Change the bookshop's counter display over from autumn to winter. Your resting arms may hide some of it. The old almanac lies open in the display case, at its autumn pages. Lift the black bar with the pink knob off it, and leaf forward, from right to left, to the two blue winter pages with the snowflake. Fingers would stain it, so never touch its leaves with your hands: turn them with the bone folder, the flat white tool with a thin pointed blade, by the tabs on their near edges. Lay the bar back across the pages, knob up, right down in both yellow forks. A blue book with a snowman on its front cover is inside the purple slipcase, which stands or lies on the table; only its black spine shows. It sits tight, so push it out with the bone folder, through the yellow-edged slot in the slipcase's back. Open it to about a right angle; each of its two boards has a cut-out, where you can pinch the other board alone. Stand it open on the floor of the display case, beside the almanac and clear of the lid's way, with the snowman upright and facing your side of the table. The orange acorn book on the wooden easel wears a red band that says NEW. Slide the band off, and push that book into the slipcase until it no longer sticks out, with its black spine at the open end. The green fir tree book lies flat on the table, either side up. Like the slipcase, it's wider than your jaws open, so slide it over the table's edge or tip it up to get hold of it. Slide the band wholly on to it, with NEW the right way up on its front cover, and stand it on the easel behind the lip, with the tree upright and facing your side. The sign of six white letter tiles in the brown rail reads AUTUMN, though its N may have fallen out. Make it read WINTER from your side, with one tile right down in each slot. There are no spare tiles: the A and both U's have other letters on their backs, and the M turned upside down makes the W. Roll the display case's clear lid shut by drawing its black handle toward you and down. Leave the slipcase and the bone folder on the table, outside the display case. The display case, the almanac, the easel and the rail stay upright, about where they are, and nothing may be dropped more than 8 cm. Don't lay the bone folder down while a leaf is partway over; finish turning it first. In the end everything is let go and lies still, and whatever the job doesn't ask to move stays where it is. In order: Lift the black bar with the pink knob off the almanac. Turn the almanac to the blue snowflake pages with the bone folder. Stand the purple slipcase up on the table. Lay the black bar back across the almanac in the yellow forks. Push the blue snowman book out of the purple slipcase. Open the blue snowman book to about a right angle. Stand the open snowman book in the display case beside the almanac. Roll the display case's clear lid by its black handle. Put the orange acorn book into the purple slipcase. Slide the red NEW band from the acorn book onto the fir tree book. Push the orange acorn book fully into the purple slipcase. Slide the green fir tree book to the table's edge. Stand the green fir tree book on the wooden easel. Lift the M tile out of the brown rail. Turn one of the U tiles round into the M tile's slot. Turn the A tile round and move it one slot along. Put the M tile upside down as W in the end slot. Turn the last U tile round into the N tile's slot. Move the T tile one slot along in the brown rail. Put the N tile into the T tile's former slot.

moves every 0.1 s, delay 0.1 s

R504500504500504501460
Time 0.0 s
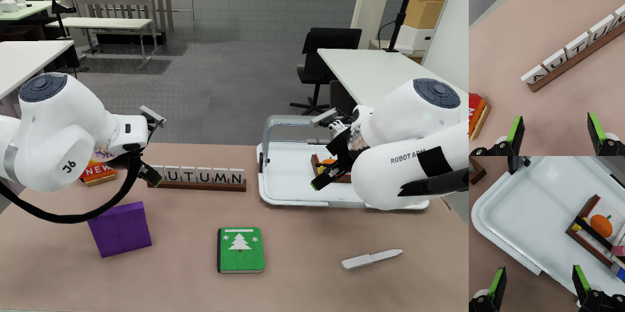C534 R559614391481585549579484559083e603502269 L446615393516586548583514446083e400503271

R509500508500509501460
R520499518500519502461
R527500525501527504471
R529500527502527504480
R525500523503525504489
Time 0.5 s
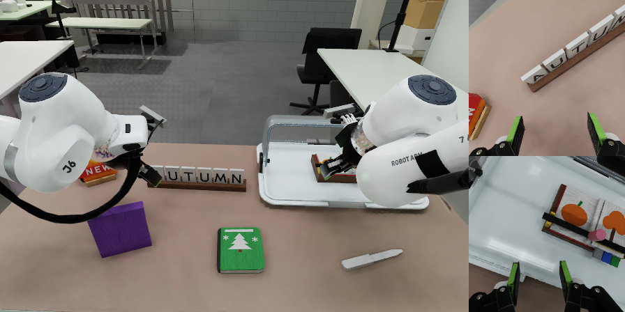C534 R570613400494584554596490527043e598503272 L446615393516586548583514446083e400503271

R523499521503524504500
R524499521503523503500
R523500521504522504500
R523499520505522504500
R517500514504516503500
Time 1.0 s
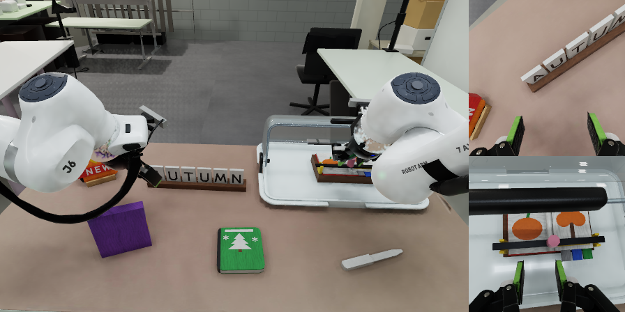C534 R584613411511580558599498484041e594503278 L446615393516586548583514446083e400503271

R511500510503511502500
R504500505501505501500
R502500502
R499500500
hold
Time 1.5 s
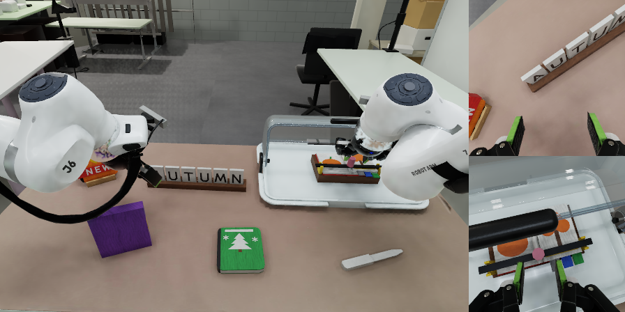C534 R586613413516579559597500475041e593504281 L446615393516586548583514446083e400503271

hold
hold
R500504503
R501508505
R502515512
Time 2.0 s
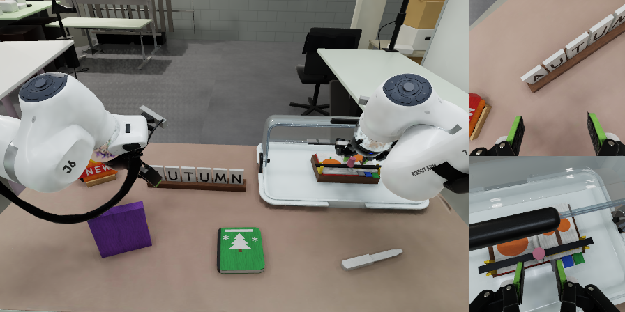C534 R586614414516579559597500475041e596504284 L446615393516586548583514446083e400503271

R503518517
R502515515
R502509511
R499502504501500500460
R499500502501500500460
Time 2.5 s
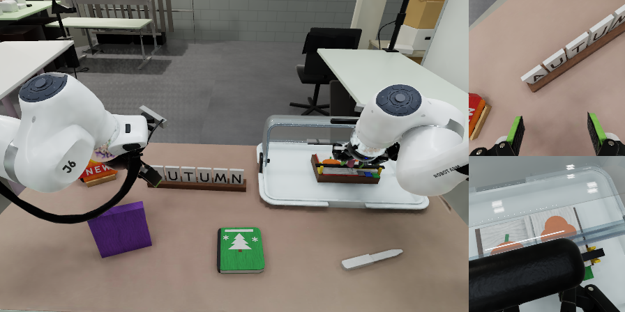C534 R587621419515579559597500475038e607506294 L446615393516586548583514446083e400503271

R500500501500500500462
R500500500500500500471
R500500500500500500480
R500500500500500500480
R500494500500500500481
R500488499
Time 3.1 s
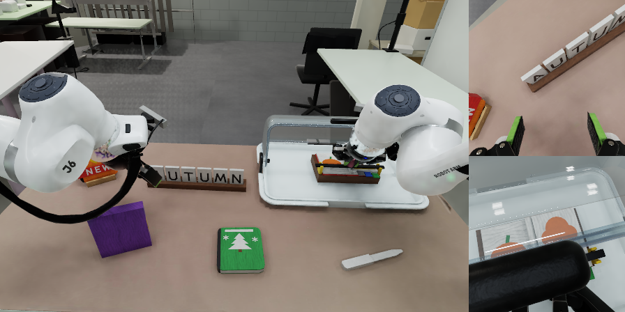C534 R588620419515580559597500475020e604505292 L446615393516586548583514446083e400503271

R499487485
R499493469
R489504463
R479508468500502500490
R462517480500504500490
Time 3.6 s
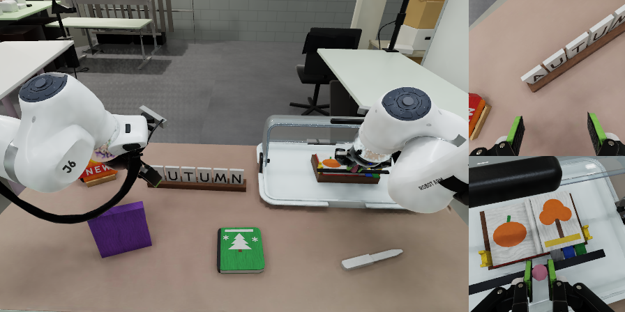C534 R582619407515580558597500474020e591504282 L446615393516586548583514446083e400503271

R454520488500505500490
R460518495500504499490
R476514499500503500490
R491513501
R496514500
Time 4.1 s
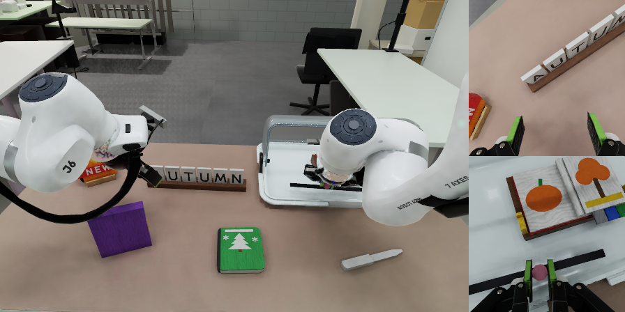C534 R567628402519580557595500468020e586506284 L446615393516586548583514446083e400503271

R499513501
R499512502
R499507501500501500522
R500503500500500500522
R501499501500500500522
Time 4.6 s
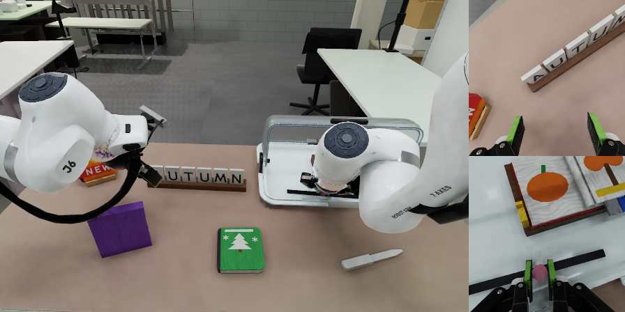C534 R566633402519580557595500468024e580508286 L446615393516586548583514446083e400503271

R501500500500500500514
R500500500500500500505
hold
hold
R500494498
R499488497
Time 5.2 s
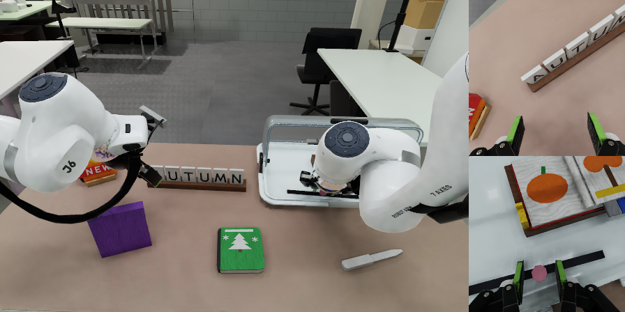C534 R566632402519580557595500468042e582507285 L446615393516586548583514446083e400503271

R500483494500501500500
R501481492499502501500
R500483486498505503500
R500485481497507504500
R503490471495511507500
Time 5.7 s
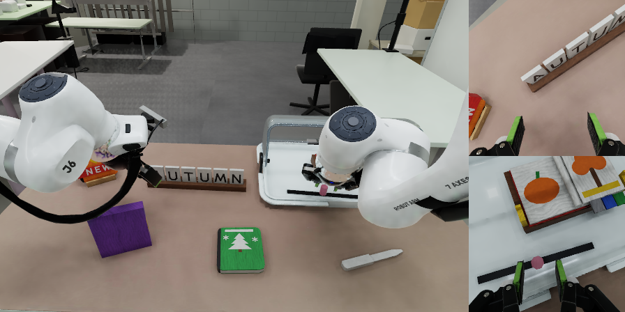C534 R566624397520582554592503462042e588505277 L446615393516586548583514446083e400503271

R505498464493516510500
R507503450489523514500
R508502440488529515500
R508502432486532514500
R509502433486532512500
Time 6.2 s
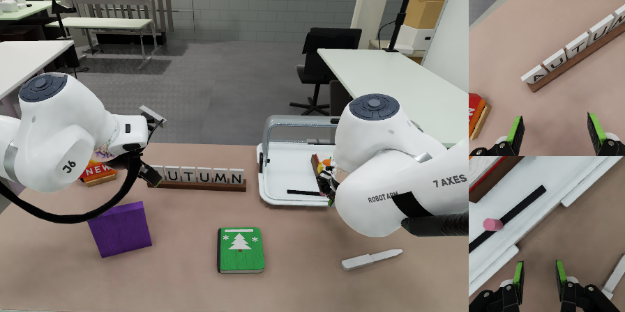C534 R570626370518595527563510423042e589505258 L446615393516586548583514446083e400503271

R507502443488528509500
R506502451490525507500
R505501468494517503500
R503500480496510502500
R500499494499505501500
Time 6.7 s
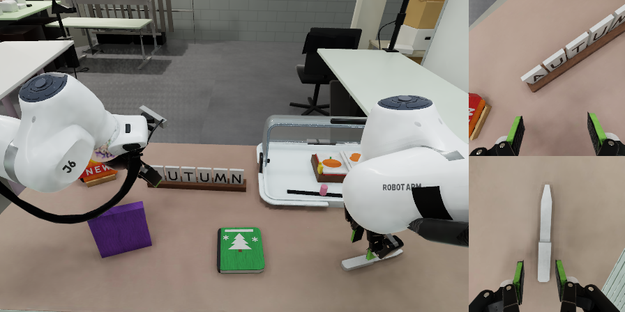C534 R573628348514599504528500404042e591508243 L446615393516586548583514446083e400503271

R500499498
R499498502
R500498501
R500498501
R500498501
hold
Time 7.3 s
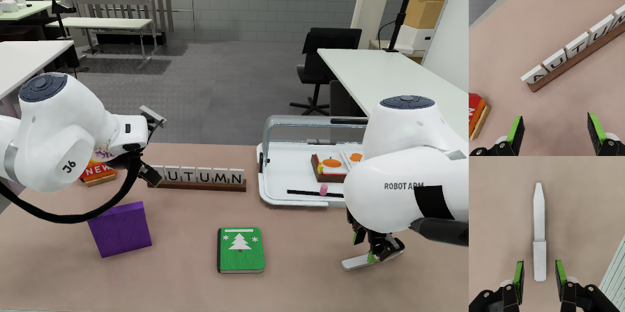C534 R573628347514599504527500404042e591508242 L446615393516586548583514446083e400503271

hold
hold
R499505500
R499509500
R499519500
R499525500
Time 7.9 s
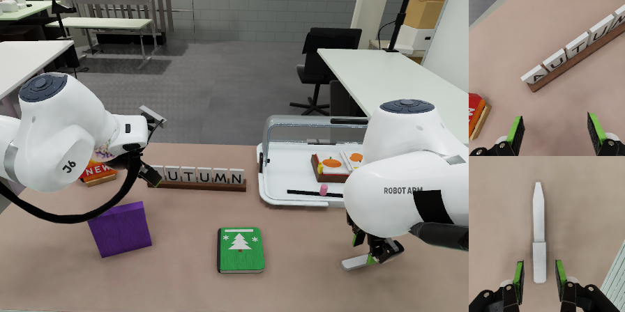C534 R573631347514599504527500404042e591508244 L446615393516586548583514446083e400503271

R499522501
R499514501
R499505501500500500460
R500503501500500500460
R500501501500500500462
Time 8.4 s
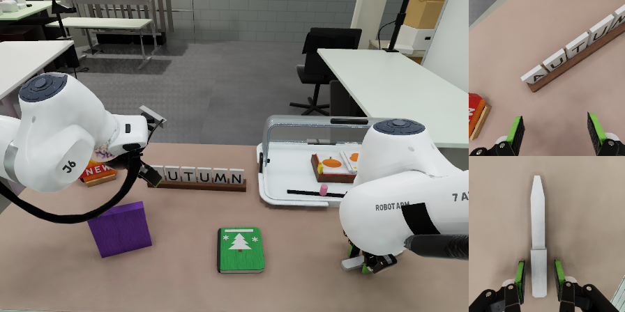C534 R573637347513599504527500404029e591506249 L446615393516586548583514446083e400503271

R500501501500500500471
R500502500500500500480
R500502500500500500481
R500502500500500500481
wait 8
R500494500
R500485500
R504479508500492500490
R507479516500483501490
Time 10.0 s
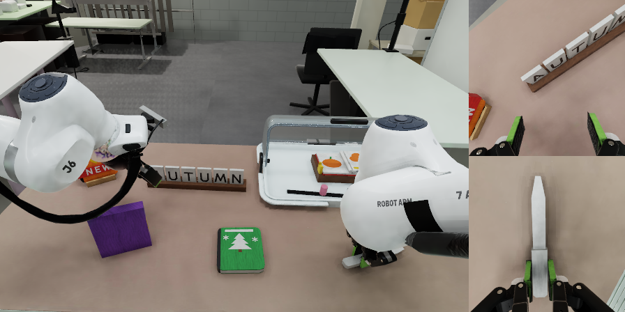C534 R573633348513599505532501405020e592506250 L446615393516586548583514446083e400503271

R518490532500468501490
R525497543501456501490
R530501548502453500490
R531500546504452499490
R527498539505456498490
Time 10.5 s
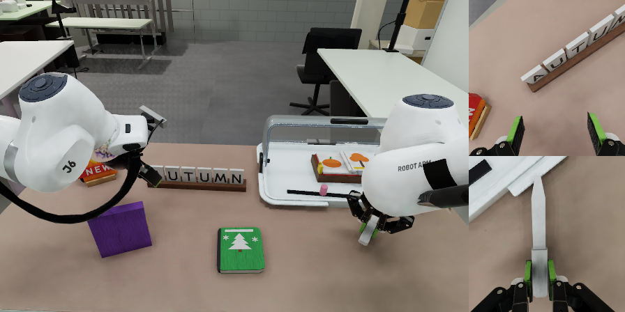C534 R585630368506599516588502453020e596504259 L446615393516586548583514446083e400503271

R525499533504458497490
R517500523503472497490
R510498515502484499490
R502498505501493499490
R501498502
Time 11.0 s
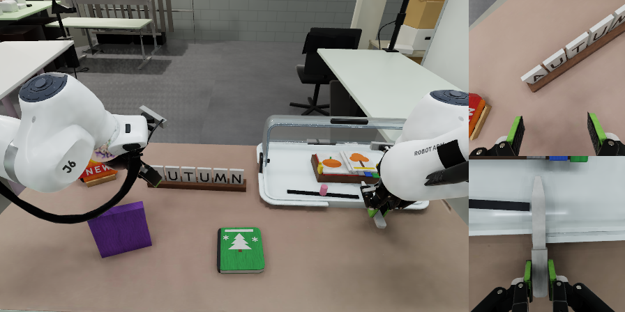C534 R593630378501597522600500497020e601502268 L446615393516586548583514446083e400503271

hold
hold
hold
hold
hold
hold
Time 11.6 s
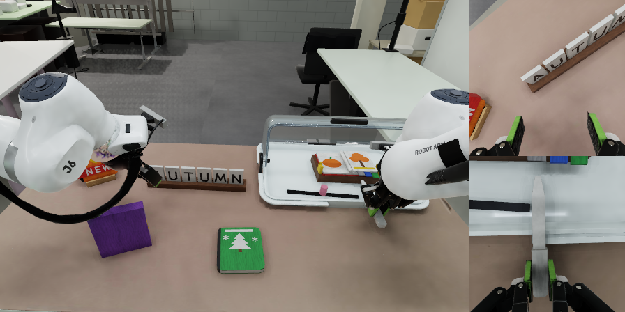C534 R592630378501597522600500497020e601502268 L446615393516586548583514446083e400503271

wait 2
R501501506501500500490
R501501511502499499490
R502499514503499499490
R501496513503500500490
R497491508504500500490
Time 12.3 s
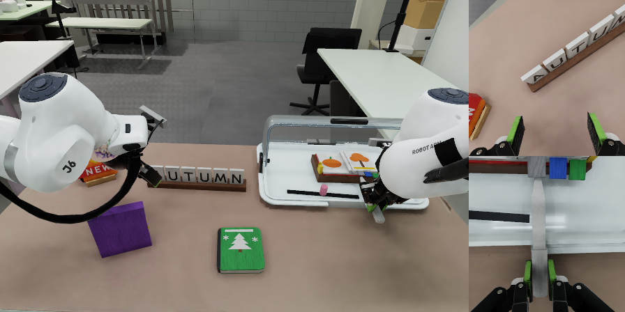C534 R593630383501597525600499497020e601502271 L446615393516586548583514446083e400503271

R493489503505500500490
R489491499505500500490
R487493498504500500490
R486499499
R485500500
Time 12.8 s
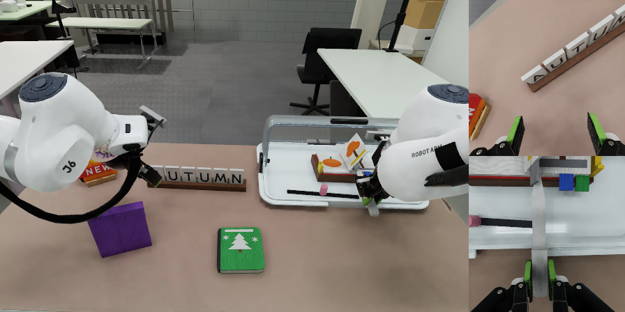C534 R588626384501595532600500497020e600502268 L446615393516586548583514446083e400503271

R487502497499500500490
R489504495498500500490
R499504487
R507503482498500500490
R527507486496500500490
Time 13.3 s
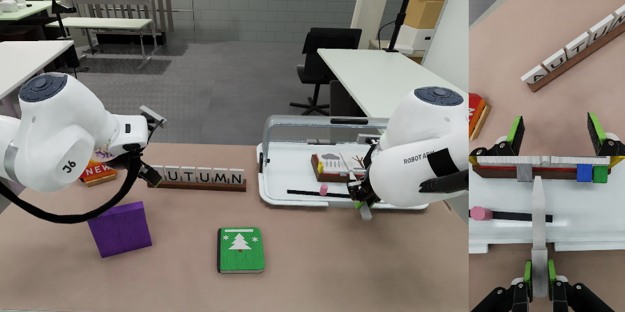C534 R585627381502596529600499497020e600502268 L446615393516586548583514446083e400503271

R541510496494500501490
R535509509496500501490
R517505514498500501490
R500496513502499500490
R501491510504500500490
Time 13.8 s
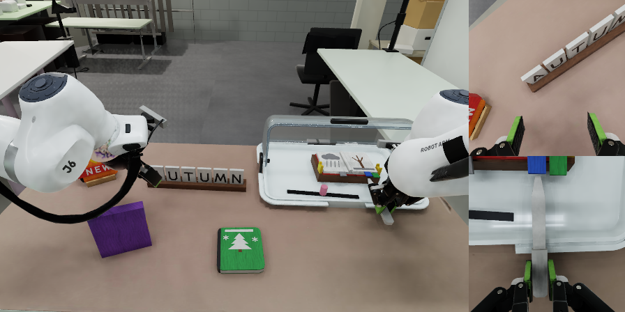C534 R598630382501597524600499497020e602502269 L446615393516586548583514446083e400503270

R497485506507500500490 L500495496498502503466
R491482501508500500490 L500489492496503506466
R484485498508500500490 L498476481491507514469
R481489498506500500490 L496468472487510519479
R480494500504500499490 L495468461482513524489
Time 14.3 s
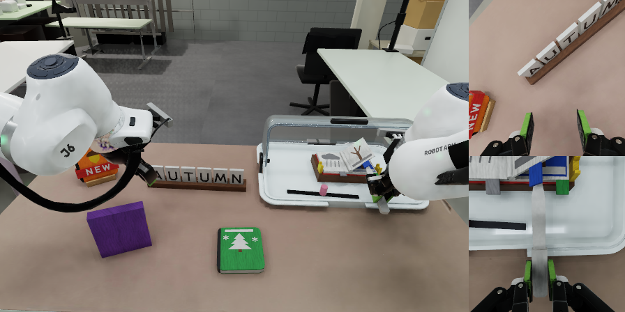C534 R593623384501593536600500497020e601503264 L445608386505593536574521436050e399503266

R479495501 L496474457479516526500
R478499500 L496483455475517525500
R480501500 L497486458474517522500
R483504496498500500490 L496497463475514518500
R486505493 L498504468478512515500
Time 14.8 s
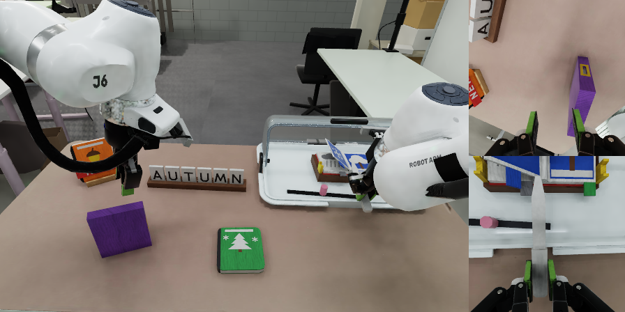C534 R583623384502593536600499497020e599503263 L443600363470595498541511410049e401503265

R493503487 L499507479485508510500
R497501482 L499504488490505506500
R500499486 L499500496496503502500
R499498494 L499499498
hold
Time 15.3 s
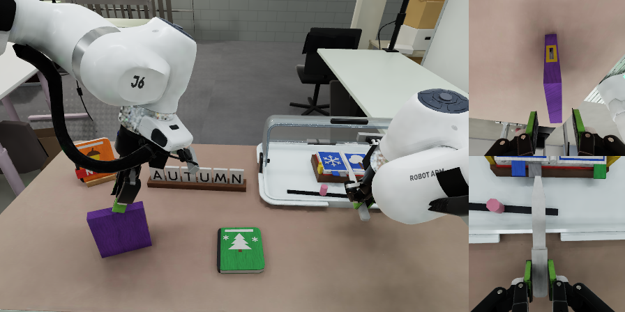C534 R581623378503593536600499497020e598503259 L442602356460591486532500405049e405503273

hold
hold
hold
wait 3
L499500500502495499500
L499500500504490498500
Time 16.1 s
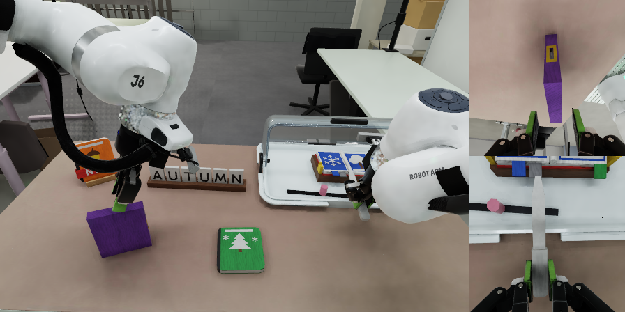C534 R581623378502593536600499497020e598503259 L442602356460591486535501406049e404503271

L499501499510479496500
L499502499514469495500
L498502498516462494500
L498502499516458493500
L499502499515456491500
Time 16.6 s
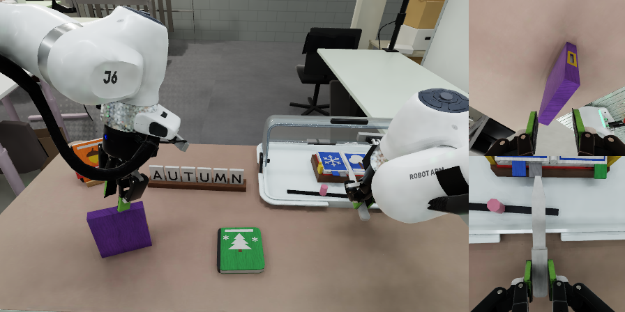C534 R581623378502593536600499497020e598503259 L442602356476597490582515444049e401504263

L499502498513456491500
L499501499510455490500
L500502501509455490500
L500502502507455489500
L499502501505455489500
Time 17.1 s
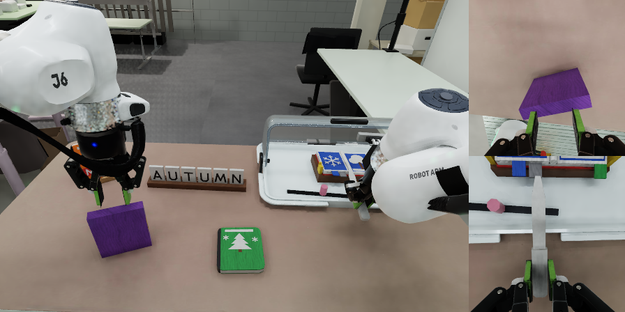C534 R581623378502593536600499497020e598503259 L441602356499600498596501527049e398506249

L499500501502454488500
L499500501501455488500
L500500500498456487500
L499501500497455486500
L497500499494456485500
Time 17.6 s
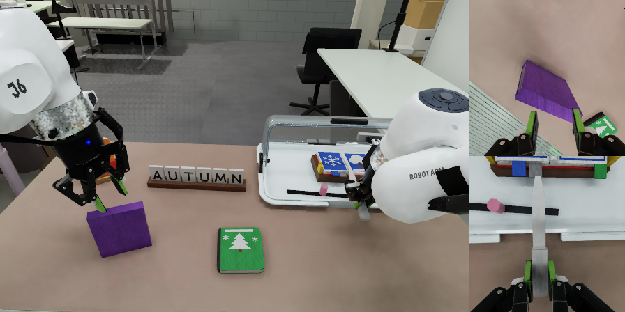C534 R581623378502593536600499497020e598503259 L440602356521598505540486590049e400511238

L497500498493456485500
L498499497492461485500
L498500498492465487500
L499500498494476491500
L499500499497486494500
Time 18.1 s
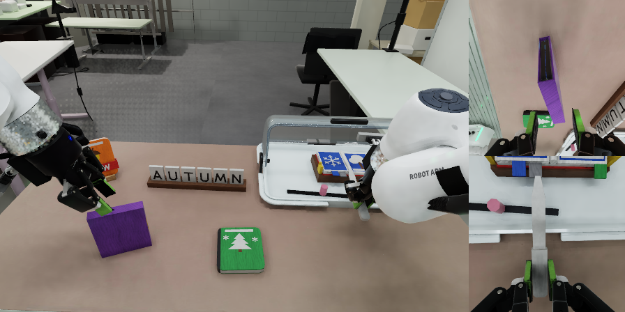C534 R581623378502593536600499497020e598503259 L438602355538592512473498596049e403515230

L500499500499494497500
hold
hold
hold
L500507501
L501514501
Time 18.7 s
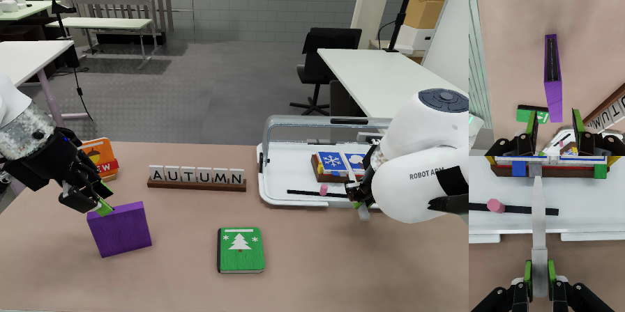C534 R581623378502593536600499497020e598503259 L438602355540591514468500595049e403515230

L502527501
L504533502
L503529502
L503520502
L502508502500499500460
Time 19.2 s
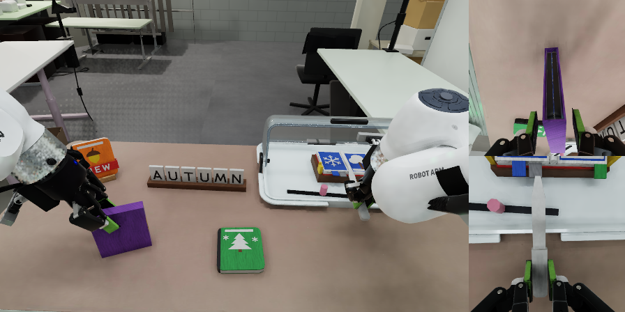C534 R581623378502593536600499497020e598503259 L439615355540591513468500595049e402512235

L502504501500499500460
L501501501500500500460
L501501500500500500464e505501499
L501501500500500500474e505501499
L501501500500500500477
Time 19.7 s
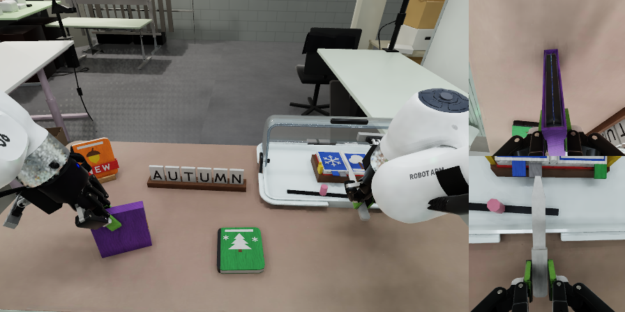C534 R581623378502593536600499497020e599503259 L439616355540591514467500595023e403512235

L500501500500500500477
L500501499500500500477
hold
L500494499
L500487499
R494496498497497503490 L504472503501503499490
R488492496495495506490 L508462508502506499490
R471479490489489512490 L525465520506517498490
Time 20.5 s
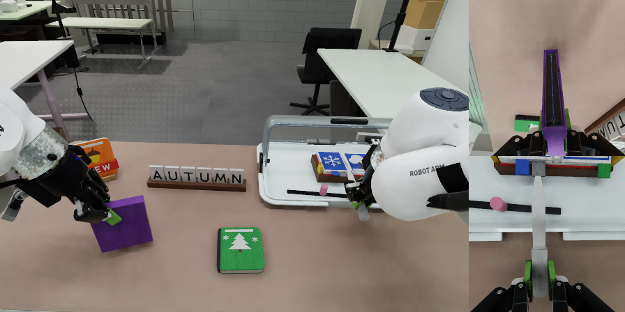C534 R579623378499594534600501499020e600503259 L441610356541590514471499596023e403512235

R460470484485484516490 L540472530510527497490
R448460477482480523490 L551477539512531495490
R448458475483479525490 L550474541513531494490
R445458474484478527490 L550471539514531493490
R444458476484478527490 L551471538515531493490
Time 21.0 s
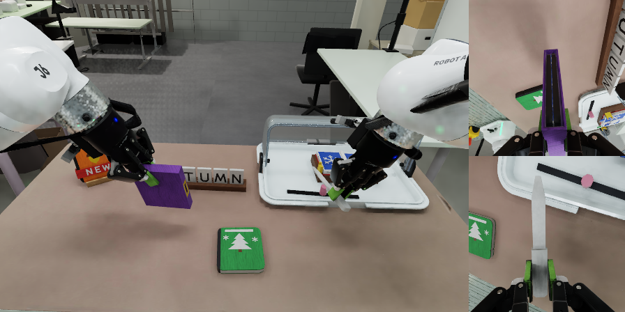C534 R553604366455589497586544528020e610503261 L466594373553584507526476594023e401505257

R445459478485480528490 L550473540516530493490
R448460479486481529490 L550473539517530492490
R458468485490486523490 L544474534516526492490
R467476493493490516490 L539477531514522493490
R479489504497495507490 L525483521510515495490
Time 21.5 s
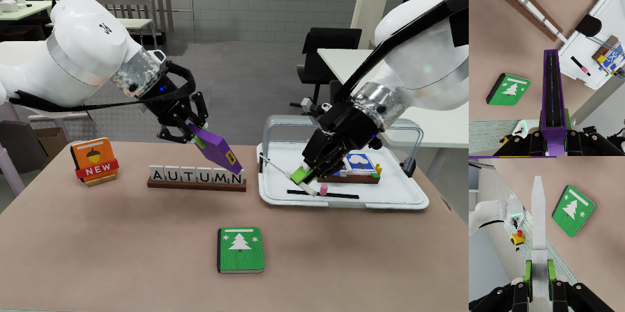C534 R529587357428559463548580535020e608502274 L490583391565576501561447558023e405503280

R486494509499498503490 L516487514506509497490
R495499509 L504494506502504499490
R498498502 L501495502
R500498498 L499497501
R500498498 L499496502
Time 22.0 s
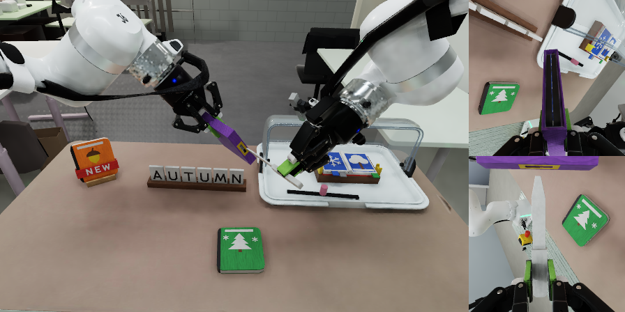C534 R525586359427557462546582535020e606503279 L494581394567574499565443551023e408504286

R500498498 L499496502
L499497501
hold
hold
hold
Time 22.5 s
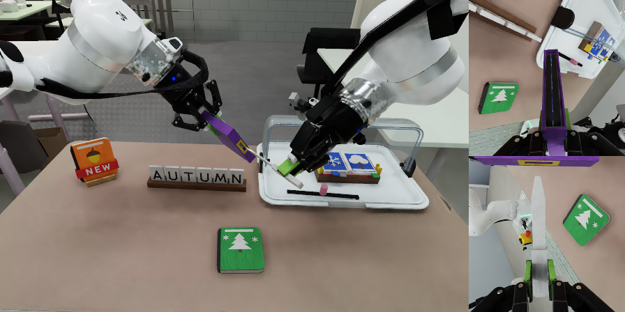C534 R525585359427557462545582535020e606503279 L494580394567574499564443551023e408504286

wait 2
R497501502
R495501504499499500490
R494501507
R494500508
R495499507
R495499505
R495500506
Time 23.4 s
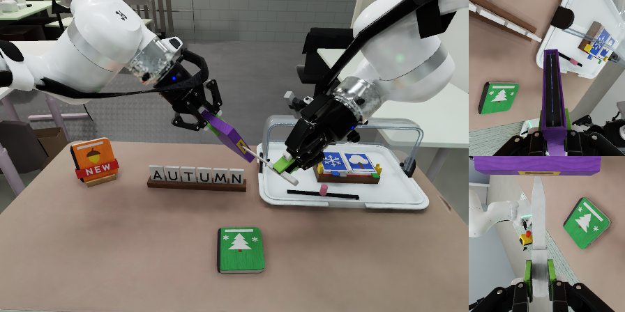C534 R523585361428557461545582535020e604503282 L494580394567574499564443551023e408504286

R495501507
R496500505
R498500503
R499500502
R499500502
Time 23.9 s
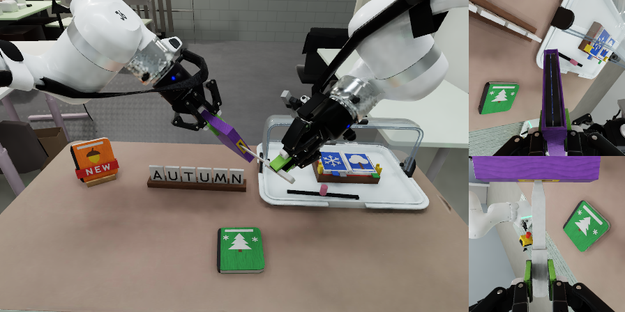C534 R522585363428557461545582535020e603503283 L494580394567574499564443551023e407504286

hold
hold
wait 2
R496500505
R493500509
R489500514
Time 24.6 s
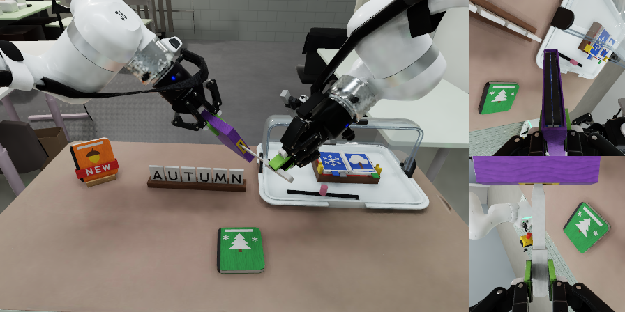C534 R521585365428557461545582535020e602504285 L494580394567574499564443551023e408504286

R488499515
R488499514
R488499514
R489499513
R490499511500500501490
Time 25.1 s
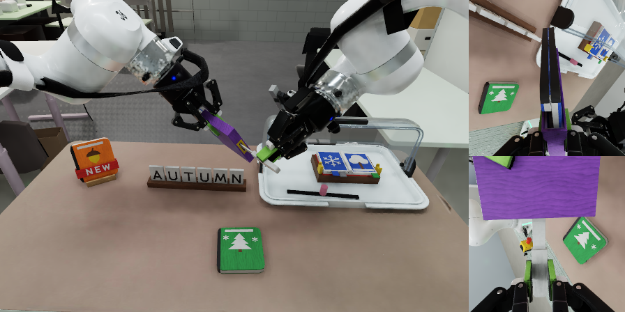C534 R515585372428557461545582535020e598505291 L494580394567574499564443551023e408504286

R495499505
hold
hold
hold
R506499493
R511499487
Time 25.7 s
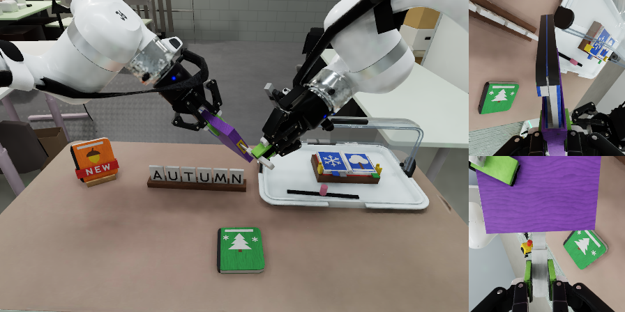C534 R514585373427556461544583535020e597506293 L494580394567574499564443551023e408504286

R519500476
R522501471
R524502470
R524503472501499499490
R529518486509496494490
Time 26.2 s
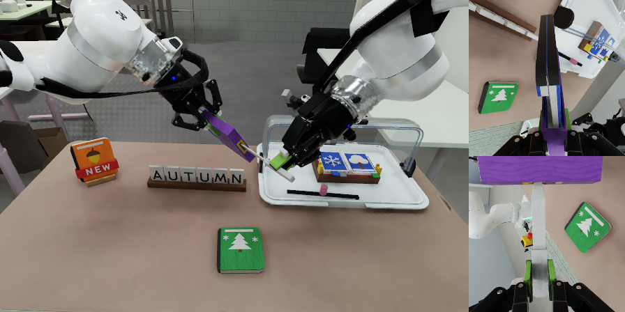C534 R524585360427556461544582535020e604503281 L494580394567574499564443551023e408504286

R534531498518493491490
R542545506525489486490
R548551506528486484490
R552553507528484481490 L499500500504504501490
R552553507526483481490 L499500499507507503490
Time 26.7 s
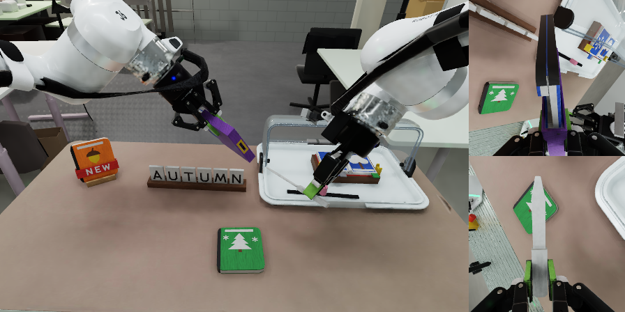C534 R547607363451585479548546575020e608502273 L494580394567575499566442548023e407504285

R551552508524482479490 L499498497515516506490
R550551509522482479490 L499497496522524509490
R539541506516486483490 L498496496525530511490
R529531504511490487490 L496498496526534513490
R515522503506494493490 L496498496525536514490
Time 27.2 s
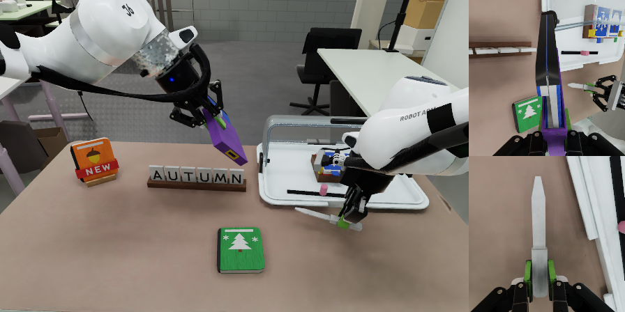C534 R569630367484599501531504595020e607502271 L493579392553585503584448488023e408504283

R506518501503498496490 L496497496524537515490
R501515500 L495497496521538515490
R500513501 L495496496519539515490
R501509500500499500520 L496497496515536514490
R500504499500499500520 L497497497513532513490
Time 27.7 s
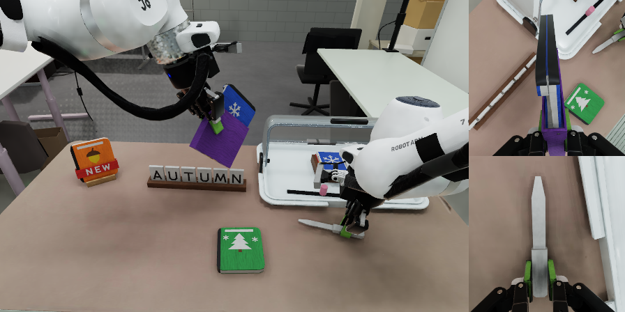C534 R570637368487599504529500596020e605502275 L490578390532594508558487420023e408504282

R500500499500500500520 L498499498508522510490
R500500499500500500519 L499499500505513506490
R500500499500500500510 L500500502502506503490
hold
hold
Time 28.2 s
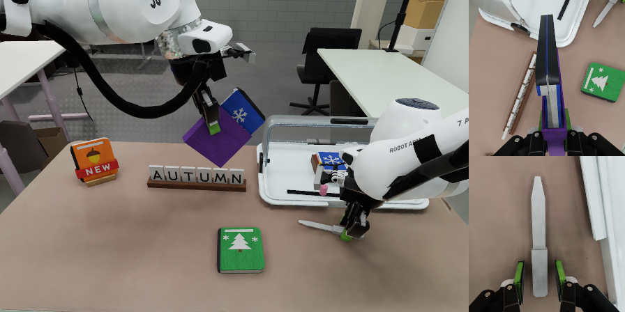C534 R570637368487599504529500596040e605502275 L490577389524597510539500408023e409504282

hold
hold
hold
hold
hold
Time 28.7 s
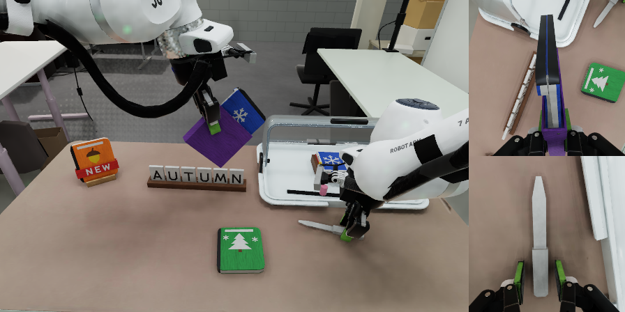C534 R570637368487599504529500596040e605502275 L490577389524597510539500408023e409504282

hold
R500493500
R500486500
R499480504501505499500
R499479508502510499500
R496487516505522498500
R495494522508531497500
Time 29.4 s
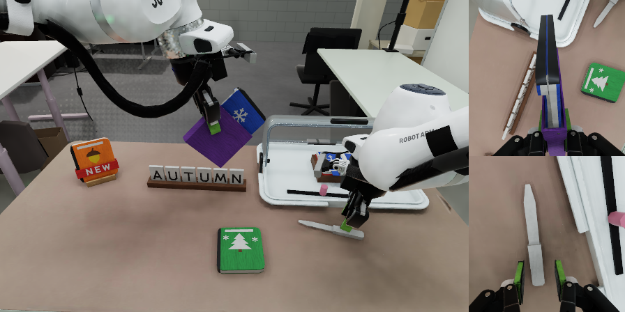C534 R570629370488599508541498591040e606502270 L490577389524597510539500408023e409504282

R494499525510532497500
R494501523510531499500
R496499522510529500500
R495498520510528500500
R495498519511528502500
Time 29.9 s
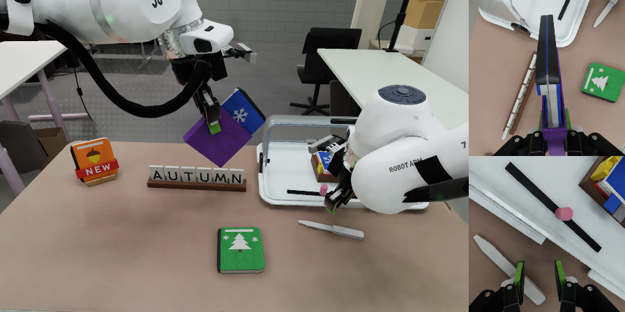C534 R567627382501595531586484548040e601502272 L490577389524597510539500408023e409504282

R496499519511527503500
R497500517511524504500
R496499516511522504500
R496498515511521505500
R496499514511522505500
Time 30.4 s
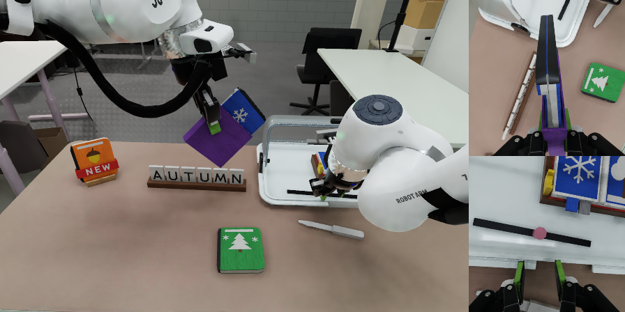C534 R565625391511588547599487501040e597503276 L490577389524597510539500408023e409504282

R496500515511521506500
R497499515512520506500
R498499511510514505500
R499500507507510503500
R499501504503505502500
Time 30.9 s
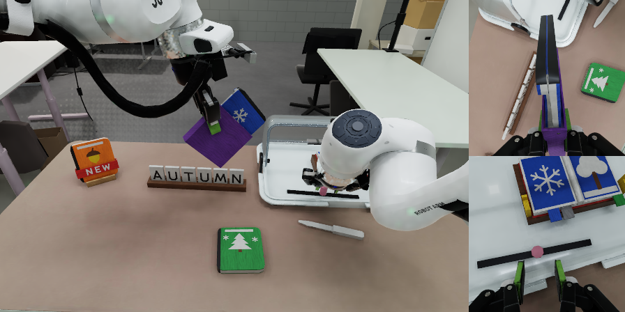C534 R565625396519580557595499470040e595503280 L490577389524597510539500408023e409504282

R499500503
hold
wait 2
R500504503
R501508506
R502516512
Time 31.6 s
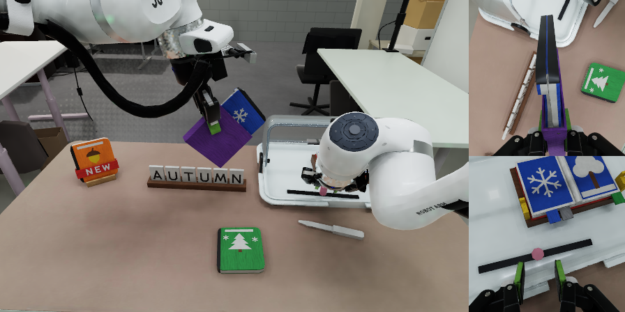C534 R565626397519580557595500469040e596504283 L490577389524597510539500408023e409504282

R503521516
R502517514
R501511510500501500500
R500503504500501500460
R499502501500501500460
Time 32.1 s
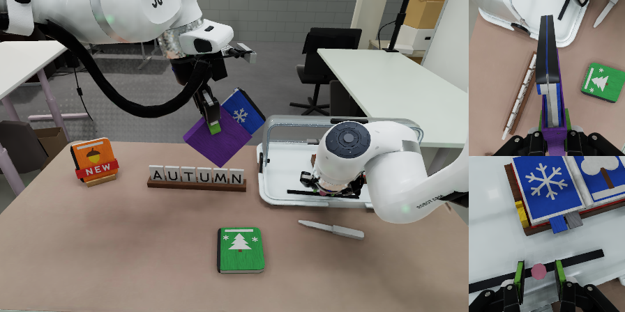C534 R566633402519580557595500468037e599506293 L490577389524597510539500408023e409504282

R500500501500500500463
R500500501500500499473
R500500501500500500480
R500500500500500500480
R500500500500500500480
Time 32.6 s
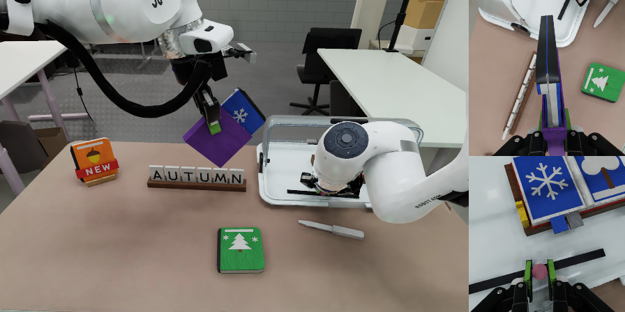C534 R566633402519580557595500468020e599506293 L490577389524597510539500408023e409504282

hold
R500494500
R500488500
R507477501
R514472500501499500490
R535473501501497500490
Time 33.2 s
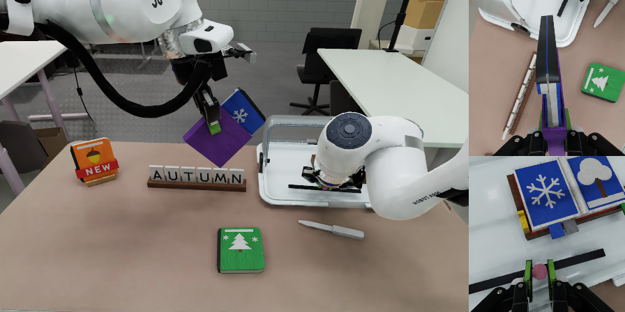C534 R568625403519580557595500468020e598505288 L490577389524597510539500408023e409504282

R550477501500495500490
R549483508500495501490
R535485514500496501490
R515493528
R504498539
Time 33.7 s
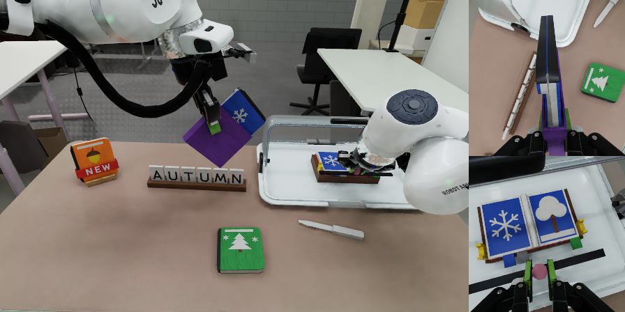C534 R588616409515579559597500475020e600503282 L490577389524597510539500408023e409504282

R498501534
R501500522
R501498505
R500499501
R499500500
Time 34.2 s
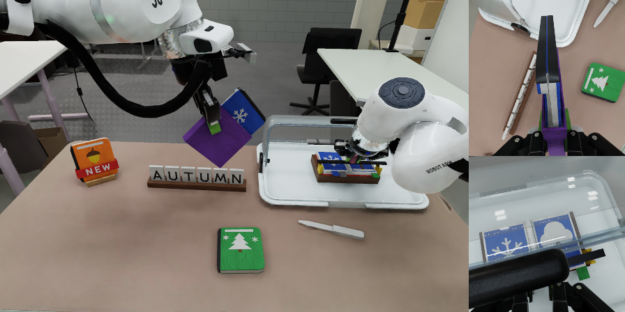C534 R588617419515580559597500475020e603505291 L490577389524597510539500408023e409504282

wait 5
R500502500
R500505500
R500506500
R500507500501500500490
R500506501
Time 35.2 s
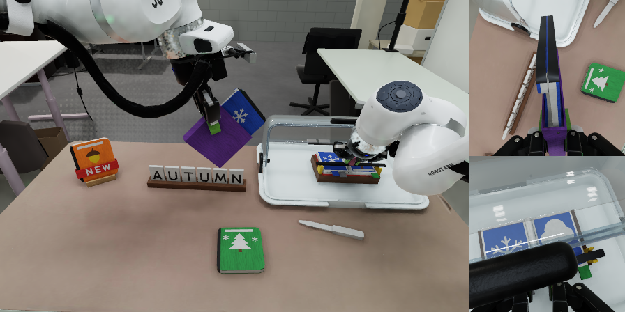C534 R588619419516579559597500475020e603505292 L490577389524597510539500408023e409504282

R500506500
R500503501500500501522
R500501501500500500522
R499501500500499500522
R500501500500500500513
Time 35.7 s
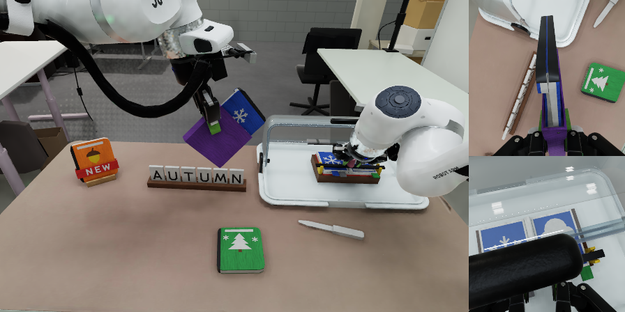C534 R588620419516579560597500475037e604505293 L490577389524597510539500408023e409504282

R499501500500500501505
hold
hold
hold
hold
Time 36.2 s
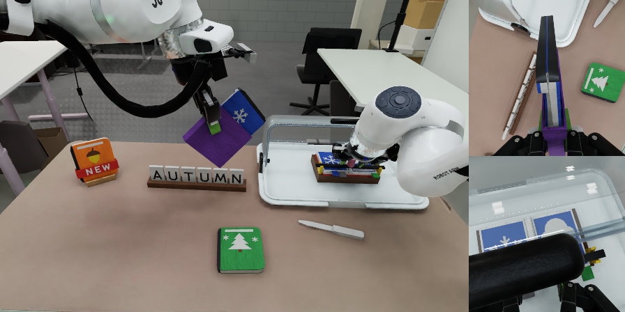C534 R588620419515579560597500475041e603505291 L490577389524597510539500408023e409504283

hold
R499494495 L499500500499505499490
R498487490 L499500501498511498490
R496483471 L499500503497523496490
R495484456 L499500505496533495490
R481481460498494499500 L499500506496540491490
R468475475497488499500 L498500508496543488490
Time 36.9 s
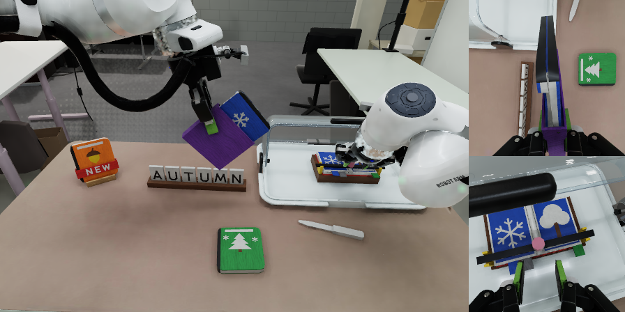C534 R584613405514579560598499479041e600503278 L489578391531595492492495401023e411506291

R452466488495482500500 L498500507497540486490
R446462488493479500500 L499499506498536487490
R442456487494477501500 L501498504499524490490
R442458486495477500500 L501498501499514493490
R444460486497477501500 L501498501500506496490
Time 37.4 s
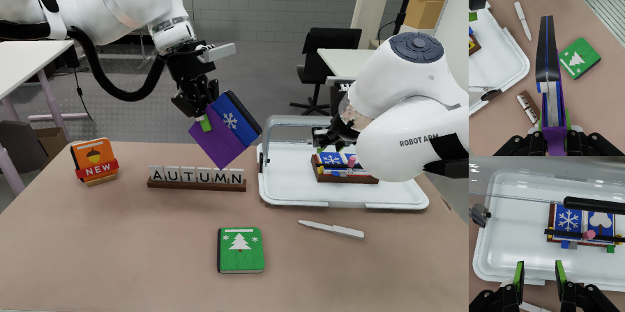C534 R555592399491583555598499518041e603502264 L489578393539587470440499420023e414510304

R444459484497477501500
R444457482498477501500
R445457481499477501500
R445458480500476502500
R445458479500476503500
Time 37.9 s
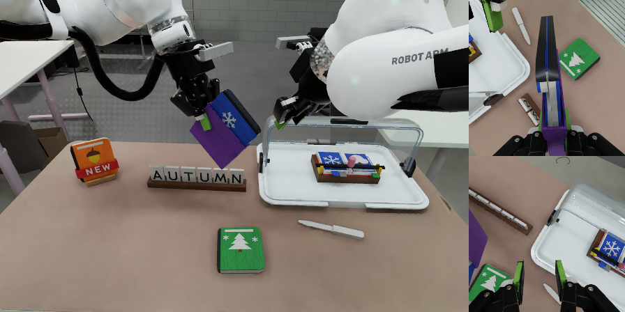C534 R525570390468583545582500558041e608503263 L489578393539587470439500421023e414511305

R450460480501478503500
R454464482502480503500
R470476488502487502500
R482485492501492502500
R494495497500497500500
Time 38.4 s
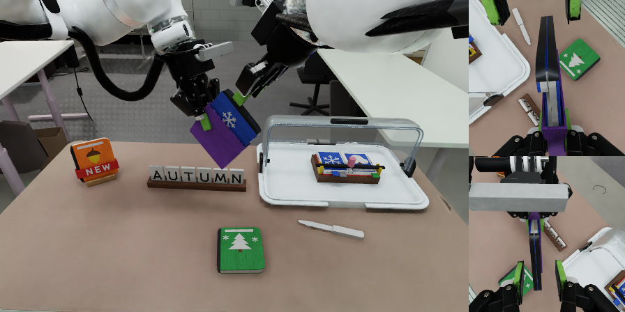C534 R505555382453580536561500579041e609502266 L489578393539587470439500421023e414511305

R497498498
hold
hold
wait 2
R497506502
R494511505500500501500
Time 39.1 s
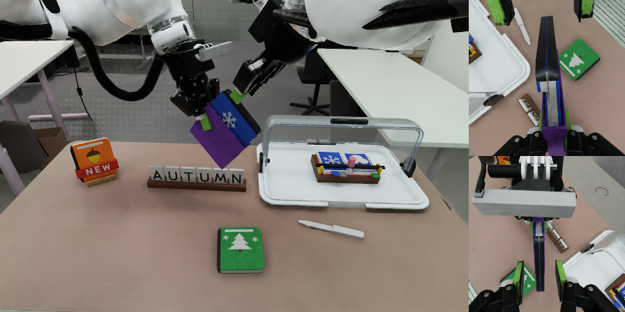C534 R504554382452581535560501580041e608502267 L489578393539587470439500421023e414511305

R488521509501500502500
R485526511
R487523508501499502500
R491515507
R497505502501500501460
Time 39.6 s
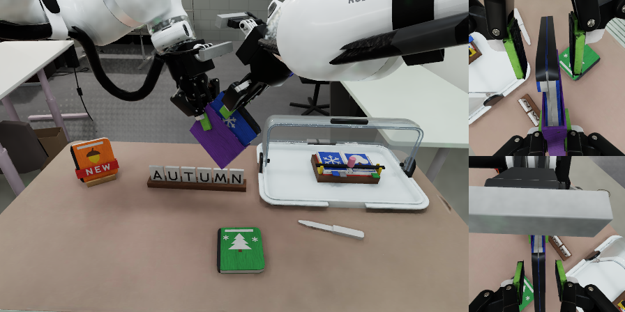C534 R499565386451579536560501580041e604502272 L489578393539587470439500421023e414511305

R499502500500500501460
R499500499500500500462
R500500499500500500471
R500500500500500500480
R500500500500500500485
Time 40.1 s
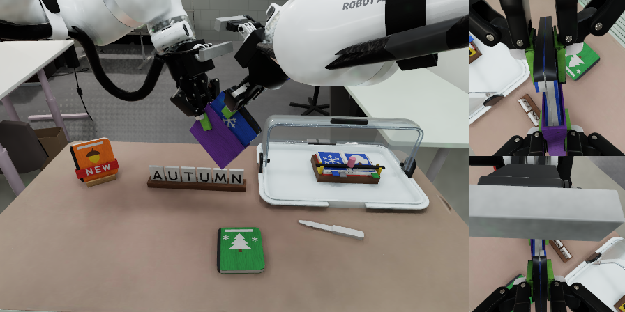C534 R498566386451579536560501580015e604502272 L489578393539587470439500421023e414511305

R500500500500500500485
R502495498500500500485
R505491496
R510482492
R513476490 L497503501
R515470488 L494506503
R516470487 L494507504
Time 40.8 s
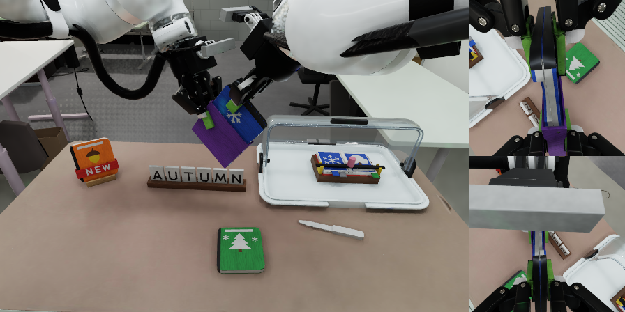C534 R502559384450579536560501580015e606502269 L489577393540586469439500421023e414511305

R511484492
R506490496 L502498499
R503495499
R502497499
hold
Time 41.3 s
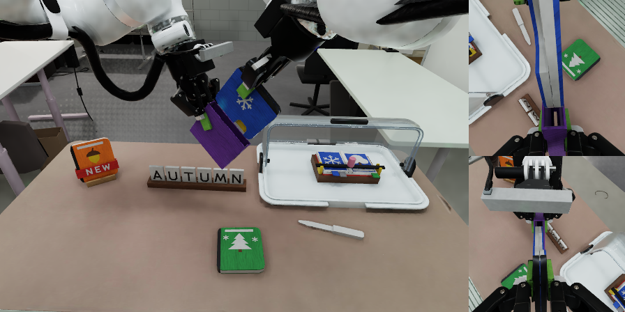C534 R506552380450579536560501580015e611503264 L489578393539587470439500421023e413511305

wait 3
L496506502
L492512505
L477519502501494498490
L466521498501488495490
L449523488502482491490
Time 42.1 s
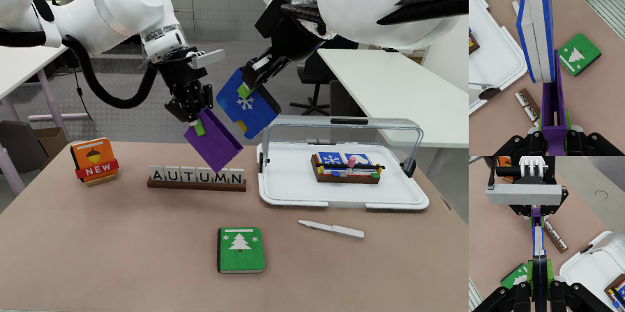C534 R506552381450579536560501580015e611503264 L480585394544585473446501416023e410509300

L441524484502480489490
L439527483502479487490
L440526483501479487490
L441525485500479486490
L441525485500480486490
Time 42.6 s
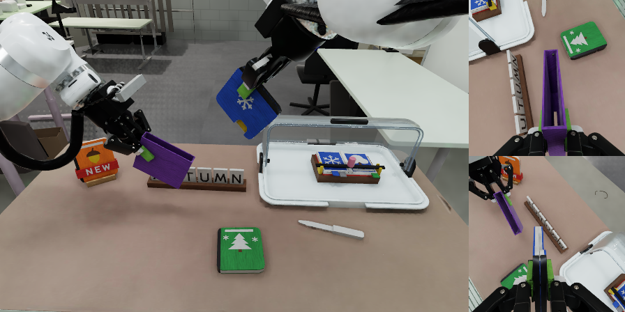C534 R506552381450579536560501580015e611503264 L448597386569573496484510402023e400503280

L440525486499481485490
L440524487498482485490
L440523487497483483490
L440523487497483482490
L451522489498487485490
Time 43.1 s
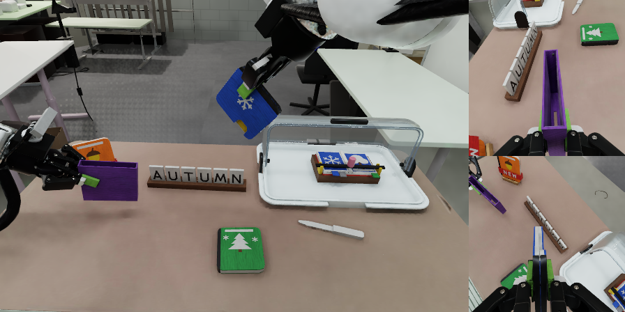C534 R506552381451579536560501580015e611503264 L416610378584550521522504403023e394503276

L462519491498490489490
L483516496499496495490
L494517499
L502510502
L500504503
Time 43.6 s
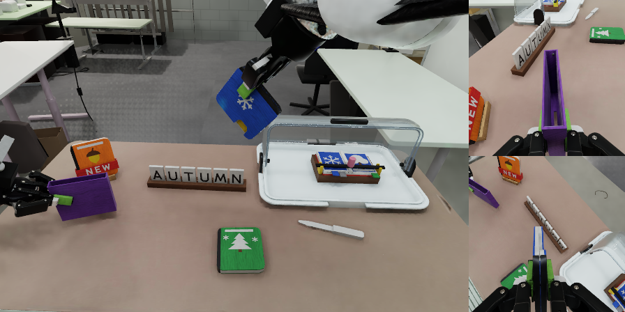C534 R506552381451579536560501580015e611503264 L406618376586542528530500405023e391504284

L500499502
hold
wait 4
L500504500499500499490
L500507499
L500509500
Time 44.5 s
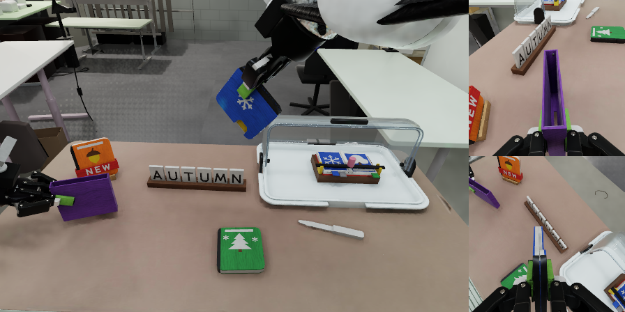C534 R506552381451579536560501580015e611503264 L406619376587542527530499405023e391504286

L499506501
L499505501
L500506501
L500506501
L500503501501500499527
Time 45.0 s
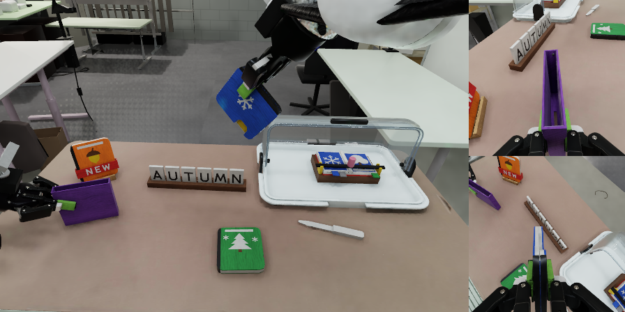C534 R506552381451579536560501580015e611503264 L406622376587542527530499405023e390505289

L500501501501500499527
L500500500500499499527
L499501500500500500518
L499501500500500500508
hold
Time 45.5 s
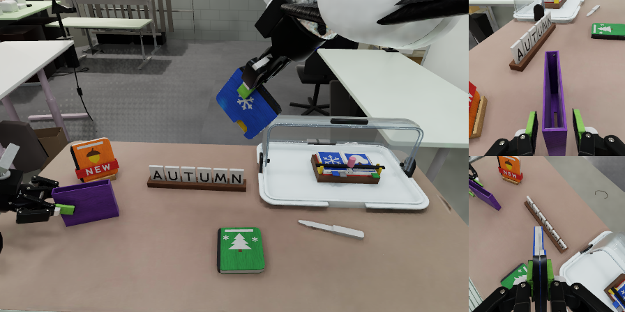C534 R506552381451579536560501580015e611503264 L406622376587541528530500405050e390505289

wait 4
R500501501501496502490 L498493499
R501502502502492503490 L496485499
R503505505504484507490 L492468497
R505506507505477509490 L490456495
R506507507507475512490 L499462499494498497486
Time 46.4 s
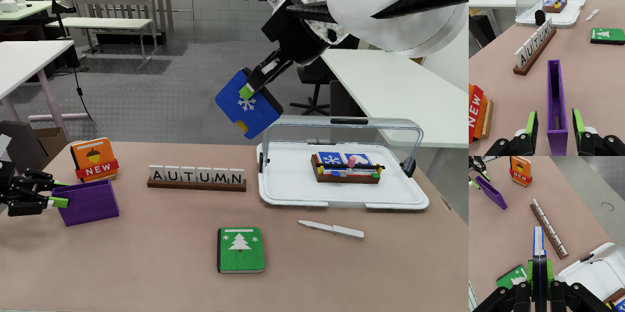C534 R507554382438573529542499591015e614503266 L403611376587541528531500405049e391504284

R506505505508476513490 L509475503489496494486
R504506503509477513490 L522487511484494490488
R505506504510477514490 L526484515480492488500
R506505507511477515490 L533483517475491486500
R506506508512477516490 L538484519472490484500
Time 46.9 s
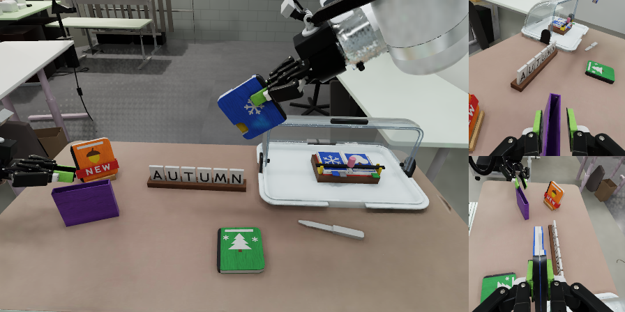C534 R512557384415553508501487599015e619504275 L413601380591533527538463416035e392503279

R505506509514477518490 L546484520469490482500
R506506510515478520490 L549484520467491481500
R506506510515480521490 L555480519463492480500
R505506510514483520490 L559479519460493479500
R502504508510489514490 L564479515459494479500
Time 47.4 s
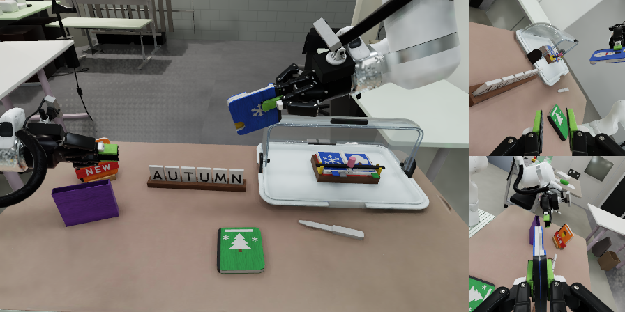C534 R516560386404522482474458587015e610504286 L440591390595515526524409466035e396504283

R501503507507493509490 L564480513459495479500
R499498503503497504490 L564480508459498479500
R501498503 L563480505459499479500
R499499502 L562479500458501479500
L561479497458503480500
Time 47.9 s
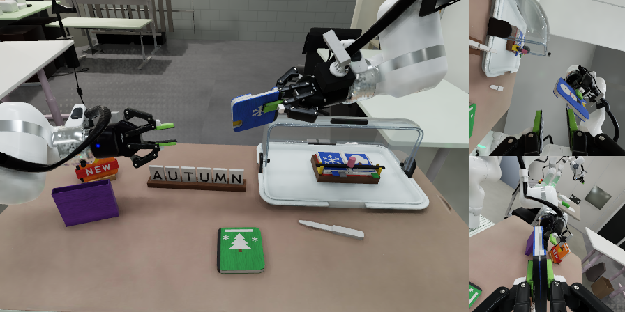C534 R516561388404516477472452583015e598505292 L474580393597495524485411543035e401504287

L553482494463504482500
L545484494467504484500
L530489494477503489500
L518492496486502493500
L506498500494501498500
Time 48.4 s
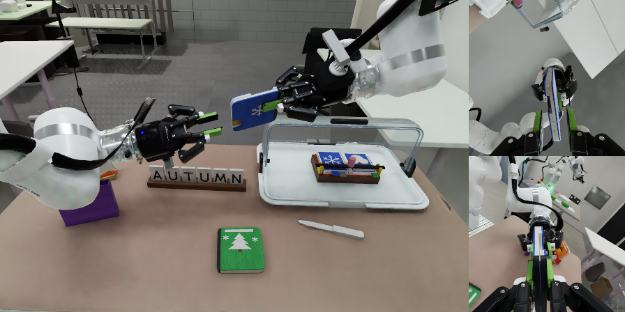C534 R516561388404516478473451583015e598505292 L494573390596483523471450582035e405504288

L503500500
hold
hold
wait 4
L504499500
L508499501
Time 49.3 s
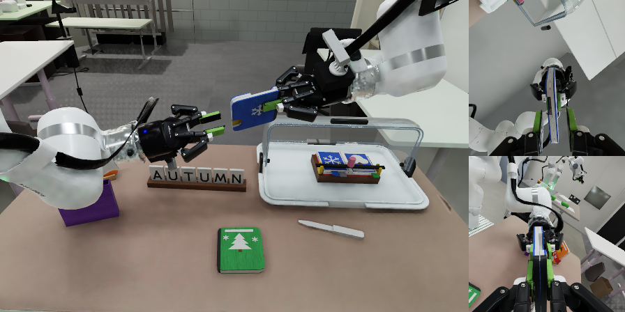C534 R516561388404516478473451583015e598505292 L495573390596483522472451582035e406505289

L517497504499499499500
L523496507
L521497506
L513498505
L503500503500499500466
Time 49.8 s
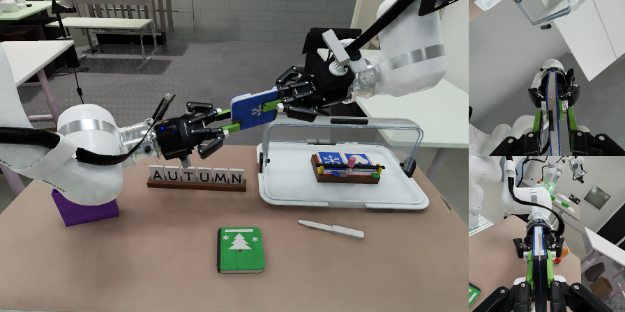C534 R516561388404516478473451583015e598505292 L503571391596482523471452583035e408505290

L502500502500499500466
L501500501500499500468
L501499500500499500479
L500500500500499500489
L500499500500500500492
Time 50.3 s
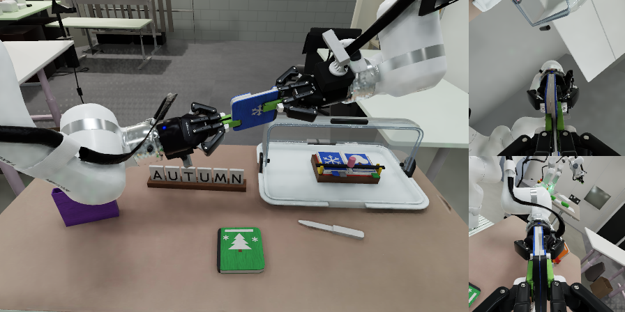C534 R516561388404516478473451583015e598505292 L504571392596483524471452583008e408505290

L500499500500500500492
L500499500500500500492
R500500499500500500525
R501500499500500500525
R506499501501501499524
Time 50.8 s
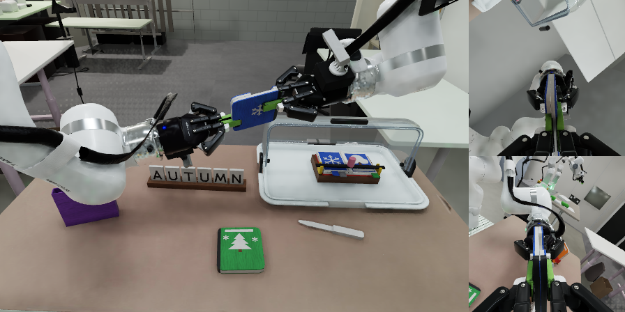C534 R516561388404516478473451583024e600505291 L504571392596483524471452582008e408505290

R512498502501501499516
R509496498503505491507
R502495495505509483500
R495488490509515475500
R498490489510517470500
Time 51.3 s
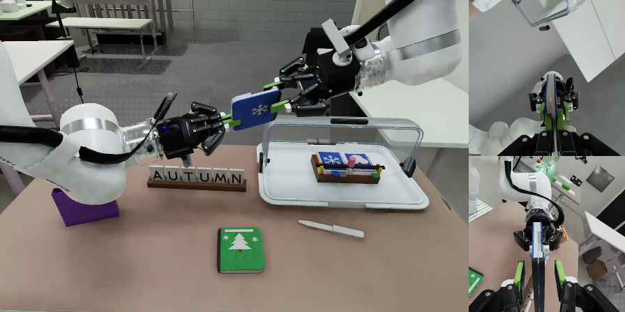C534 R518557388408537492473451583040e612504283 L504571392596483524471452583008e408505290

R498494489511519467500
R498492490511519467500
R501492492510517471500
R503492493508515474500
R503494496506511482500
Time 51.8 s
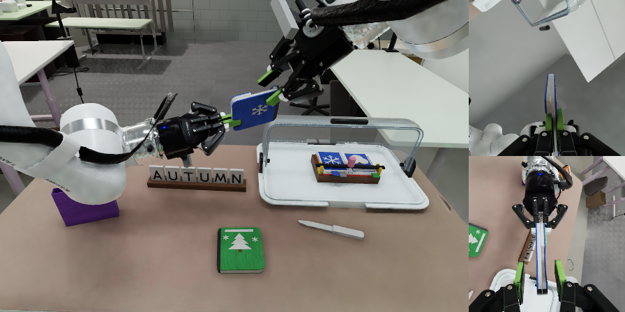C534 R516554383438575524471451582040e620504268 L504571392596483524471452583008e408505290

R502495498504507488500
R502498501502503495500
R502499502
hold
hold
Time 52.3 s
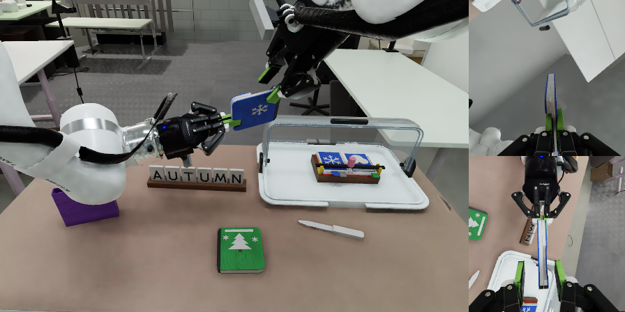C534 R517552382452582532471451582040e617503265 L504571392596483524471452583008e408505290

hold
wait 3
R498505503
R495509504
R494512505
R493511504
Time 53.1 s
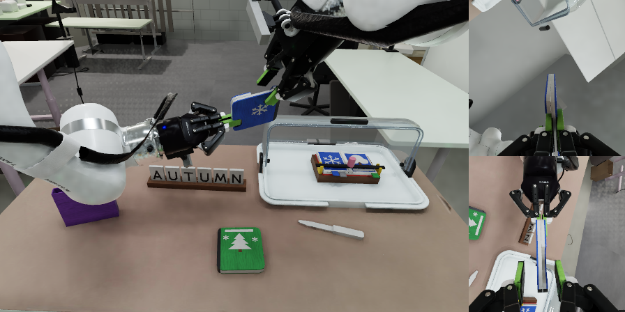C534 R515555384453582532471451582040e615503266 L504571392596483524471452583008e408505290

R496506502500499500460
R498502500500499500460
R500499499500499500464
R500499499500500500473
R500500498500500500482
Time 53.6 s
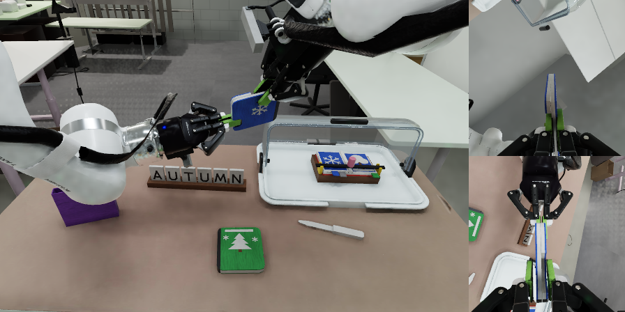C534 R514557385453582533471451582014e614503267 L504571392596483524471452583008e408505290

R500500498500500500486
R500500498500500500486
R500500498500500500486
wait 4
R500500499499500500514
R500500498499500500512
R500500497500500500512
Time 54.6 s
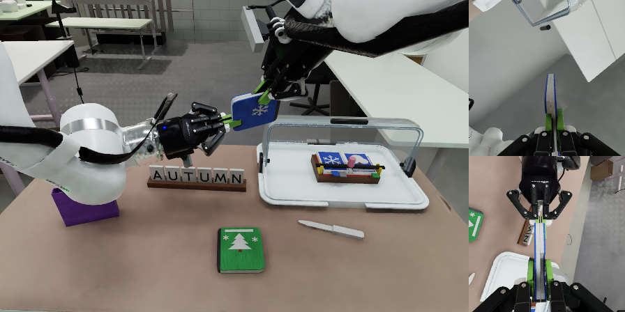C534 R514557384453582532471451582021e614503267 L504571392595483524470452582008e408505290

R499498500
R500499502501501500474 L502501497
R501499504500501500474 L502501497
R501499504500501500478
R501499504500501500487
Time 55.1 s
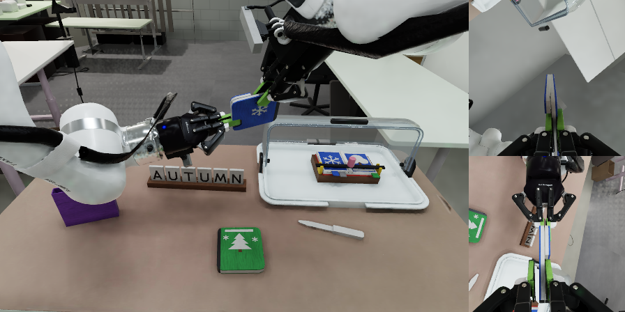C534 R514557383453582532471451582008e615503266 L504571392596483524471452583008e408505290

R501500504501500500492
R501500504501500500492
R501500504501500500492
R501500503
R501500502
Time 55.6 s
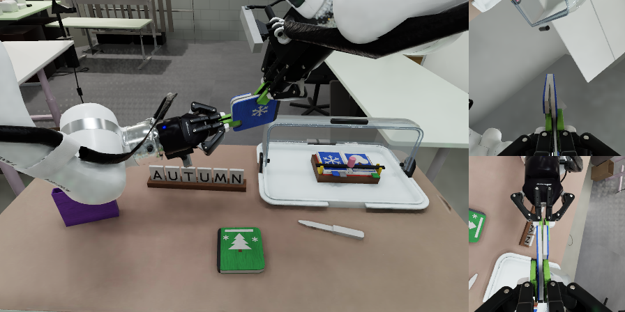C534 R514557383453582533471451582008e615503266 L504571392595483524470452583008e408505290

hold
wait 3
R500500500500498499492 L500500501500502501492
R500501499500496498492 L499499502500504502492
R501501497499492495492 L498496507500509505492
R502502495499488493492 L498494510501512507492
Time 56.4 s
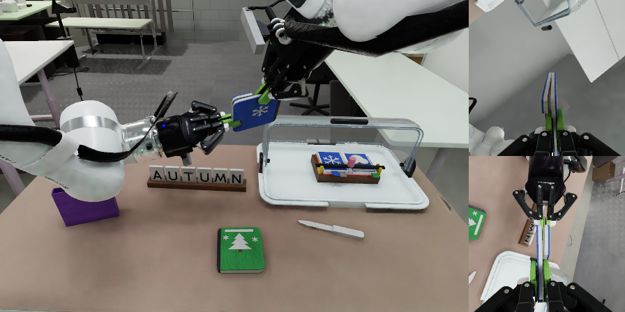C534 R514557383454583531467451581008e614503267 L504571392597485520475451584008e408506292

R504502494499485491492 L499491515501516509492
R505504493498483489492 L499491516500518510492
R505504493498481488492 L500490518500520512492
R506503493498480487492 L501489519501520513492
R507503494499480488492 L504490519501520512492
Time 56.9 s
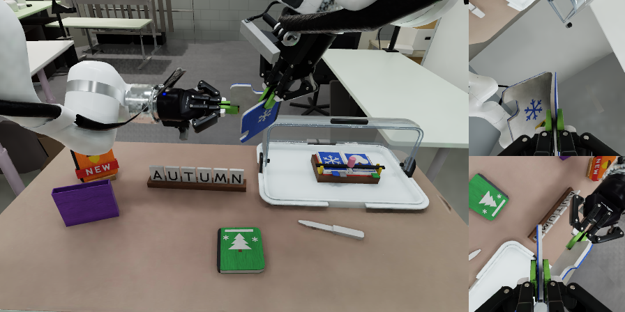C534 R517559380464592516432463564008e611502272 L503567399599505486515449585008e409510305

R507502494498481489492 L505490517500519511492
R505501495498484491492 L505492515500516510492
R504500496499487492492 L505492514501514509492
R502499496500491494492 L504494509501510506492
R502500497499494496492 L503497507500506503492
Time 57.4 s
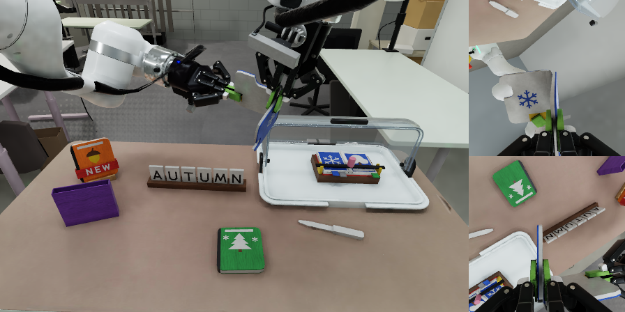C534 R520560379476597507414475545008e607502276 L505563405590520461544453577008e413518319

R500499497499497498492 L502499504
R499499497 L501498503
R499499497 L500498502
R499499497 L500499502
R499499497 L500499502
R499499497 L500499502
R499499497 L501499502
R499499497 L501499502
R499500498 L501499502
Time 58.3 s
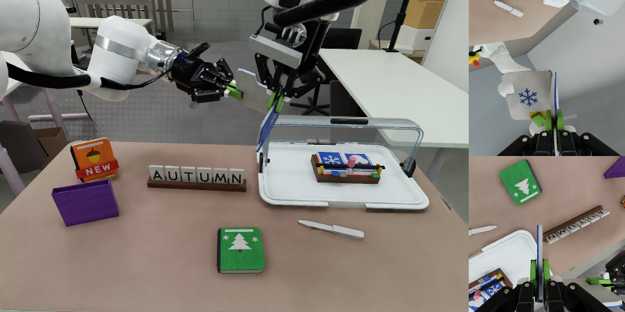C534 R521559379478597506412478542008e606502277 L506563406588521457547454575008e414521323

L500500502
hold
hold
L499500501500500500527
L499500501500500500527
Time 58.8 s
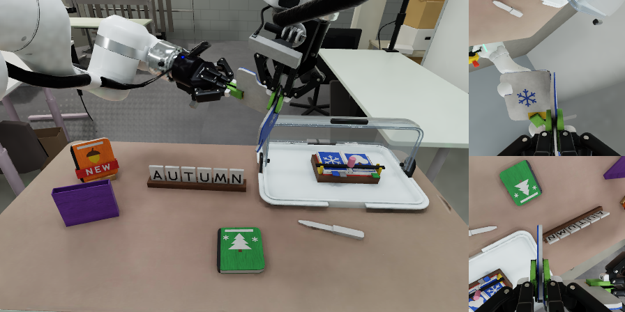C534 R521560378478597506412478541008e606502277 L506563406588521458547454575009e413521323

L494499503500500500526
R501500502 L491497502500501500516
R501500502 L481495508500501500507
L473493511
L476494508
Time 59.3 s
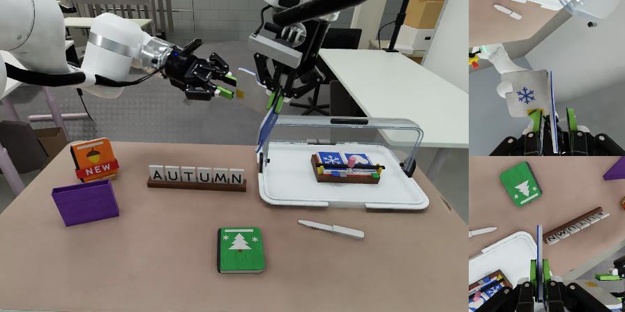C534 R521559378478597505412478542008e606502277 L499561410589521459546453576035e412522324

L485497504
L497499499
hold
hold
hold
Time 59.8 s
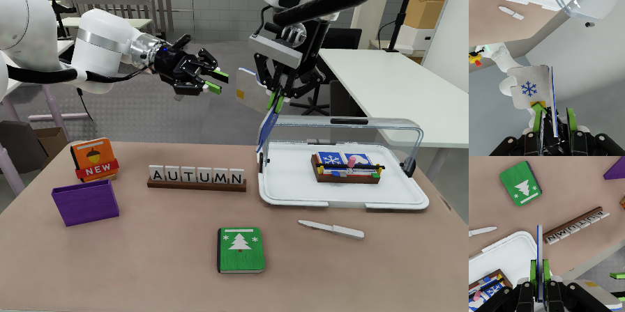C534 R521560378478597505412478541008e606502277 L495560412588521459547453575035e410523325

hold
hold
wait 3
R501503499500505500492 L494503501499499502505
R502505498500510501492 L487505501498497504505
R504513496500522501492 L470511502495493508500
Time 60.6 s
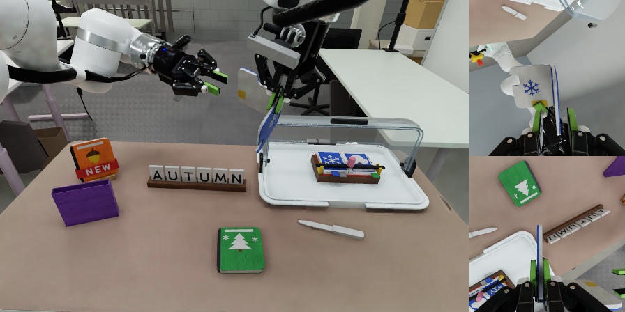C534 R521561378478597507415478548008e607502275 L493561412588523459547456576040e409522324

R507518494499532501492 L458515502492490512500
R508524497500540501492 L445520502490487515500
R508525501500545503492 L442523502489486516500
R509526507501546504492 L440525502489484515500
R509526510501546505492 L440524503489484515500
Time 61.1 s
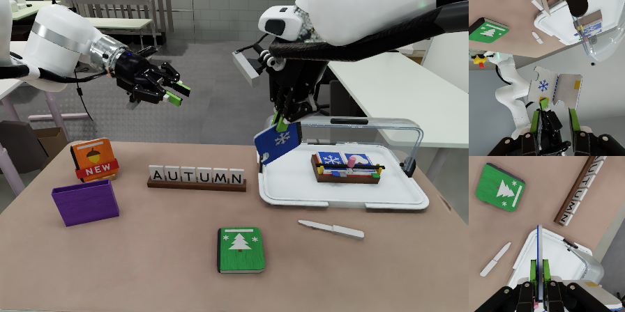C534 R524571378483597518464477590008e609502271 L468571414588539472537481591040e404516317

R509525515502545507492 L440524503489483514500
R509526517503545508492 L441523503489482514500
R509527519503545510492 L441524502490481512500
R508527519504545511492 L441524502490481512500
R508526524505544512492 L440525503490480511500
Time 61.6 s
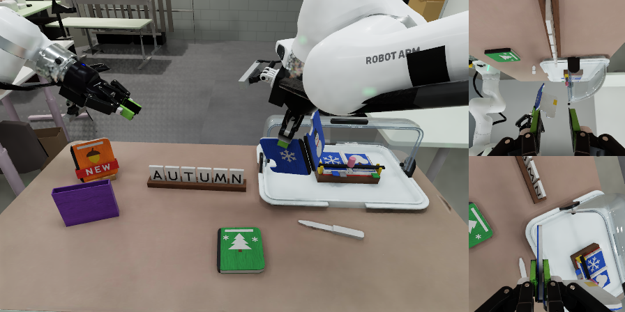C534 R530586387491593534556476579008e604502272 L432585417581558492503510600040e398511309

R508526526505544513492 L440524504491480511500
R507526533505544515492 L441524503491479510500
R508525536506541515492 L441523503492479509500
R504515524504524509492 L467514500496488505500
R503513524504519507492 L473511500497490504500
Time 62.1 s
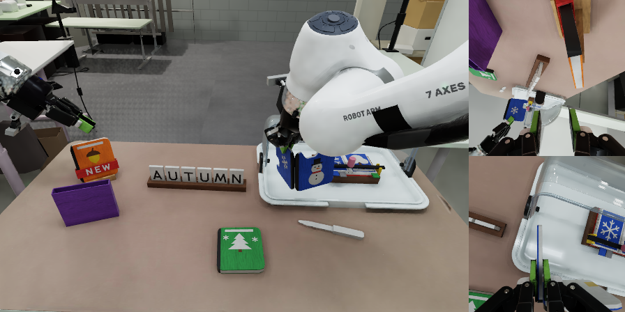C534 R534599402498588547597491522008e598503281 L402596419571570509467521592040e394510306

R504512529504524510492 L468514503495487504500
R505518538503517506492 L464514501496488504500
R501517536501507503492 L479509499498493502500
R499508527 L496503502499497502500
R500508521
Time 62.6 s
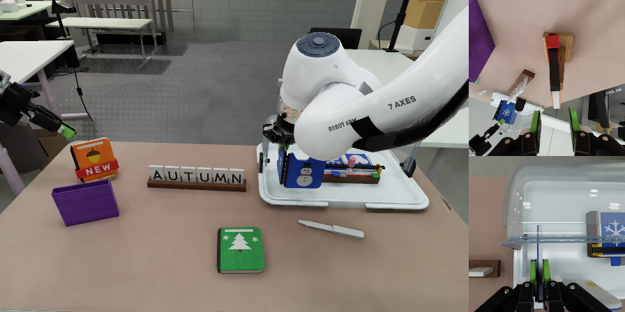C534 R536605417500587550600501498008e593506292 L391601420565574516452524584040e393510305

R500511511
R500510507
R501508502
R501508501
R500506501500500500524
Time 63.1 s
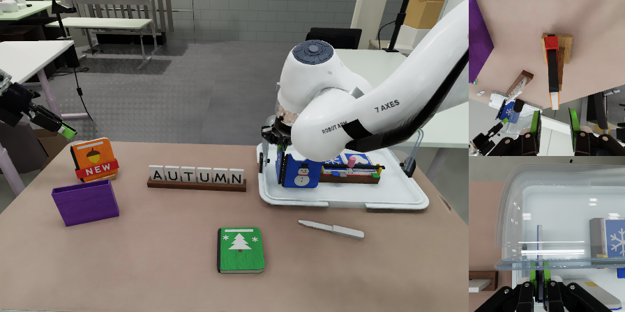C534 R536610420500587550600501498008e592508297 L391601420565575515452525584040e393510305

R500502501501500500524
R500500501500500500523
R501501500500501500514
R501501500500501500505
hold
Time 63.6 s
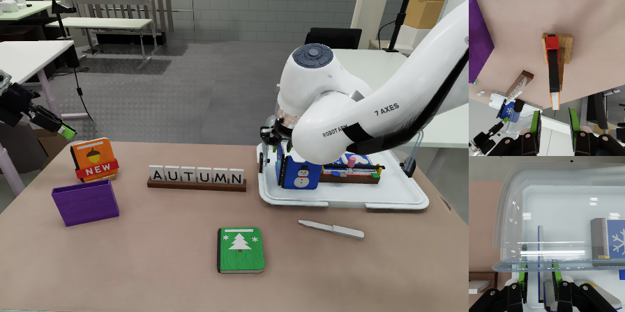C534 R536610420500586550600501498032e592508297 L391601420565575516451525584040e393510305

hold
hold
R500494496
R500487492
R500470482
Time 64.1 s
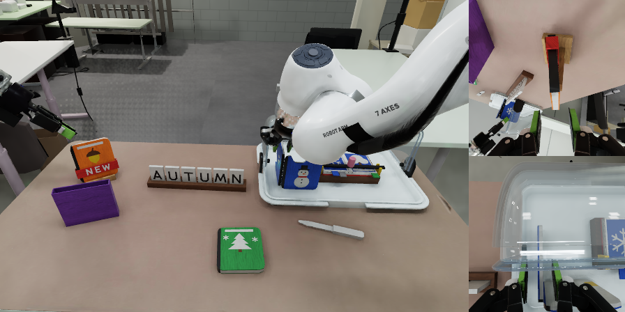C534 R536608419501586551600501497032e593507294 L391601420565575516451525584040e393510305

R500459474
R500451468499499499500
R501451467498498499500
R514467482495487493494
R527483497493476488494
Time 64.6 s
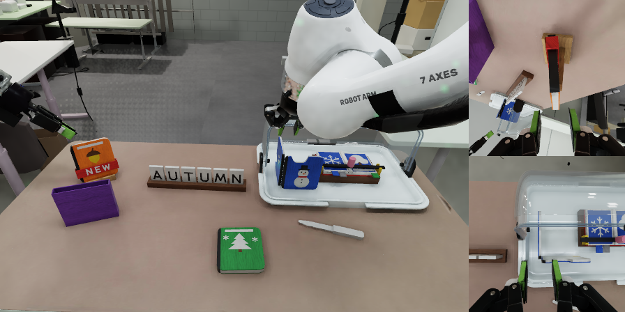C534 R537585406501587549600495506030e598503280 L391601420565575516451525584040e393510305

R535496510491472487500
R533497511491470487500
R531496510490469487500
R532496511490468488500
R533496512490467489500
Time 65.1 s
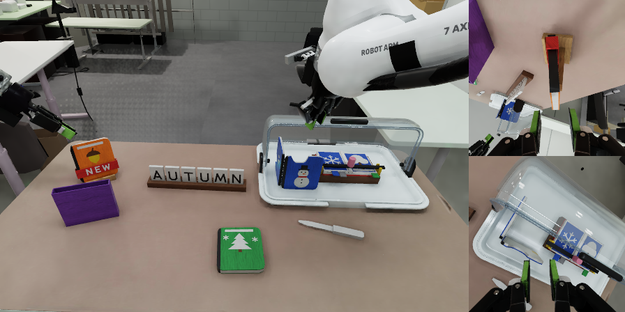C534 R554584410501593536581478555026e601503280 L391601420565575516451525584040e393510305

R533495512491467490500
R534496512491466491500
R534496512490466492500
R532497512490467494500
R530497511491469495500
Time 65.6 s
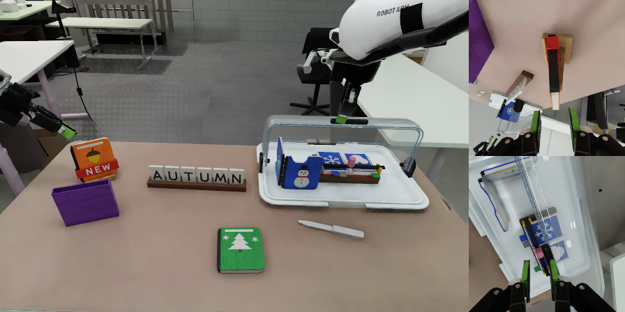C534 R574582417501598519521482596026e601504288 L391601420565575516451525584040e393510305

R518506508494481498500
R507513505497492500500
R498518503500497500500
R499516503
R500509501
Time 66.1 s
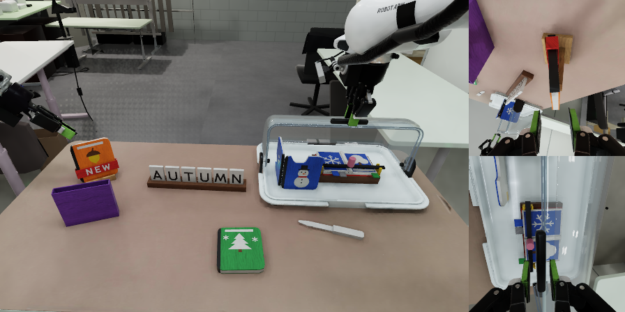C534 R579588419501599514503486599026e600505293 L391601420565575516451525584040e393510305

R500502501
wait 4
R499500495
R499501491501500500500
R499503480503500500500
R500505472505500500500
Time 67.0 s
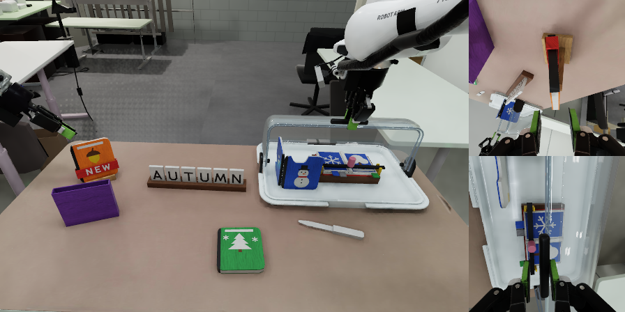C534 R579589417501599516503484599026e602505289 L391601420565575516451525584040e393510305

R499510463505500500500
R499513462506500499500
R499518464507500499500
R499521465506500500500
R500524468506500500500
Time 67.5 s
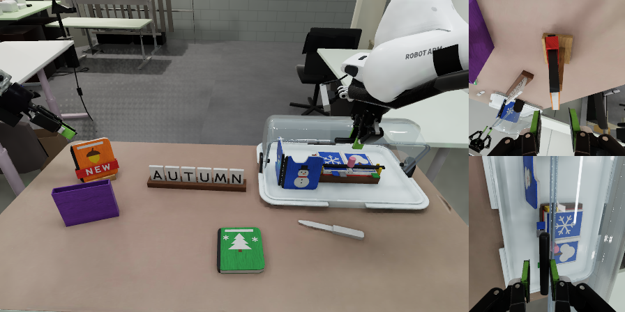C534 R578595401501597525503475597026e607502274 L391601420565575516451525584040e393510305

R500525471506500500500
R500529474507500499500
R500531475506500500500
R500533480506500500500
R500534483506500500500
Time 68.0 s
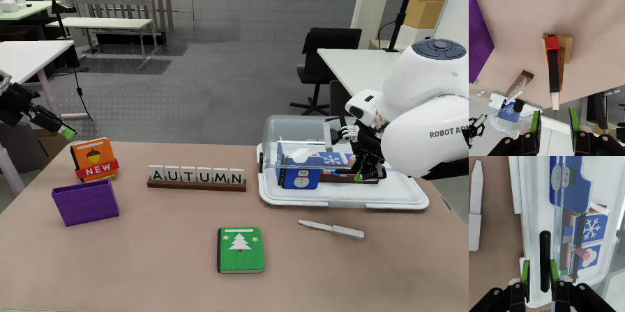C534 R578611387501593536503464593026e609503264 L391601420565575516451525584040e393510305

R500535488507500499500
R500537491506500499500
R500529496505500500500
R500521499504500500500
R500513501503500500500
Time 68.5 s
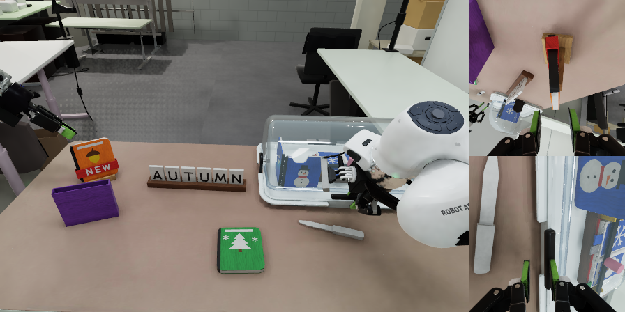C534 R578626383501590544503456590026e604502267 L391601420565575516451525584040e393510305

R499513500
R499508500
R499503500
R499503500
R499503500
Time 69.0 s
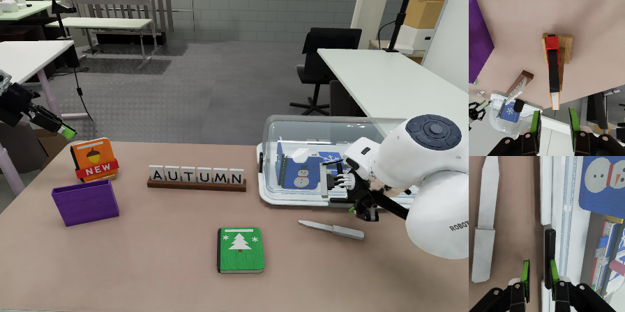C534 R578628383502589546503454589026e602502270 L391601420565575516451525584040e393510305

R499503500
R499503500
R499503500
R499503500
R499503500
R499503500
R499503500
R499503500
R499503500
R499503500 L502506499
R499503500 L503511499
R499503500 L506522498
R499503500 L507528499
R499503500 L506525499
R499503500 L504516501
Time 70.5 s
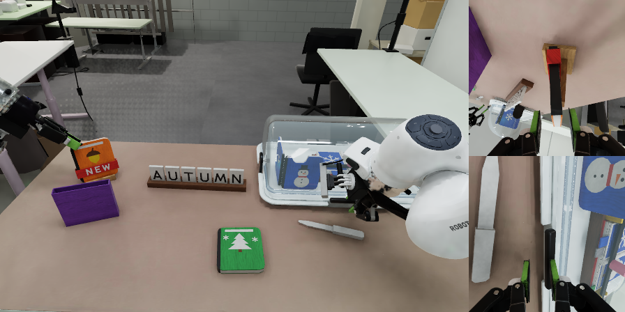C534 R578628383502589546503454589026e602502270 L394611418565575515452525584040e393510307

R499503500 L502505501501500499460
R499503500 L501503501501500499460
R499503500 L500502501500500500463
R499503500 L499500501500500500473
R499503500 L500500501500500500483
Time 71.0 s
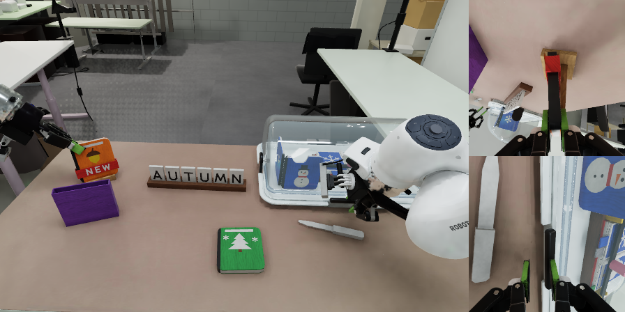C534 R578628383502589546503454589026e602502270 L394612418565574516452524584015e394511307

R499503500 L500500501500500500485
R499503500 L500500501500500500485
R499503500 L500500501500500500485
R499503500
R499503500
R499503500
R499503500
R499503500
R499503500
R499503500
R499496496 L499493500
R499489493 L499485501
R499471488 L501469497
R500458484 L503459492
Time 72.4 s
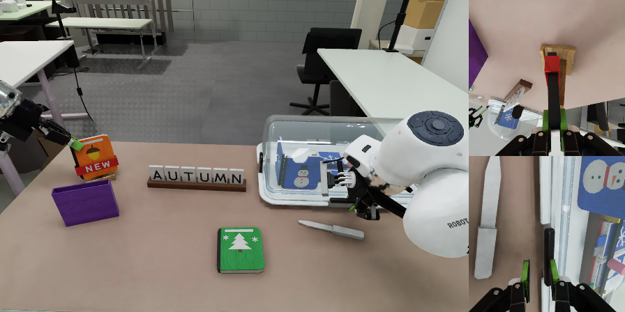C534 R578623381502589546503454589026e604503264 L394607419565574516452524584015e394510305

R498451488500504502518 L520462484497496494490
R496451494499508503518 L535471480495492489490
R489466499495522508515 L555482477493489482490
R482480498491536513507 L564483477492487479490
R476490498490541515500 L568485475491487477490
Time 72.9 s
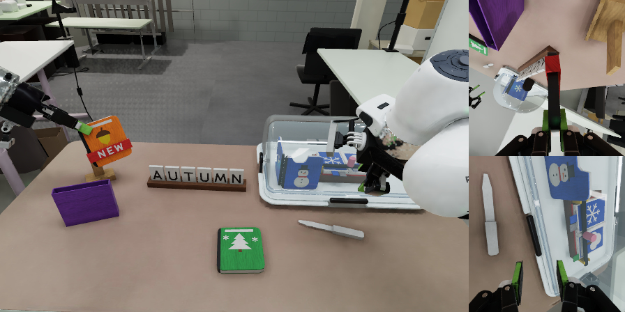C534 R574603378504592539537462585044e610505248 L415591410579558519449545573015e395505291

R477490500491543515500 L567486475490487477490
R479490500492544514500 L567484475489489476490
R478490499493545513500 L566484475488491476490
R478490499494545513500 L565485476487493476490
R479490499494545513500 L566484475487494476490
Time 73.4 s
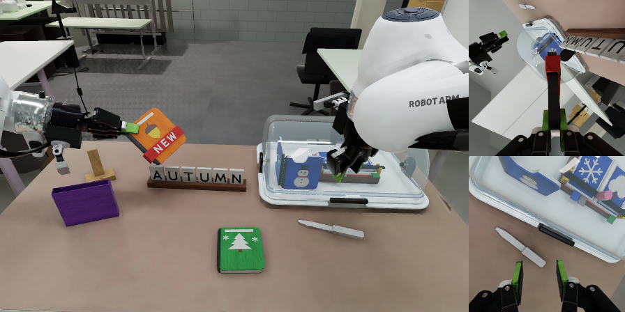C534 R563598377504597522595490528044e604504256 L451584397594524526466580550015e397503279

R478490499494545514500 L566484475487495476490
R478490500494545515500 L566484475487496475490
R479490500494545515500 L560486478488498477490
R479490500495544515500 L554487480489499480490
R478490500494543516500 L536492487493499486490
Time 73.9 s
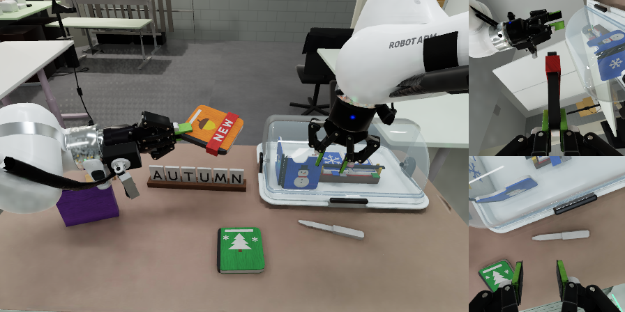C534 R552592377491599513583514446044e600503259 L483576385595490528502596527015e400503277

R479491500494543518500 L522495491496499491490
R481490500493542520500 L506499497498500497490
R480490500493541521500 L502499498
R481491499492539522500
R481491500492537523500
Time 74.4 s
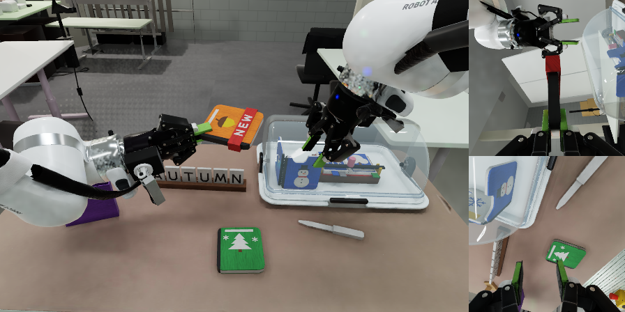C534 R542587378466593515512521403044e600504256 L489574383594483529509597524015e402503279

R482491500490535525500
R482491500488533527500
R482491500487530529500
R483491500486529531500
R483490499485526532500
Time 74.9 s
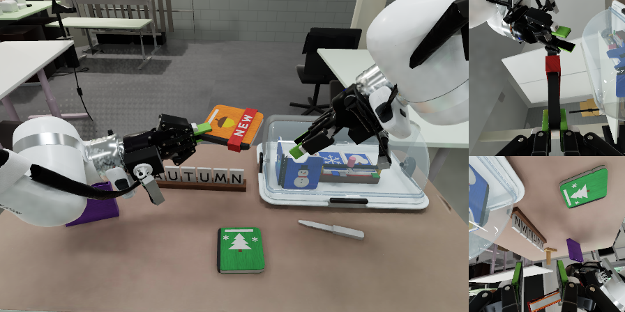C534 R533583378438575524454491411044e602504252 L489574383594484529509597524015e402503279

R483490499484523532500
R483490500482519533500
R484491500481516534500
R485491501480512536500
R485491501480510536500
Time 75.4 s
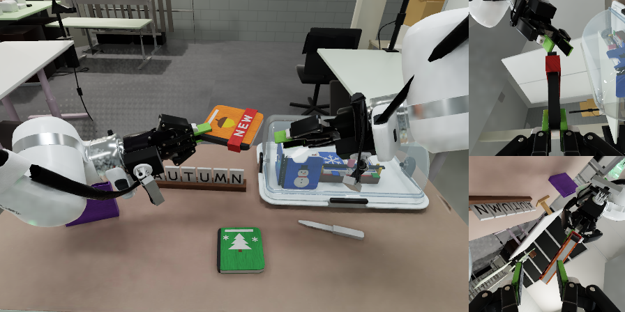C534 R523576378412534532454427449044e606504254 L489574383594484529509597524015e402503279

R486492501482507533500
R487493501483506530500
R491495501488504521500
R495498500493503512500
R498498500497502505500
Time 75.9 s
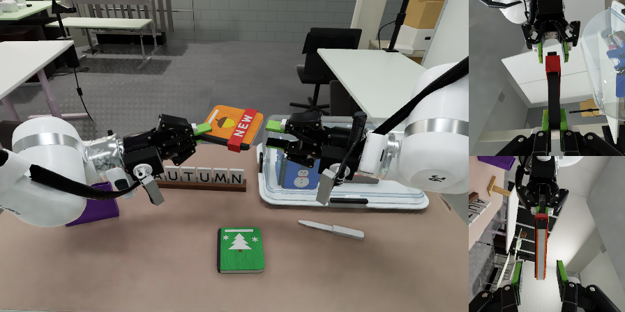C534 R518573378407501537489404475044e607503262 L489574383594484529509597524015e402503279

hold
hold
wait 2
R493500502
R486500505
R474501511501500500500
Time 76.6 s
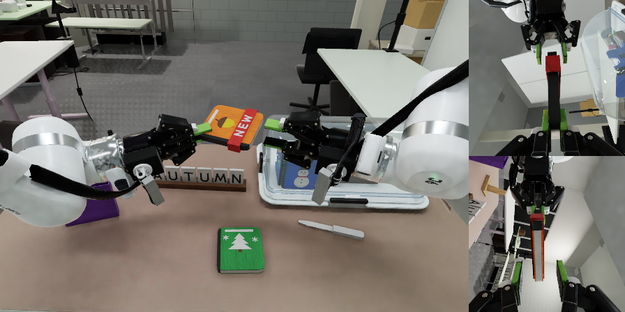C534 R515572379407499537491403476044e606502264 L489574383594484529509597524015e402503279

R468502515
R471502514
R479500511
R492499505501501500460
R497500502501501500460
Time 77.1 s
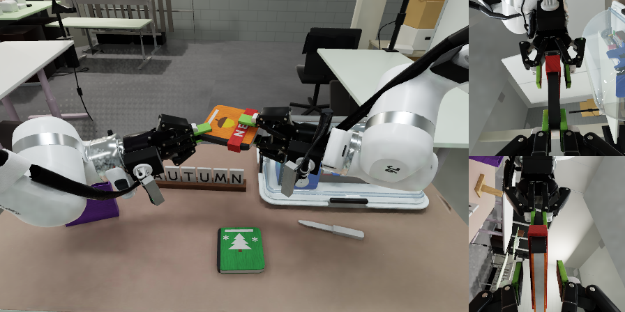C534 R503572384407499537491404474041e602502272 L489574383594484529509597524015e402503279

R500501500500500500460
R499500500500500501468
R499500500500500500477
R500501500500500500479
R500501500499500500479
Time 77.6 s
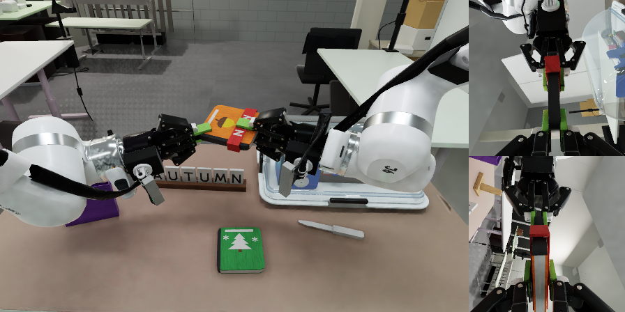C534 R504573384408498538491404474021e602502273 L489574383594484529509597524015e402503278

R500500500500500500479
R503500499
R507500497
R513500495
R517500493
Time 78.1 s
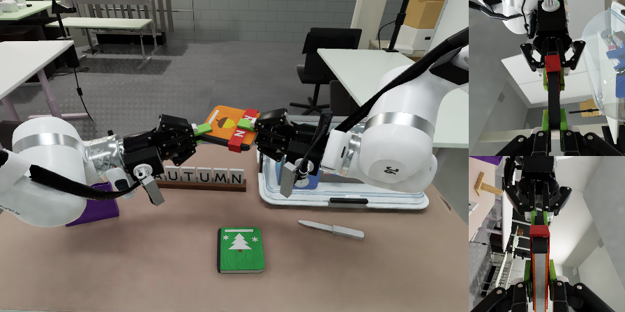C534 R505573384408498538491404474021e602502272 L489574383594484529509597524015e402503278

R524500490 L499499502
R529500487 L500500501
R527500488
R520499490
R507499495
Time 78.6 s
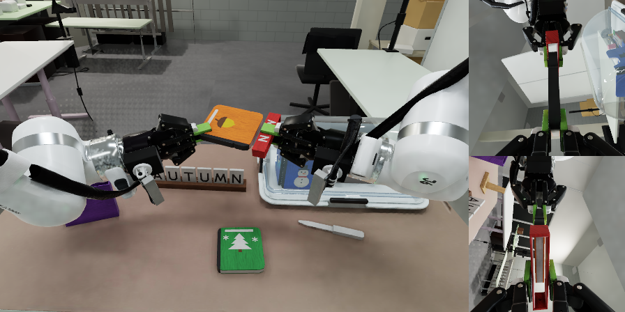C534 R517573379408498538491404474021e606502264 L489574383594484529509597524015e402503278

R503499498
hold
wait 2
R505501503 L497499501501500504490
R511501507 L493498502502500509490
R525502516 L484494504503501520490
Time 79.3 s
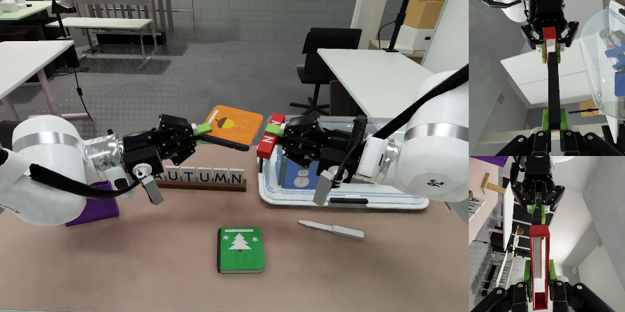C534 R520573379408498538491404474021e607502264 L488575384595489529503597526015e401503275

R534503523 L477491506504502529490
R547505528 L471490506505504536490
R553506528 L470493502505506539490
R558506526 L467500498504508540490
R559505524 L465500496503509540490
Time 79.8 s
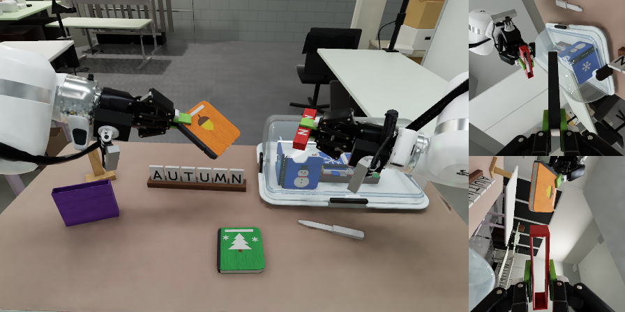C534 R545576393408498539491404474021e608502272 L474571386586545522450578538015e398504261

R551505518 L464503493502511539490
R545504514 L464503493501513538490
R528503508 L464504494499514537490
R519502506 L464504497498515537490
R506501502 L466504500496517537490
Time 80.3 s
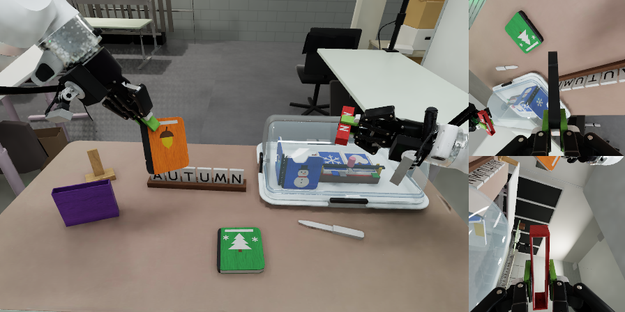C534 R565578399408498538491404474021e610503281 L455574382542591506424531556015e403504261

R502500501 L465503501494518536490
L465504501492518535490
L465505501491518534490
L467507501488518533490
L467508502486518533490
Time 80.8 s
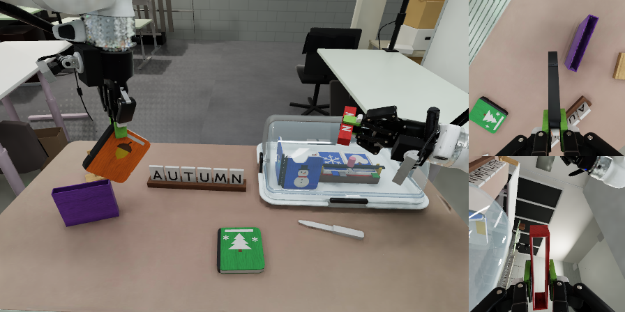C534 R565578399408498538491404474021e610503282 L439577380485598488437499578015e407503276

L467511503484517532490
L467513502483517531490
L473512501485513525490
L479512502488510520490
L490512502494505510490
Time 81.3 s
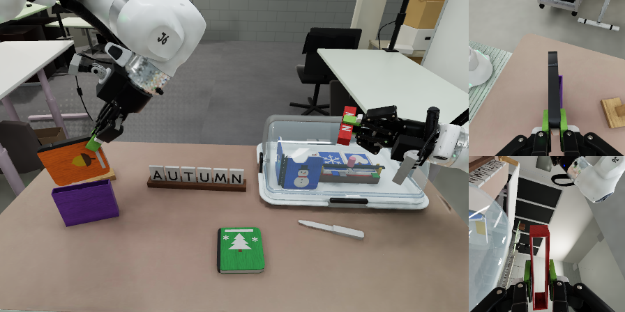C534 R565577399408498538491404474021e610503282 L422585380431567474465500594015e412508298

L497513501499502504490
L500508501
L499501500
L499498501
L500498500
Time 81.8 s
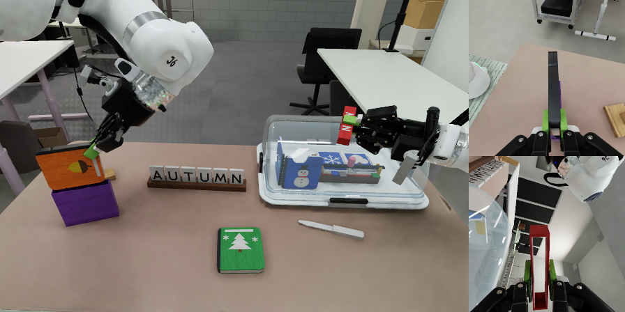C534 R565577399408498538491404474021e610503282 L421589381428565474466500594015e413509301

hold
hold
L501501501
L501503501501501500490
L501505501
L500506500
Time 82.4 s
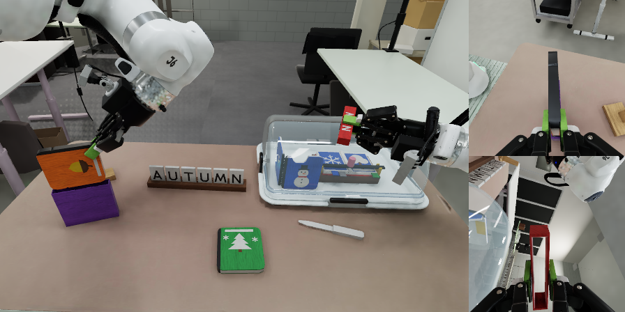C534 R565577399408498538491404474021e610503282 L421590381428565475467500594015e413509301

L500506500
L500507500
L500507501
L501507501
L501504501
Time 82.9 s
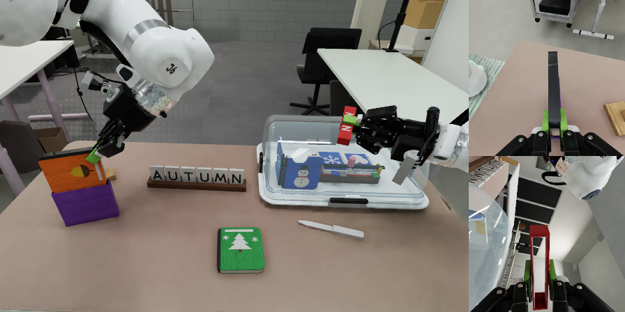C534 R565577399408498538491404474021e610503282 L421593381428565476467499594015e413509301

hold
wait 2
L500505500
L500511500
L500518500
L500521501
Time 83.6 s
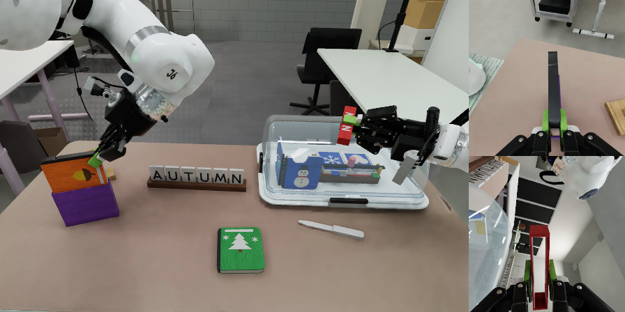C534 R565577399408498538491404474021e610503282 L421597381428565476467499594015e413510303

L500522500
L500521500
L500518500
L500516500
L500509500500501500517
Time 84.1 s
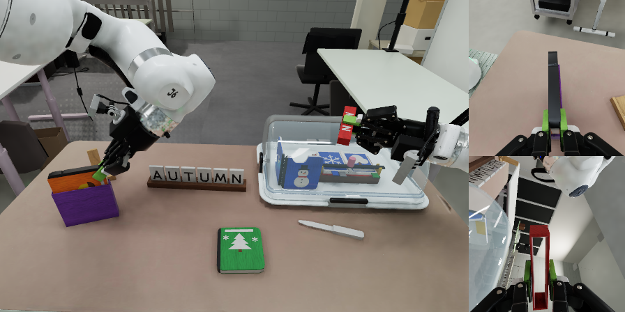C534 R565577399408498538491404474021e610503282 L421606380428565476467499594015e414511305

L500504501500501500517
L500500500500500500517
L500500500499500499508
hold
hold
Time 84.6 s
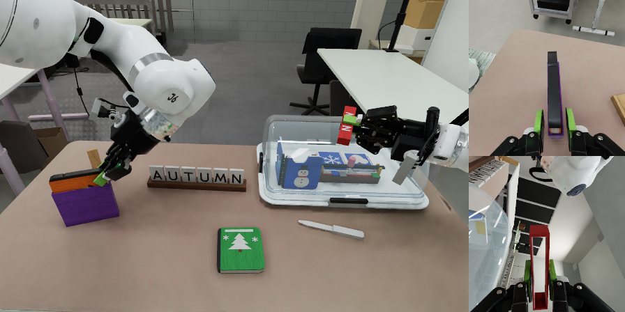C534 R565577399408498538491404474021e610503282 L421607381428565476468500595032e414511306

hold
L500493500
L500486500
L498474498
L497469496
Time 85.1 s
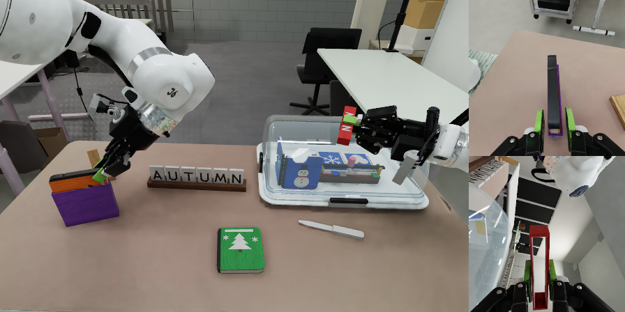C534 R565578399408498538491404474021e610503282 L421603381428565476468500595032e413510304

L485480485
L474494475
L475508477
L486509487
L497512496
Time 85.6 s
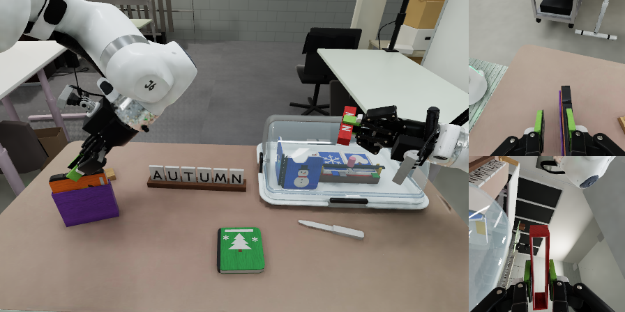C534 R565578399408498538491404474021e610503282 L413598372428565476468500595032e411506293

L499516499
L500518501
L500518501
L499516501
L500515501
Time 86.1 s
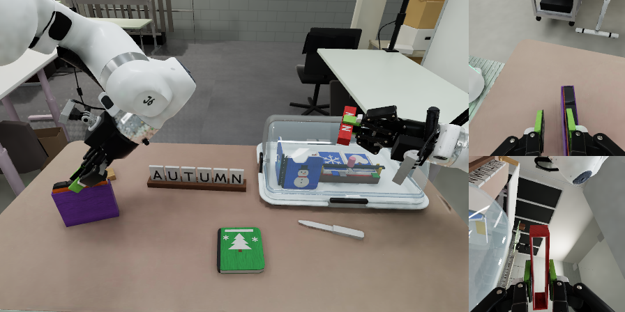C534 R565578399408498538491404474021e610503282 L412606372428565475468500595032e411507295

L500511501
L500509501
L499504501
hold
L500491501501500501530
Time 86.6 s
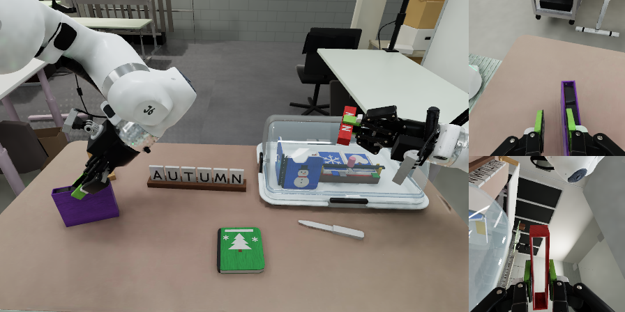C534 R565578399408498538491404474021e610503282 L412609372428565475468500595032e411507295

L500482501501500501530
L500461500500500500527
L500449499499500500517
L500456499499500500507
L501473499
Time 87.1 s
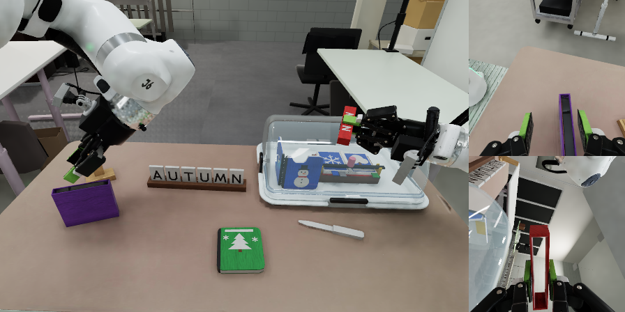C534 R565578399408498538491404474021e610503282 L412591372428565476468499595062e411505290

L501493499
L501497499
hold
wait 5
L504501499497503498500
L507503497494507496500
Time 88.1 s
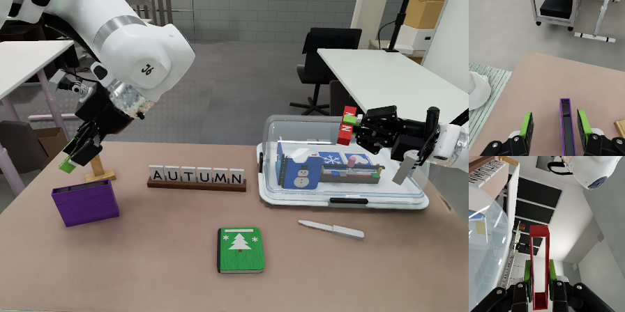C534 R565578399408498538491404474021e610503282 L413589372428565476470502595061e411505288

L515507494486516491500
L521510490480524487500
L527512487475529484500
L529513486473533482500
L530514487473534482500
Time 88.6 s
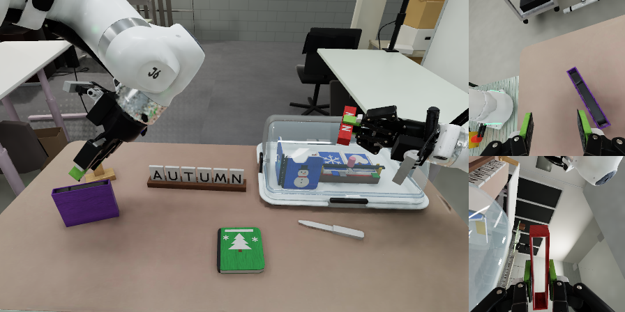C534 R565578399408498538491404474021e610503282 L425594367435573480519542589061e411504285

L529514487474535483500
L530514486475536484500
L530514487476537484500
L529514487477538484500
L529513487478538484500
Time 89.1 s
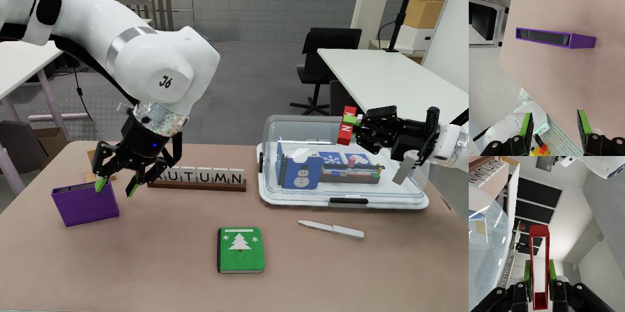C534 R565578399408498538491404474021e610503282 L440601360445582483574557535061e411504281

L529514487479539485500
L529514487480540485500
L529514487482541485500
L530514487483542485500
L529514487484542486500
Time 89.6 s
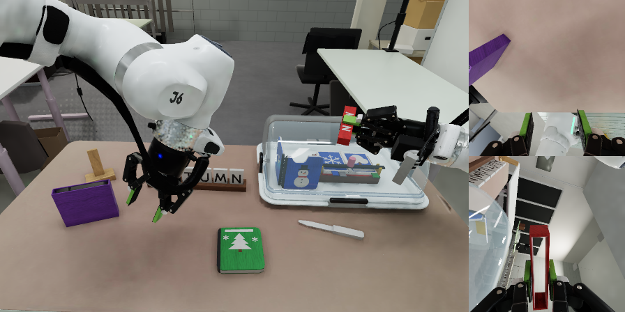C534 R565578399408498538491404474021e610503282 L457608353458590487582532452061e412504278

L530515488485542487500
L529515489487543487500
L530515489488543487500
L530515488489544488500
L530514488490545489500
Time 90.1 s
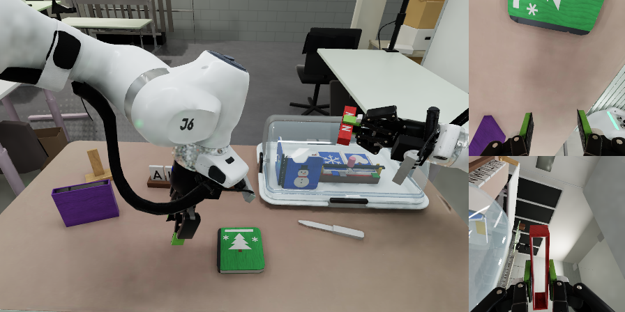C534 R565578399408498538491404474021e610503282 L475615346473596492512496401061e412504277

L531515488491544489500
L531515489492545489500
L531515489494545490500
L531515488495545490500
L532515488497546490500
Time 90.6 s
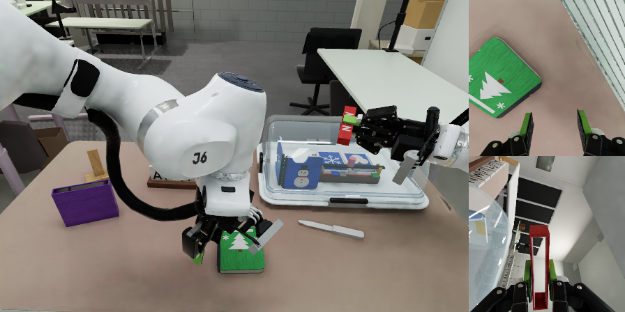C534 R565578399408498538491404474021e610503282 L490622340485599497438488423061e413504277

L532515489498546491500
L529514489499541492500
L526513490499537493500
L516509495499526495500
L510505496499515497500
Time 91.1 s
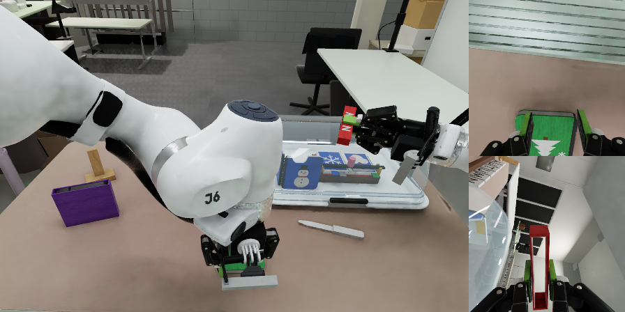C534 R565578399408498538491404474021e610503282 L505629334498600500400498492061e417505280

L505501499500506498500
L503501500
hold
hold
hold
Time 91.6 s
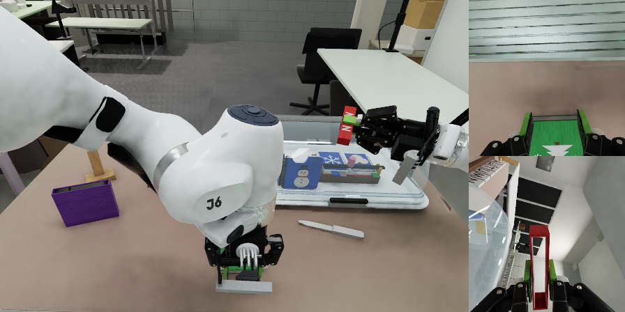C534 R565578399408498538491404474021e610503282 L506629334500600500400500497061e417505281

hold
L500508502
L500515504
L500520507
L500519508
L500512508
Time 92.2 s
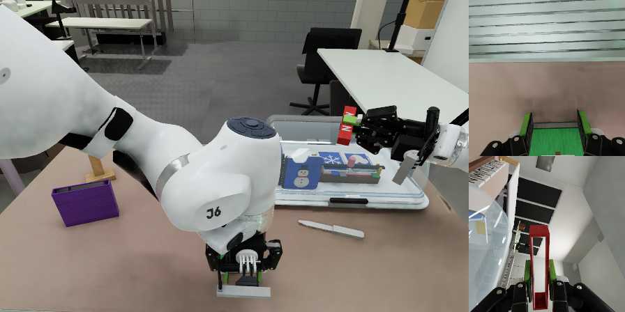C534 R565578399408498538491404474021e610503282 L506635335500600499400500497061e419506284

L500507508
L503502515500491500500
L508501520500482500500
L511500526500475501500
L510500528500471501500
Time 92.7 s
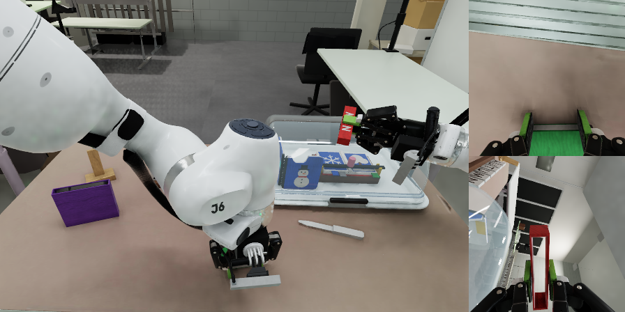C534 R565578399408498538491404474021e610503282 L509638343501600499404501473061e423508291

L507499531500470501500
L504500532500471501500
L500500531500471501500
L497499531500470501500
L492500530500470501500
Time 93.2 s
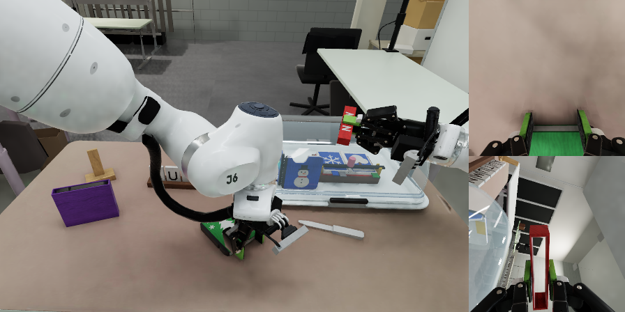C534 R565578399408498538491404474021e610503282 L511638359501600499434500425061e426512299

L490500530500470501500
L487500528500470501500
L484499526500470501500
L481499523500470501500
L478500521500470500500
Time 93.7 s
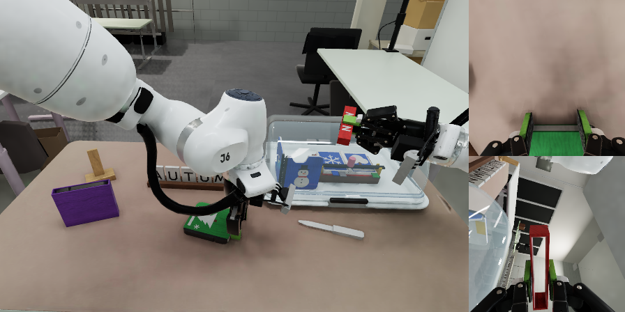C534 R565578399408498538491404474021e610503282 L503638373500600500485500401061e426513303

L476500518500470500500
L473500516500470500500
L472499511500470500500
L471499509500470500500
L469499505500471500500
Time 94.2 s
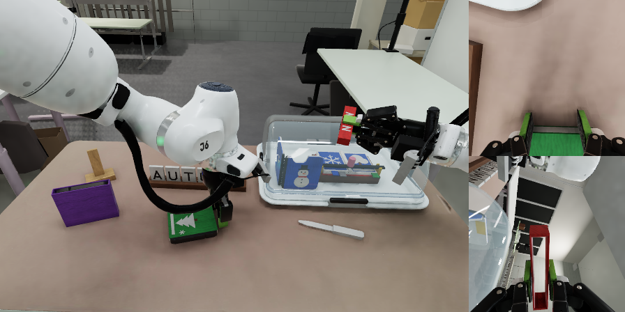C534 R565578399408498538491404474021e610503282 L490638381501600499541499409061e423512303

L469499502500470500500
L468499497500470500500
L469499495500470500500
L470499491500470500500
L471499489500470500500
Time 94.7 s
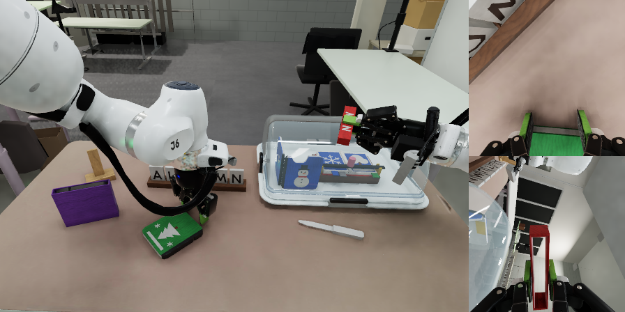C534 R565578399408498538491404474021e610503282 L474638380501600499584499446061e417509297

L473499484500470500500
L474499482501470500500
L477499478501470501500
L479499476500470501500
L481499475500470500500
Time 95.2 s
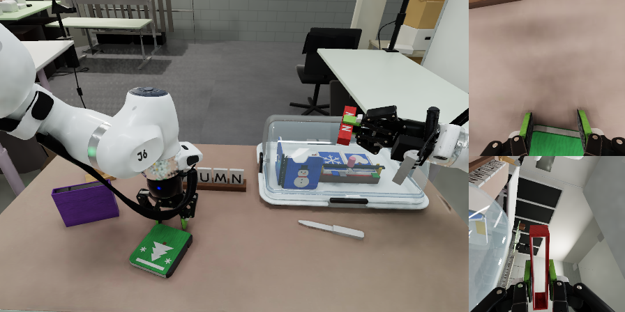C534 R565578399408498538491404474021e610503282 L462638370500600499600500500061e410505287

L483499474501470500500
L491500470501477500500
L498499469500483500500
L504499476500491500500
L505499481
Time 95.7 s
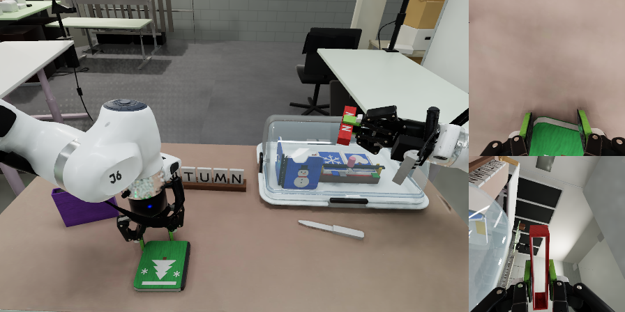C534 R565578399408498538491404474021e610503282 L458638356501600500593499537061e405503277

L504500491
L501500496
hold
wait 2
L500499503500505500500
L500499506500510500500
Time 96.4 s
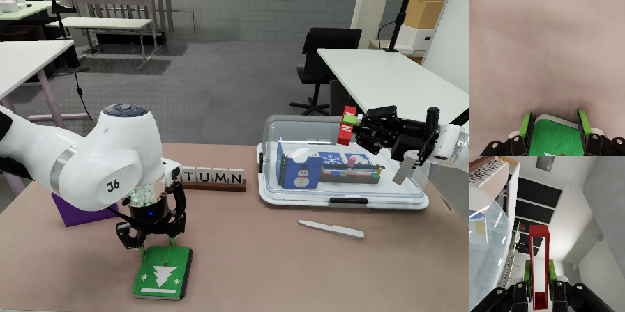C534 R565578399408498538491404474021e610503282 L459638354500600500594500535061e405503275

L500500510500515500500
L500501511500518500500
L506501509500517500500
L512500507500516500500
L519501502500514500500
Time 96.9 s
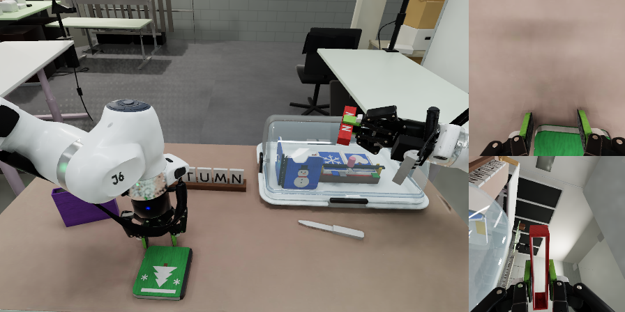C534 R565578399408498538491404474021e610503282 L461638358501600501600499505061e406503278

L521501499499511500500
L512500492499505501500
L504499488
L496499480500496500500
L494499472501493500500
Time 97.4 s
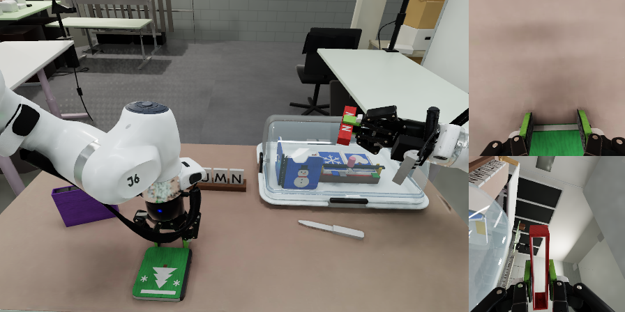C534 R565578399408498538491404474021e610503282 L466638354501600499600499498061e407503278

L496500468501494500500
L499500469500496500500
L501500476
L500500481
L500495493
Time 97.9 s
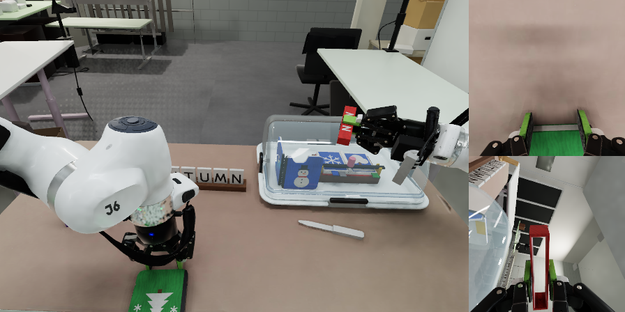C534 R565578399408498538491404474021e610503282 L465638341501600500600499505061e402503268

L500490500
L500476500
L499465495
L499462481
L500467471
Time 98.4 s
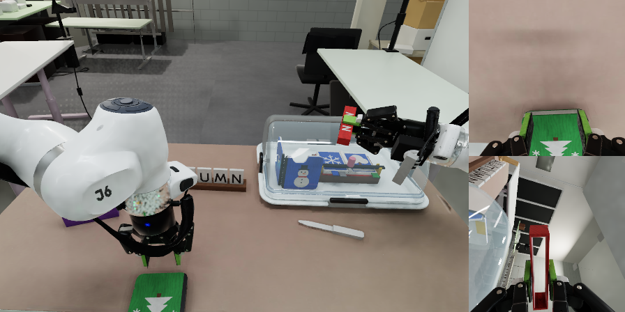C534 R565578399408498538491404474021e610503282 L465627340501600500600499505061e397504261

L501480475
L500486485
L499496495
L500499498
hold
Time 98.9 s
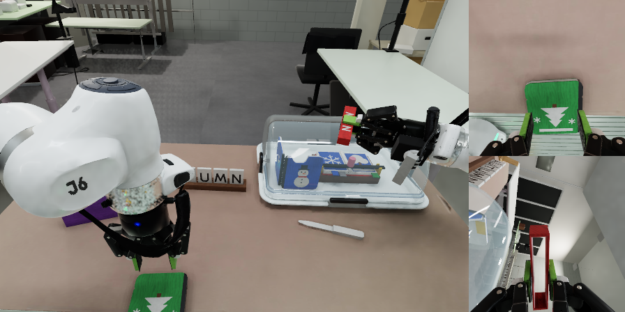C534 R565578399408498538491404474021e610503282 L466619331501600500600499505061e389506251

hold
L501501492502501502486
L502502486503503504486
L504505468508506509488
L505507456511509513500
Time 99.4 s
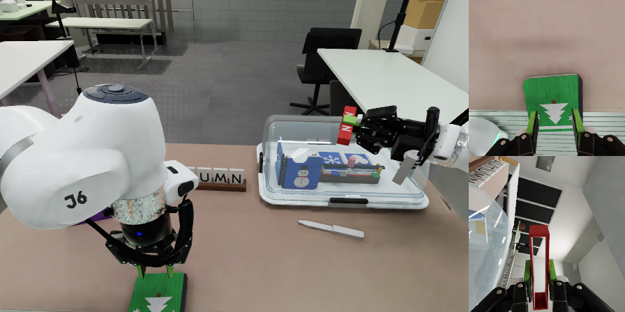C534 R565578399408498538491404474021e610503282 L467620327497600503600503501047e389507249

L505510444515512520500
L503511444517514524500
L504513455517516529500
L507514464516516530500
L508512478513512529500
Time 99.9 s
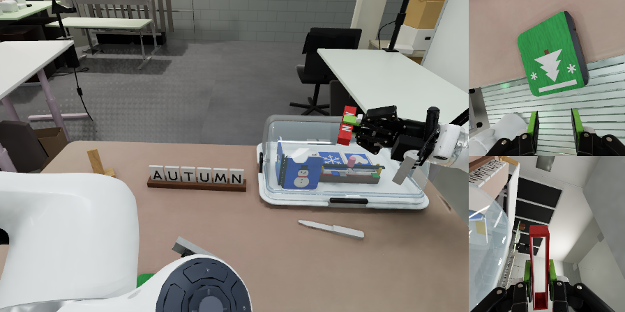C534 R565578399408498538491404474021e610503282 L468627299459583539584551480046e398509250

L510510485511509526500
L509508493509507524500
L510509495508507522500
L509508501508506522500
L510507502508507522500
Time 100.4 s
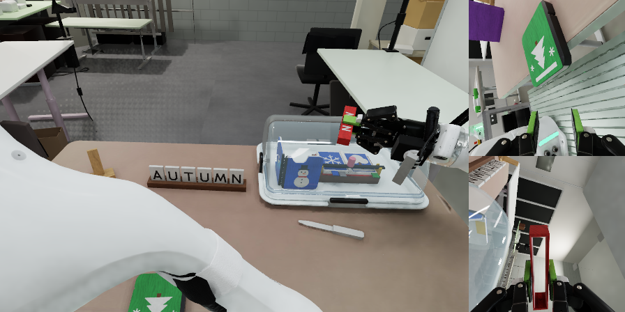C534 R565578399408498538491404474021e610503282 L471632295436552557550584480046e434513282

L512507514508506524500
L512506526508505526500
L510505525506503520500
L508506516504501512500
L505498506502501504500
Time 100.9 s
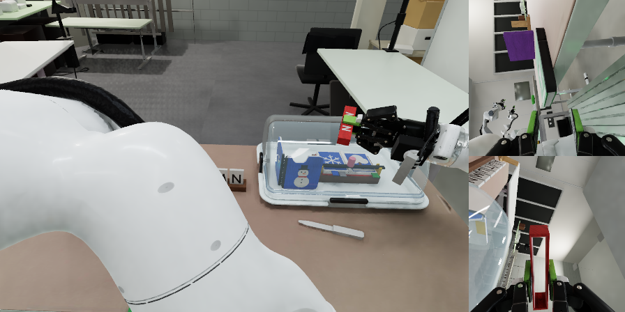C534 R565578399408498538491404474021e610503282 L474636303427519566514598487046e459534297

L504496503
hold
hold
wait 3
L495500505
L490500509
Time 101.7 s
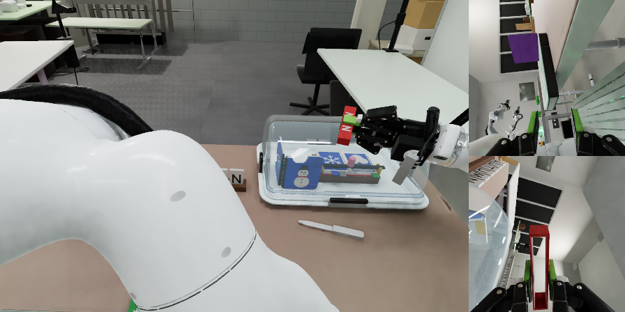C534 R565578399408498538491404474021e610503282 L475635304427517566513598488046e459534297

L481500517
L478500521
L478498520
L482496517
L490490509
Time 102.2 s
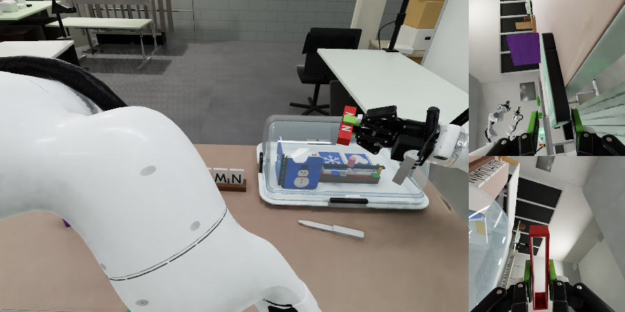C534 R565578399408498538491404474021e610503282 L465635313427517566513599488046e454529299

L496487503
L499491499500501500460
L499496499500500500460
L498500500500500500460
L499500500500499500467
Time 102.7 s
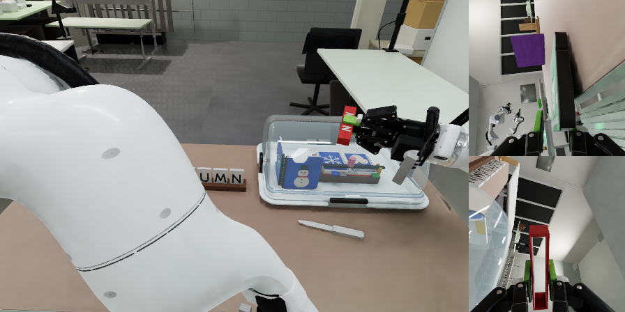C534 R565578399408498538491404474021e610503282 L464631314428518567513598488023e450525298

L499500500500500500477
L499500500500500500485
L499500500500500500485
L500500500500500500485
hold
L500493499
L500485498
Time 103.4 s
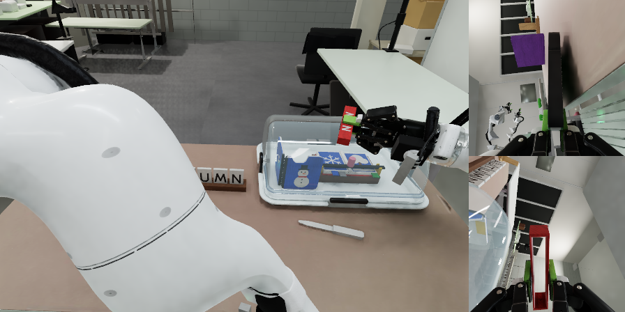C534 R565578399408498538491404474021e610503282 L464631314428518567513598488015e448523297

L500469510
L500459521
L501456534496499497490
L502459539492500494490
R497497499505499498490 L503466535483500486490
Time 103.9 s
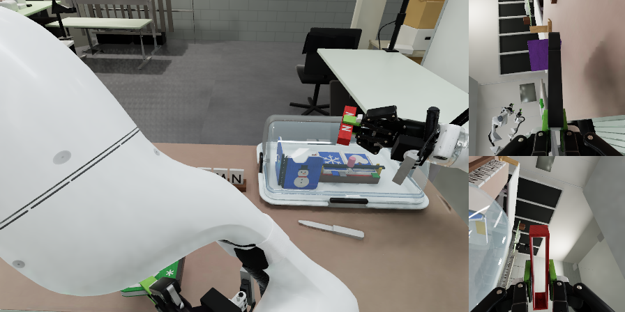C534 R565578399408498538491404474021e610503281 L465613326428524565517597483015e433513285

R493494498510498496490 L503473527476499480490
R484485495523497491490 L505477523472499476490
R478479493534496486490 L506476525472499476490
R473477490541496485490 L508481525471499475490
R472479490545496484490 L510481526471500475490
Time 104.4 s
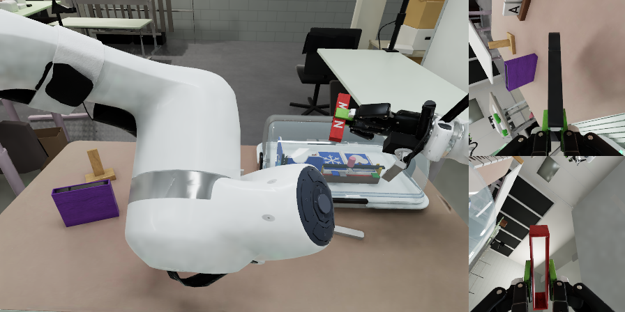C534 R556569397405498532479431431021e609503278 L468600339448576538553564444015e408505257

R470483489547495485490 L508477523472501475490
R469485488547495485490 L506476519473501475490
R470489488547496486490 L504477518473501474490
R470491486547496487490 L503476518474502473490
R469491485548495489490 L505475519474502473490
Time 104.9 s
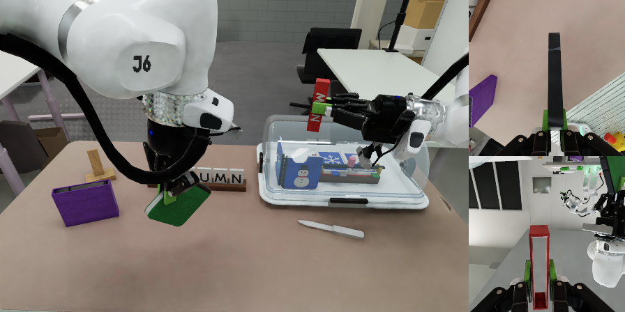C534 R540561390402499522479518404021e608502274 L470589350491599493568501427015e402504264

R469492485548495489490 L507474521474502473490
R470494485548495491490 L509474522475501473490
R471494484548495491490 L508473524476501472490
R471498483548495493490 L508472522476501471490
R470501482548495493490 L507471522476501471490
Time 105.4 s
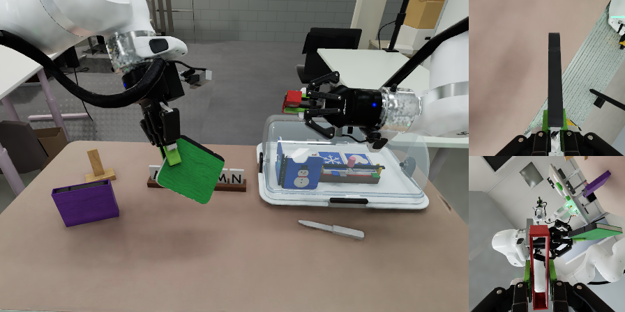C534 R524558382401500511495590457021e607502271 L473576361539578451551438440015e405505285

R471505482547495495490 L507472524477500471490
R473507482547495496490 L507472524478499470490
R476506488533497498490 L506473522480499473490
R477505493519499499490 L505476520483499476490
R479502499509500499490 L505483513489499484490
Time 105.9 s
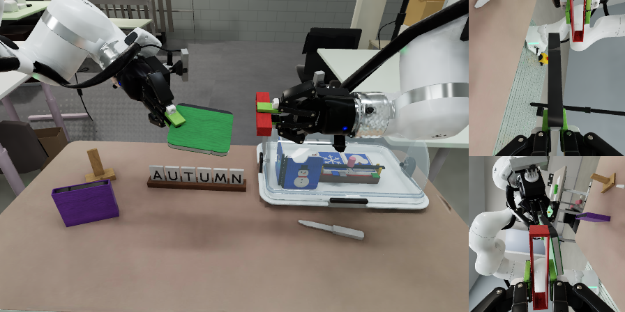C534 R510560374400501503501597524021e605502271 L476564372567527431511404473015e408511308

R481500501 L503488508493499490490
R490500503 L501493502498500496490
R497500502 L501496501
hold
hold
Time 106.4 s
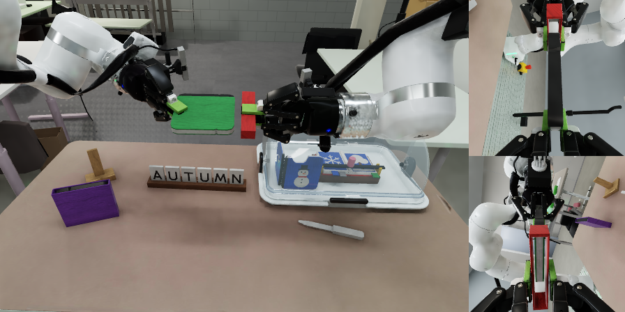C534 R505560374400501503502597526021e604502273 L477561374570517431503402479015e408514314

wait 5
R497500499499498500490
R494501499499497499490
R492501500499497499490
R493501501
R493501500
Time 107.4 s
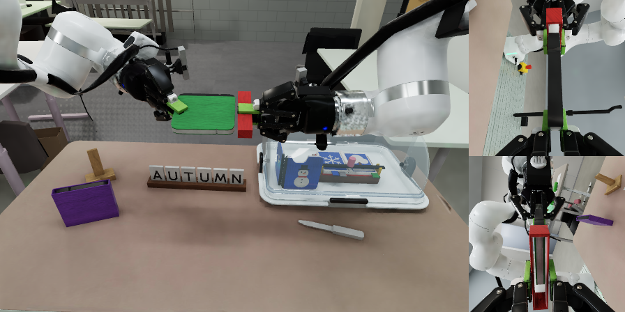C534 R503560374400502500502597525021e603502274 L477561374570517431502402478015e408514314

R494501501
R493501501
R493501501
R495501501
R498500501
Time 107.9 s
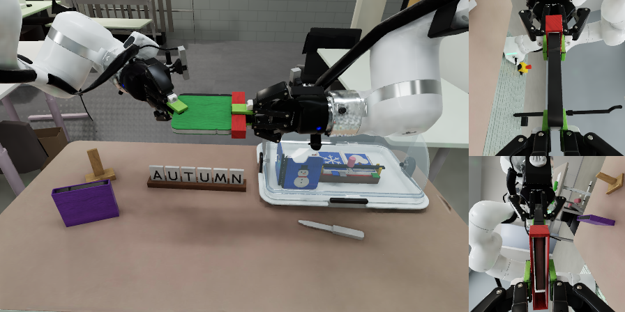C534 R500560374400502500502597525021e602502275 L477561374570517431502402478015e408514314

hold
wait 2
R494501501
R489501501
R483501501501501500490
R482500501
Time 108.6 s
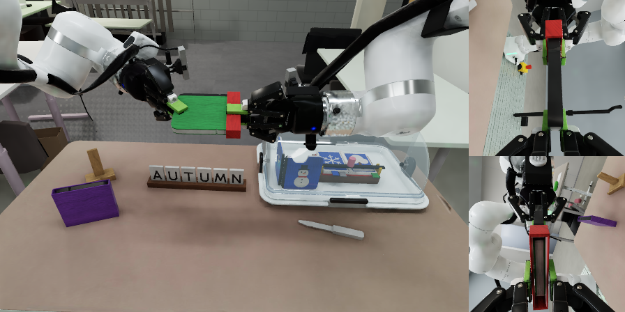C534 R496560374400502501502597525021e601502276 L477561374570517431502402478015e408514314

R484500500
R485500500
R491501501500500500524
R496501500500501500524
R500500501500501500524
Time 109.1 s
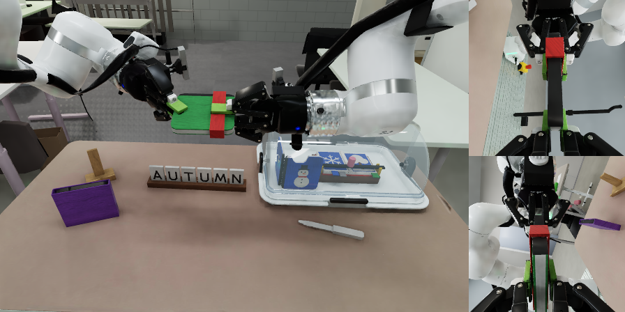C534 R491560374400502502502597525029e600503278 L477561374570517431502402478015e408514314

R500500500500500500515
R500500499500500500507
hold
hold
R507500499
R514500499
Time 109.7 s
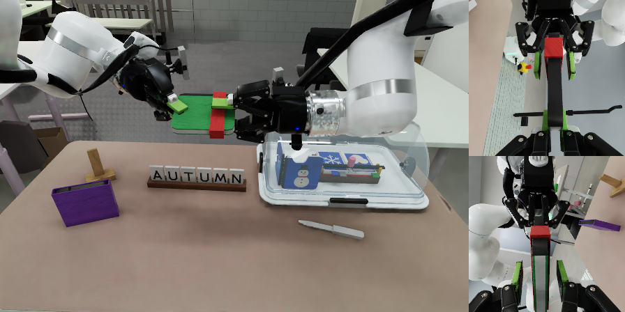C534 R491560374400502502502597525045e601503277 L477561374570517431502402478015e408514314

R532500499
R545500499
R555501502507499491500
R556502505514499483500
R560501508520499474500 L495502503497498504490
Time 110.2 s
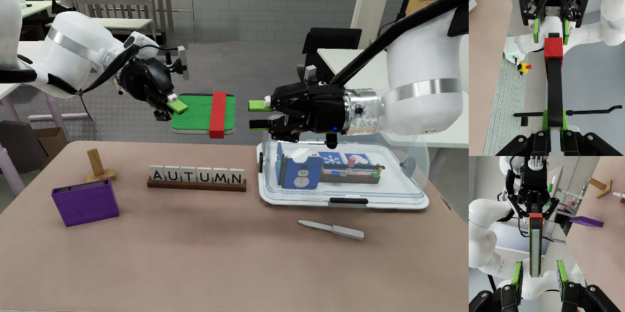C534 R514561376401514503514592536045e605502269 L477561374570517431502402478015e407514314

R564505507522498471500 L491504506495495508490
R567506505522495469500 L478511513490489516490
R566505503520492470500 L470516516486485524490
R567506502518490469500 L461519520482480528490
R568505500517489469500 L459520522479477530490
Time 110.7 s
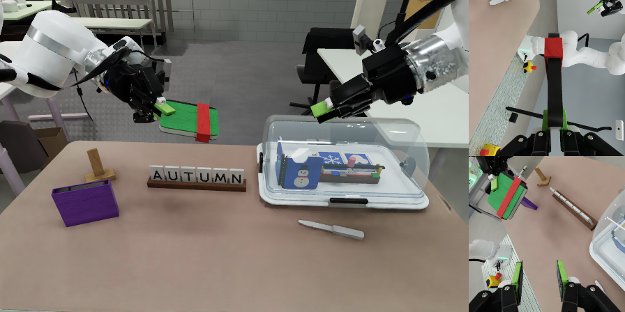C534 R548564379422561509548551571045e608504255 L465567382577528442538408505015e404513311

R568504497516486468500 L458521524477473528490
R568504496515485468500 L458522523477472527490
R560504496510486472500 L459521523477471524490
R553503497508487475500 L459522523476470523490
R536502498505490483500 L459522524476468520490
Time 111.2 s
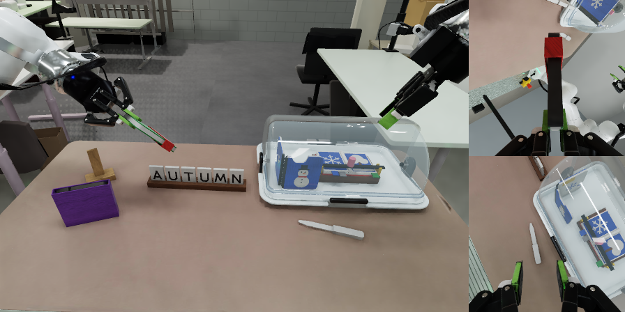C534 R581566378460591513542505591045e607505249 L442579396583547469554449567015e400510306

R523501499503494489500 L458522524476468518490
R509501498501498495500 L459521524476466515490
R503501499 L458521525476465513490
L459522524477463510490
L458521524478463508490
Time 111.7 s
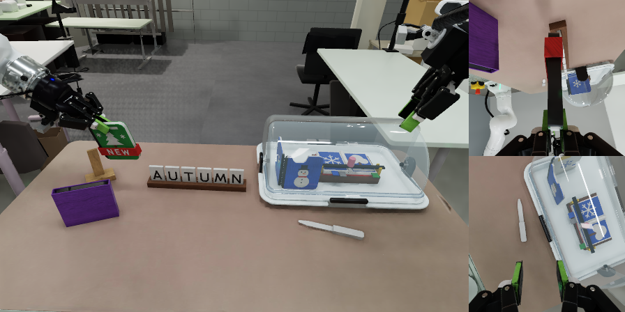C534 R586566377469594514538499593045e606505248 L419591410579561498503500600015e397509303

L459521524479463505490
L460520524480463504490
L471522520486474502490
L482523515492484501490
L492522510496493500490
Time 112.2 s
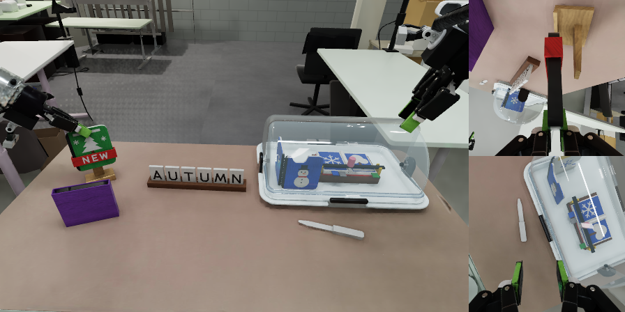C534 R586566377469594514538499593045e606505248 L401602421571568519450528582015e395509304

L494518507
L499507503
L499502502
hold
hold
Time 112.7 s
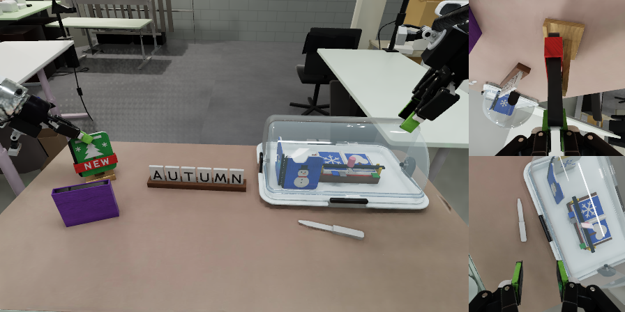C534 R586566377469594514538499592045e606505248 L400607423570569520449528581015e396511308

hold
L500503499
L501506498
L501508499
L500506501
L499506501501500500490
L499507501
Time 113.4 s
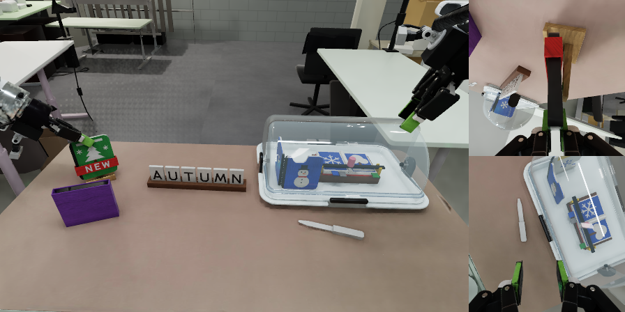C534 R586566377469594514538499592045e606505248 L400609422570569520449528581015e396511309

L500508500
L501505501500500500521
L500502501500500500521
L499501501500500500521
L499501500500500500512
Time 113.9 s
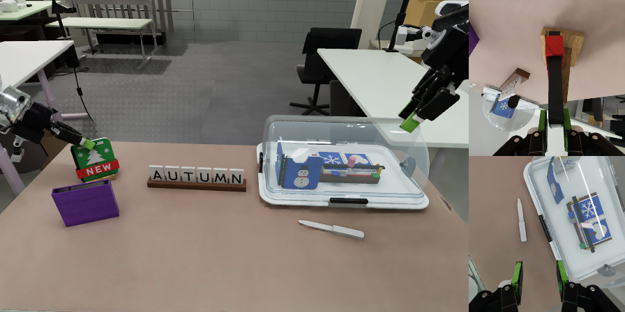C534 R586566377469594514538499592045e606505248 L400611422570568520449528581033e396512309

L500501500
hold
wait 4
L499493502
L498486504
L501474504501502502492
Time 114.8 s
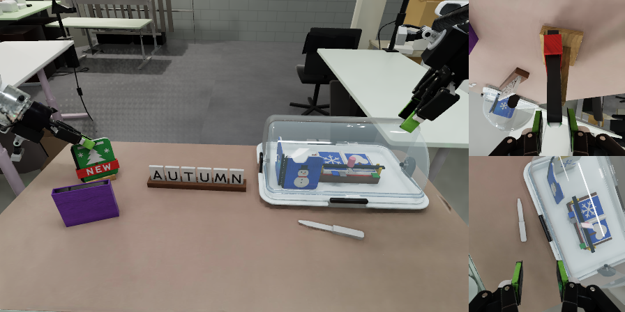C534 R586566377469594514538499592045e606505248 L400609424570568521449528581036e396511308

L504466503502504503492
L527469499508514511494
L547479494513523518500
L564490492516528522500
L563495490516530522500
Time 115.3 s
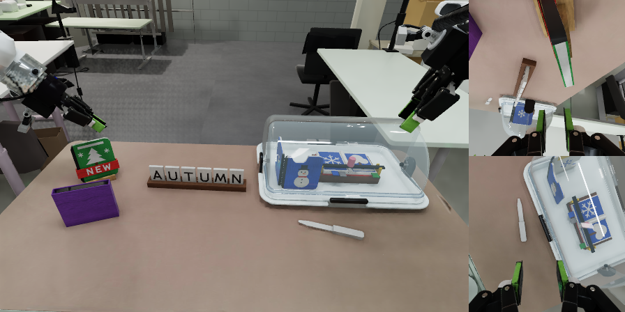C534 R586566377469594514538499592045e606505248 L414596424561578514470506595028e399509303

L561501488514533521500
L563503490512535521500
L563505492510536520500
L562506494508537519500
L563511493505537518500
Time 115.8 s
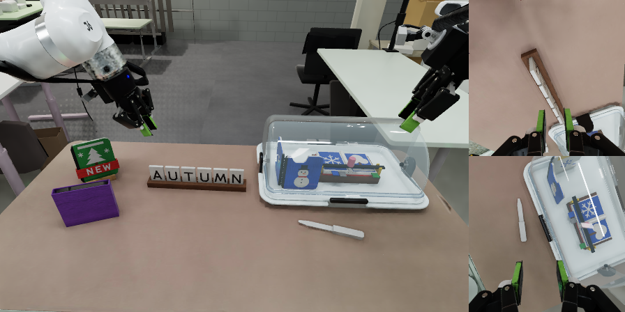C534 R586566377469594514538499592045e606505248 L452597418531595502544483588028e409509301

L561514493503537517500
L553517495501534514500
L546518497499530512500
L529513499499520508500
L519507500500511505500
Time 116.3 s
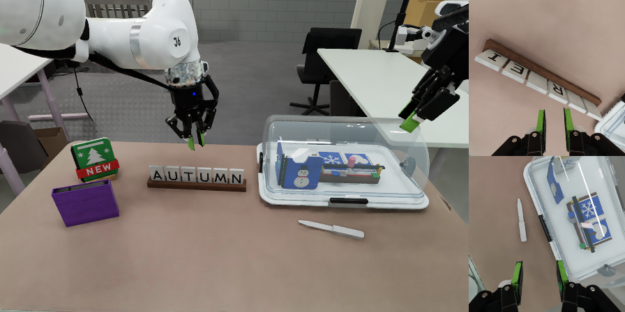C534 R586566377469594514538499592045e606505248 L480607414507600492588498548028e421516312

L504500500500505502500
hold
hold
hold
hold
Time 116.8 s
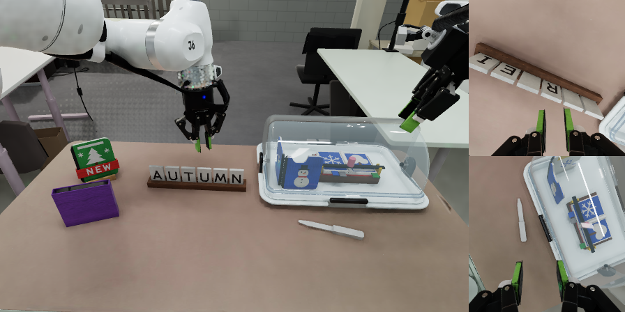C534 R586566377469594514538499592045e606505248 L481607414505600492590499545028e423518313

hold
R493499503500499500483 L496493498
R486498505499498500483 L492488496
R466496512499496499486 L480472492
R453495517499495499495 L471462488
R440502522500495499500 L463450485
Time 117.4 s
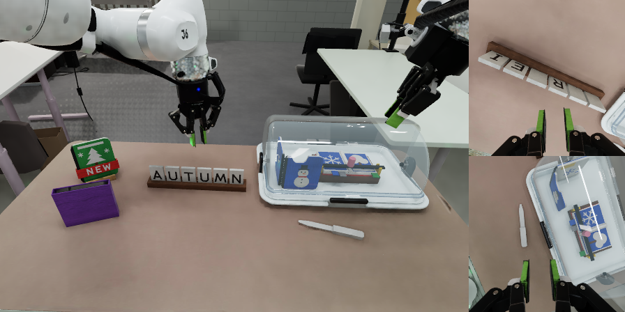C534 R574565381470595512533499594027e605504255 L474597412505600492589499545028e419514309

R438510523500495499500 L461447483
R438521523500494499500 L460447484
R439525523499494499500 L460448484
R443529523499495498500 L465453485
R442530523500495498500 L469457487
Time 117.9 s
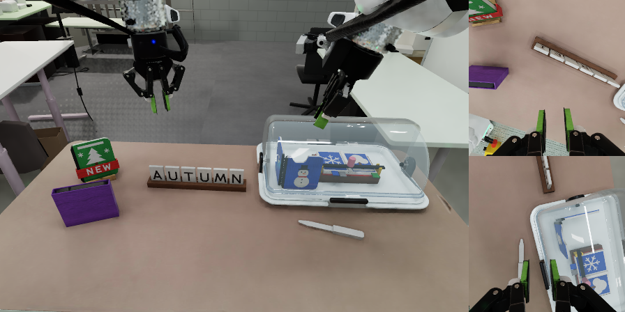C534 R542576393471595507522499597027e600503274 L454569404505600493589499545028e411507298

R442531521500495498500 L480472492
R444533521500495499500 L487483495
R447537522500495499500 L496495498
R448540521500495499500 L498498499
R451545519499495498500
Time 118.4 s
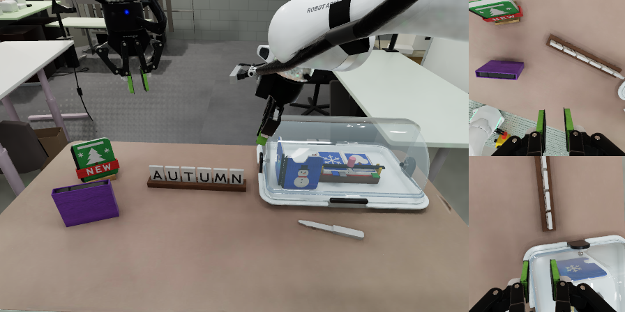C534 R513596402473596505512499599027e591509298 L448560401504600492590499545028e408506294

R453547519500496498500
R460546518500496499500
R464543515500497499500
R479533510
R489527506500499500500
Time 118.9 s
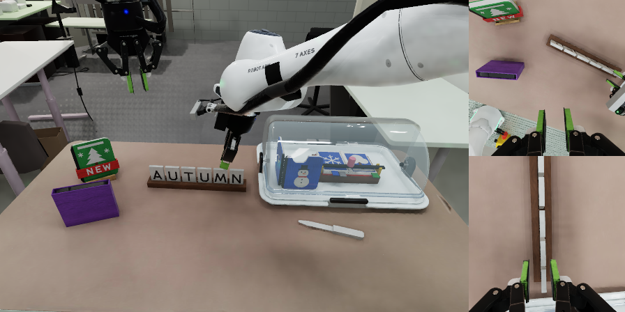C534 R493620410474597502506500600027e581521317 L448560401504600492590499545028e408506294

R499519502
R501517500
R500509499501500500473
R500503500501500500473
R501498500500500499476
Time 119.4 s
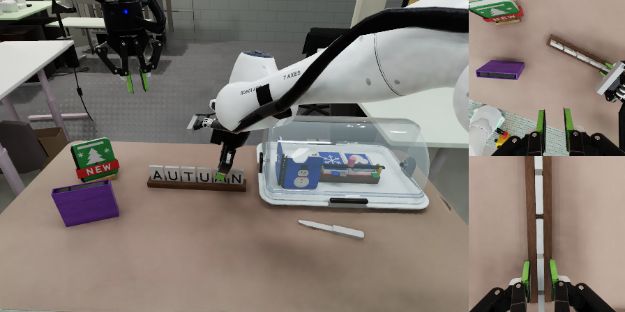C534 R492627410474596502505499600015e579525320 L448560401504600492590499544028e408506294

R502499500500500499485
R501499500500500500492
R501499500500500500492
R501499500500500500492
hold
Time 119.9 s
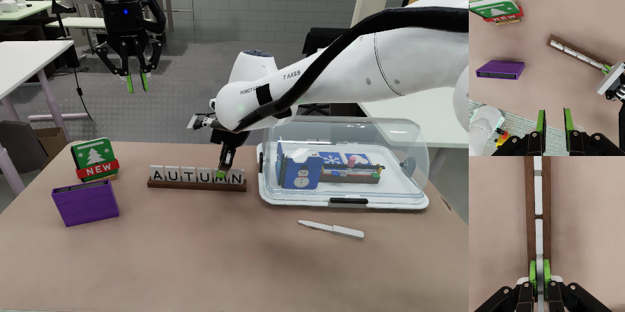C534 R492626410474597502506499600008e579524320 L448560401504600492590499544028e408506294

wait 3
R500493499 L502508501500496501500
R500486499 L503515503501492502500
R500468500 L507535507501483504500
R499456500 L510549509502475506500
R507451499 L513564512503469507500
R516454497 L515567514504466507500
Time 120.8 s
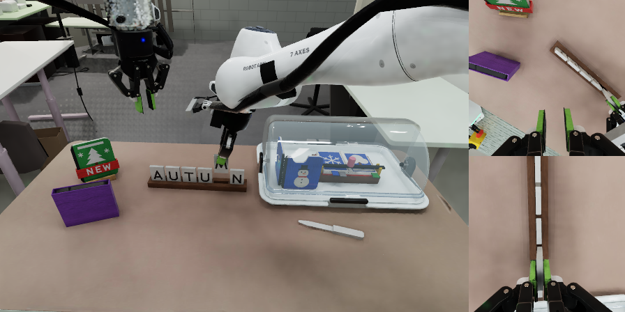C534 R493609410474597502505499600008e582520314 L451580405499600495567504574028e410507296

R529452495 L514568514504466506500
R536446493 L513567514505466506500
R544446490 L512562513506469506500
R546450490 L512556512506472505500
R551458491 L508542508503482503500
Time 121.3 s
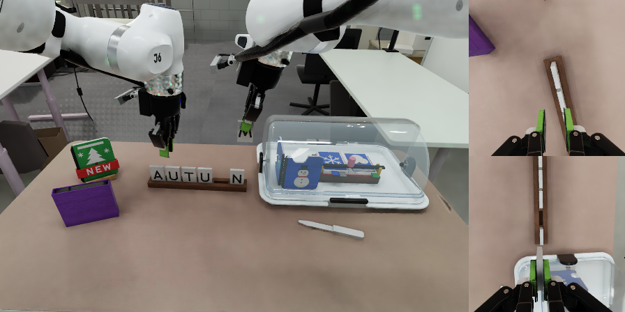C534 R511584407474597502506499600008e589511303 L457611410490600500518502598028e416511304

R553460490 L503533505501492502500
R556464490 L500521502501497500500
R557465489 L500518501
R559471489 L501510500500500500472
R562476489 L501504502500500500472
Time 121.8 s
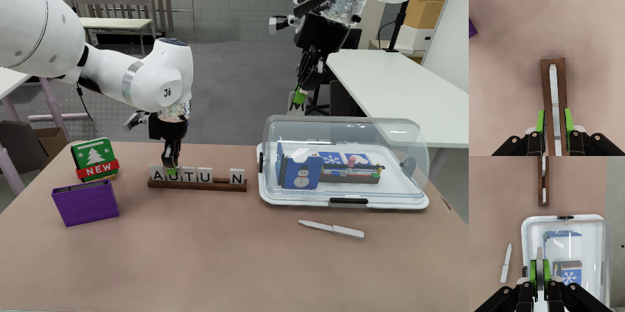C534 R544562402474597502506499600008e598504287 L458626412488599501506500600025e419514309

R558491490 L501499502500500500475
R552502491 L500500501500499500486
R534508494 L500500500500499500492
R521506497 L501500500500500500492
R506502500 L501500500499500500492
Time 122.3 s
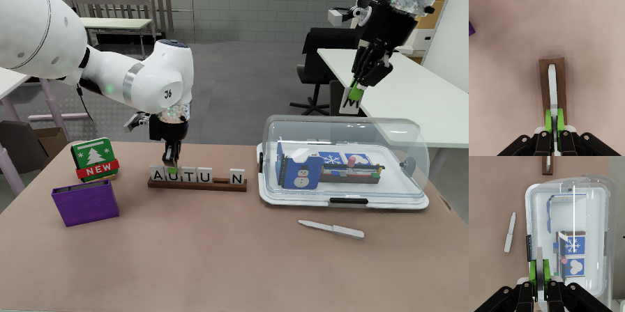C534 R567561397474597502505500600008e602503278 L458625412488599501506499600009e419514310

R502501501
hold
hold
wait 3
L500493500
L500486500
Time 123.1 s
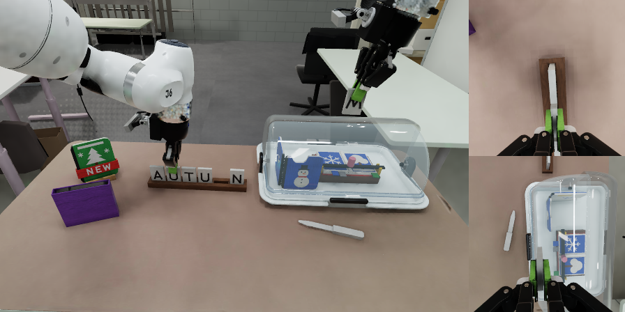C534 R568561397474597502505499600008e603502277 L458625412488599501506500600009e419514309

L500469499
L499457499
L501462498500505500492
L503476498499510500492
L510494498497524499492
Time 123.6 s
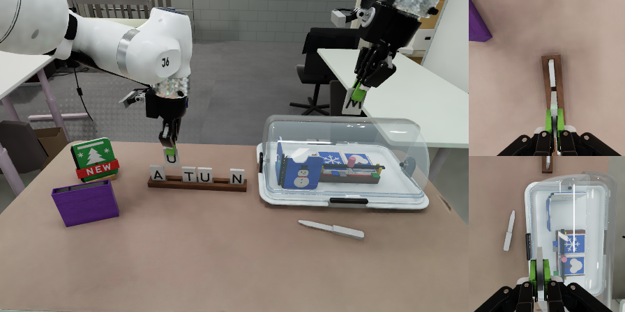C534 R568561398474597502505499600008e602503277 L459609412489599501513500599009e417512306

L514498499496536498492
L517500500496543496492
L517501499496546496492
L518500500497546496492
L518500499497547497492
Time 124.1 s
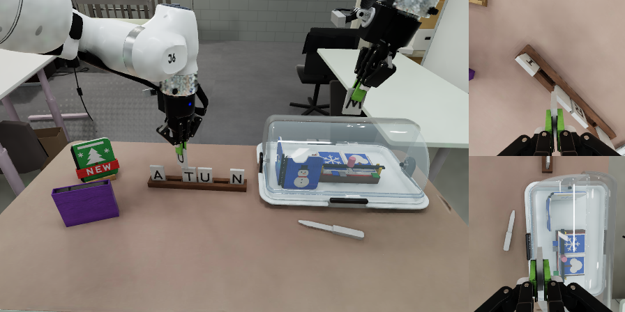C534 R568561398474597502505499600008e602503277 L468608411494600501580504559009e417512307

L518500500498547496492
L518500500498547496492
L518500500499547496492
L519500500500547496492
L518500500501547496492
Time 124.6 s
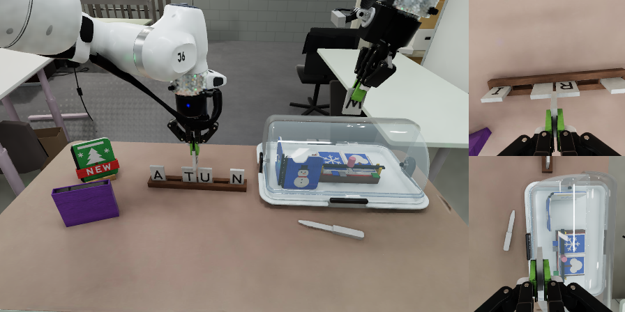C534 R568561398474597502505499600008e602503277 L478608411501600500597499474009e418514309

L517499500501547496492
L518500500502547496492
L519500500502546496492
L519500500503546496492
L519500500504546496492
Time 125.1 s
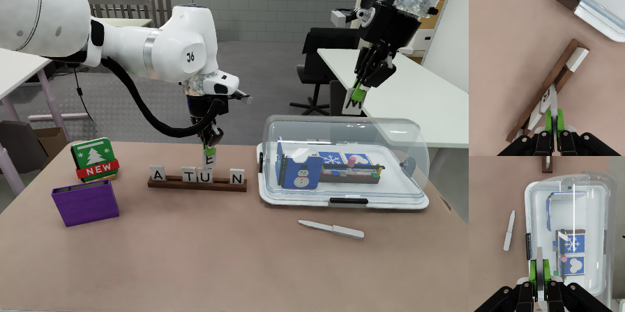C534 R568561398474597502505499600008e602503277 L487608410508600499540496408009e418515312

L516501501504539496492
L512502501503531497492
L507516501501517498492
L503530501500506499492
L501532501
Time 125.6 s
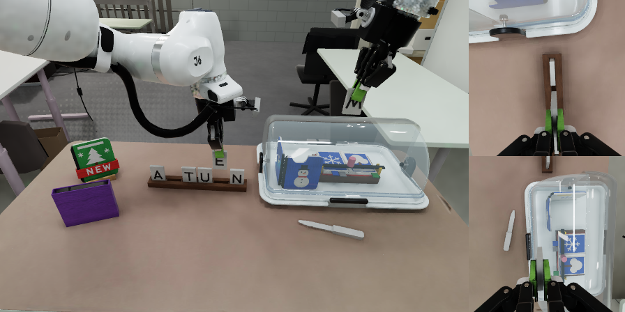C534 R568561398474597502505499600008e602503277 L492614410512599498495499400009e419517315

L500522500e505503502
L500505500e504499497
L500501499
hold
hold
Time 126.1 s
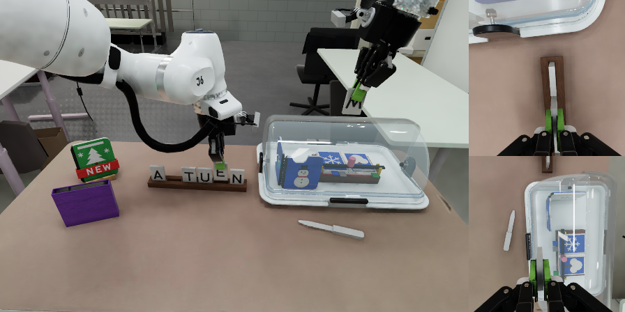C534 R568561398474597502505499600008e602503277 L492620411512599498494499400009e420519317

hold
hold
L501503499
L502507499501500501492
L502506500
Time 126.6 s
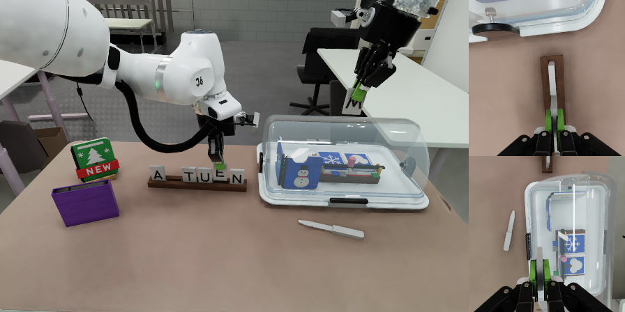C534 R568561398474597502505499600008e602503277 L492621410512599499494499400009e420519317

L501506501
L500506502
L500507502
L501508501
L500507501
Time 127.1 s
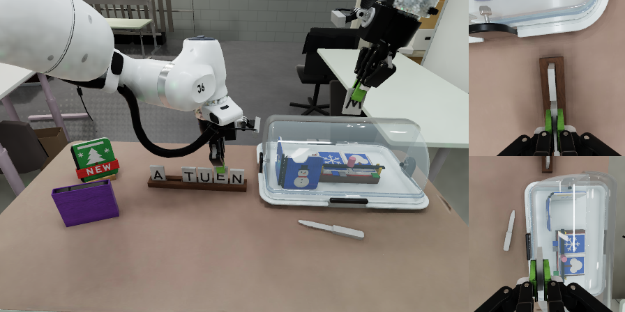C534 R568561398474597502505499600008e602503277 L493624410512599499494500400009e421519318

L500505501
L500503501501500500519
L500501501501500500519
L500501500500500501518
L499500500500500501510
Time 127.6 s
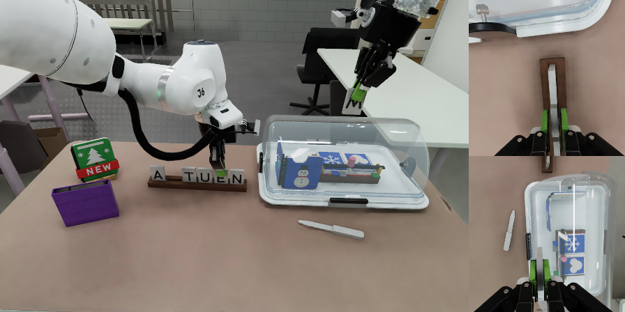C534 R568561398474597502505499600008e602503277 L493625410512599500494500400027e421520318

hold
hold
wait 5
L500492500
L500484500
L492478500500500502500
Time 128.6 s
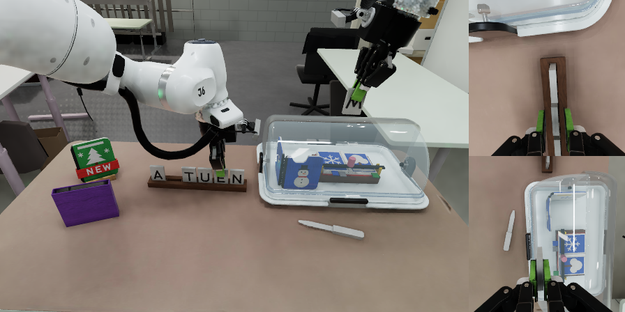C534 R568561398474597502505499600008e602503277 L493623411511599500494501400028e420519317

L484478499499500503500
L460489501500500509500
L441497503500500513500
L430501503501500516500
L430500502501500516500
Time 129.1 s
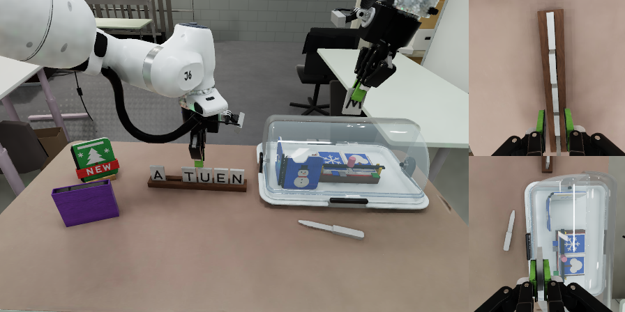C534 R568561398474597502505499600008e602503277 L474617412496600500494500400028e418516314

L435499501501500515500
L441500501500500513500
L463508501500500508500
L483516500500500504500
L498520499
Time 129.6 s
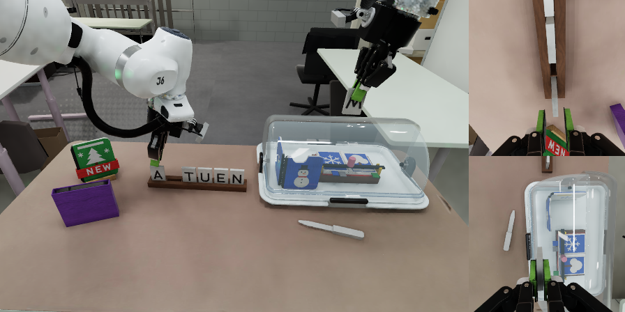C534 R568561398474597502505499600008e602503277 L446620413475597501494500400028e414514311

L499519500
L499510500500501500472
L499503500500501500472
L500499500500500500475
L500499500500500500486
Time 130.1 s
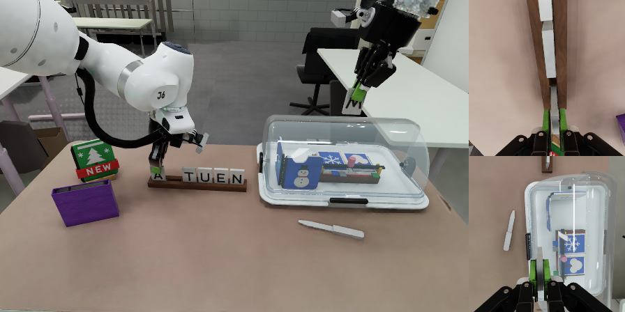C534 R568561398474597502505499600008e602503277 L446625413474597501494500400012e415515313

L500499499500500500492
L500499499500500500492
L500492499500500500492
L500485499
L500468499
L500458499
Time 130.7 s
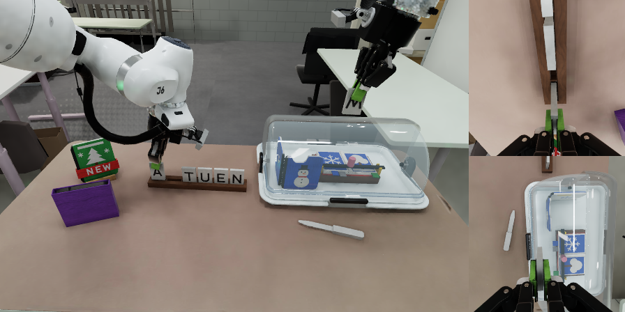C534 R568561398474597502505499600008e602503277 L446619413474596502494500400009e414514311

L501463499500495499492
L502477498501490498492
L505495499505476495492
L506500499508463493492
L506501499508457492492
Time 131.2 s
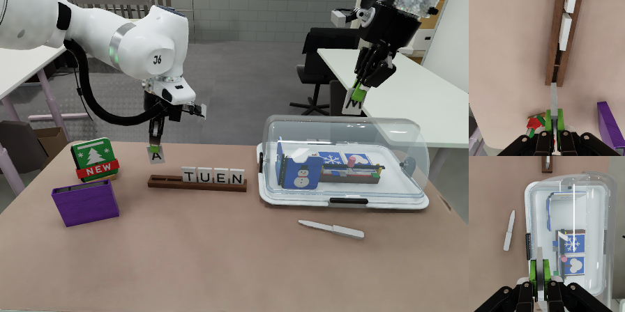C534 R568561398474597502505499600008e602503277 L447608413478598500521505402009e413512307

L507501497507455492492
L508500498506454492492
L508501498505454492492
L508501498504454492492
L508501499503454492492
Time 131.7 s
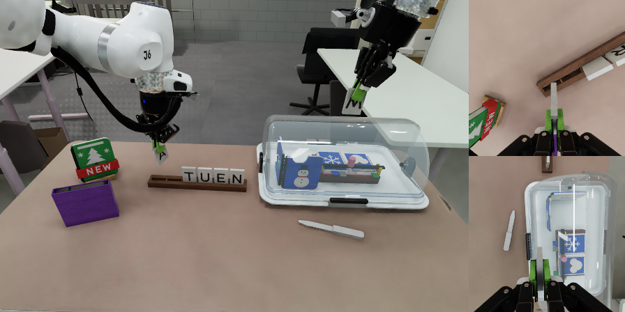C534 R568561398474597502505499600008e602503277 L450608413493600499589506454009e412511305

L509500498501453492492
L508500498499453492492
L508501499497454492492
L508500499497454492492
L509500499495454493492
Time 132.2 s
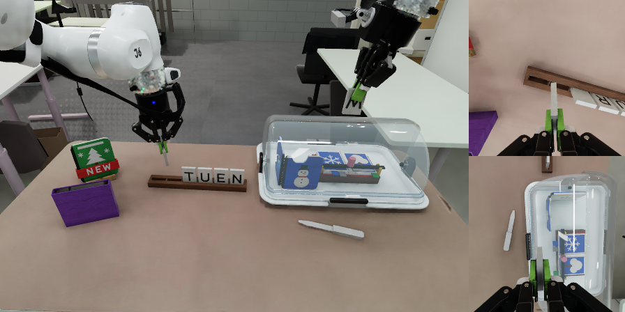C534 R568561398474597502505499600008e602503277 L455608413510600498587492548009e411510304

L508500498494454493492
L508500500492454493492
L508500500492454493492
L507500499492462494492
L506501499493469495492
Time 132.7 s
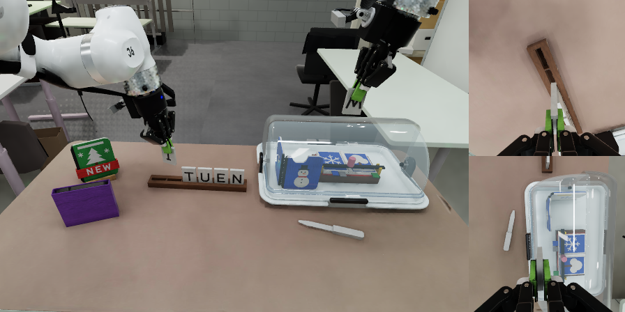C534 R568561398474597502505499600008e602503277 L458608412522597498528495596009e410509303

L503516500496483497492
L501530500499494499492
L502532500
L502523502
L501507501
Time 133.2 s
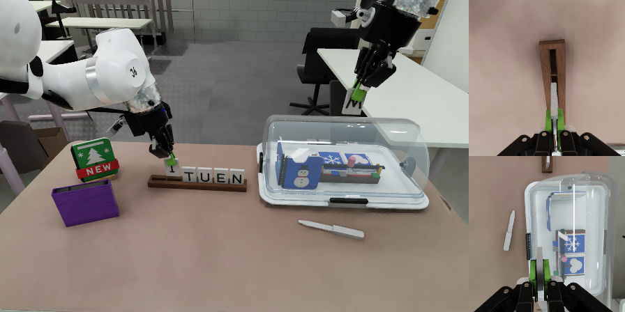C534 R568561398474597502505499600008e602503277 L459619412526597498506500600009e411511305

L501502500
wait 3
L501504500
L500507500499500499492
L500507501
L500506502
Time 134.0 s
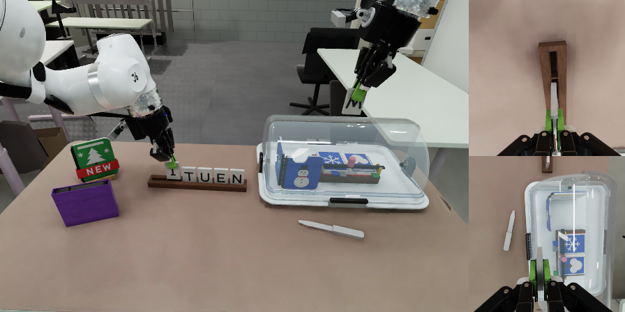C534 R568561398474597502505499600008e602503277 L459622412527596497506501600009e412511307

L501506501
L500507500
L500508501
L500508501
L500505501
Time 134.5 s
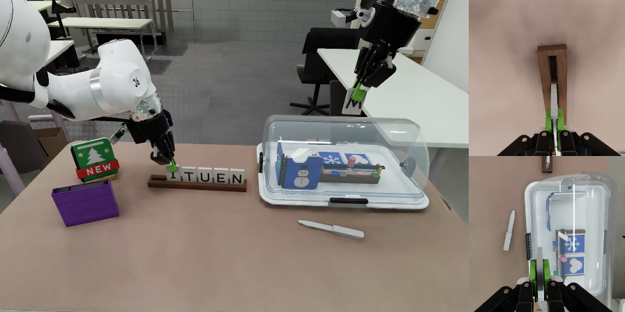C534 R568561398474597502505499600008e602503277 L459624412527596497506501600009e412512308

L500503500500500499519
L500500500500500499519
L500501500500500500518
L500501500500500500510
hold
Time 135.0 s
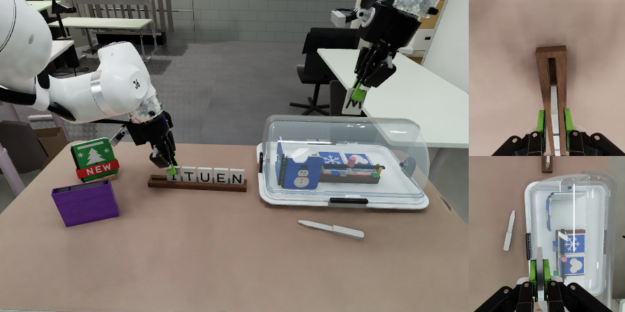C534 R568561398474597502505499600008e602503277 L459625412527596497506501600028e412512308

hold
hold
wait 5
R493501499501501504492 L500493500
R486502499501503508492 L500486500
R469505498503506519492 L504472497499500497500
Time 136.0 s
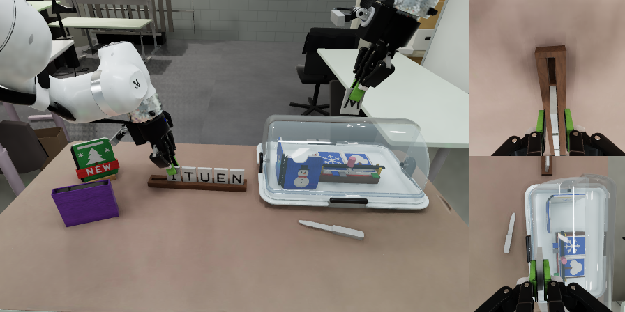C534 R565561398469595503507499600008e603502276 L459623413528596498506500600028e411512307

R456506497504508527492 L506465495497501494500
R446508496505509534492 L518455489494501482500
R442509495504509537492 L527450485491501472500
R448508498503508534492 L527452485491501471500
R458507499502506528492 L523458487492501475500
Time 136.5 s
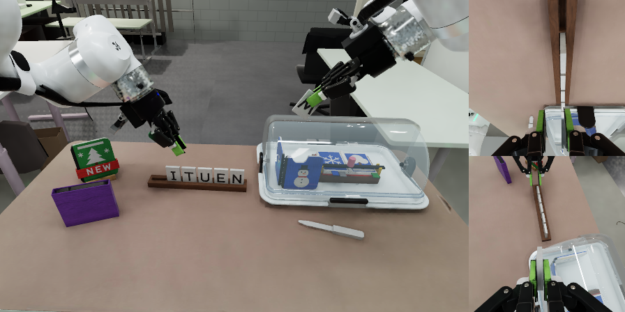C534 R538564396423562515522503597008e604502271 L469601407558581488508509599028e408509303

R461502500502505526492 L524462488492501477500
R460503501502505526492 L524461488492501477500
R461507501501505526492 L521460489493501478500
R462505502501504526492 L522461489493501478500
R461504500501503528492 L523461488493501476500
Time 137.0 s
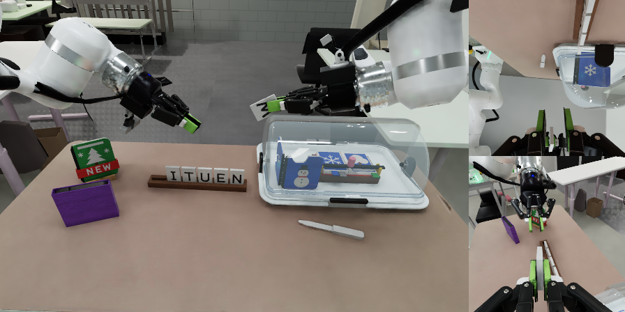C534 R516566396405521522526515596008e603503276 L481580402585548478514519597028e406509304

R458505497501503530492 L524458488492502475500
R468506496501503523492 L517469491494501481500
R481504498501502514492 L510480495497501489500
R496497500500501505492 L504492497499500496500
R500498500 L501496498
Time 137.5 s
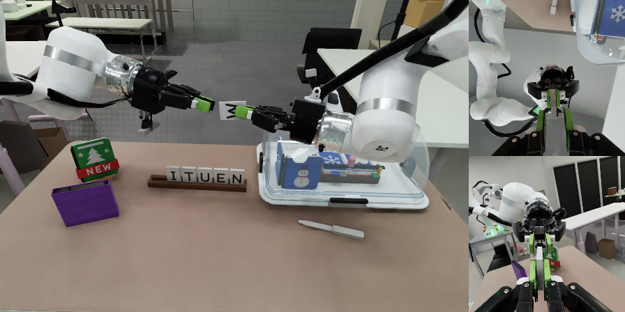C534 R503567395404487525522522595008e598504287 L489567398594521474521522595028e405510305

hold
hold
hold
hold
hold
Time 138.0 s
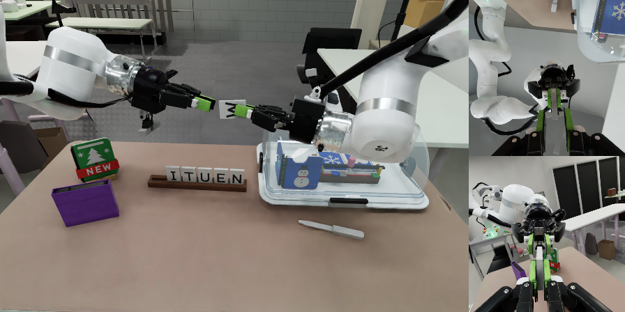C534 R503567395404488525522522595008e598504287 L489567398594521474521522595028e405510305

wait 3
L508502497
L517503495
L523504494500501500500
L522503496
L511502499500500500472
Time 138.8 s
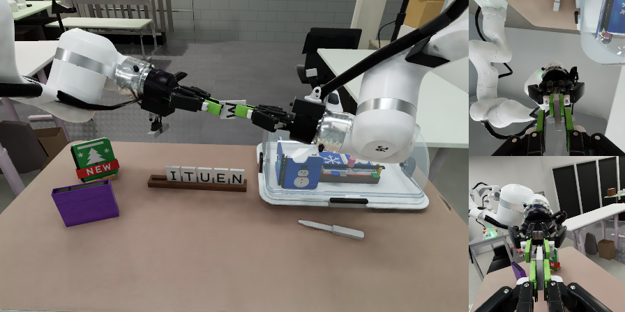C534 R503567395404488525522522595008e598504287 L496568395594521472523522595028e407510305

L504502502500499500472
L500500502500500500475
L500500501500500500486
L500500500500500499492
L500500500500500499492
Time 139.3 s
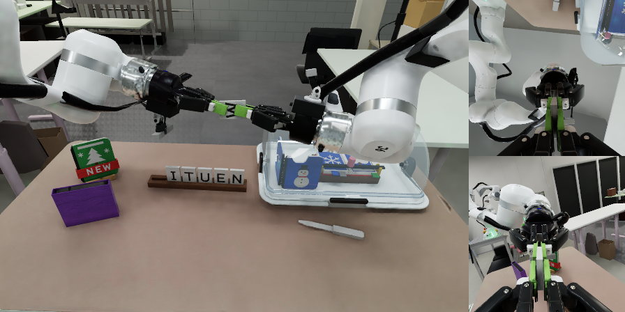C534 R503567394404488525522522595008e598504286 L497568395594522473522522595009e407510305

R501500501500500500520 L500500500500500500492
R501500501500500500520
R509501499500500500519
R514502495500499500510
R535505495
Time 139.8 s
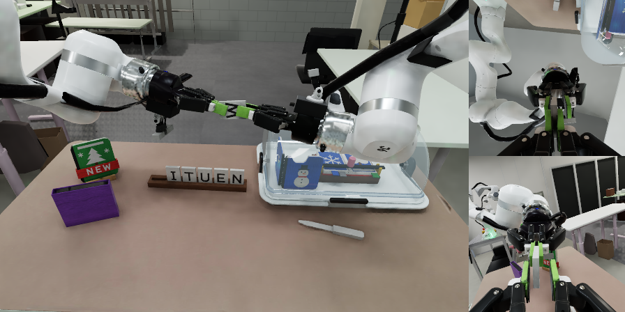C534 R506568395404488526523522595028e600504286 L497568395594521473522522595009e407510305

R551507498
R566510505 L496504502501500504492
R568512509 L491508504502501508492
R569513508 L480516508505501519492
R569514504 L472524510506502528492
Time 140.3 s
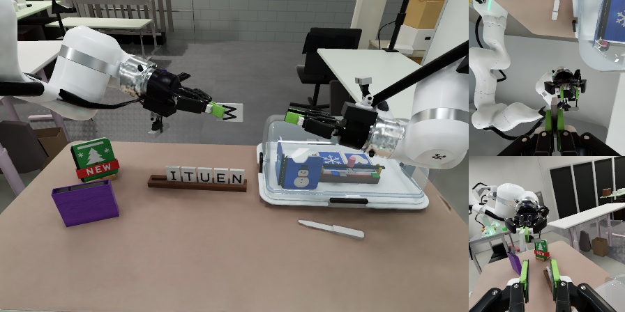C534 R539573398404488526523522595028e605504287 L493572397590534473520522595009e407509304

R563512500 L465529512508502535492
R558511499 L463531513509502537492
R537509499 L460534515510502538492
R523506499 L461533514509502538492
R506502499 L460533514509501538492
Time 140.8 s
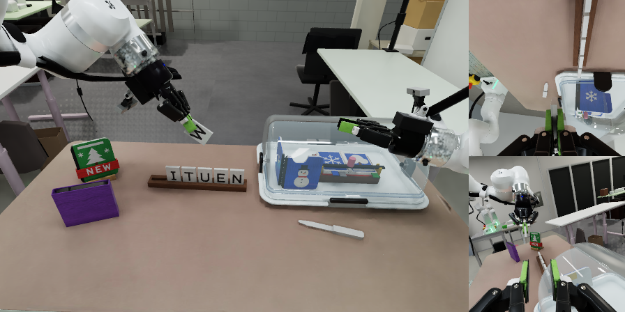C534 R564578398404488526523523595028e610505293 L472588404547586481510516598009e409509303

L461533516510501538492
L460533516510502538492
L460532516510502538492
L464529515510501533492
L469525514509501529492
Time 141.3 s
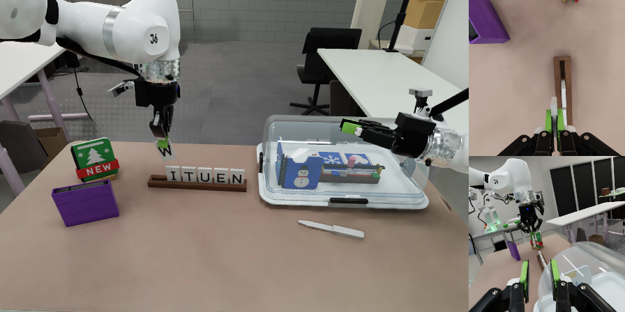C534 R565578398404488525522522595028e610506294 L453603410487599496506505600009e414511305

L481529508505501517492
L492535504502500507492
L498532501
L498523501
L501510500
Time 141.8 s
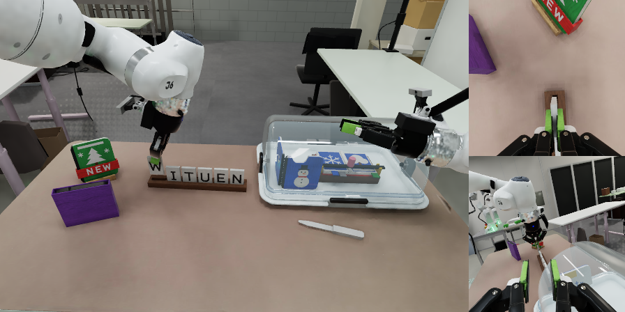C534 R565578398404488525522522595028e610506294 L446618413466594502506500600009e418514310

L501504500
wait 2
L501504500
L501507501
L501507501
L501507501
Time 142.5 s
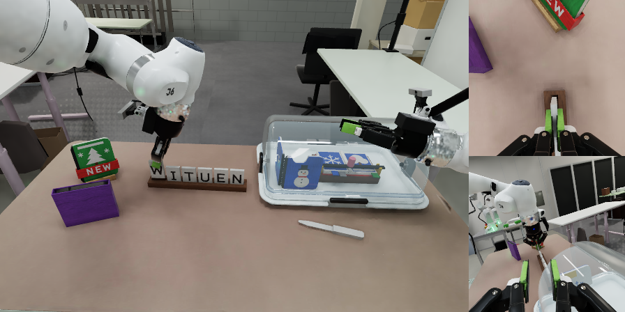C534 R565578398404488525522522595028e610506294 L447622413466594502506500600009e419515311

L500506500
L500507500500500501492
L500508500
L501508501
L500505501500500500519
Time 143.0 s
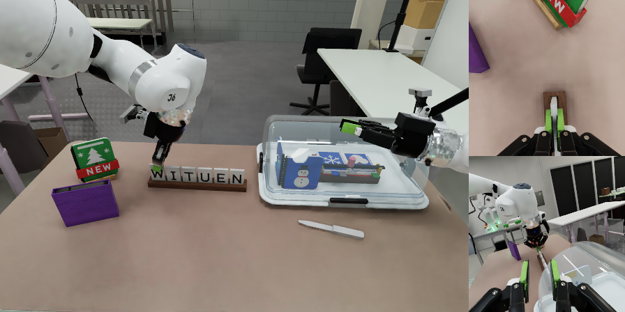C534 R565578398404488525522522595028e610506294 L447624413465594502506500600009e419516312

L500503501500500500519
L500501500500500500518
L500501500500500500509
hold
hold
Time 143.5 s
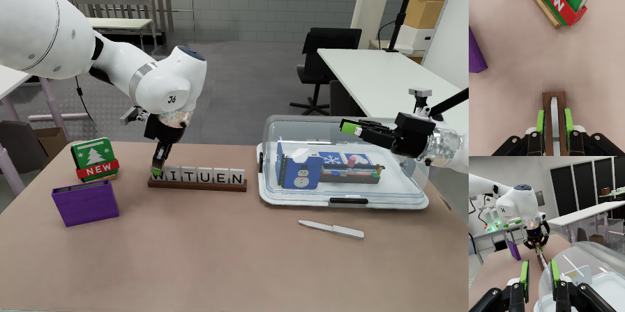C534 R565578398404488525522522595028e610505292 L447625413465594502506500600028e419515311

R495497501496500499500 L500492500
R491493501491500498500 L500484500
R478483503480500495500 L494461496
R470475503471500493500 L488447491
R464476504467501491500 L482440488
R465482505466502491500 L479444487
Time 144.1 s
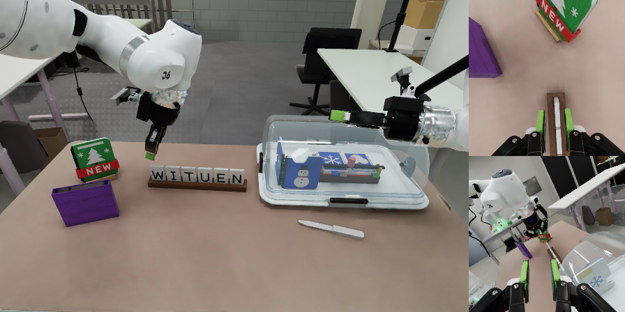C534 R555571399403503526524552582028e608503284 L443608412465594503506499600028e416512306

R466493506466505491500 L479448488
R465496506466506491500 L479445488
R464500505466508491500 L481446487
R465504506466510491500 L481450488
R466510507468512490500 L484459490
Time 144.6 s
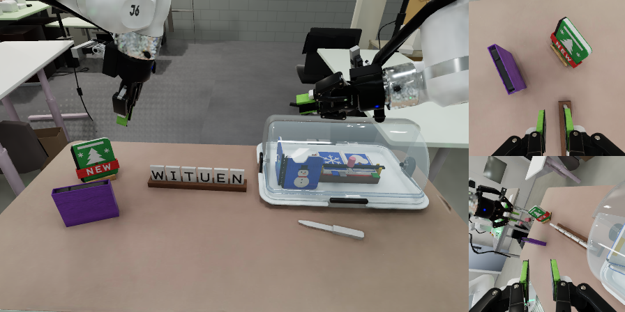C534 R535568402410537523542587526028e604503277 L432577405465594503506499600028e410506293

R466512506469513490500 L486464492
R467514507470514490500 L492476494
R467515507471515490500 L495484495
R468515507473517490500 L498494497
R469515507475518489500 L499498499
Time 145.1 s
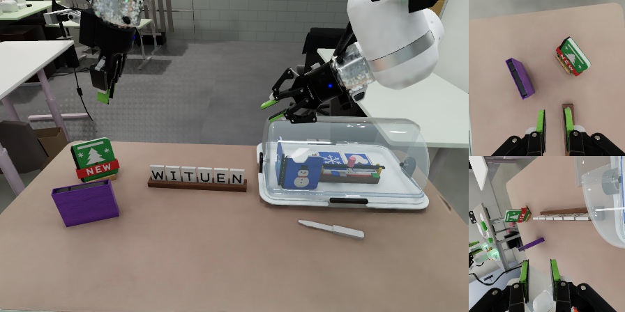C534 R519575405422561518555578471028e599504284 L427566403465594502506500600028e408505289

R470517506477519489500
R469519507478520489500
R469524507479521489500
R469525507480521489500
R470530508481523489500
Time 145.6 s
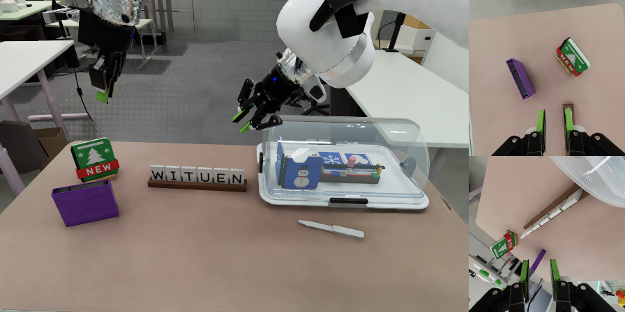C534 R501588407444582511545541420028e590509298 L427566403465594502506500600028e407505289

R469533508482524488500
R468541507484525487500
R467547508484526487500
R470548508486524488500
R473544508488522488500
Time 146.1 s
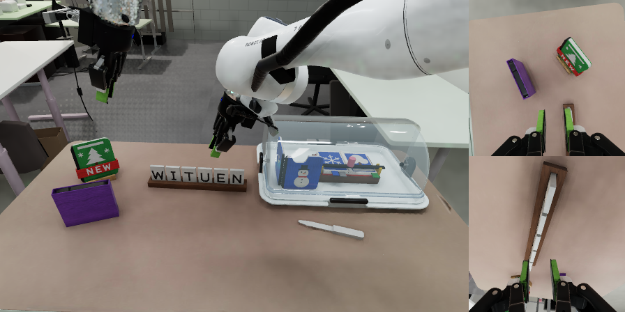C534 R487609410465594505511509401028e578519311 L427566403465594502506500600028e407505289

R484532506493514493500
R492526503498505497500
R501518502
R500515500
R497507499500500501472
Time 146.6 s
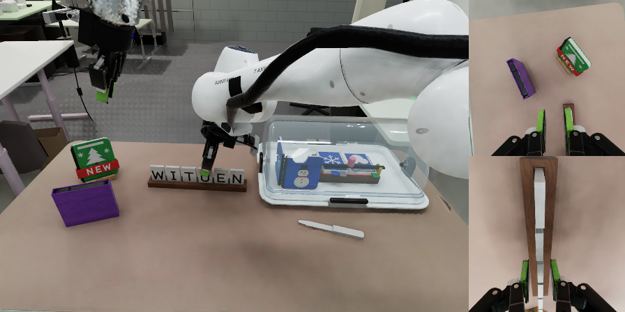C534 R481625411475597501495500400028e569530319 L427566403465594502506500600028e407505289

R498502500500500501472
R499497500500500501475
R499497500500500501485
R499498499500500501492
R499498499500500501492
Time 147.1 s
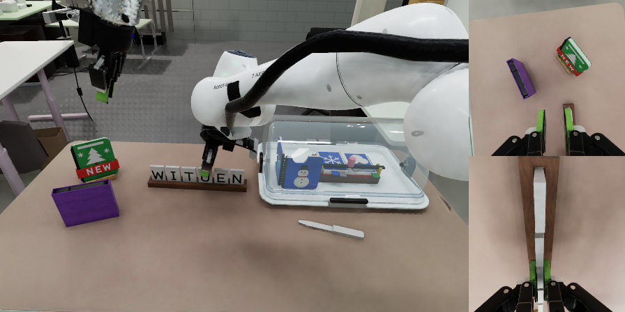C534 R481627411475597501495500400008e568530319 L427566403465594502506500600028e408505290

R500499499500500500492
R500499500
hold
R500493500 L504505501500500499500
R500486500 L509510501500500498500
R500469500 L520525505500500495500
R500459500 L529536506500500493500
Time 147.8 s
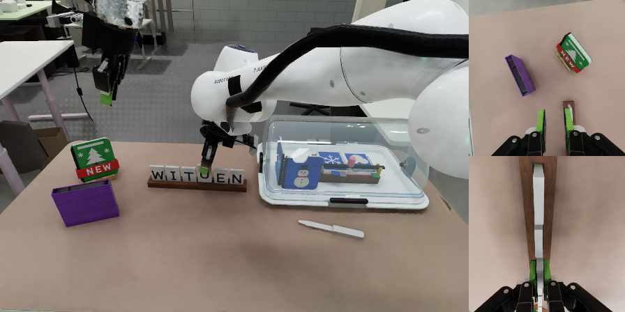C534 R480620411474597502495500400008e569528318 L431570403468595501506500600028e409506291

R505461497500496499492 L537547509500500491500
R509471495501492498492 L541551509500500490500
R524477487505478496492 L542552509500500490500
R535475478508466493492 L542552509500500490500
R546473470507459492492 L543550509500500490500
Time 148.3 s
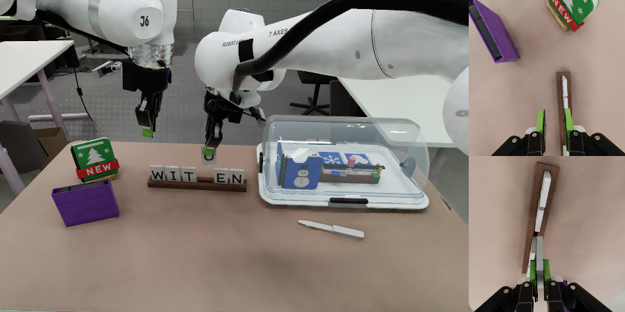C534 R487605408478598501519505402008e574522313 L450593407483599500506501600028e412508298

R547474470507456492492 L543551509500500490500
R547479472506456492492 L537546509500499491500
R547481472505456492492 L532540507500499492500
R546483471503455492492 L518530504501500495500
R547485472502455493492 L508526502
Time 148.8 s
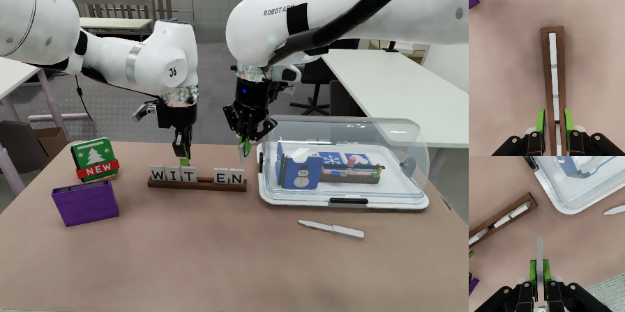C534 R513591391494600500590505458008e587509296 L470619412500600499506501600028e418514309

R547486472501455493492 L501520500
R547486471500455493492 L500517500
R547486472498455493492 L500509500500500500473
R547487473497456493492 L500503500500500500473
R547489474496455493492 L500499501501500500476
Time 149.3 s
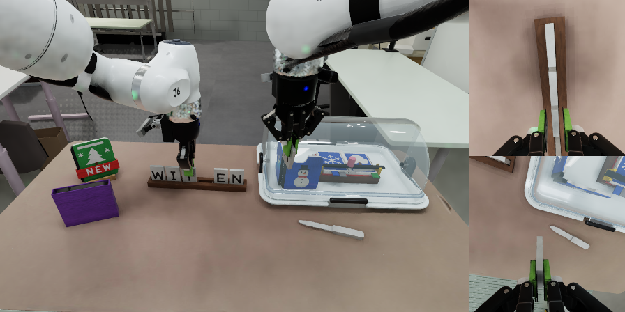C534 R537584376508600498591493541008e598503279 L470626412500600500506500600014e419515312

R547490473495455493492 L500499500500500500486
R547494473493455493492 L499500499500500500491
R547496473493456493492 L499500499500500500491
R542499476492460494492 L500500500500500500491
R537501478493466495492
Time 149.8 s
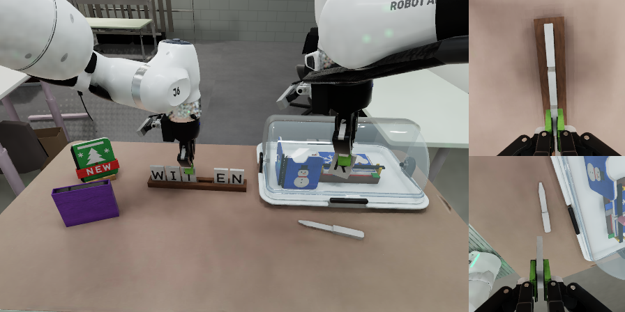C534 R560581361522598498530495595008e607503264 L470625412500600500506500600009e419515312

R525501487495477497492
R516501492497486498492
R505500498499494499492
hold
hold
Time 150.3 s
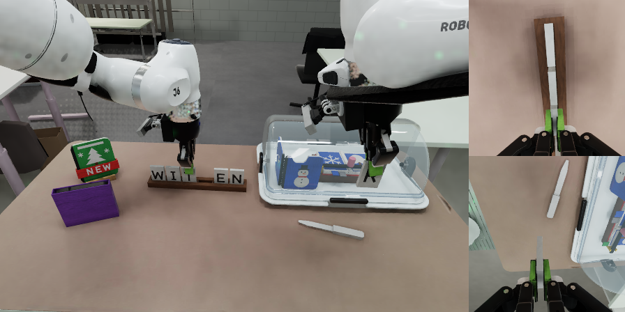C534 R568581357526597499506500600008e613504257 L470625412500600500506500600009e419515311

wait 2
L500492500
L500484500
L499467499
L499456498
L505464498
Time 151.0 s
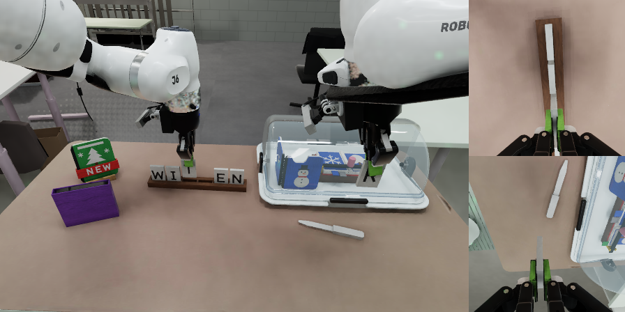C534 R568581357526597499506499600008e613504257 L470614412501600500506500600009e419514310

L511479498
L526497498
L536500498
L525515499
L507529501
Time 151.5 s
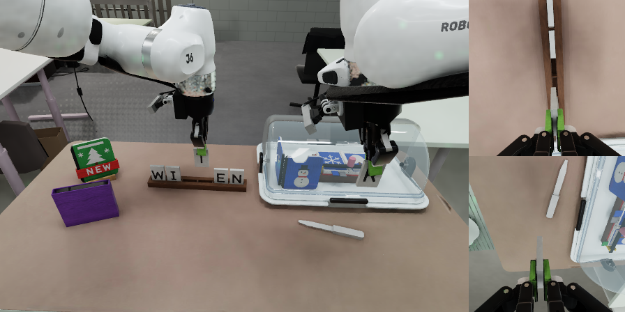C534 R568581357526597499506499600008e613504257 L483610410500600500506500600009e421515310

L495531503
L499523501
L501509499
L500503500
hold
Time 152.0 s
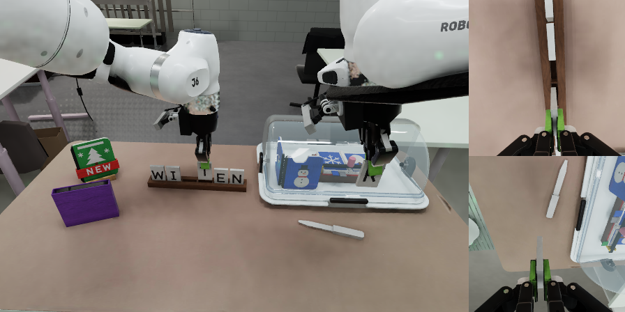C534 R568581357526597499506499600008e613504257 L482620411501600500506500600009e423517312

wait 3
L499504500501501500491
L499508500
L500507500
L500505500
L500505501
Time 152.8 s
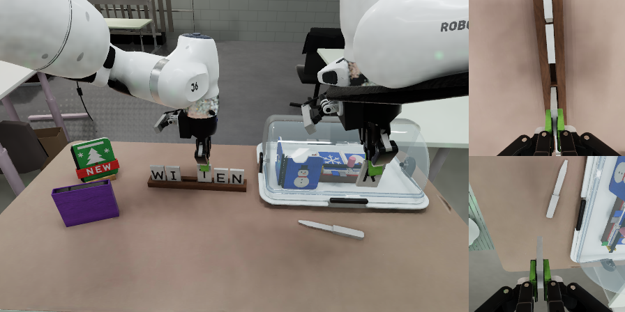C534 R568581357526597499506499600008e613504257 L481622411500600500507500600009e423517313

L500506501
L501508501
L500508500
L500506501
L500502501500500499519
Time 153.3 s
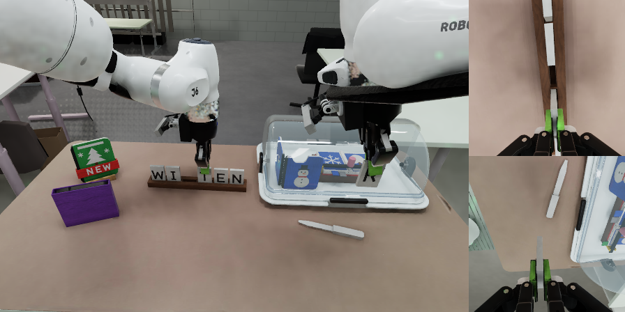C534 R568581357526597499506499600008e613504257 L482625411501600500507500600009e423517313

L500500501500500499519
L500500500500500499518
L501500499500501500510
hold
hold
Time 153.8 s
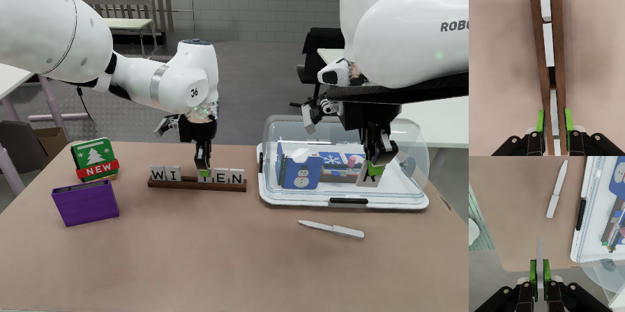C534 R568581357526597499506499600008e613504257 L482625411501600500507500600028e423517313

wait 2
L500494500
L500487500
L504479500
L508477499
L528487498
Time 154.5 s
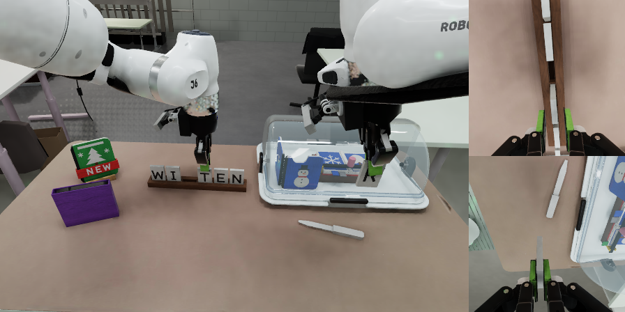C534 R568581357526597499506499600008e613504257 L482619411501600501507499600028e423517312

L545497496
L552504497
L546503499499499502500
L524508502
L511517501
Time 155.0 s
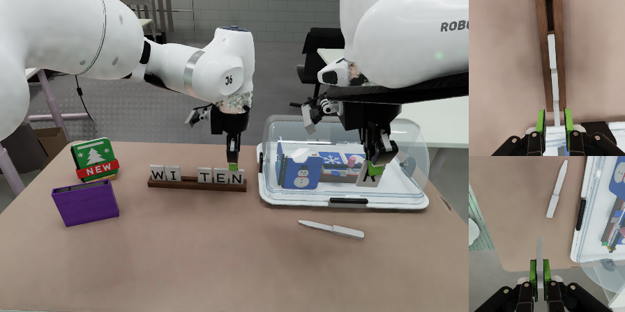C534 R568581357526597499506499600008e613504257 L504618409500600500507500600028e430523316

L501522502
L500517502
L501508500500500500472
L501503500500500500472
L501500501501500500475
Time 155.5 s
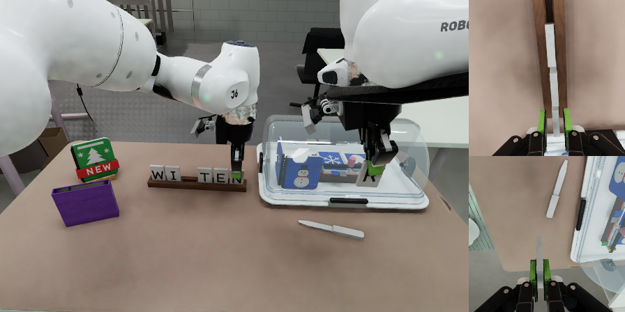C534 R568581357526597499506499600008e613504257 L504625409500600500506500600015e433525318

L501500501501500500486
L500501500500500500492
L500500500500500500492
L500500500500500500492
L500494500
L500487500
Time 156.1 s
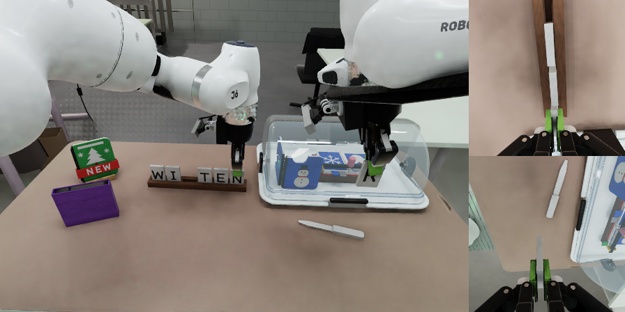C534 R568581357526597499506499600008e613504257 L504625410500600500506500600009e432525318

L500471500
L500461500
L496464499
L492473500
L472489502
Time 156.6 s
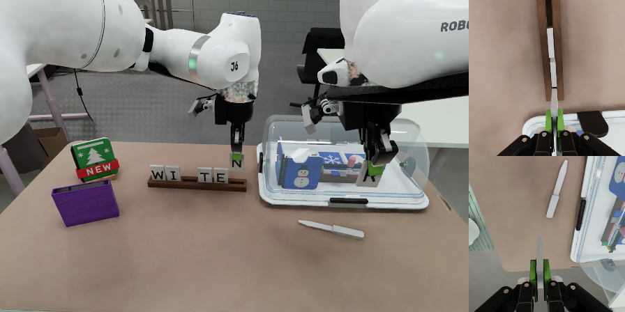C534 R568581357526597499506499600008e613504257 L503609410500600501506499600009e429521314

L455496503
L439501502
L439500502
L450502501
L460503502
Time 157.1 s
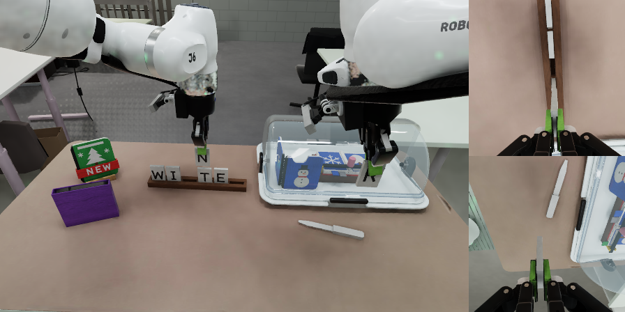C534 R568581357526597499506499600008e613504257 L474608412500600500506500600009e421515309

L482518501
L495531500
L504531500
L503521501
L500505501
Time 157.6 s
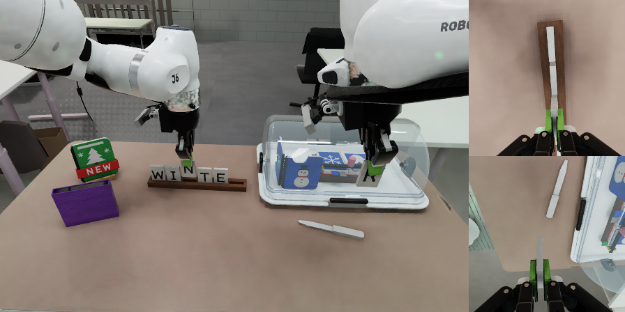C534 R568581357526597499506499600008e613504257 L470620412500600500507500600009e419514309

hold
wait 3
L501503500499500500492
L501507500498500500492
L500507500
L500506502
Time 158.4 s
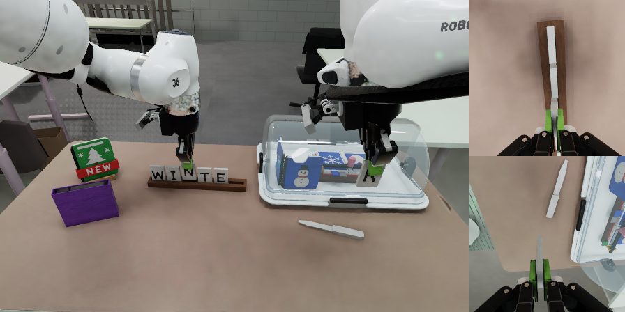C534 R568581357526597499506499600008e613504257 L470621412500600499506501600009e419514310

L501505501
L501506501
L501508501
L501507501
L501505500
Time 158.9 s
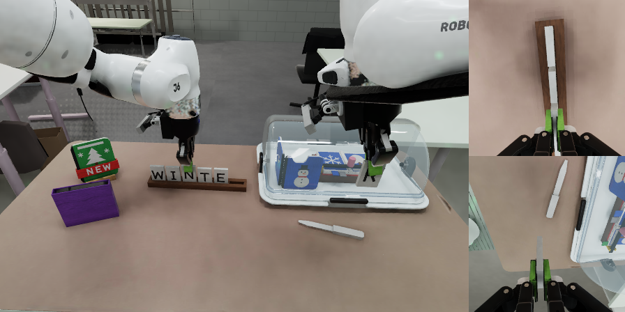C534 R568581357526597499506499600008e613504257 L470624412500600498506502600009e420515311

L501503500499500500519
L500501500499500500519
L500501501499500500518
L500501501500500500510
hold
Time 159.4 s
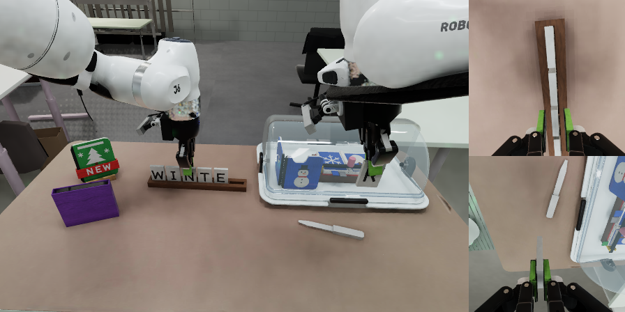C534 R568581357526597499506499600008e612503258 L470625412500600498506502600028e420515312

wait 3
R492498501 L500492501
R485496502 L500484500
R464495509 L494469492
R451496515 L488461483
R441506528 L477453469
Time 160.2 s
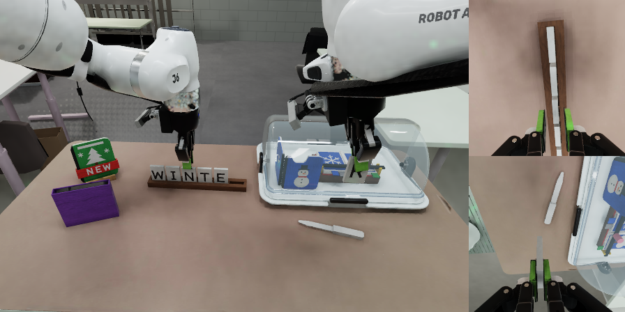C534 R555579361526597500506499600008e606503266 L468614410500600498506502600028e417512305

R443514537 L469451460
R446521544 L466451455
R447521544 L468451456
R450523546 L472456460
R452525548 L474460464
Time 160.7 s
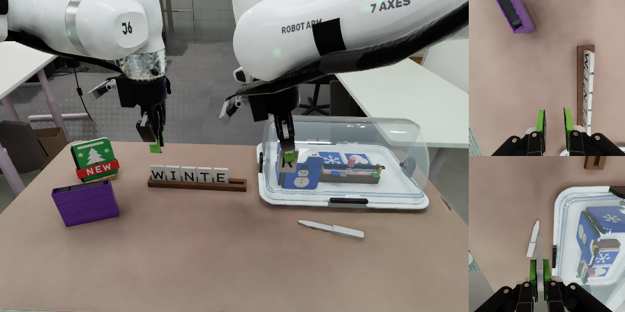C534 R527590382526597499506499600008e587509293 L453588389500600498506502600028e406504283

R457530550 L481474475
R461531550 L488485484
R467530548 L496497494
R471529546 L498499498
R483531528
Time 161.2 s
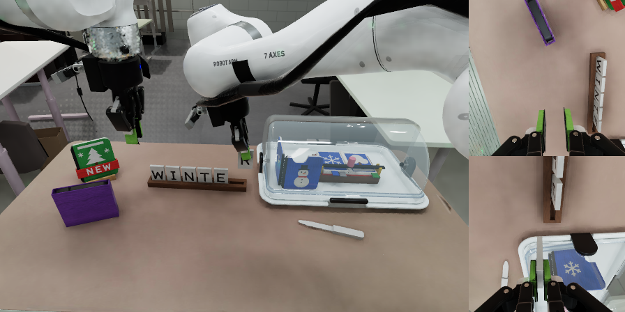C534 R508608407526597499506499600008e570526316 L448580382500600498506502600028e401503272

R492534513
R499527502
R500520501
R501509500
R500502500
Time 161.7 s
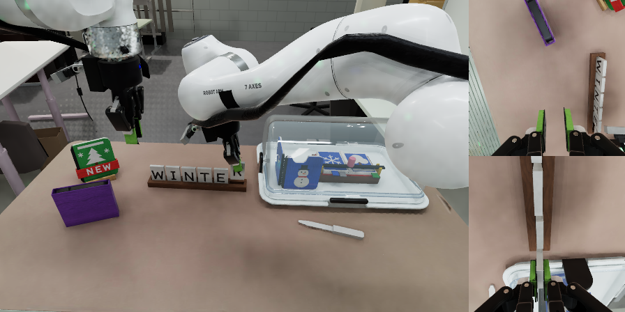C534 R506621410526596499506500600008e565535322 L448580382500600498506502600028e401503272

R500498501
R500498501
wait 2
R500503500498499499492
R499507501496499498492
R498506502497499498492
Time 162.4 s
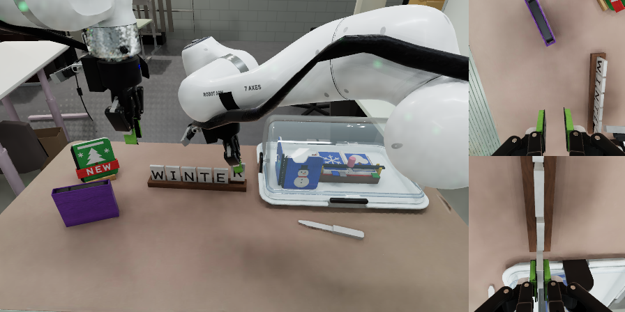C534 R506622410528596497505502600008e565536322 L447580382500600498506502600028e401503272

R497505502
R499504499
R500506499499500500492
R500508500
R500508501
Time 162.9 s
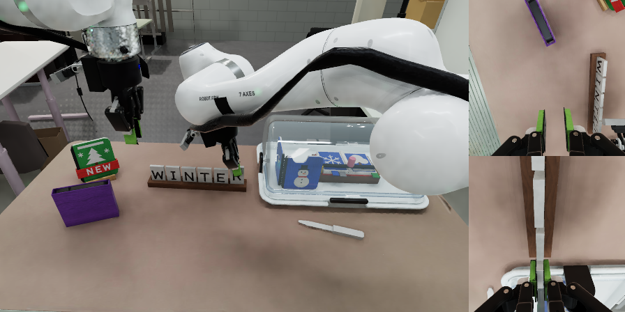C534 R505625410529596495505503600008e563539324 L447580382500600498506502600028e401503272

R500507501
R499503501500500501519
R499500500500500500519
R499500499500500500519
R500500499500500500510
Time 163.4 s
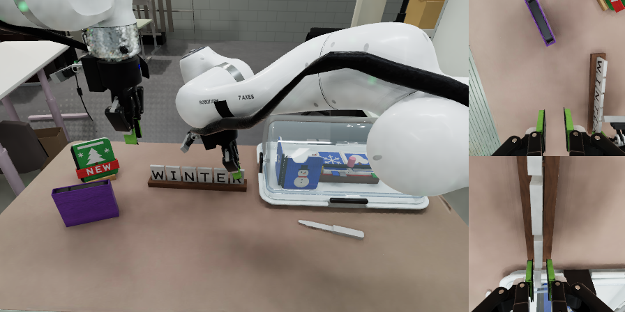C534 R505627410529596495505504600026e563540325 L447580382500600498506502600028e401503272

hold
hold
hold
hold
R500493500 L500500500500500500540
R500486500 L500500500500500500540
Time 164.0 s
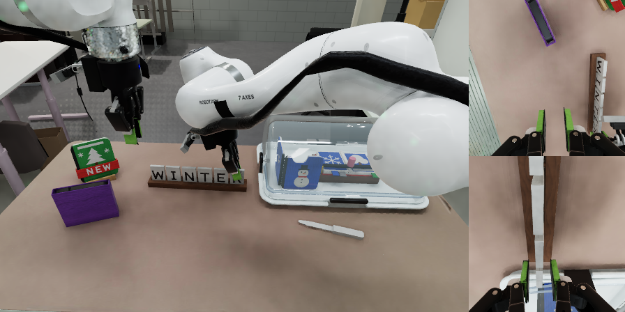C534 R505626410528596495505503600028e563539324 L447580382500600498506502600031e401503272

R500469494500500500540 L500500500500500500540
R499458488499500500540 L500500500500500500540
R498452479499500500540 L500500500500500500534
R499455475499500500540 L500500500500500500524
R500471480500500500535 L500500500500500500514
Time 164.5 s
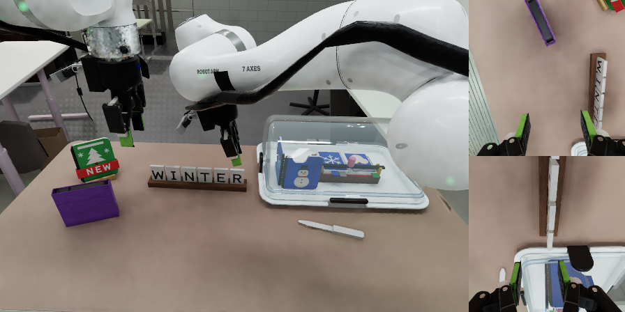C534 R505605403528596495505504600057e565533320 L447580382500600498506502600078e401503272

R500483487500500500526 L500500500500500500505
R500496496500500500518
R500500499499500500509
hold
hold
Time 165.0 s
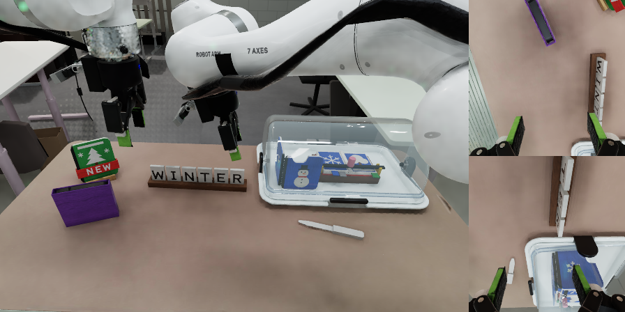C534 R505601400528596495505503600083e566529316 L447580382500600498506502600083e401503272

hold
hold
hold
hold
hold
hold
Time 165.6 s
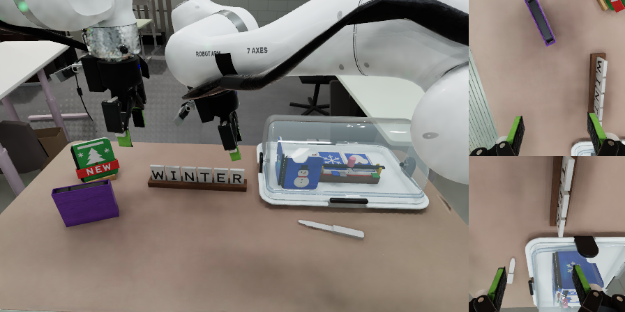C534 R505601400528596495505504600083e566529317 L447580382500600498506502600083e401503272

hold
hold
hold
hold
hold
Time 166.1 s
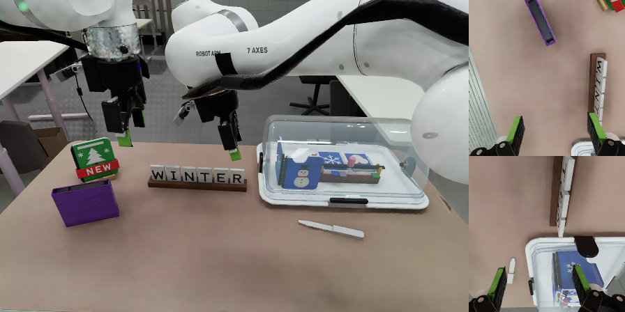C534 R505601400528596495505504600083e566529317 L447580382500600498506502600083e401503272

hold
hold
hold
hold
hold
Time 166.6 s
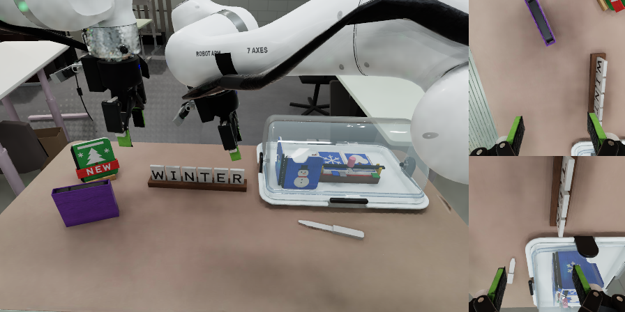C534 R505601400528596495505504600083e566529317 L447580382500600498506502600083e401503272

done
